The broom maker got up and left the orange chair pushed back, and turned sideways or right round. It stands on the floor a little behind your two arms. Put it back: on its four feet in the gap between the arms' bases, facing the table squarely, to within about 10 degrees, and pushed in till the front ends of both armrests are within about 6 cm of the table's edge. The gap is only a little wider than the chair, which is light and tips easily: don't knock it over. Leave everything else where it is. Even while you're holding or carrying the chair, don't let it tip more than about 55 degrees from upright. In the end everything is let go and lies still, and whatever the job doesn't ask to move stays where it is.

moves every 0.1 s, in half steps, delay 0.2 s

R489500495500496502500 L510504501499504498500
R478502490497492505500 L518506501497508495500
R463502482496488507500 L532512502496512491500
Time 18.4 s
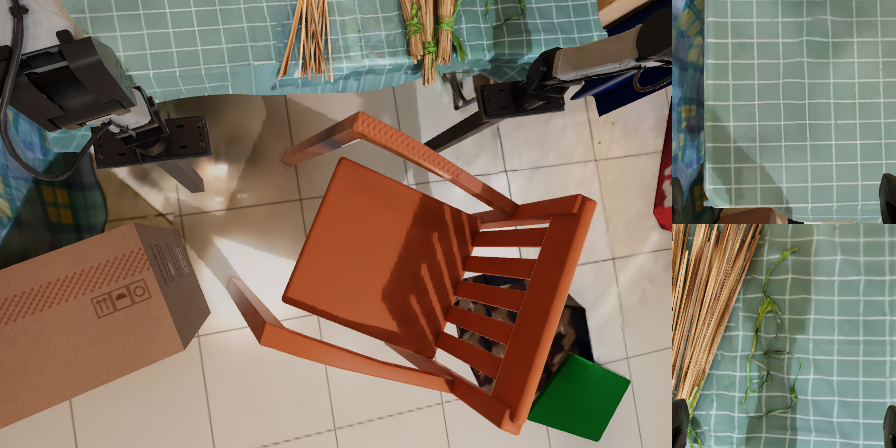C579 R645639407491588546599501517098 L428641368494590544598497518098

R449502475494482509500 L543516503495518488500
R434502467493478511500 L555520504493522486500
R428502459491476512500 L559522503491524485500
R423500452491474512500 L567524503489528485500
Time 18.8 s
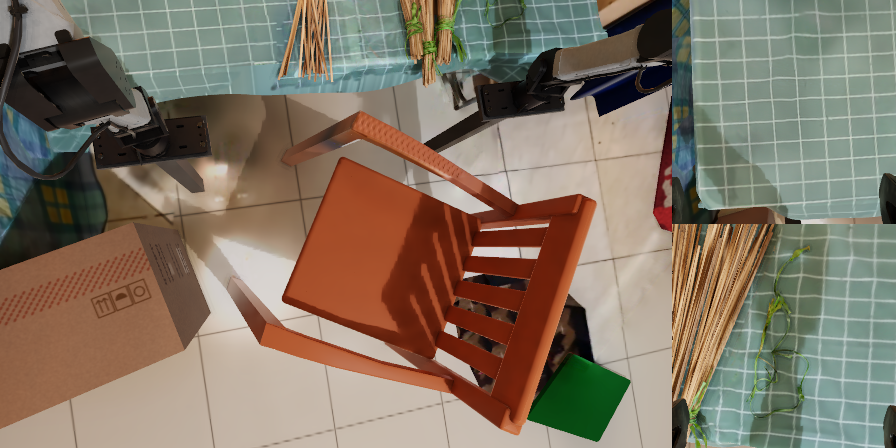C579 R642640407489588545598502521098 L431642369497590543599496514098

R421498447490472514500 L570526501489530485500
R418498440490470514500 L575526498490532483500
R417498436490468514500 L577526497490534483500
R418498432489468512500 L580524495490534483500
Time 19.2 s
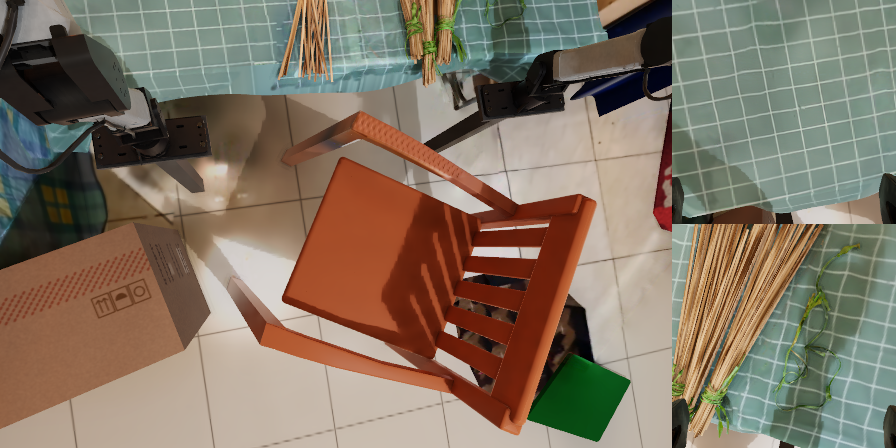C579 R629640402478589539593507537098 L441646370509592539600490500098

R421498430489466512500 L582524494489536485500
R445498447489476510500 L561518495491526487500
R448498444490476508500 L560518492491526487500
R444498436490474508500 L564518491491528487500
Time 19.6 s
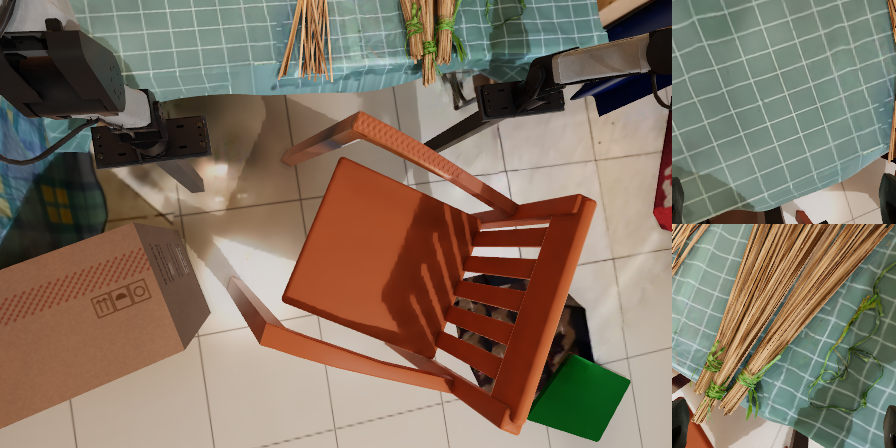C579 R616640393468589531584512553098 L453649370521592532597484484098

R449496440492476506500 L558518490492526490500
R450496436492474508500 L563518489492528490500
R451496432490474508500 L565518490493530488500
R456498437490476506500 L558516492494526490500
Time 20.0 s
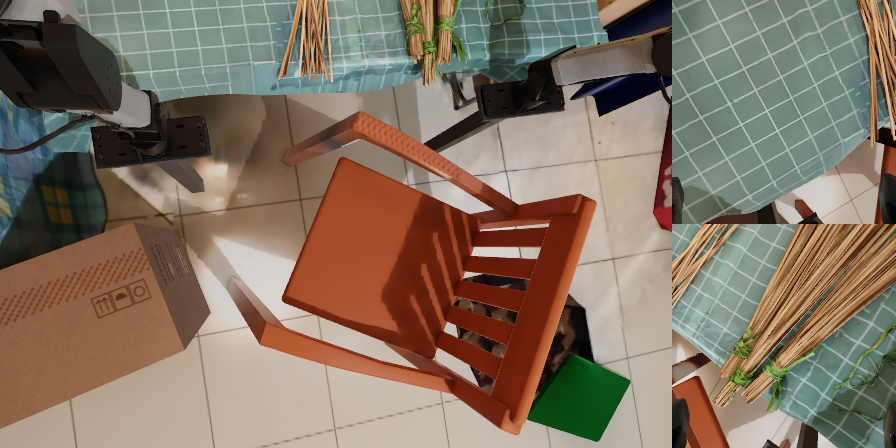C579 R607640386462589524575515564098 L461652369528593525594479473098

R456498431490474506500 L564518491495528488500
R455498427490472506500 L566518492495530488500
R461498432491474504500 L562514493497526489500
R463496427491472504500 L564516493497528489500
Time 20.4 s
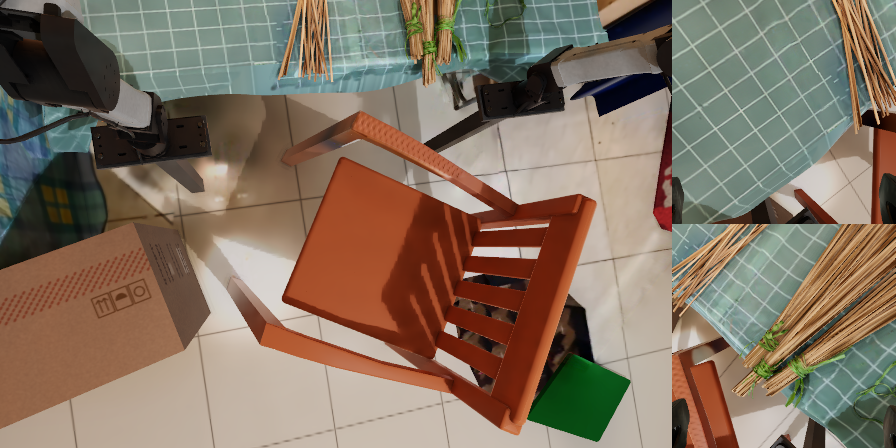C579 R600640378458589516564517574098 L470655367533593518589476461098

R464496423491470504500 L566516490497530489500
R467496428491472502500 L560514490498528491500
R470496424489472501500 L565516490498530491500
R471498420489472501500 L567516486499530489500
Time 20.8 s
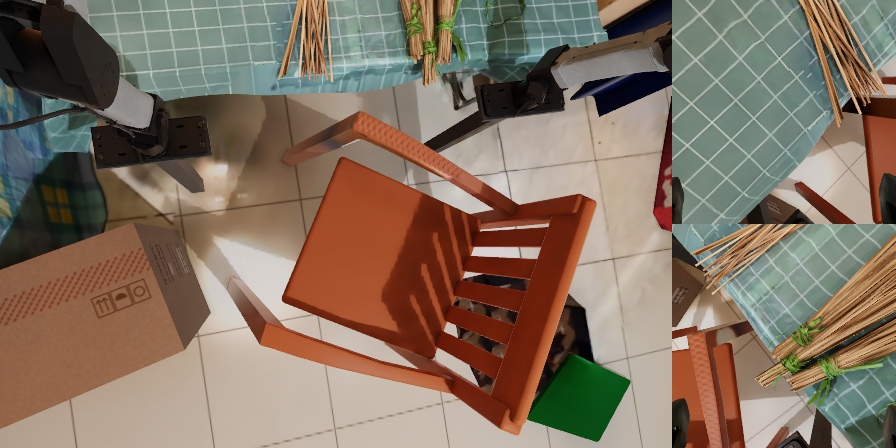C579 R592640367455589506550520584098 L479657366538592511582472450098

R475498428490474499500 L563514487499528489500
R476498422490472499500 L566516486499528489500
R477500420490470498500 L567516486499530489500
R482498425490472498500 L562516485499528489500
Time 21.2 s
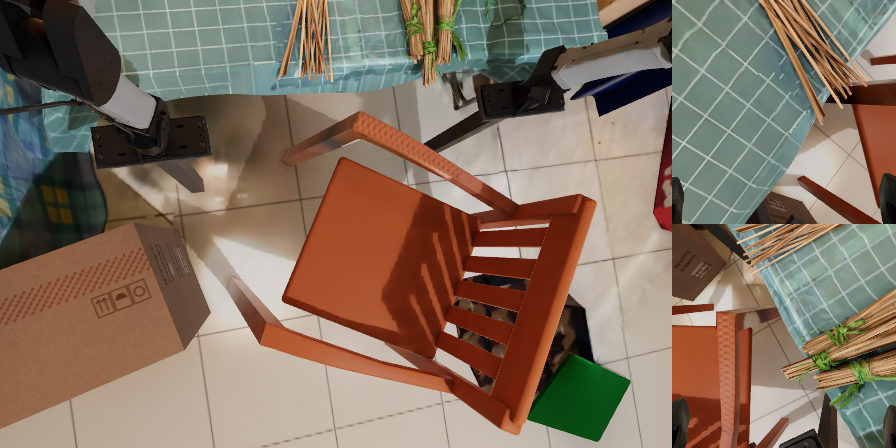C579 R587640356454589497536522591098 L488660363541591505573470439098

R483498421490472498500 L566516484499530489500
R486496418492470498500 L569518480501530490500
R489494423494474499500 L565514481501528490500
R489494421494472499500 L566516477501528490500
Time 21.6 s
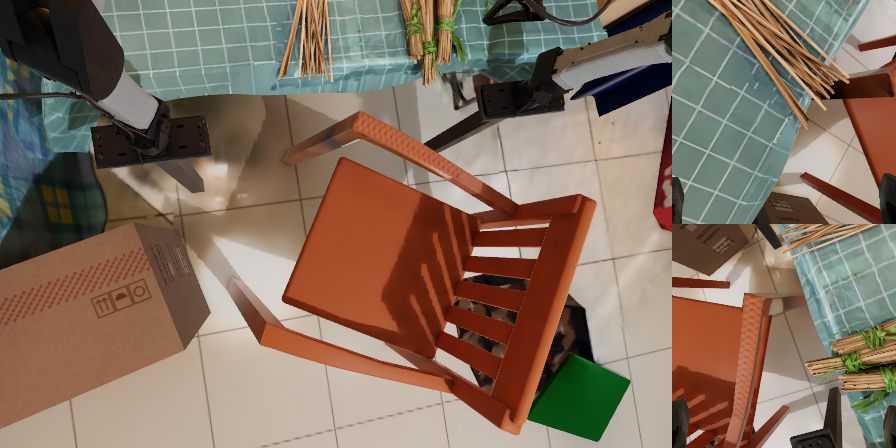C579 R584641345458590487520523595098 L497663361544590499563468429098

R490494419494472499500 L567518478503530488500
R491494428496474499500 L561516480502526490500
R492494426496474499500 L566518475503528488500
R493492422498474501500 L570516476503530488500
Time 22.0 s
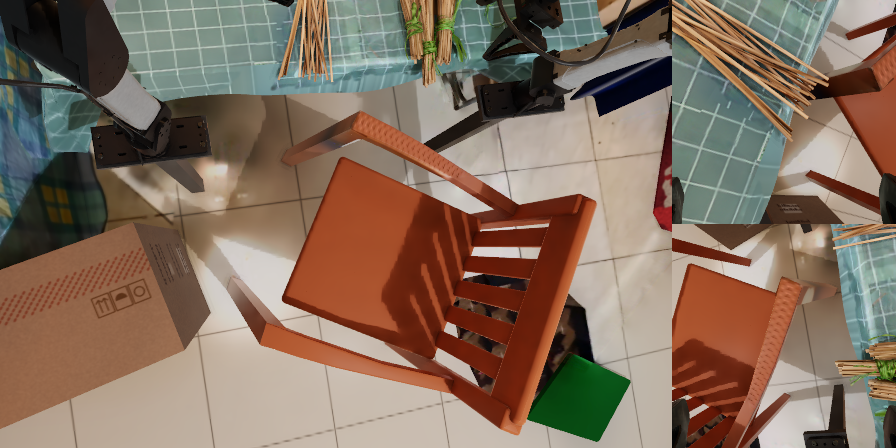C579 R582642332463590479503524597098 L507666358545589493551468420098

R493492428498476501500 L564516477503528488500
R496494425500476502500 L567518474503528488500
R494494424501474502500 L567518472505528487500
R495494429501476504500 L563514473505526489500
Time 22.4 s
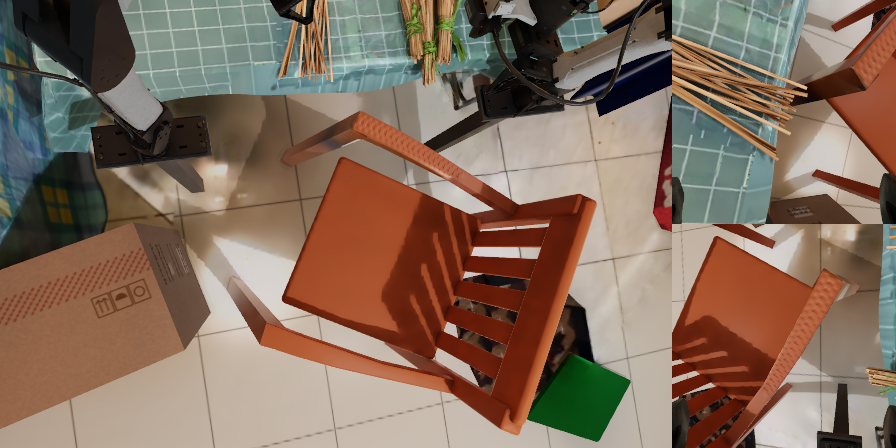C579 R582642319468591472488525596098 L516669354546588489539469413098

R496494427501476504500 L567516472505528489500
R498494425500478506500 L569516472505528487500
R500494428500478506500 L563514473505526487500
R501494424500478506500 L564516469505526487500
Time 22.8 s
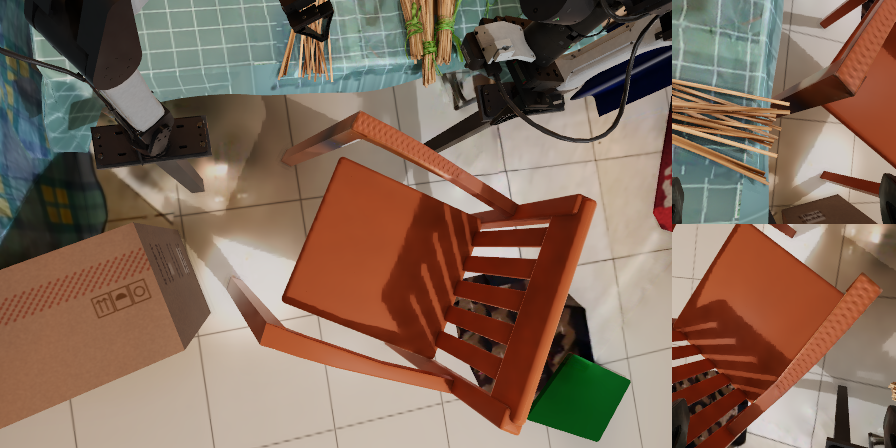C579 R582643307473591468473524593098 L525672349547587486526471408098

R501494422502478509500 L566516467505526487500
R502492426502480509500 L562516468505524487500
R505494423500480508500 L565518465505526487500
R505492423499480510500 L563516464506526485500
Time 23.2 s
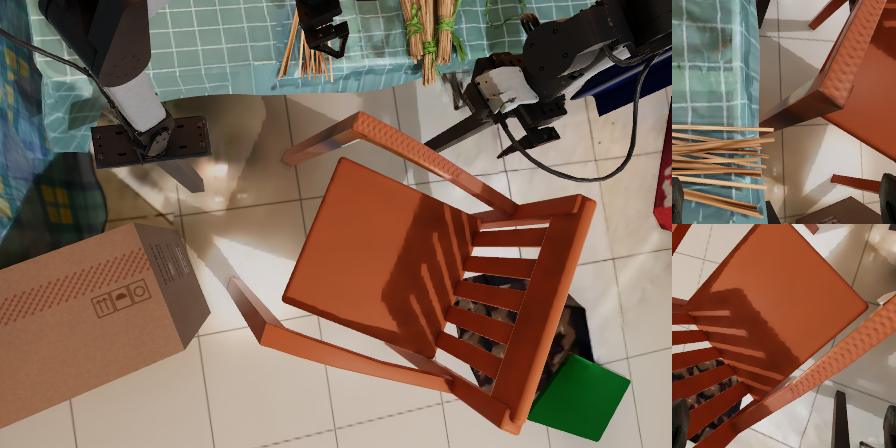C579 R584644296476591466460523589098 L533674345549586483515473405098

R505492425499482510500 L562516466506524485500
R508494420499482512500 L561516464506524485500
R508494418499482512500 L561516462506524485500
R509494422499482512500 L559516463506522485500
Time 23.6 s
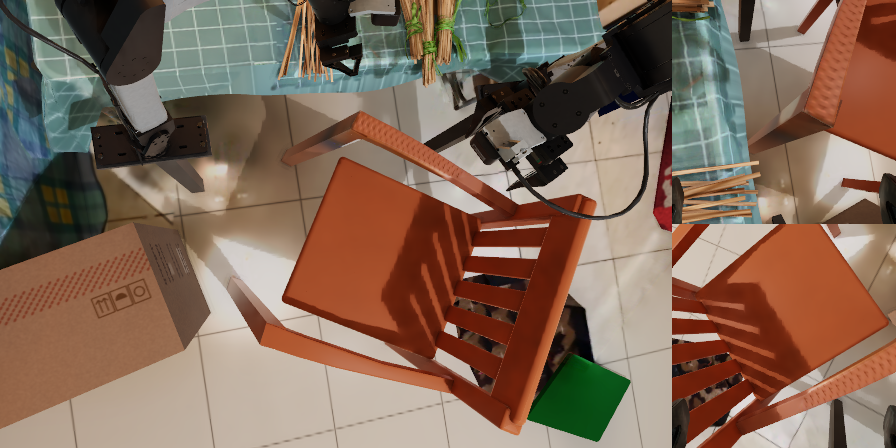C579 R587645282479591463446521582098 L542677339550584480500477403098

R512492419497484514500 L559518461506522485500
R515492417497484514500 L559518461508522485500
R516492420495484513500 L557516463507520487500
R517492418494486515500 L557516463507520487500
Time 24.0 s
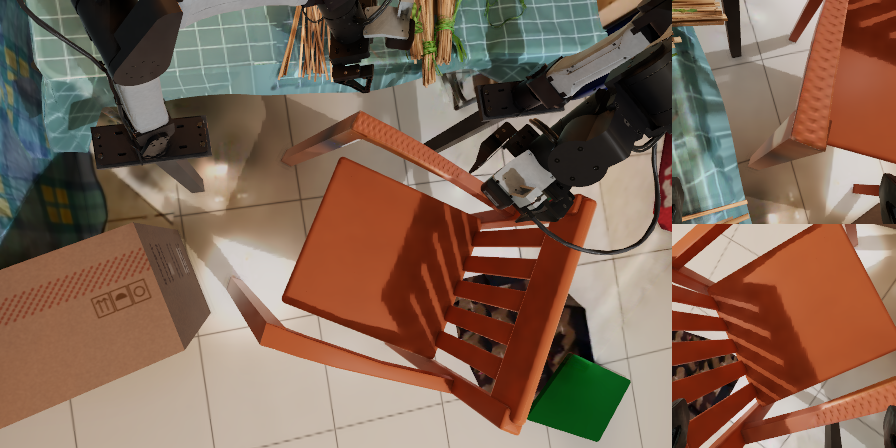C579 R590646269480590461436518574098 L550680333552582478489481402098

R517494418494486515500 L554518464507518487500
R519492418494488515500 L552516468508516485500
R522490415492488515500 L552516466510516486500
R524492415492488515500 L552520466510516486500
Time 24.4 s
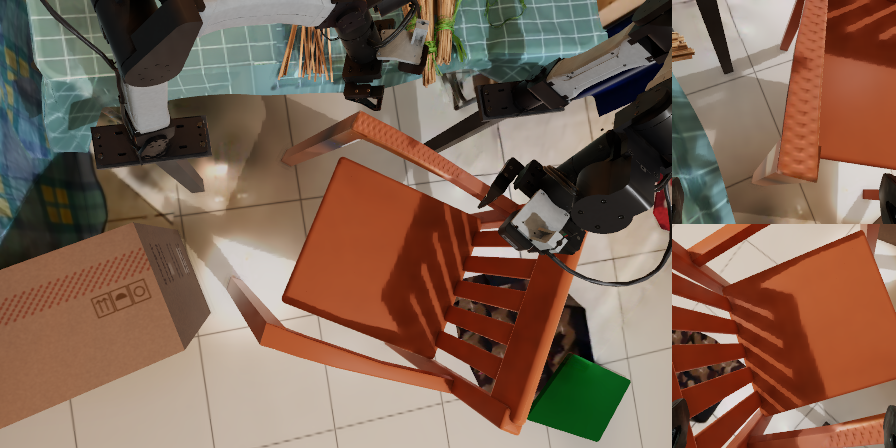C579 R595647257480589458427515567098 L557683326553581475479484404098

R524490421490488514500 L549520469509514488500
R526492420490488514500 L547524469509514488500
R531492419490490516500 L545526470509512490500
R528492422490492514500 L540524471507512489500
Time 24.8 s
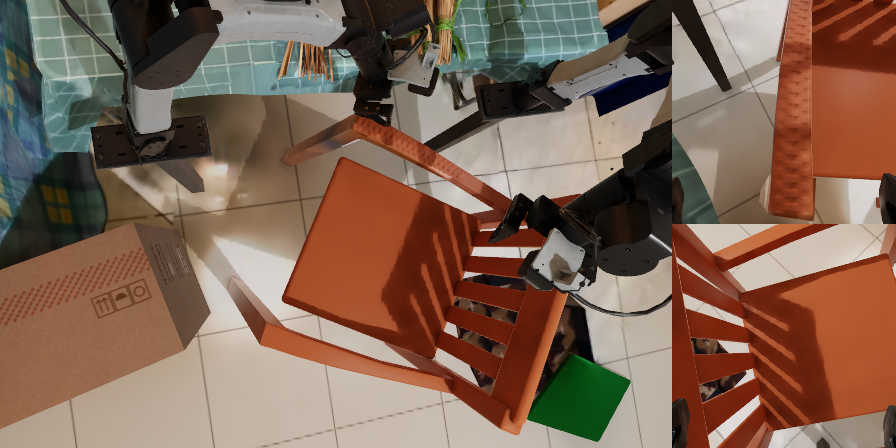C579 R600648246480587456421512560098 L563685321555579474471488405098

R532492422488490514500 L538528471506510491500
R532494422488492514500 L538530472508510492500
R527492433489494512500 L533528475508508492500
R535494428489492512500 L531534477508508494500
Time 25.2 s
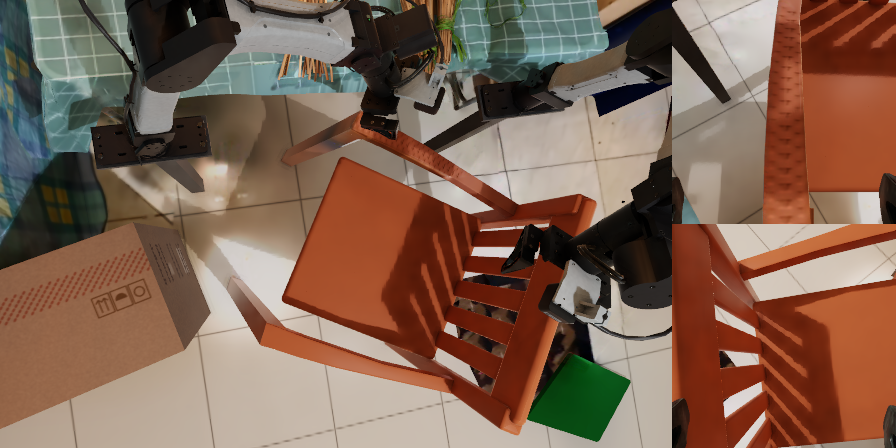C579 R608650234479585452415508552098 L569689315556578473465493407098

R537498427489492512500 L530538479507506496500
R530494439489494510500 L527532484505504495500
R531500442491494510500 L522538485507504498500
R528502447492496508500 L517536488507502498500
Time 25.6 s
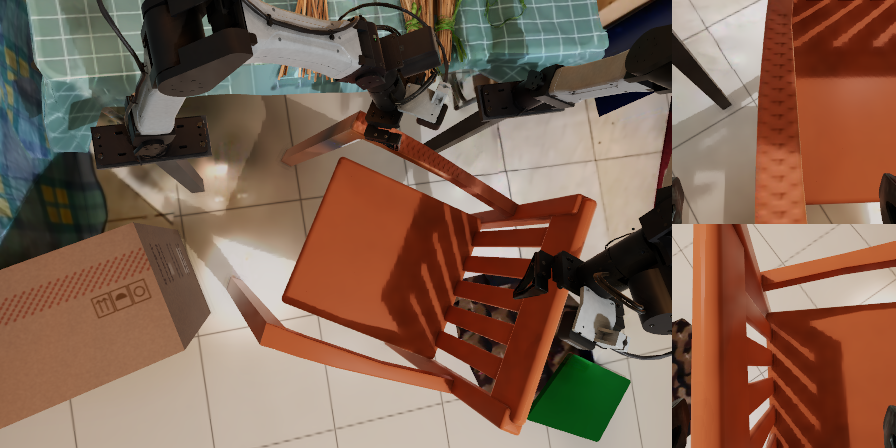C579 R615652225479583448411506546098 L572694311556578473462496408098

R522500452492498508500 L517532490
R523506456494498507500 L512536493504500501500
R520506464496500507500 L509534496
R517506467496500507500 L509532498503498503500
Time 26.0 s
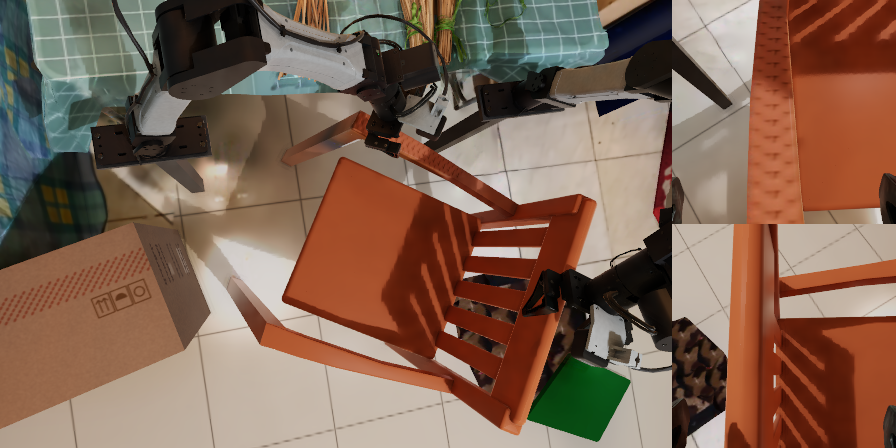C579 R620654219479582447409503542098 L574698309556579475461498408098

R514502470497500505500 L507530496
R508502475 L505526495
R505502479497502503500 L505522495500500502500
R506504483 L502520499
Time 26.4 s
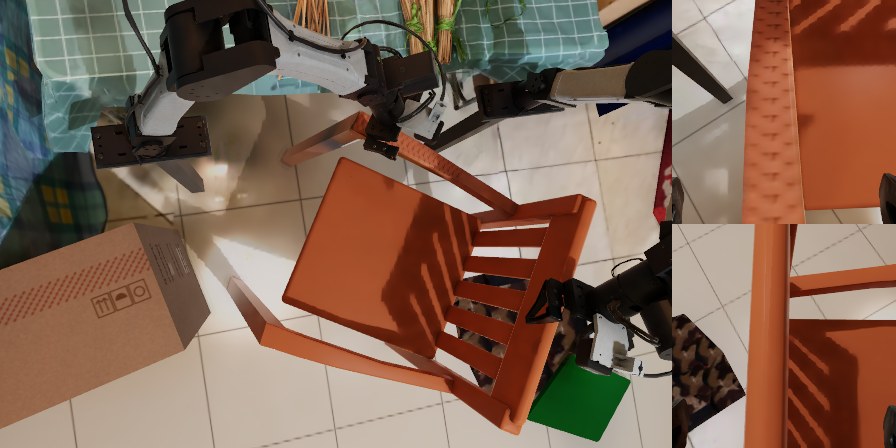C579 R623658216478582447408501539098 L574703309554581476461499408098

R508508484500500502500 L502522499499498504500
R510512484 L500522498
R506512485 L502520499
R505510487 L503516497
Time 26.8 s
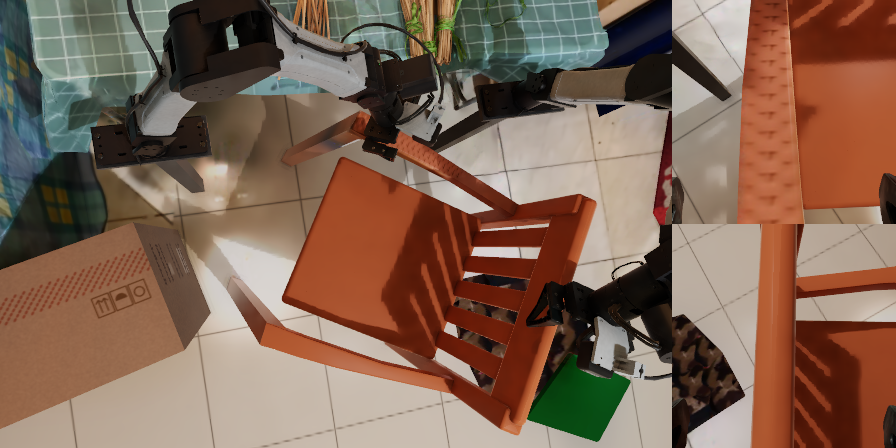C579 R624658215478582447408500539098 L574705308553581477461499408098

R502508490 L503514497
R502506490 L503510497
R502508492 L503510497
R502508492 L505510497
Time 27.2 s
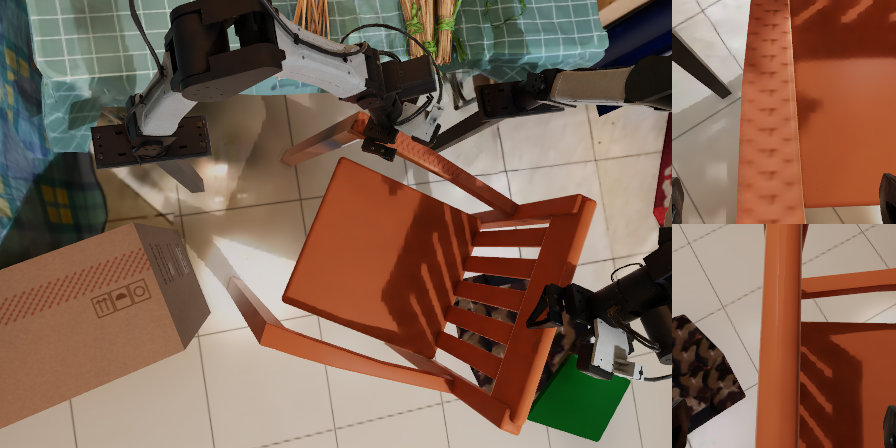C579 R625659214478582447408500539098 L573706309552582477461499408098

R502506492 L503510497
R501504496 L503506497
hold
hold
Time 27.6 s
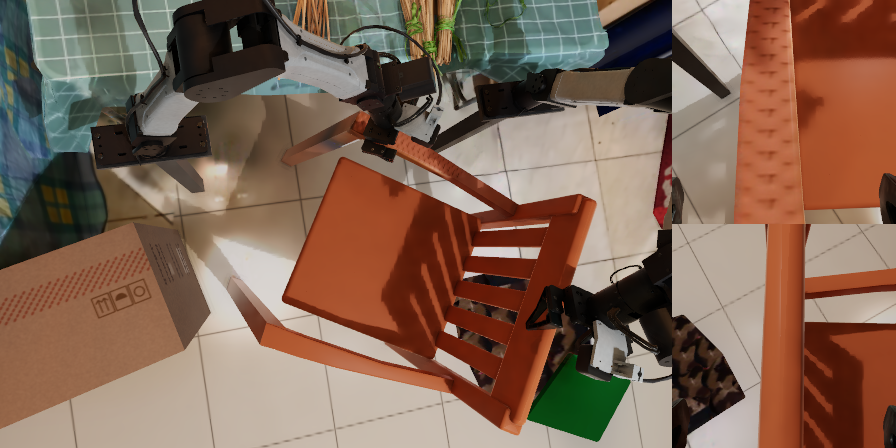C579 R625660213478582447408500539098 L574707308552582477462499408098

hold
hold
R498508485 L517512496
R493518471496498501500 L533526494501498496500
R489534460 L546542489
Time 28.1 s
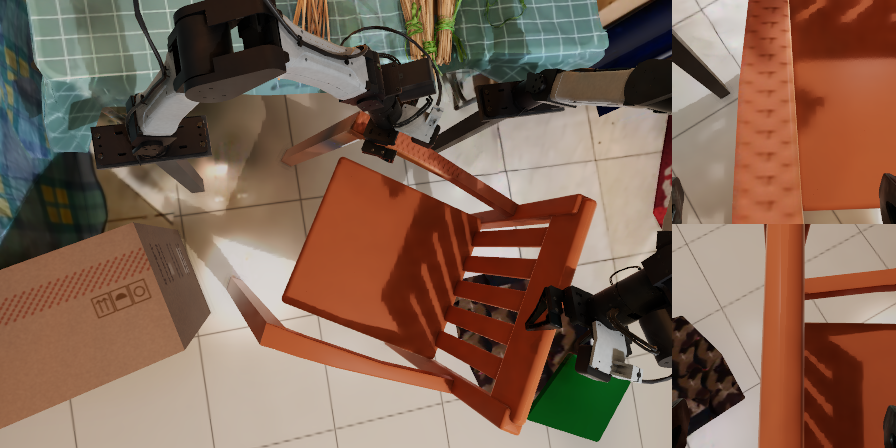C579 R625660213477582447408500539098 L574708308552582477462498408098

R487542455 L555544487501498494500
R485548461498498501489 L561538489502500492490
R482552466500500500489 L560532490502500492490
R486544476502498500474 L549524494502500492474
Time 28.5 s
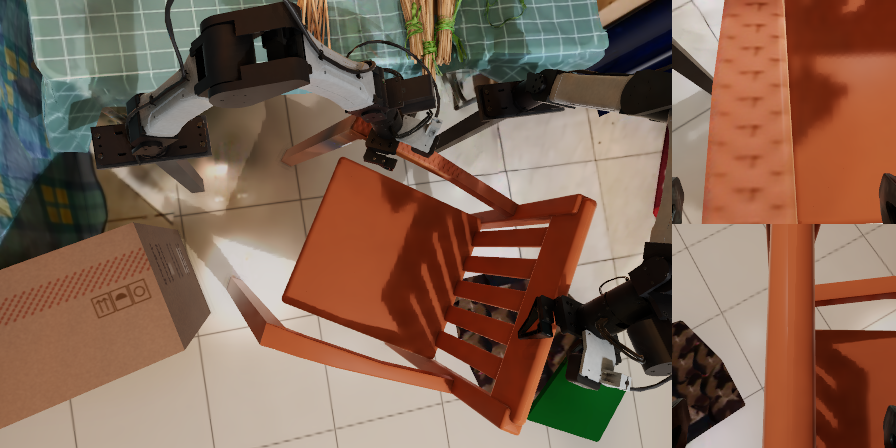C579 R624666207477581446408500539096 L577718305550583476462497408096

R486536482502498500480 L538516495501498494480
R488520491502498500460 L527502499501498494460
R490512498502498500460 L520496501501500496460
R492498506506498500460 L506486500500502500460
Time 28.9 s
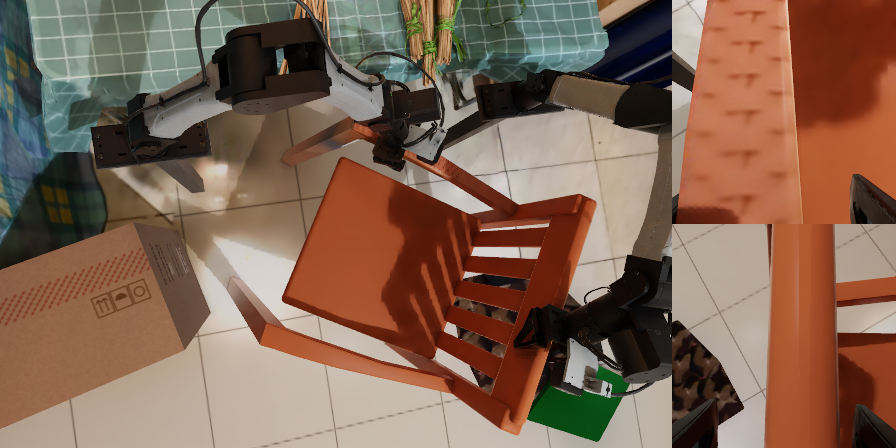C579 R623672204477582447408500539061 L583724304551583477462498408063

R500488515509498498465 L498478493500506502460
R501474513509498498476 L498462493500506502460
R499458512506500500478 L500444494500506502460
R500446506502500500478 L504436493500506500490
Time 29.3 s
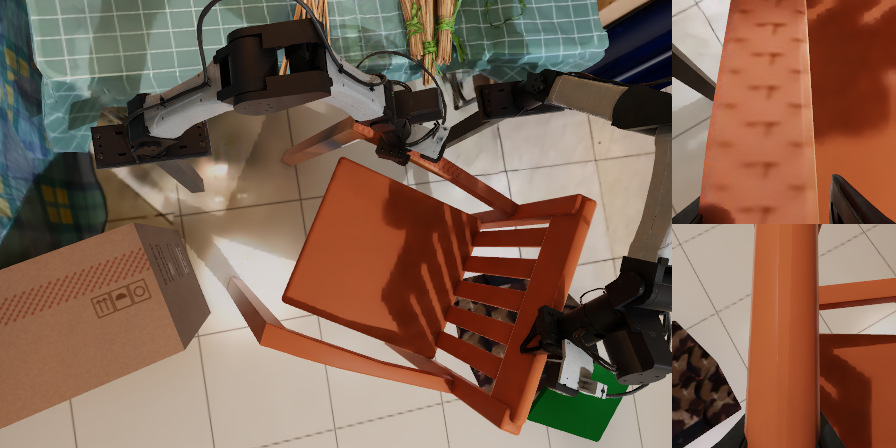C579 R622672204477582448408499539023 L584723305552583478464498407050

R500436502496500501478 L508426494501508496490
R500436500493500502490 L512426493500508492490
R500436500491500504490 L514426493501508490490
R500436500488500505490 L514428493501510490490
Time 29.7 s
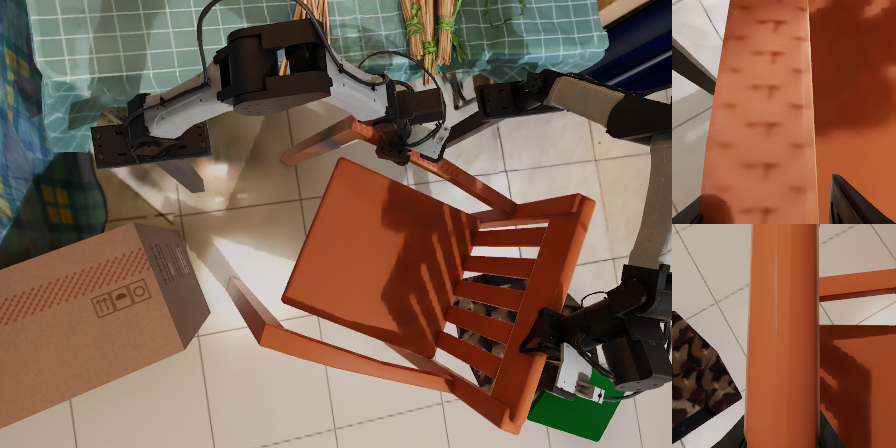C579 R621673204479585452408499539023 L583723305549584479465496406049

R500436500486500505490 L514428493501510490490
R500436500486500505490 L514428493501510488490
R500436500486500505490 L516426494501510488490
R500436500488500505490 L516428494501510488490
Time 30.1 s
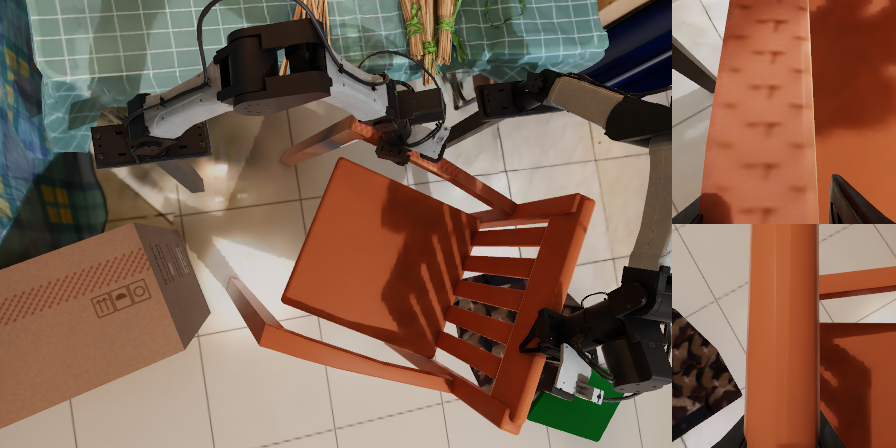C579 R621673204479586453408499539023 L583723305549585479466496406049

R500438500488500505490 L516428494501510488490
R500440498486500505490 L517428492501510488490
R496440491484500506490 L519430488502512484490
R495440486482502508490 L522432485501512482490
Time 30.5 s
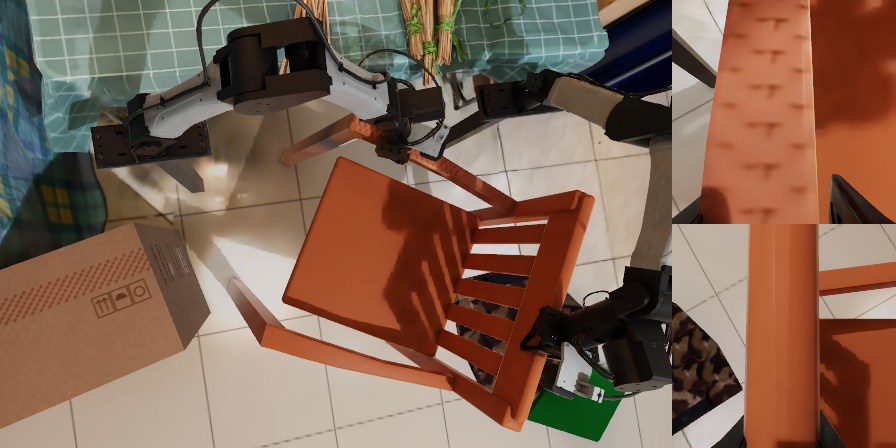C579 R622673205480587454408499539023 L582723305547586479467496406049

R495442486482502506490 L526436486501512480490
R494444484480504505490 L531442485499512479490
R494446482480504505490 L532450481499514479490
R494448482480506505490 L532456479497514481490
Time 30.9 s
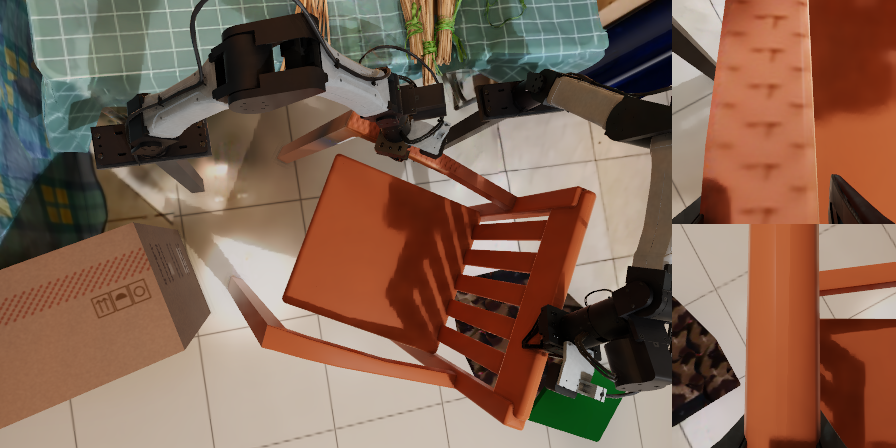C579 R622672206481588456407498537023 L580721307545587481468496405049

R494450482481506503490 L530456479497514481490
R494450482481506503490 L530458479497514481490
R494450484481506503490 L530460479497512481490
R494452484481506503490 L528462478496512483490
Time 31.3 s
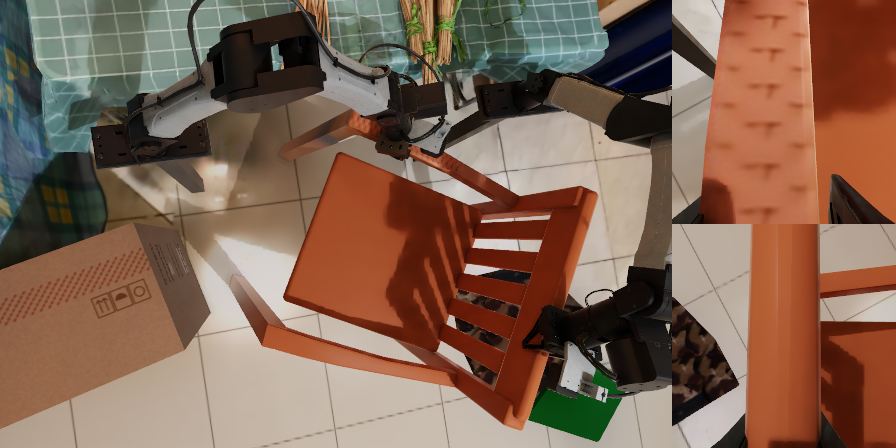C579 R622671206480587456407498537023 L581720307546587482468497405049

R496450484479506503490 L527464484496514483490
R498450483479508503490 L525466492496516484490
R501452496479512503490 L529472501495518488490
R504454509481516501490 L531478510494520492490
R499458510483524502490 L547486510493528496490
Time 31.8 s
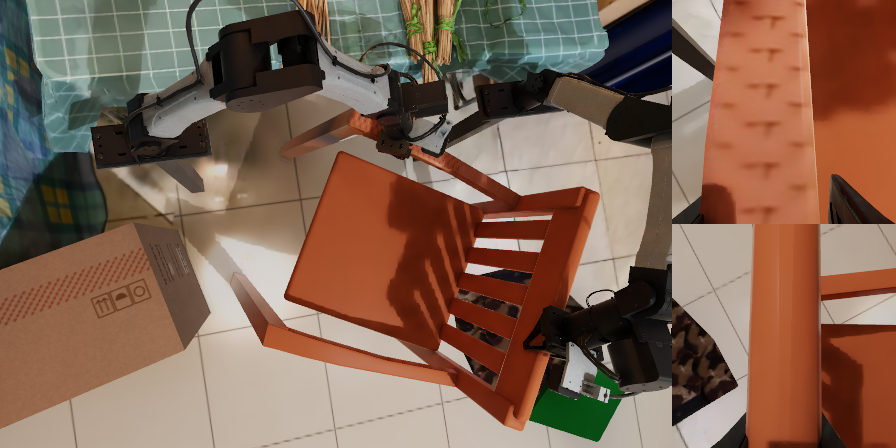C579 R622671206480587455407497536023 L581719307546587481467498406049

R497464505486534499490 L562502501488534499490
R479476484484540498490 L577528482485538500490
R465484466484544498490 L576550461483540504490
R454494453482542499490 L563562446483538504490
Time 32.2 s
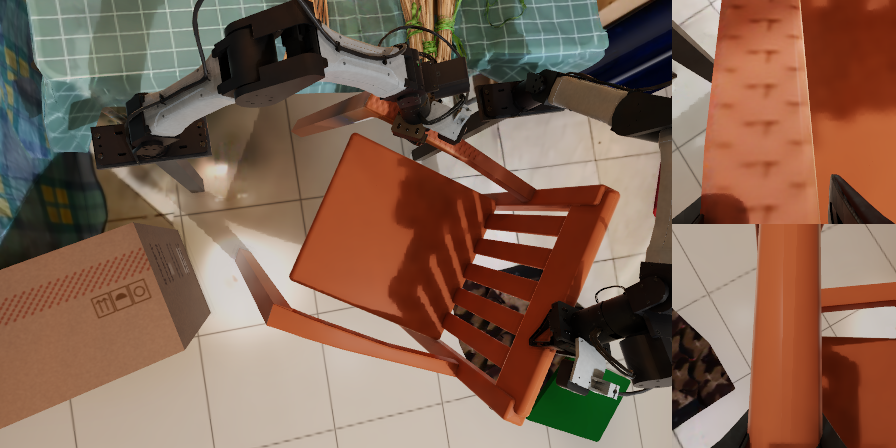C579 R624669208475586456409495541023 L590711314548585481458503409049

R442504444483538504490 L548570440482534506490
R444516451484530506490 L530576446486526505490
R449522456484526506490 L523572456489520503490
R457526466486518505490 L513570466491514502490
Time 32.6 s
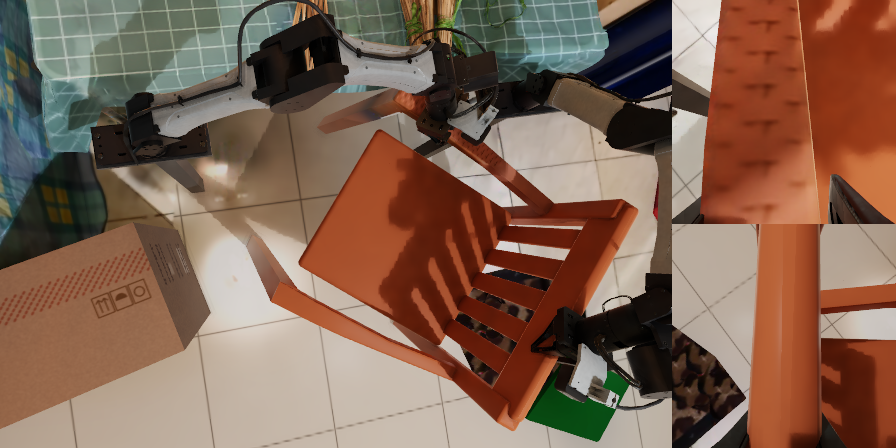C579 R623667205472586457414498551023 L602712314548583473448502415049

R461526474489516503490 L511568472494510500490
R464530479491514504490 L508566477494506500490
R468532481493514502490 L507568479493504502490
R467534483493514502490 L509570465495504503490
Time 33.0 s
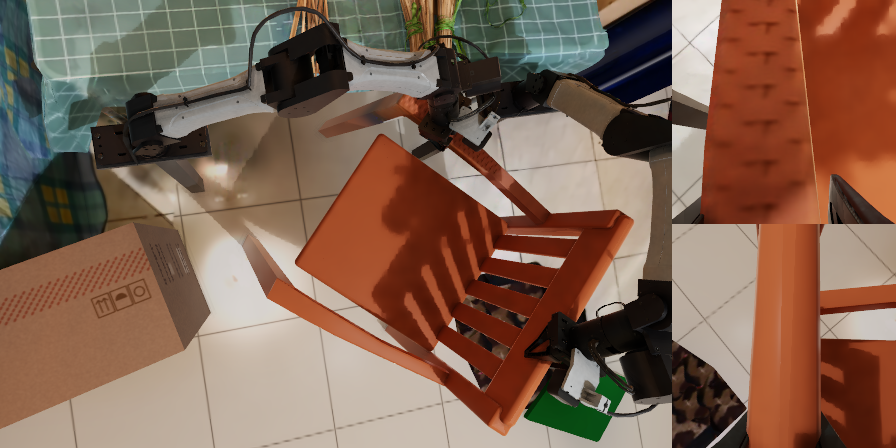C579 R621669202469584456416498555023 L604715311546583468443500418049

R469532486493512502490 L511570455495504503490
R469534486496512501490 L511572447495502503490
R470536488496512501490 L511572441495502505490
R470540488498512501490 L509576440495504505490
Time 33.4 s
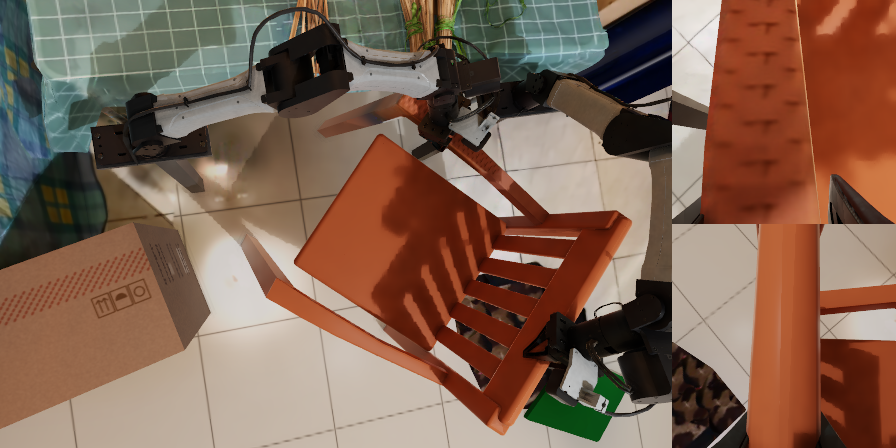C579 R621670202469584456417498555023 L604715311546583468443500418049

R471544491498512501490 L505582439494504507490
R471548493500512500490 L503586439496504507490
R472552495502512500490 L502590436496504509490
R472556495504512499490 L500592436495504511490
R472558495504512499490 L498596435495504511490
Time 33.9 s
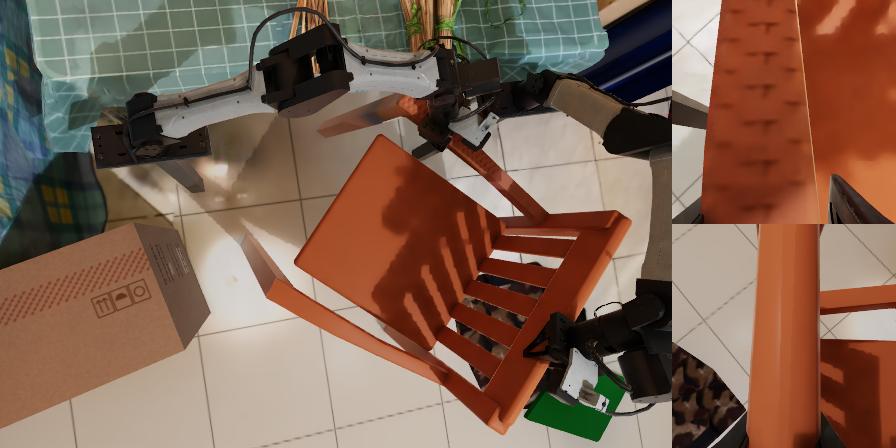C579 R621670202469584456417498555023 L604715311546583468443500418049

R472558495504512499490 L498596435495504511490
R472558495504512499490 L498594435495504511490
R472558495504512499490 L498596435495504511490
R472558495504512499490 L498594435495504511490
R479558495504510499490 L498594435495504511490
R479556495504510499490 L498594435495504511490
R479556495504510499490 L498594435495504511490
R479556495504510499490 L498592435495504511490
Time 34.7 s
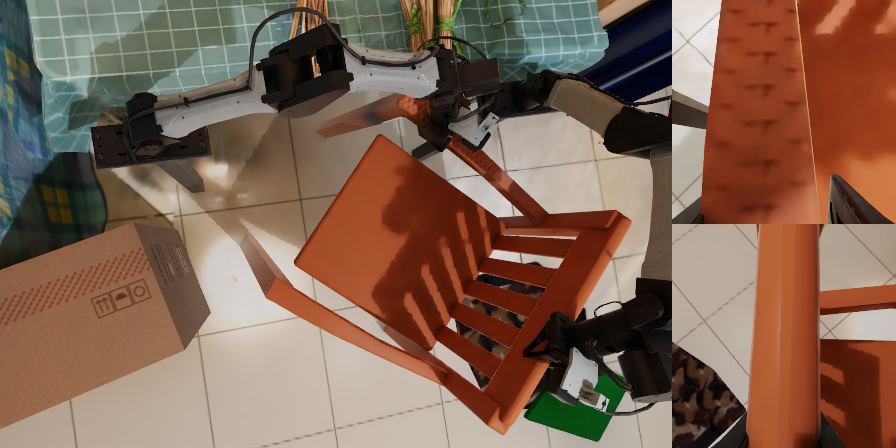C579 R621670202469584456417498555023 L604716311546583468443499418049

R479556495504510499490 L498592435495504511490
R477556494506510500490 L498592435495504511490
R477556494506510500490 L498592435496504509490
R477554494506510500490 L498590435496504509490
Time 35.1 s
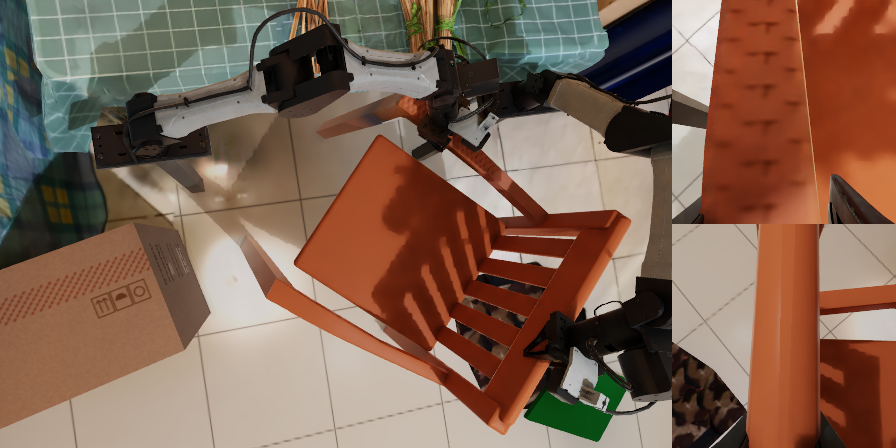C579 R621670202469584455416498555023 L604716311546583468443499418049

R477554494506510500490 L500596434496504509490
R479554493506510500490 L503602433496504509490
R479552495506510500490 L503608433496504509490
R479552495506510500490 L503612431496504509490
R479552495506510500490 L504618429496504509490
R479552495506510500490 L504624429496504509490
R479552495506510500490 L504622429496504509490
R500500500500500500490 L500500500500500500490
R500500500 L500500500
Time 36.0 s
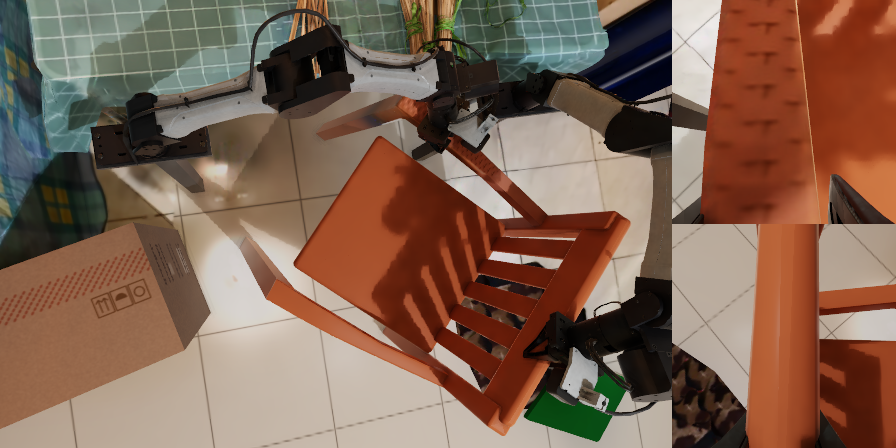C579 R621670202469583455417499555023 L604716310546583467443499418049

L500502500
hold
R501500502500500500490 L504506501500500500490
R503500503498502501490 L505510503499502498490
R508500510495502503490 L511514507
R515502516495502503490 L514518512
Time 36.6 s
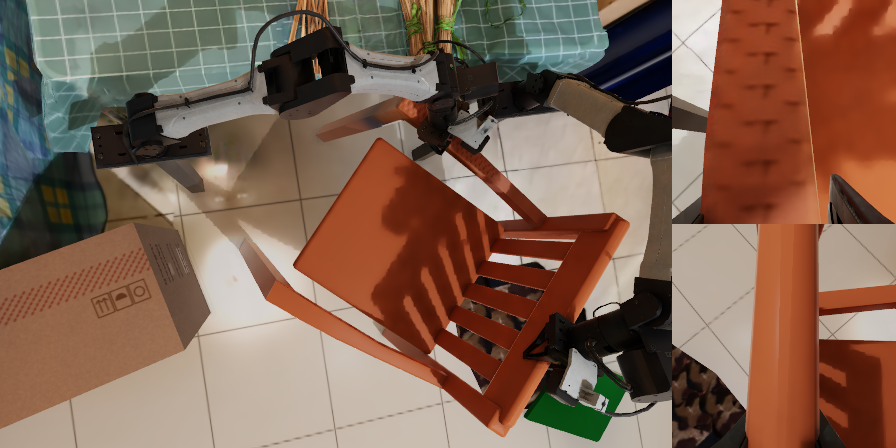C579 R621670201469583454417499555023 L604717310545583467443498418049

R518504519495502503490 L519522513497502495490
R517504521495504503490 L524524512496504493490
R519506521495504503490 L528526513496504491490
R523506524497504503490 L530526512497504489490
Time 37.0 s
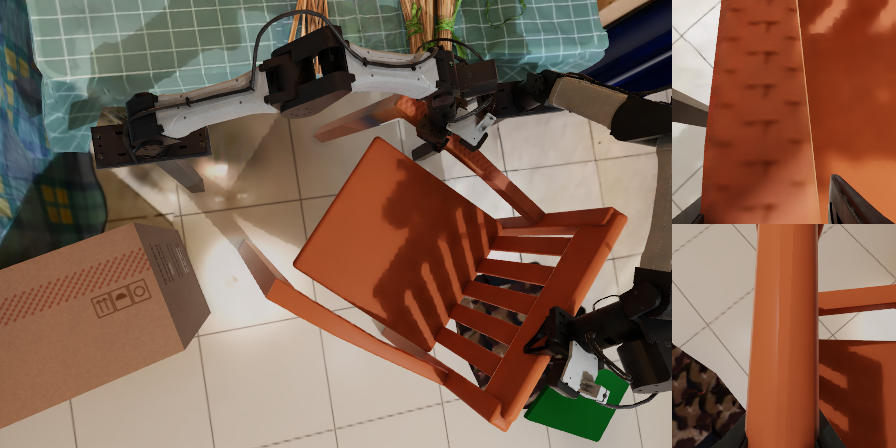C579 R622671204469582453416500555023 L604719312544584467444497417049

R523506522497504503490 L531526510497504487490
R524508520 L533526508497504487490
R524508519 L535524509500504485490
R524508519501506502490 L535524507500504485490
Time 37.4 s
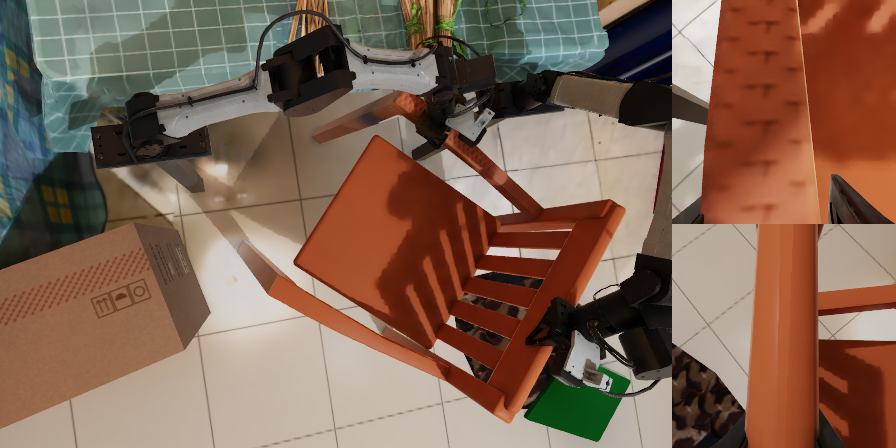C579 R623671207468581451416500554023 L604721314544583466445495417049

R523508514501506502490 L530526503499504487490
R522510512502506500490 L528530503501504490490
R520510511502506500490 L527530501501504490490
R518512511504506501490 L523534500501504490490
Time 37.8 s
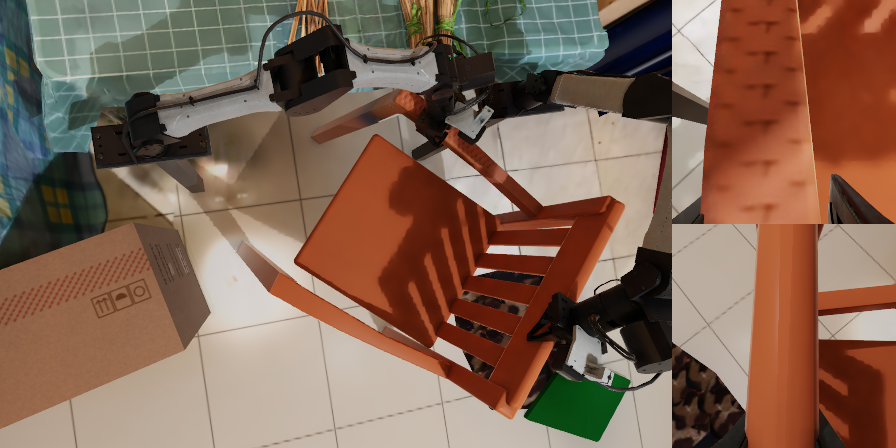C579 R624672208468581450416500554023 L604722315543583465445494417049

R518514511504506501490 L521536499502504492490
R518514511504506501490 L521536499502504492490
R518512509504506501490 L521536499502504492490
R518514509504506501490 L521536499502504492490
R518512509504506501490 L521536499502504492490
R518512509504506501490 L521536499502504492490
R516512510504506501490 L519536499502504492490
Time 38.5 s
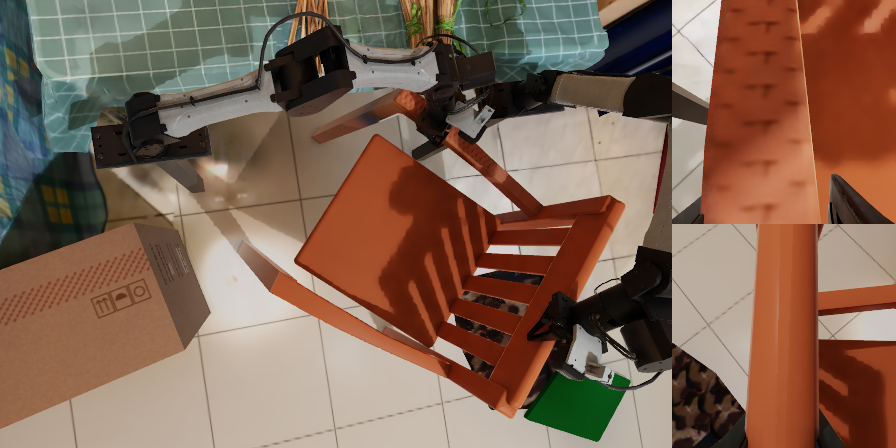C579 R624672209468581450416500554023 L605722315543583465445494417049

R514512510504506501490 L518536501502504492490
R514512510504506501490 L518536501502504492490
R514512510504506501490 L518536501502504492490
R519516515506502500490 L520542503500500494490
R524518519509500498490 L521548505499498496490
R532522527516490494540 L522544520492484500540
R541526535523478489540 L518542534486470505540
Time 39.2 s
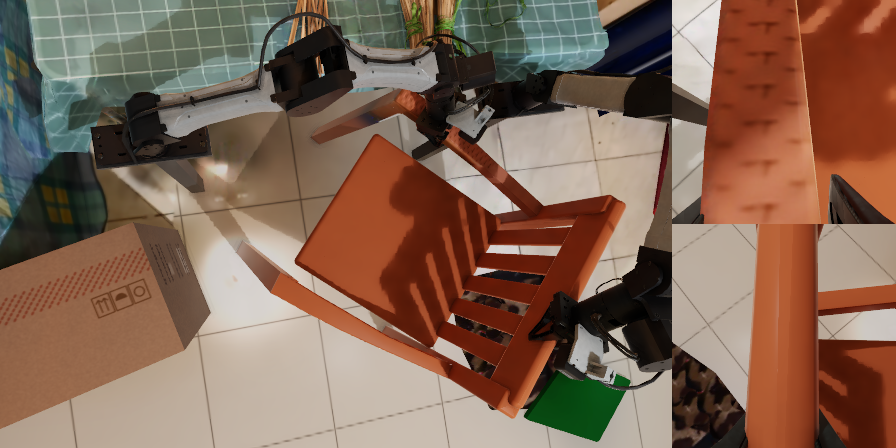C579 R625672209468580450416500554023 L605722315543583465445494417049

R537518534523480491540 L514540533488472505540
R528514536525482492538 L477590544493470527513
R526516535525482492533 L455640546495468544508
R527518534525480492515 L448664549495466550500
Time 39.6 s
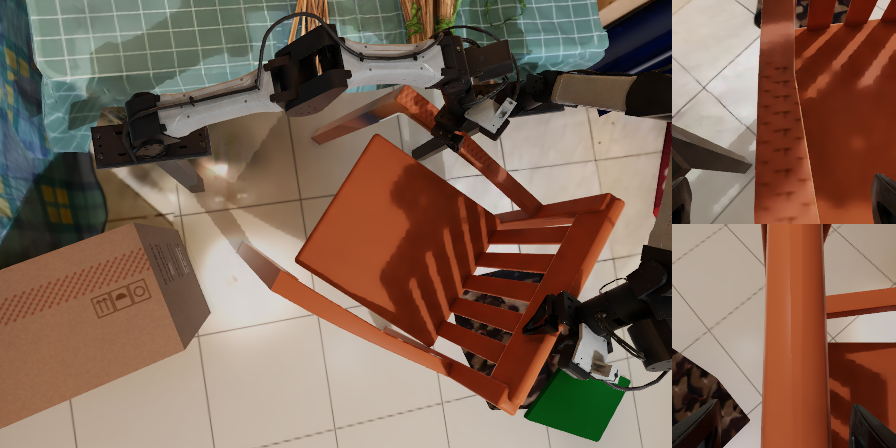C579 R626671209466579450417500556074 L614706313557571459440503420093

R529526534525478492500 L448670551495464552500
R530530535527478492500 L446674550495464554500
R529528534527478492500 L446674550495464554500
R529528534527478492500 L446674550496464555500
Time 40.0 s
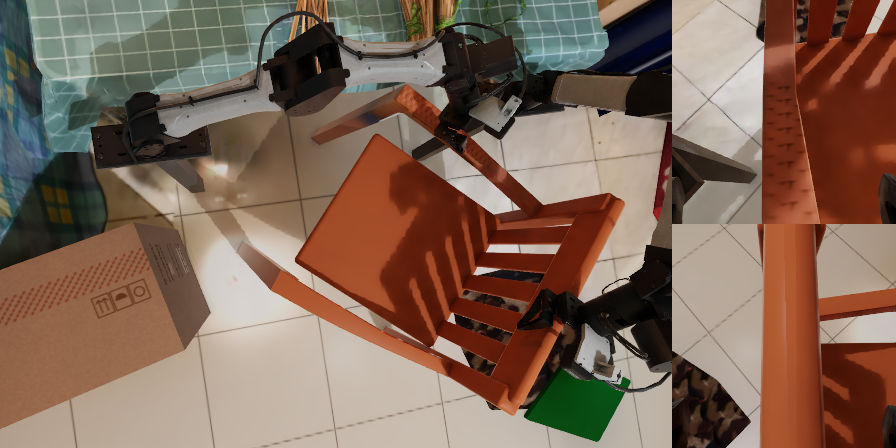C579 R625669209465579449418500557097 L615703312558570458439504421098

R529526532525478492500 L448672549497464553500
R528526528521480491500 L453666546498466549500
R523524522517486492500 L460654535497472543500
R514500520509498496500 L465610516503488530500
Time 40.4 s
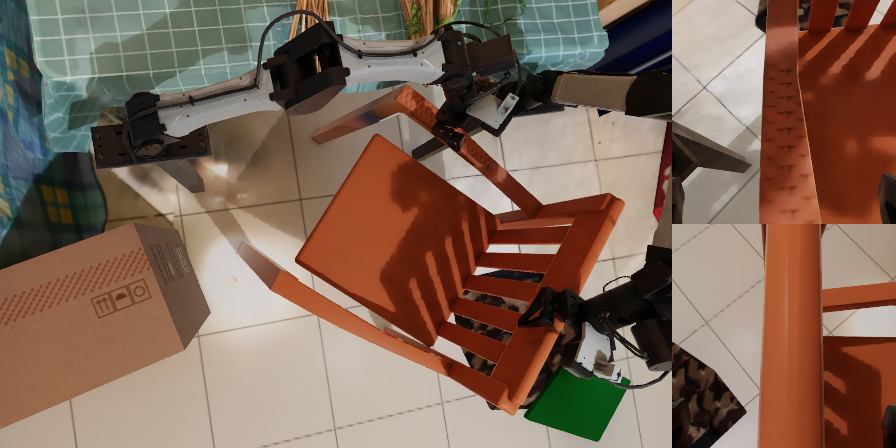C579 R626670210467581452416498555097 L613706314556572460441501419098

R502478517502510500500 L473552501509504515500
R501450519495516505500 L475490494510514501500
R500432523490522508500 L479446493513522491500
R505432530490518506500 L477428500511516490500
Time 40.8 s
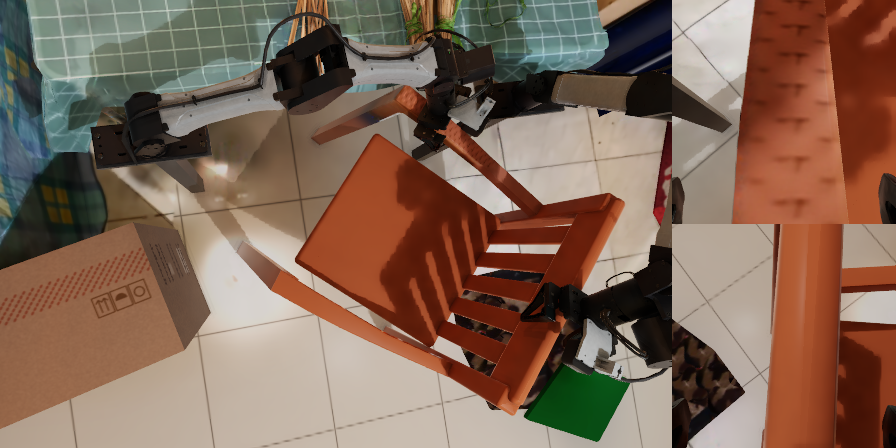C579 R629671213471585456414497551097 L606723318546581464448491415098

R508438533495512505500 L485414511507508489500
R507450531497510503500 L489410518505504489500
R505460528500508502500 L490414522503502488500
R503470519498508501500 L494426517503502488500
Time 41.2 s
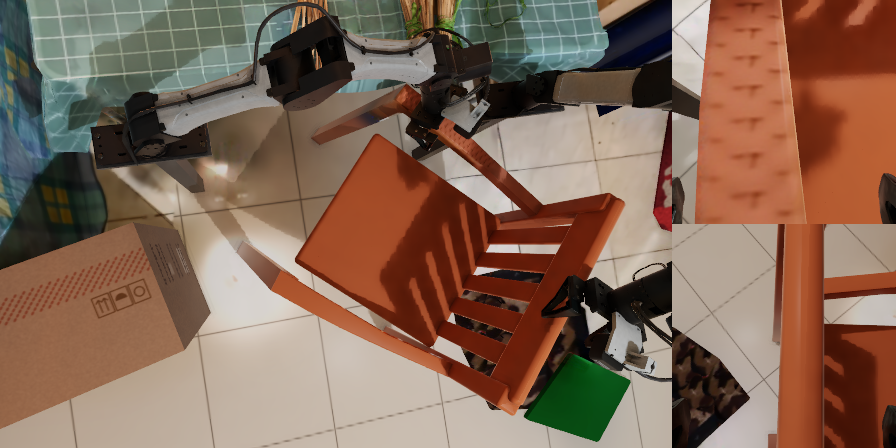C579 R632660216468582453416498554097 L601719318542583463443493418098

R501474513497508503500 L495438511502502490500
R496482507495508503500 L501450502502502490500
R493488502497508503500 L505456497502504490500
R491494502497508503500 L507460496500504492500
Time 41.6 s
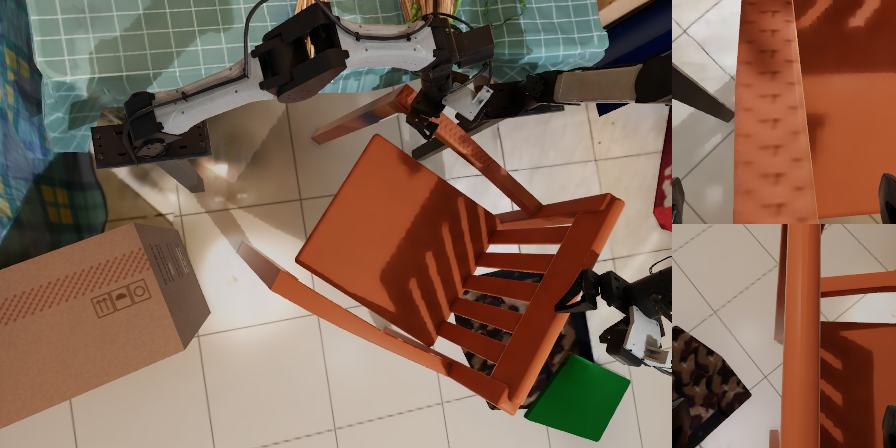C579 R634655219468582452416499553097 L599713321544583464443494418098

R491496502498508501500 L509458496501504490500
R491498502498508501500 L511458497501502490500
R491498502498508501500 L513456497501502488500
R492498500497508503500 L513458497501502488500
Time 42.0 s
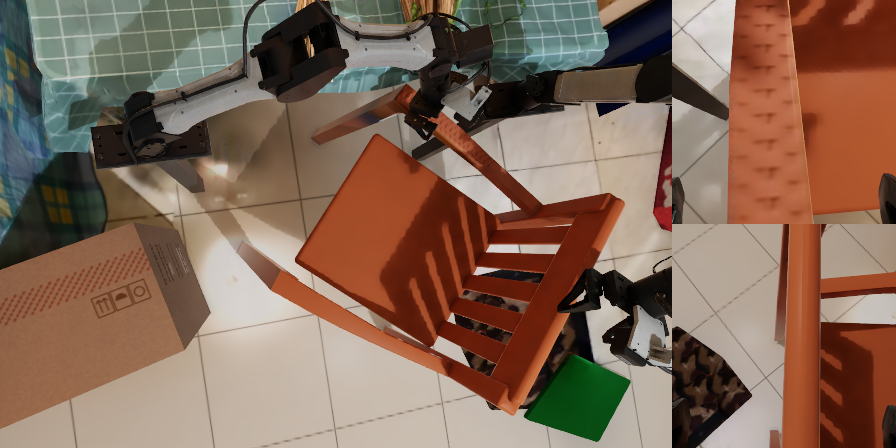C579 R634654219468582452416499554097 L598713321543583464443494418098

R494498500498506501500 L511464497501502490500
R496500501 L509480498500502494500
L505500497
L500510498
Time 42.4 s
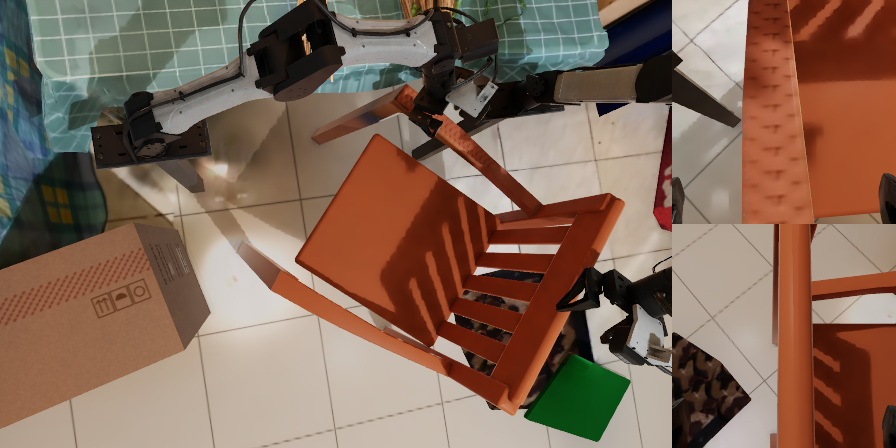C579 R633654219466581452417499556097 L599708321546581464443497418098

L502510500
R500506498 L502510500
R500506498 L500510500
R500504498 L500510500
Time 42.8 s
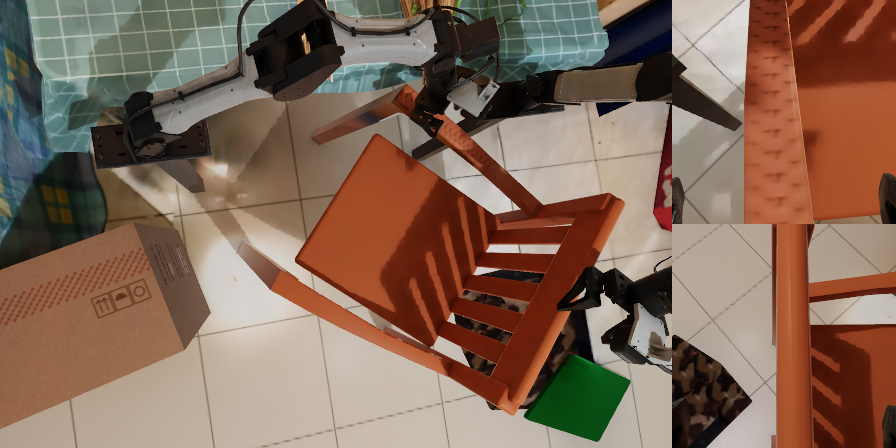C579 R633653219466581452418499557097 L600707321547581464442497418098

R500504498 L500510500
L500510500
L500510500
L500508500
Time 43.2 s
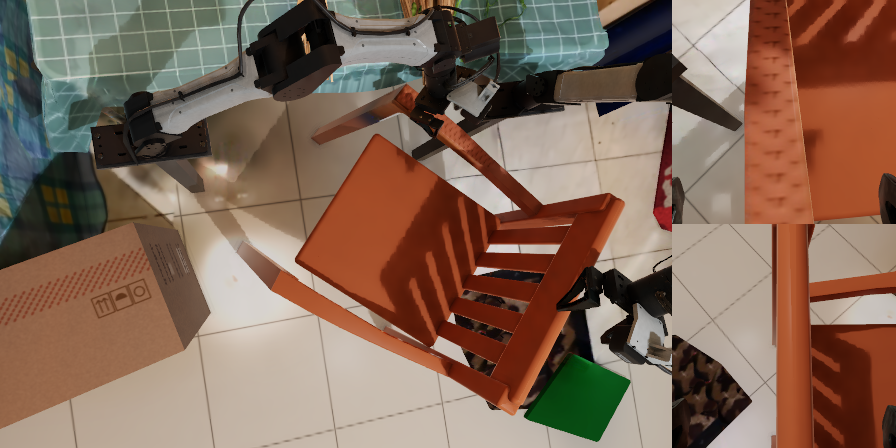C579 R633654219466581452418499557097 L600707321547581464442497418098

L500508500
L500508500
L498510500
L498510500
L498508500
L498504500
hold
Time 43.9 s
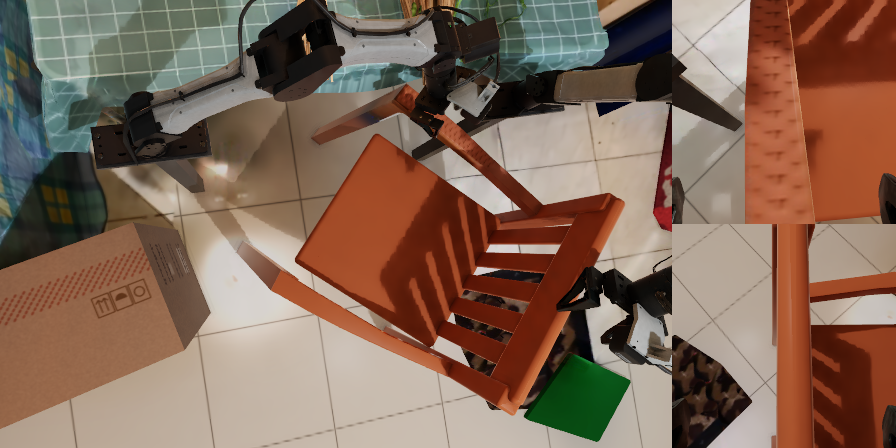C579 R633654219466581452418499557097 L600707321547581464442497418098

hold
hold
R498492508503492505500 L504488484
R496482517504486509500 L505478470
R487472536509480515500 L507470446498498501500
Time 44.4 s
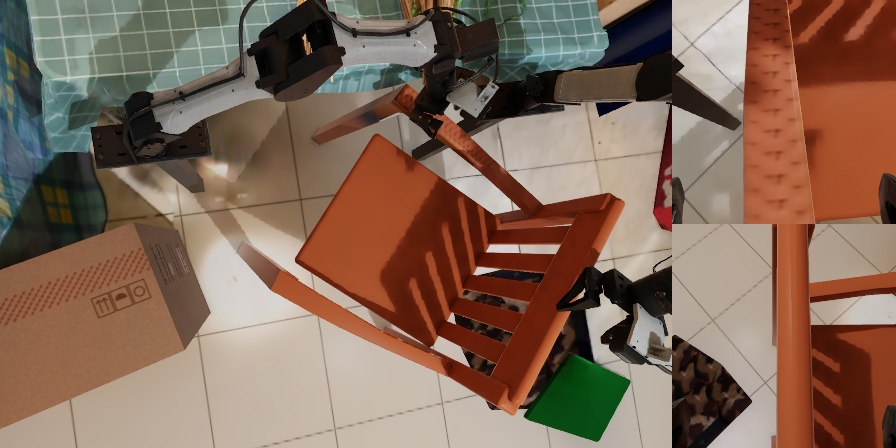C579 R633654219466581452418499557097 L600708321546581464442497418098

R479462552512476519500 L504464427495498503500
R475458568515472522500 L500464409496498507500
R468462577518472525500 L494462408498496510500
R473476565517476521500 L490462432499492510500
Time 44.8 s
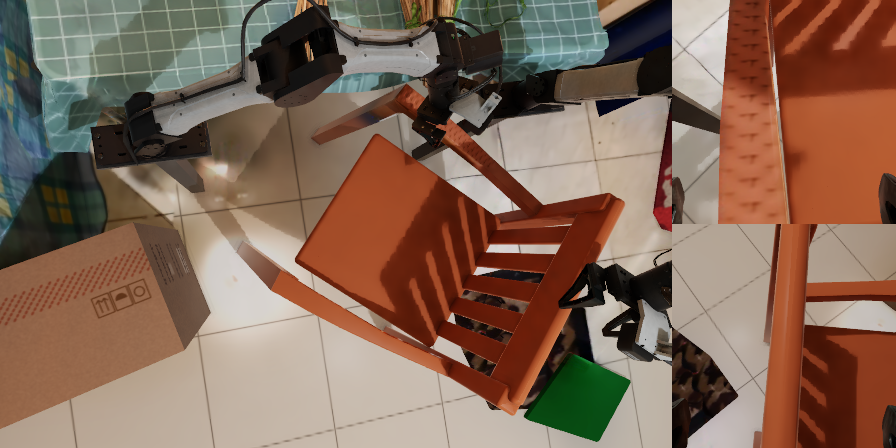C579 R632651223465580451413492548097 L601707313545581462441495420098

R474486563519476521500 L485460436499490510500
R471492567523476522500 L483460436501488513500
R471492567523476522500 L482458440501488511500
R470488571521476522500 L476462432503490513500
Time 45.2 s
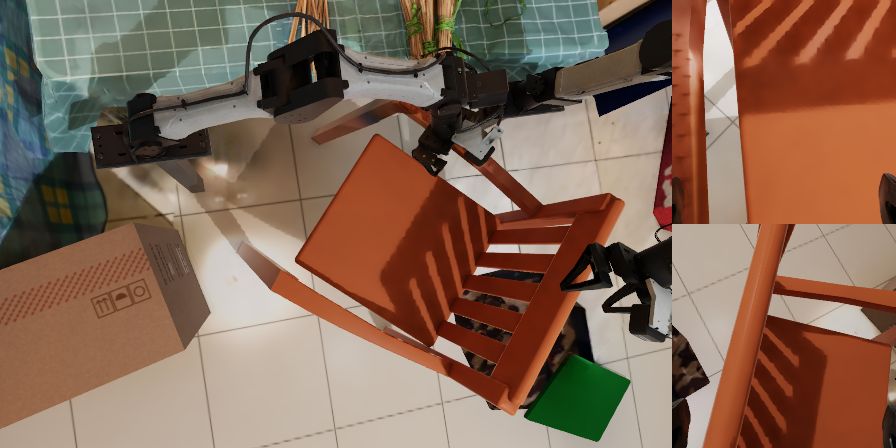C579 R629647231464580452409482538097 L600708300540582459440490421098

R471488573521474524500 L472464425505490514500
R471490573523474522500 L469466426505490514500
R471494573523474522500 L465470425507488514500
R472498571523474522500 L463472427507488514500
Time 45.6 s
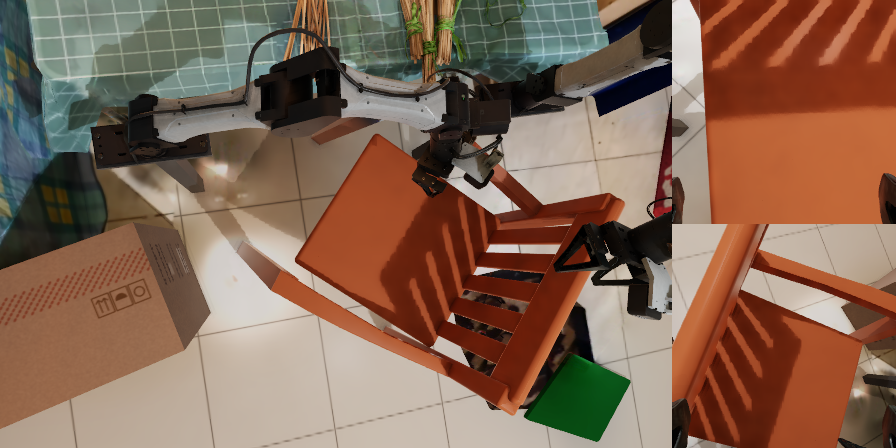C579 R625646241461581456408469523097 L598708287534585460442485420098

R473504574525474523500 L464474431509486515500
R474506570526474521500 L462474431509486515500
R475510568526474521500 L460472430511486513500
R477516566526476519500 L461472434512486511500
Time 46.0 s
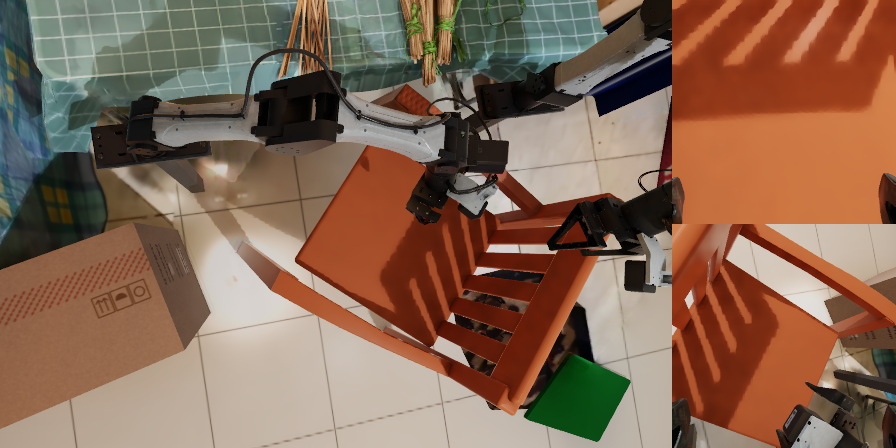C579 R621646251459581459409459509097 L593710274527588462444482419098

R481524567527474517500 L459468434512486509500
R481528565527474515500 L457466433513486507500
R485530560526474513500 L457464440513484505500
R488540555527474509500 L457464440514484503500
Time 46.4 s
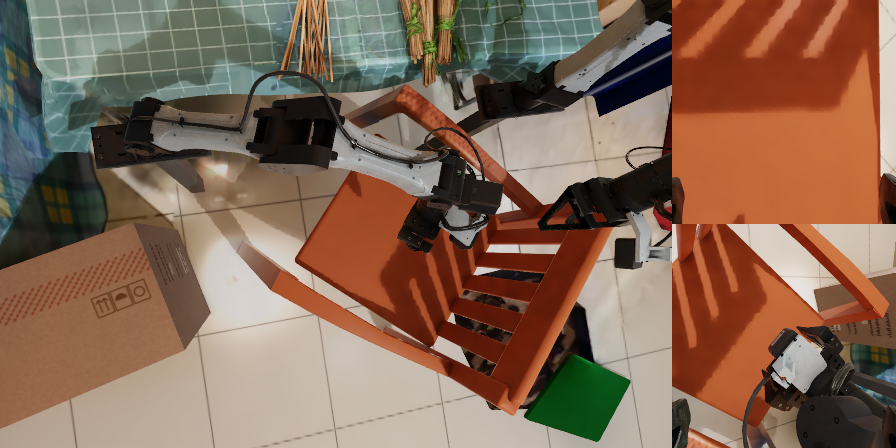C579 R618649261457582463413451493097 L588711260522592466447482417098

R494550550528474505500 L458464438514484501500
R497554545524476502500 L460464445512486501500
R502562540523474498500 L457464444513486499500
R505568536524474496500 L456462446513486499500
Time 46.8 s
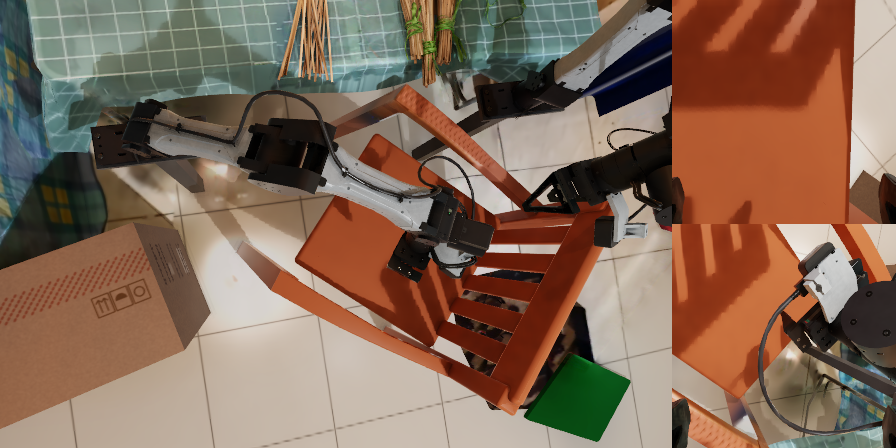C579 R615657270456585471417449477097 L582711247519594471449484415098

R507566531522474493500 L458462452513486497500
R512572528521474491500 L460460453512486495500
R516574527517474488500 L462460455512488495500
R522578528518474486500 L461458457510488494500
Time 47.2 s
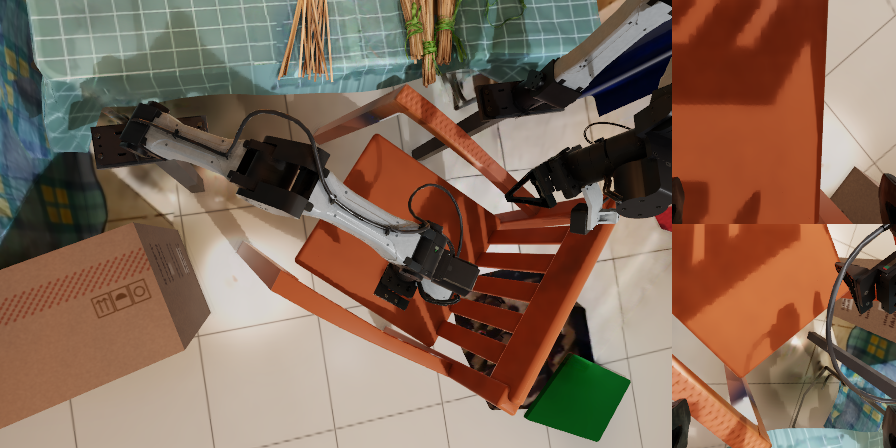C579 R615668277460589478420455461097 L575712236518595476451487414098

R527576523517474484500 L461460459510488494500
R532578520515474481500 L462460462510488492500
R536580521516474479500 L462462464508490492500
R528554513510482484500 L474460481508490492500
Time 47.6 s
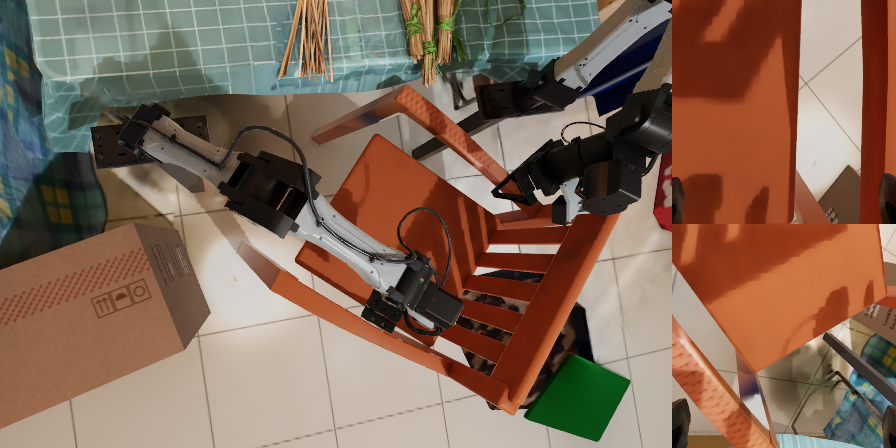C579 R618681282467593485422464448097 L569712226518596479452490413098

R533552515509480482500 L475464485508490492500
R541558517510480478500 L473466483508490492500
R551574527515476475500 L468468480508492492500
R556570531515476473500 L466472479508492494500
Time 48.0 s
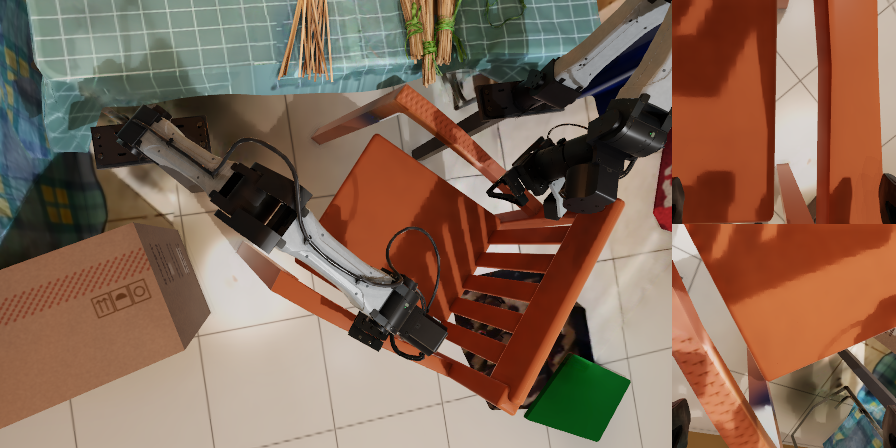C579 R621691285475596487425473439097 L563712219519597482452493413098

R555562526513476472500 L466474481508494494500
R552550523511478474500 L474474489508494494500
R548542521510480476500 L480476497508494494500
R537528516509486480500 L488474505508492494500
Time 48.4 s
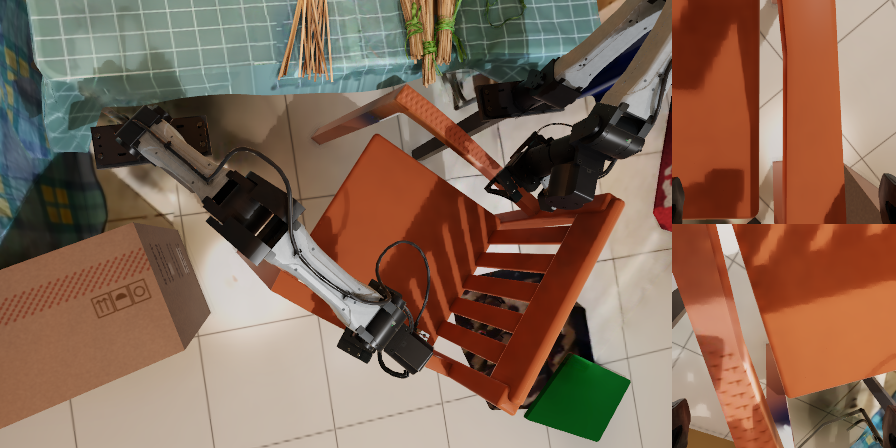C579 R626700289484598492429483432097 L559713214519597484452495413098

R535524517509488482500 L490478508508494494500
R532522520510490484500 L489480510507494496500
R533522525512490485500 L487482509507496496500
R531520524512492486500 L485484509507496498500
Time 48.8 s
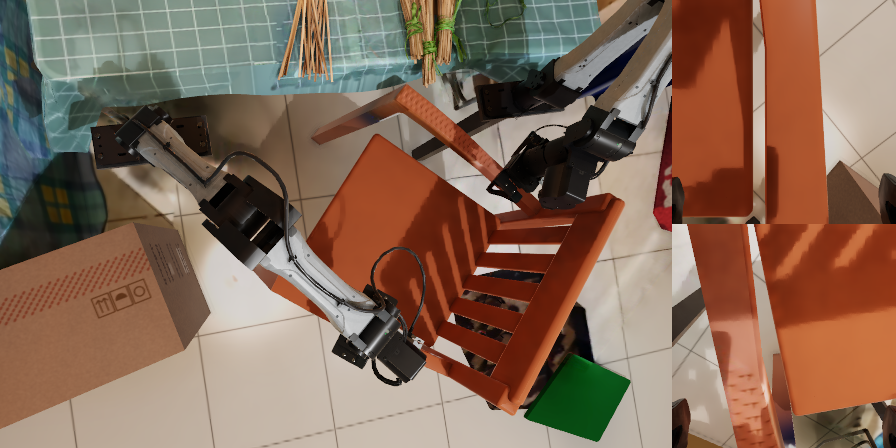C579 R631705291492599493433489427097 L556713212519597485452496413098

R529518524512492486500 L485486509507496498500
R529518526512494486500 L488484507507496496500
R529516526512494486500 L487486509507496496500
R525514523512494486500 L487486509507496496500
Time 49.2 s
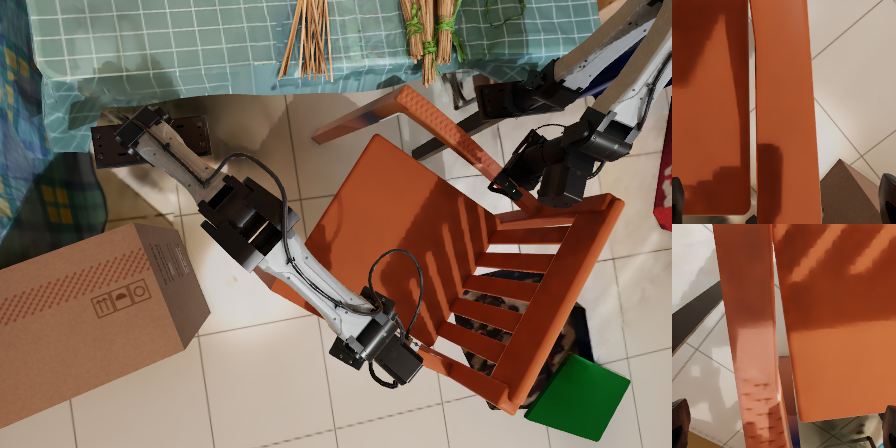C579 R633707292494600495435492425097 L555714211519597485451496413098

R522510520509494488500 L491484510507496496500
R520508518509496490500 L497478512505496495500
R518506517509496490500 L499478512505494495500
R518506517509498490500 L499478512505494495500
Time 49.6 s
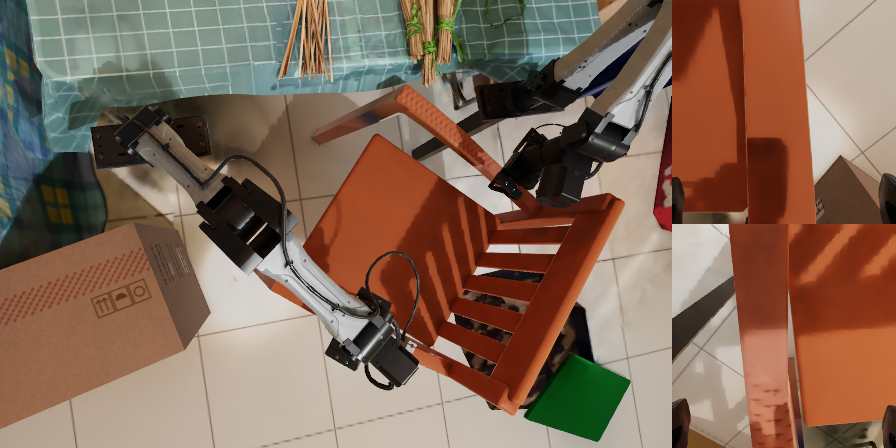C579 R634708293496600496436495424097 L553715211518597486451497413098

R518504517508498492500 L499478512505494495500
R516504517508498492500 L499478510505496495500
R513502516506498493500 L498478508
R507502512505500495500 L499480504
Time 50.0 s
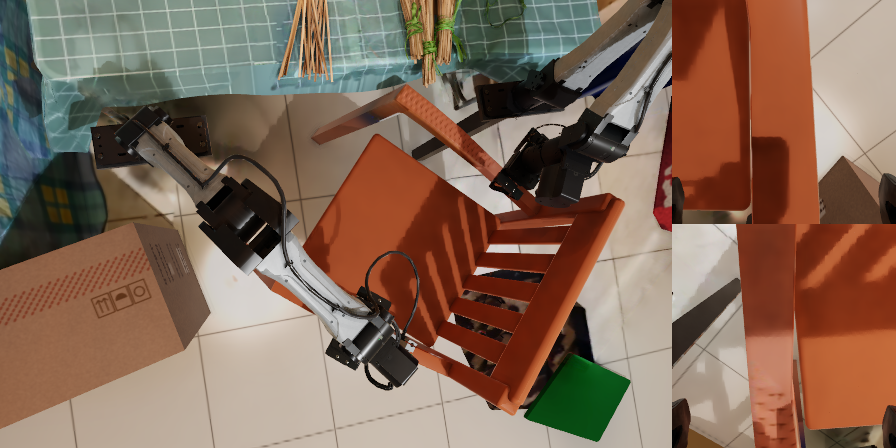C579 R635709294498600497436497423097 L554715212519598488452499412098

R502502507 L500486502
hold
L498506501
L498506500
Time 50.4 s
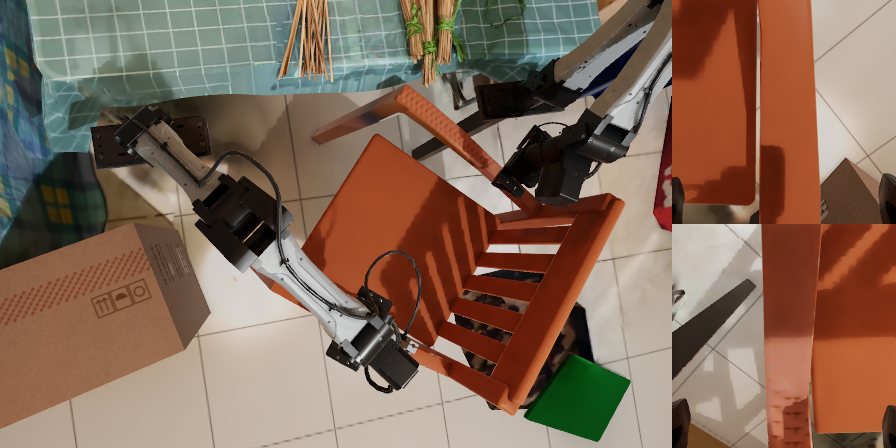C579 R636709296501600500437501422097 L554711212521597489452501412098

L498506500
L500504498
L500504498
L500504498
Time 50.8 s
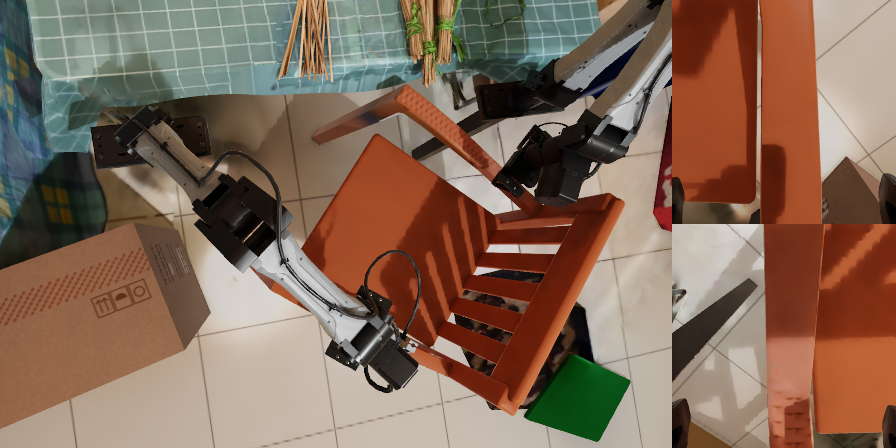C579 R637709296501600500437501422097 L553712212521597490453501412098

L500504498
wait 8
R494518482491500504500 L508522492496500499500
R488538466484498504500 L517540484495500497500
R487562468486500505500 L519564482
R489576477489500503500 L516590485
R492576483493500502490 L512604493503500505491
R495572488493500502490 L509602496505500505491
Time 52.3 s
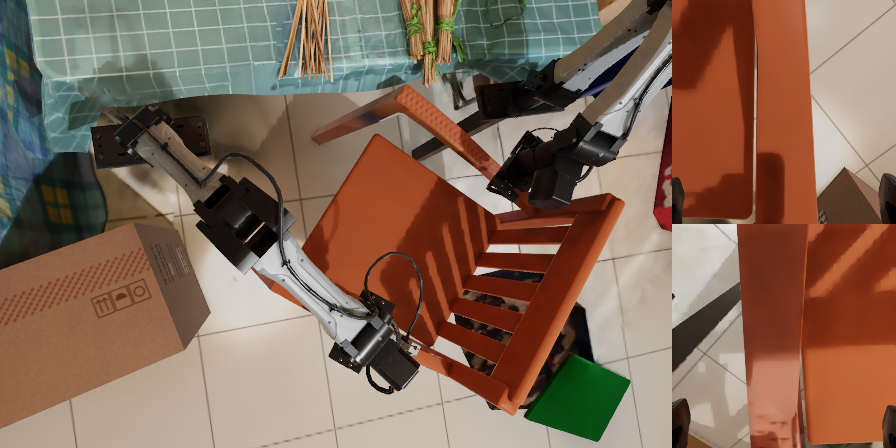C579 R636716294500600498438498422097 L556714210524596487453500412098

R498556493496500501474 L509582498503500505474
R500544502498500501479 L512558495502500500479
R499526504500500500460 L514528493499500498460
R502514509502500500460 L514512493497500497460
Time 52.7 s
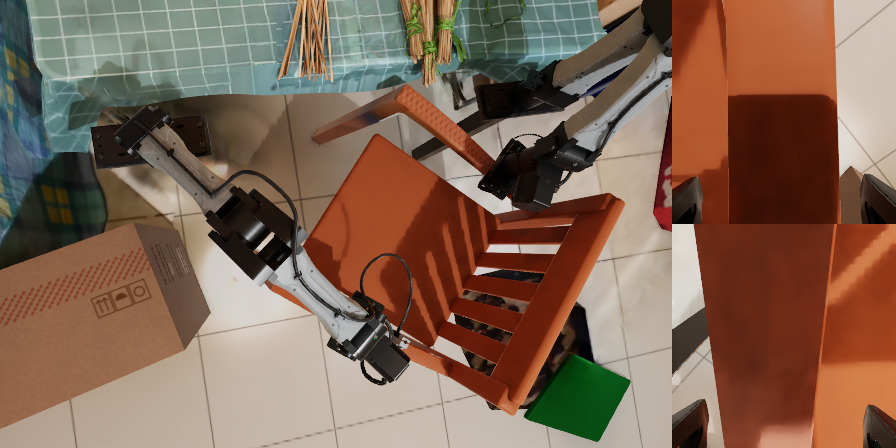C579 R636726294501600499438500422073 L556729210520598490452501412074

R504492517506500500460 L506494500500500500460
R512476536514502495460 L495482495499502504464
R510462533514502495460 L496466493497502503464
R511446530511502497460 L496450493497502503464
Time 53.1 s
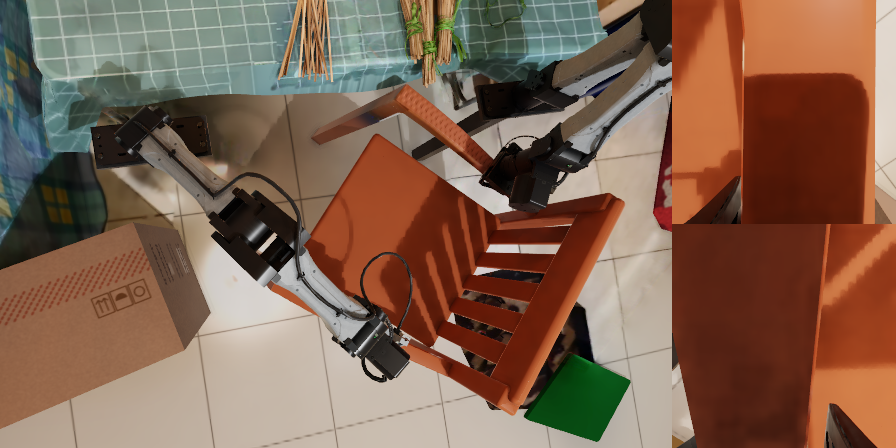C579 R635728294500600498438498422042 L557730212521597492454503411037

R508442518507502498490 L500442485493502502490
R503442505500502498490 L503432474487504501490
R499454496 L501434465485504500490
R498462491 L497438462484504500490
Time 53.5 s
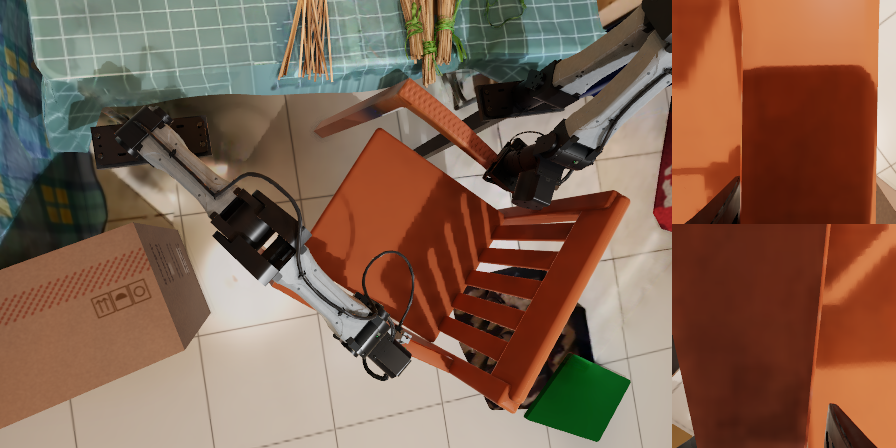C579 R636725296501600501438501422042 L558730214521598497454507412037

R499468489 L498440458482502499490
R499470487 L498440458482502499490
R499470487 L498440458482502499490
R499470487 L498440458482504499490
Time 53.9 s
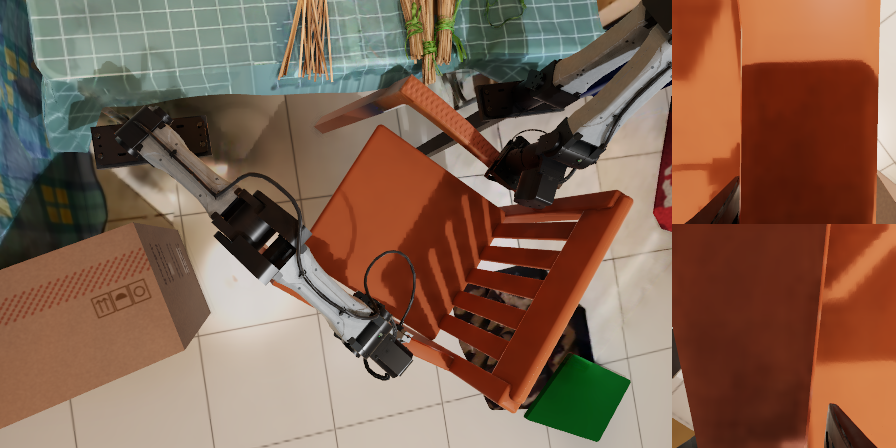C579 R636723297501600502438502422042 L558729215521598498454508412037

R501472490 L498444458480502499490
R501480490 L500452459480502497490
R501488490 L503458457478502497490
R497494489 L501460457478502498490
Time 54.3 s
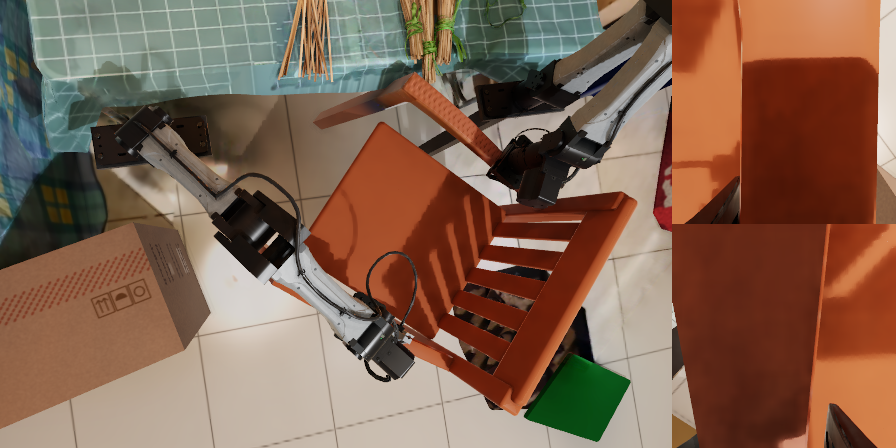C579 R636721297501600502438502422042 L557727216519598500453509412037

R497496489 L501460457478502498490
R497496489 L501460457478502498490
R497496489 L500462459478502498490
R497496489 L500464461480502499490
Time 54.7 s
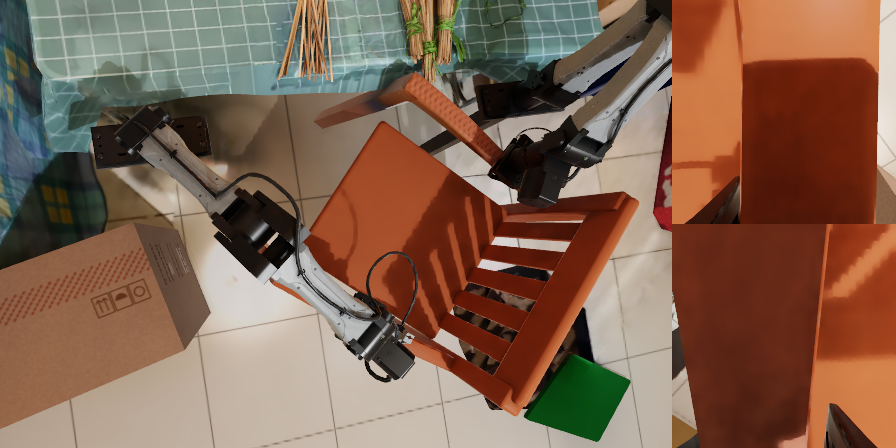C579 R636720297502600502438503422042 L558727216520598500454509412037

R494498482497508503490 L501466463480506499490
R494500476497512503490 L502474468482510498490
R501502465500520502490 L497482470484516498490
R506506458503528503490 L493494471486522497490
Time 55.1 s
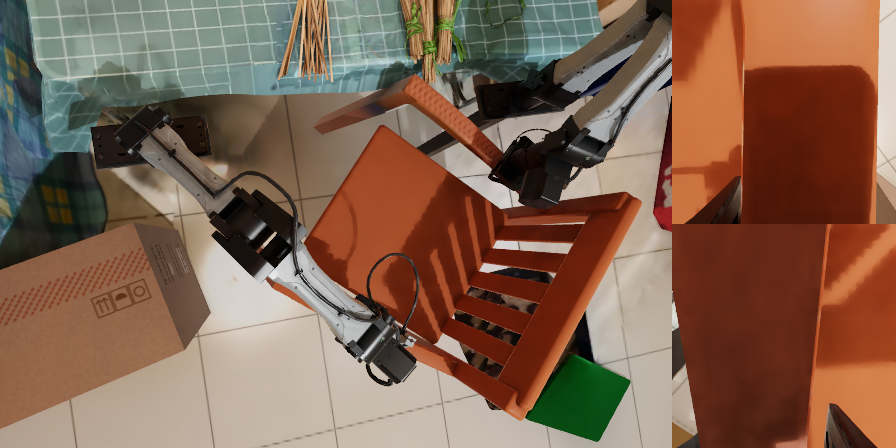C579 R636719295502600499438500422042 L557724213521598496454506412037

R512510443505538503490 L479502476488530497490
R514514437507544504490 L472508481489536495490
R511514431510548502490 L460506488489542495490
R506514427510550502490 L452504492487546495490
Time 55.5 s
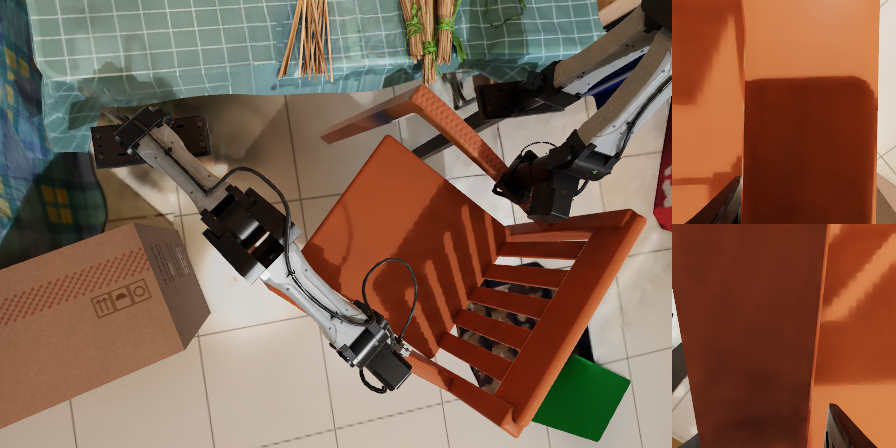C579 R638718287502600496433499426042 L554721210521597492449504414037

R501512449510542502490 L467500492487540495490
R494514459510540502490 L465498501486540497490
R488514464512538503490 L460502512486540497490
R488514474514536501490 L463508515488538497490
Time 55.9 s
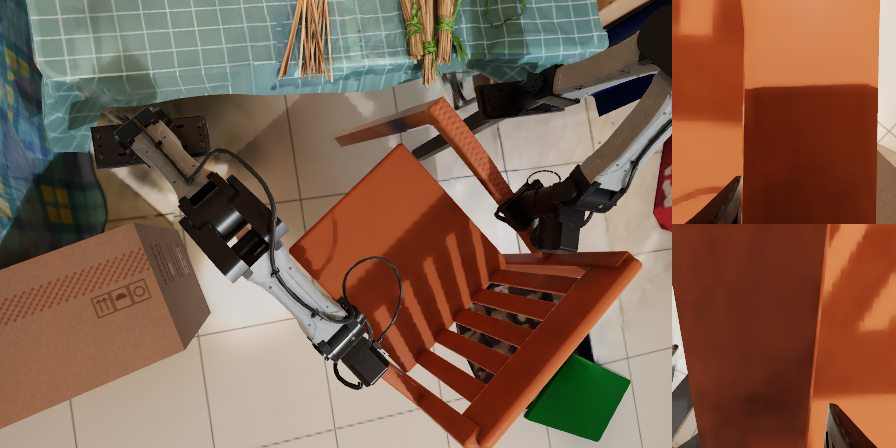C579 R640718271501600496421498439042 L544721211519598488434504425037

R482516481514532501490 L456508526490536498490
R477516492514530501490 L456508534492536498490
R479514503515526500490 L462512538492532498490
R475514508515526500490 L460512544494532499490
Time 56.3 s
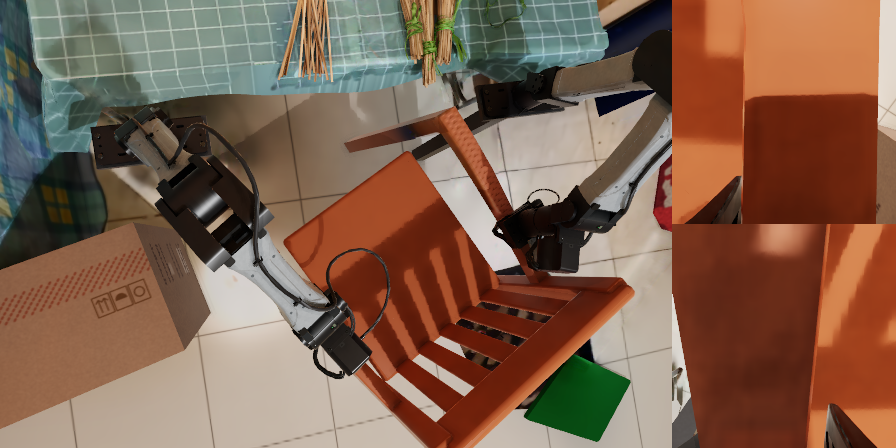C579 R638718262500600494413497451042 L535720215517597484424502435037

R474516512515524500490 L458514551494532499490
R478516515515522500490 L465516549494530499490
R477516517515524500490 L463516555496532501490
R478516521515522498490 L464518559496532501490
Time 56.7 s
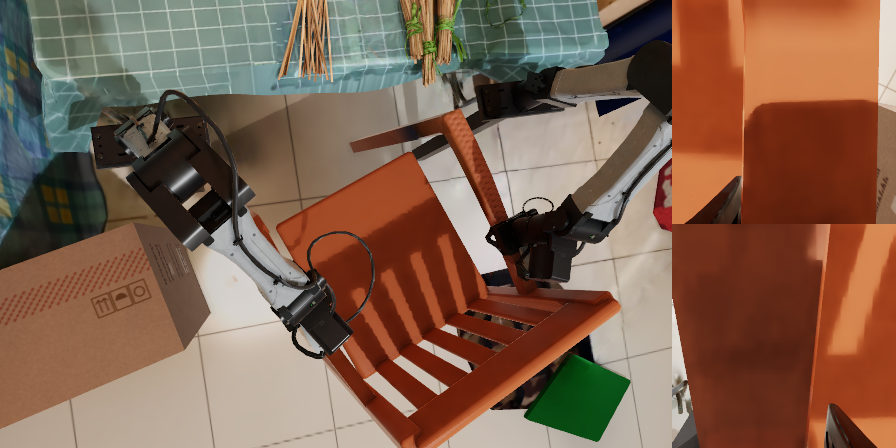C579 R635718258499600494409497459042 L527719222515597482418502442037

R481516524515520498490 L469520556496530499490
R479516528516520496490 L465522563498532500490
R478518531516520496490 L466522570498532501490
R481518532516518496490 L471524565500530502490
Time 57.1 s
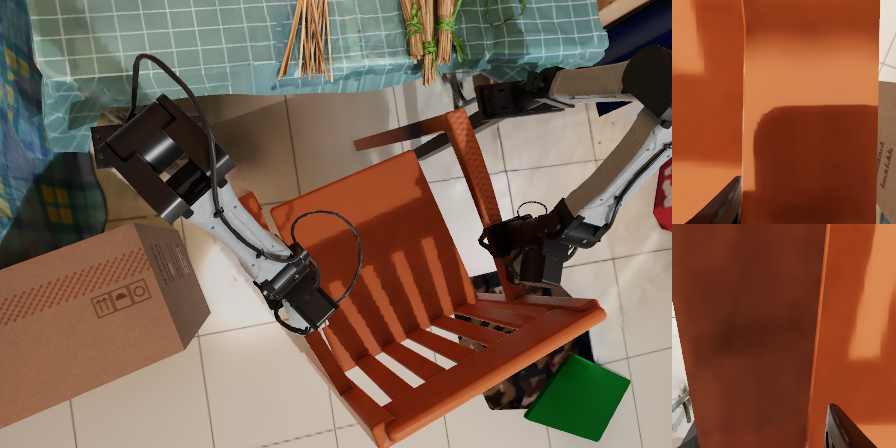C579 R630718256498600494405496470042 L518718231512597480412501452037

R482518537516518496490 L470524571500532502490
R482520539516518496490 L467526574500534502490
R484520537514518495490 L470528571500532502490
R483520541514518495490 L466526576501534502490
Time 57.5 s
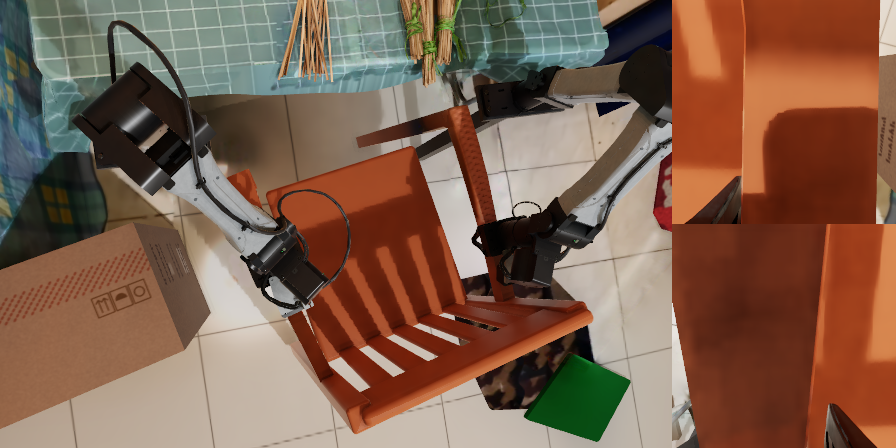C579 R626718256497600494403496477042 L513717240510597479409500458037

R483520543514516493490 L467526580501534502490
R487520544514514493490 L469528573501532504490
R485520550514514493490 L468528578503534505490
R488520557514514493490 L470528585503534505490
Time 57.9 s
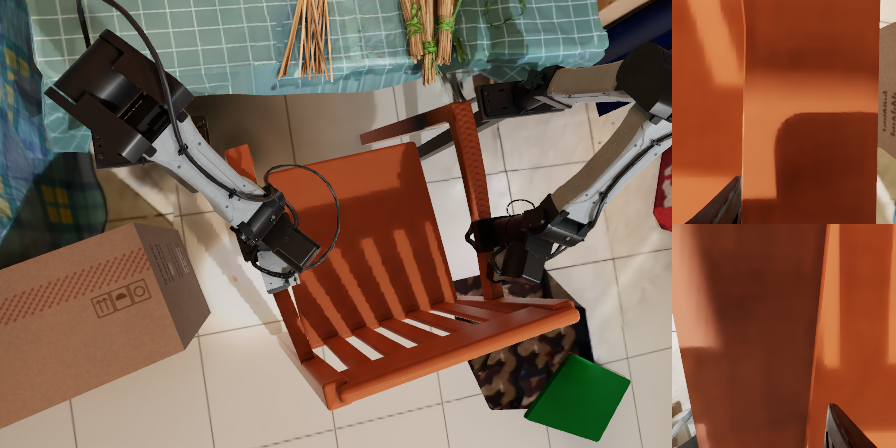C579 R622718257496600494401496485042 L508717250508597477406500466037

R490520557512512493490 L472528578503532505490
R488518565512510495490 L472528586503530503490
R486516571510508494490 L475528591503528503490
R488518573508508494490 L481534590504526501490
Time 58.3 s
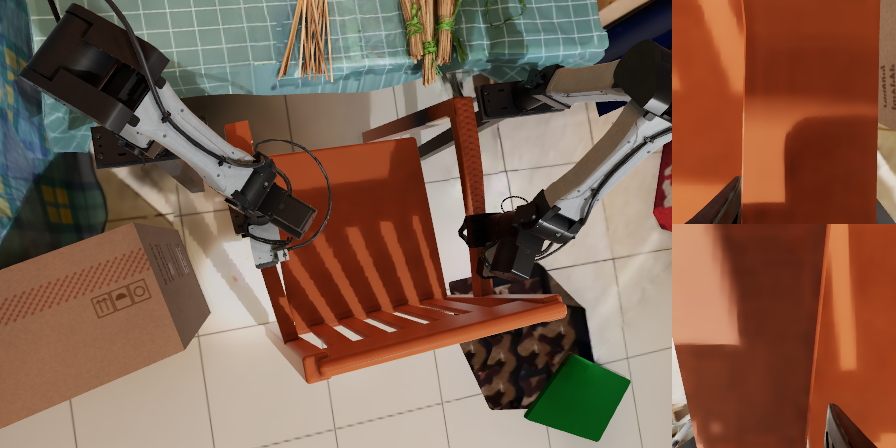C579 R618719260496600495400496493042 L504717262506597475404499474037

R490522572505506495490 L487538585504522499490
R494530566503504495490 L493544570504518499490
R495534559503502497490 L495548561502514499490
R498534547503502497490 L497548545502512500490
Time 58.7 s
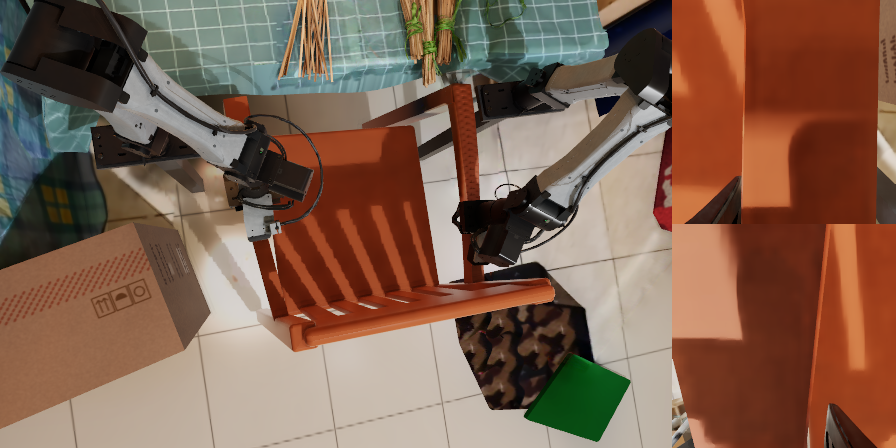C579 R615720267496600498400496497042 L501718274505597475403499477037

R499534537 L500550533502510500490
R503534530501504496490 L500548523502508500490
R504534524501504496490 L499552518501508502490
R505534522501504494490 L498552518503508503490
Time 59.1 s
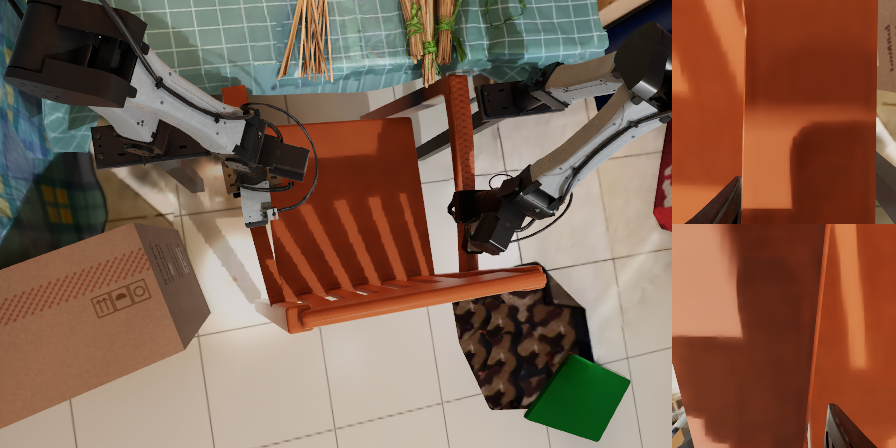C579 R614723272497600499400497497042 L500720279505597475403499478037

R504534524503504495490 L495552519505510505490
R505536528505504495490 L490550522507510506490
R507540531508506494490 L485550525508510508490
R505542536512506495490 L481550526510508511490
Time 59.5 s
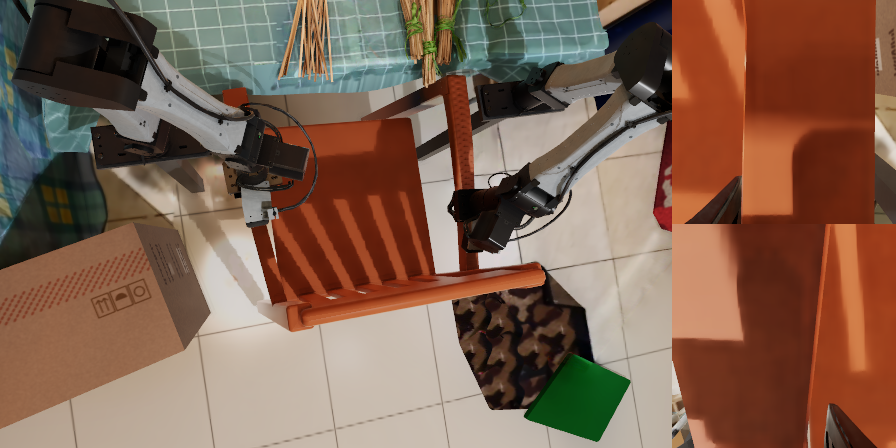C579 R615724273498600498400498496042 L501723279506596473403500477037

R506544541514506495490 L476550529511508513490
R509546546514506493490 L474550530511508513490
R512546550516506494490 L469550531513508516490
R512544550516506494490 L469550531513508516490
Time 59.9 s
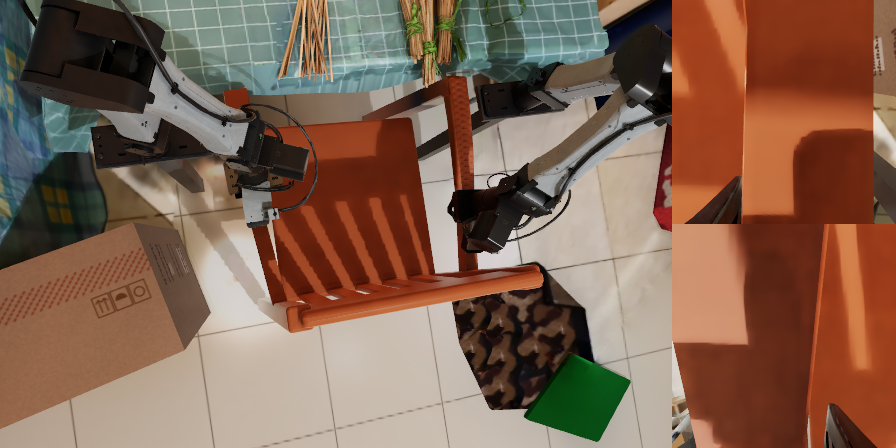C579 R615725272498600497400498497042 L501724279506596473403500477037

R513544555518506492490 L465550532513508516490
R514546559521506491490 L461550533512508517490
R514544557519506490490 L461550533512508517490
R516542558519506490490 L461548533512508517490
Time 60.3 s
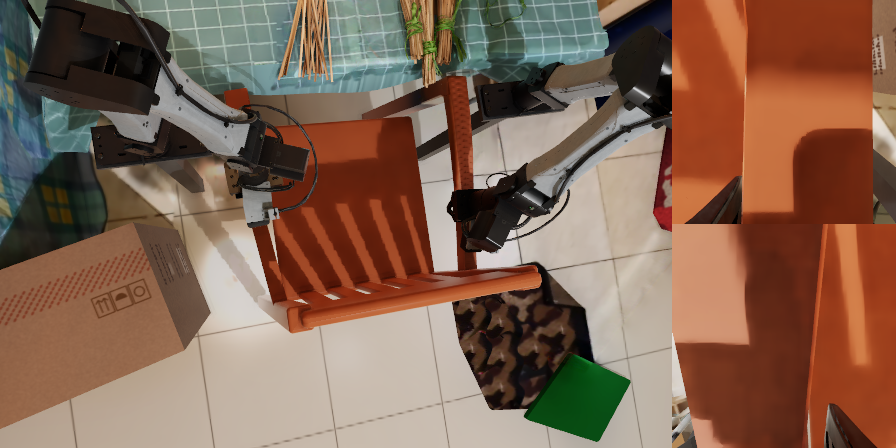C579 R615727273498600498400498496042 L501725279506596474403500477037

R517540556519506490490 L461546531512508517490
R517538556519506490490 L461544531512508517490
R517538556518506492490 L461544531512508517490
R517536556519506490490 L463544532512508517490
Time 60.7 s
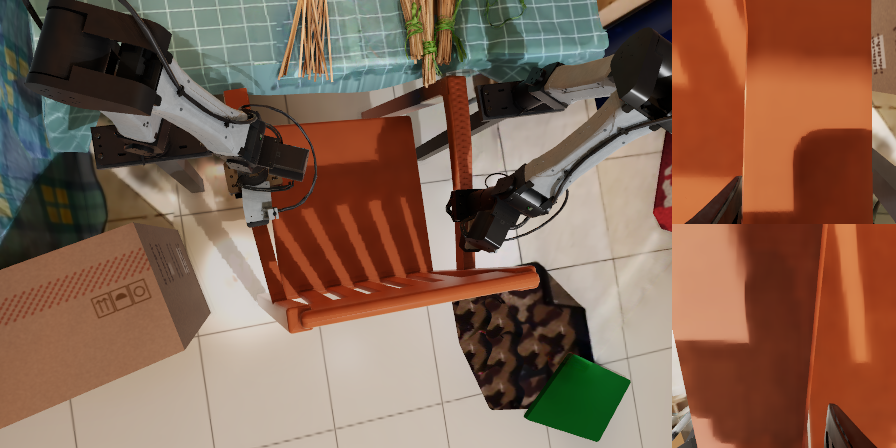C579 R615727273498600498400498496042 L501725279506596474403500477037

R518534552517506492490 L462542529512508517490
R516532550517504492490 L463538524512508517490
R516530550517504492490 L463538524512508517490
R516530550517504492490 L463538524512508517490
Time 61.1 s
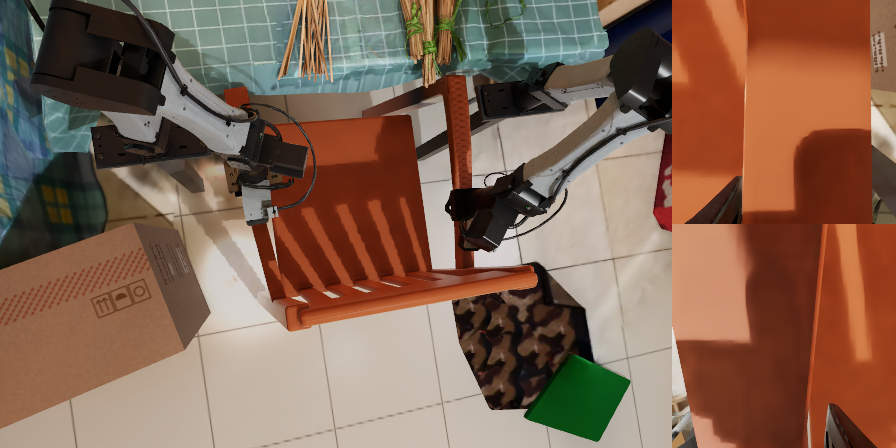C579 R615728274498600498400498497042 L501726280506596474403500478037

R509518523507498498540 L439540538522504528540
R499504498497492503540 L414542553532500537540
R498502491497490503540 L411542558536498538540
R503490480495486505519 L411538568540498537525
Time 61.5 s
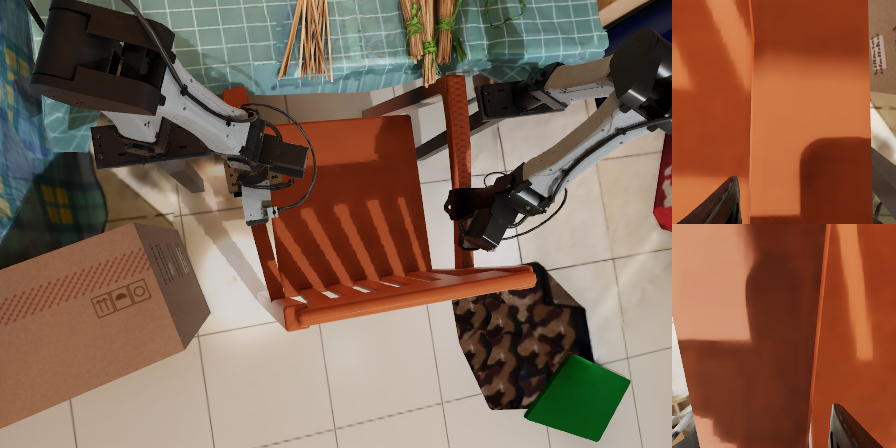C579 R614728275499600499400499498063 L501726279506596472402500478058

R506482483497488503514 L409532568538502538520
R514474501504492499506 L415514565534504536509
R519466515509494496500 L420504562529506534500
R523456531514498493500 L427486560527506534500
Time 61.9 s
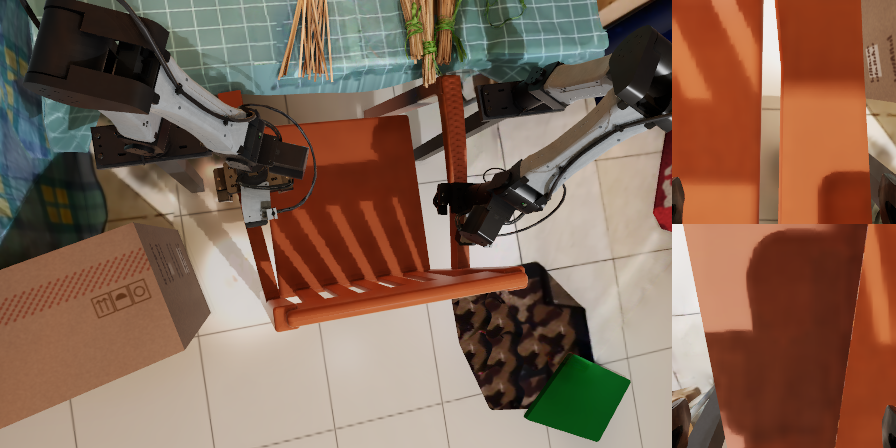C579 R614727277501600502400501500097 L501724278506595469402500480098

R525448539518500492500 L429478560526504535500
R519430523512496495500 L418468570531504541500
R511414505505492497500 L410466580536502544500
R501410490500492502500 L408472586538500545500
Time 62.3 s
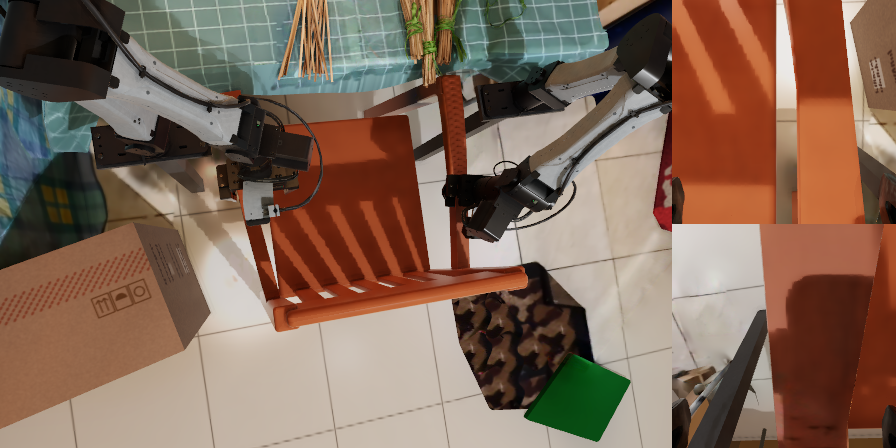C579 R617722282504600509400504502097 L503715276510593464402504482098

R498414483497492503500 L413480583538498545500
R497438479495490505500 L423500577537496542500
R496454476493490504500 L434514572536496538500
R497476481493490504500 L434536566535496540500
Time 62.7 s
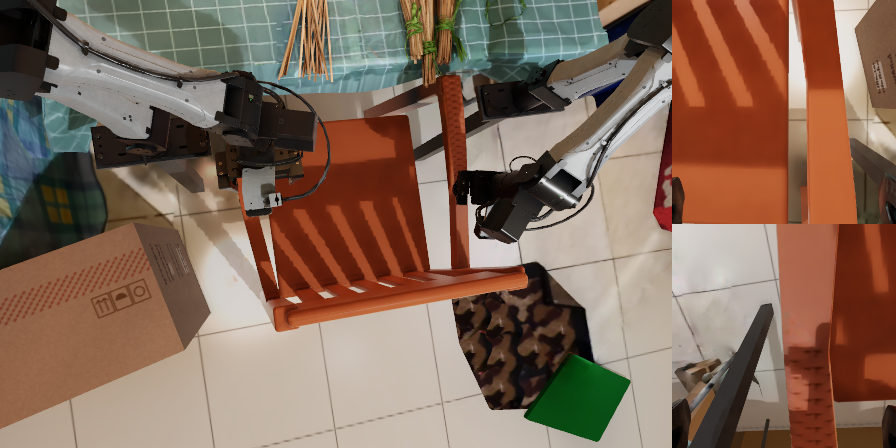C579 R617708281505599509400504503097 L505700279514592463402508483098

R499488481493490504500 L433550561537496542500
R500496484495490505500 L431558559537496542500
R501498482495490505500 L433560559537496542500
R499498479493490504500 L435560560535496540500
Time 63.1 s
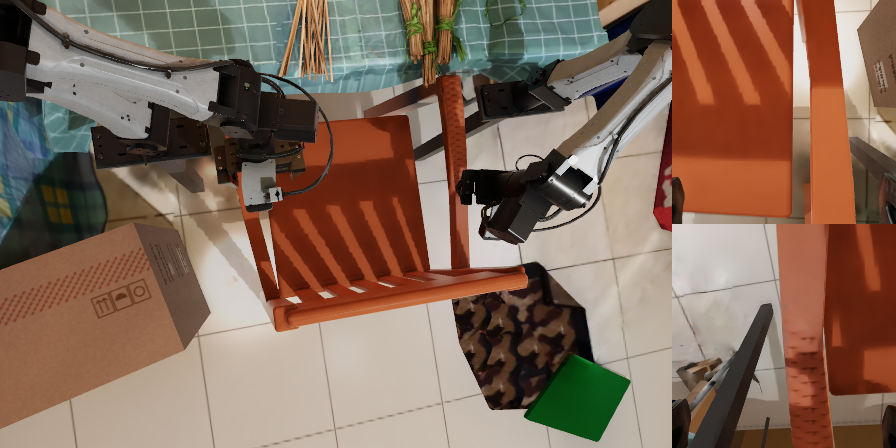C579 R616702281504600509400504504097 L505694281515592463402509482098

R497498479493490504500 L435560560535496540500
R495498480493492504500 L440558559536496538500
R497498481493492504500 L445552554535498534500
R498500485495494503500 L455538548531498524500
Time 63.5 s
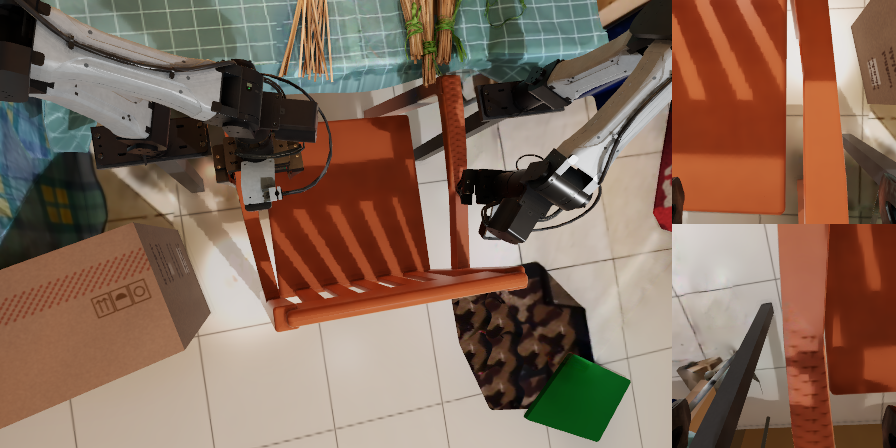C579 R616702281504600509400504503097 L503696282511593465402505482098

R498500491497496503500 L471522540525498515500
R499500496 L485512533521498507500
L494508525516500502500
L499506518512500501500
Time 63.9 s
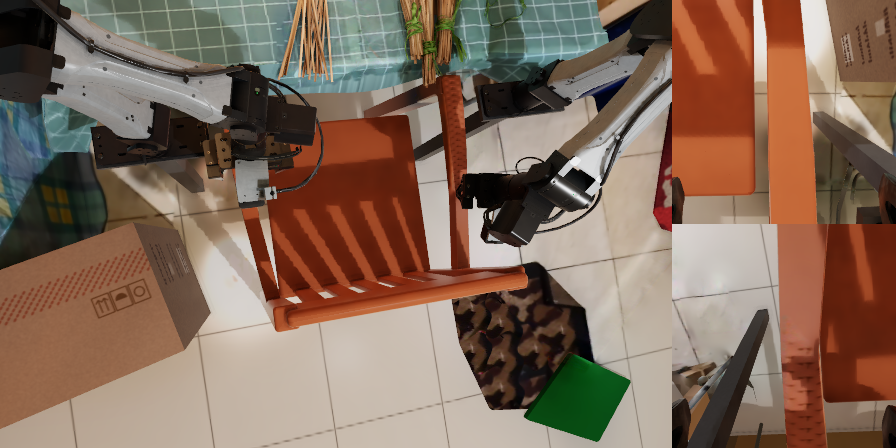C579 R616702279503600506400503500097 L497700285500596472402494481098

L501504511506500500500
L503502505
hold
hold
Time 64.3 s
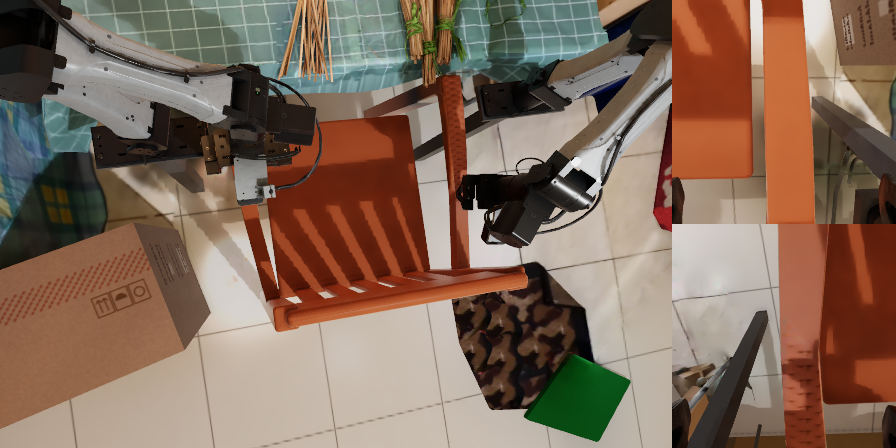C579 R616702278502600506400502500097 L497701288498598478402494481098

hold
hold
hold
hold
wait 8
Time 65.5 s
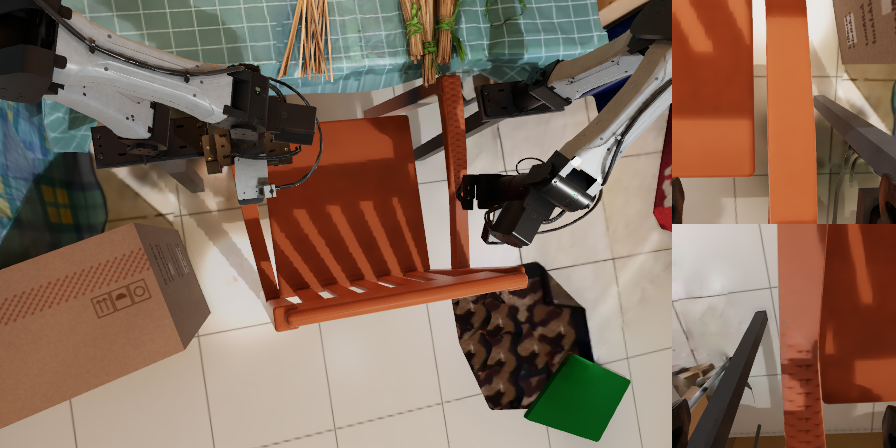C579 R616702278502600506400502500097 L497701288499598478402495481098

hold
hold
hold
hold
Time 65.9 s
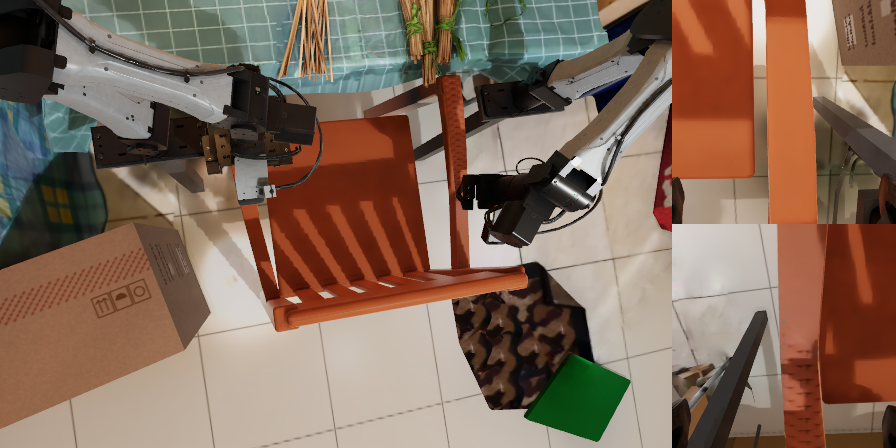C579 R616702278502600506400502500097 L497701288499597478402495481098

hold
hold
hold
hold
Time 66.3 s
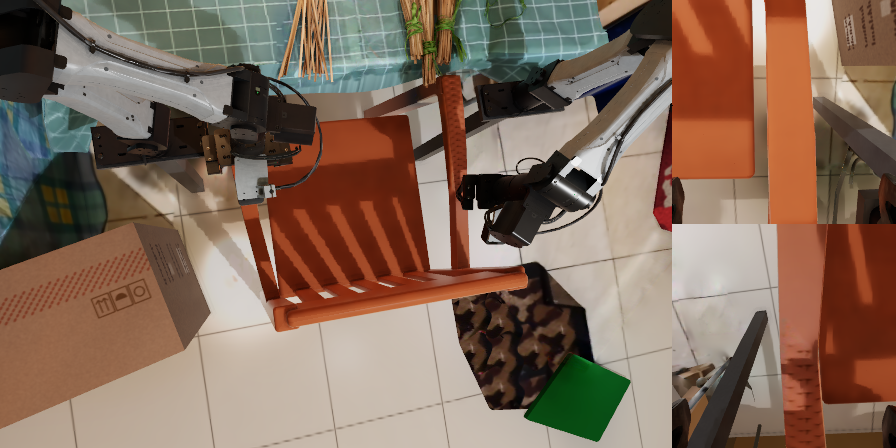C579 R616702278502600506400502500097 L497701288499597478402495481098

hold
hold
hold
hold
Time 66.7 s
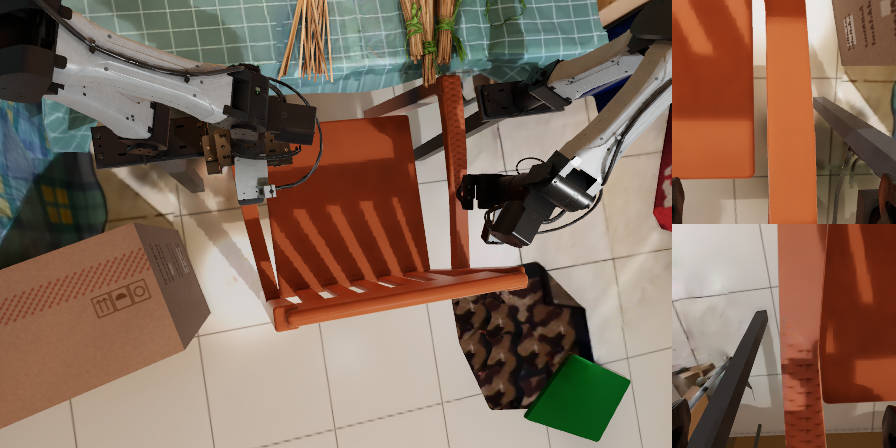C579 R616702278502600506400502500097 L497701288499597478402495481098

done
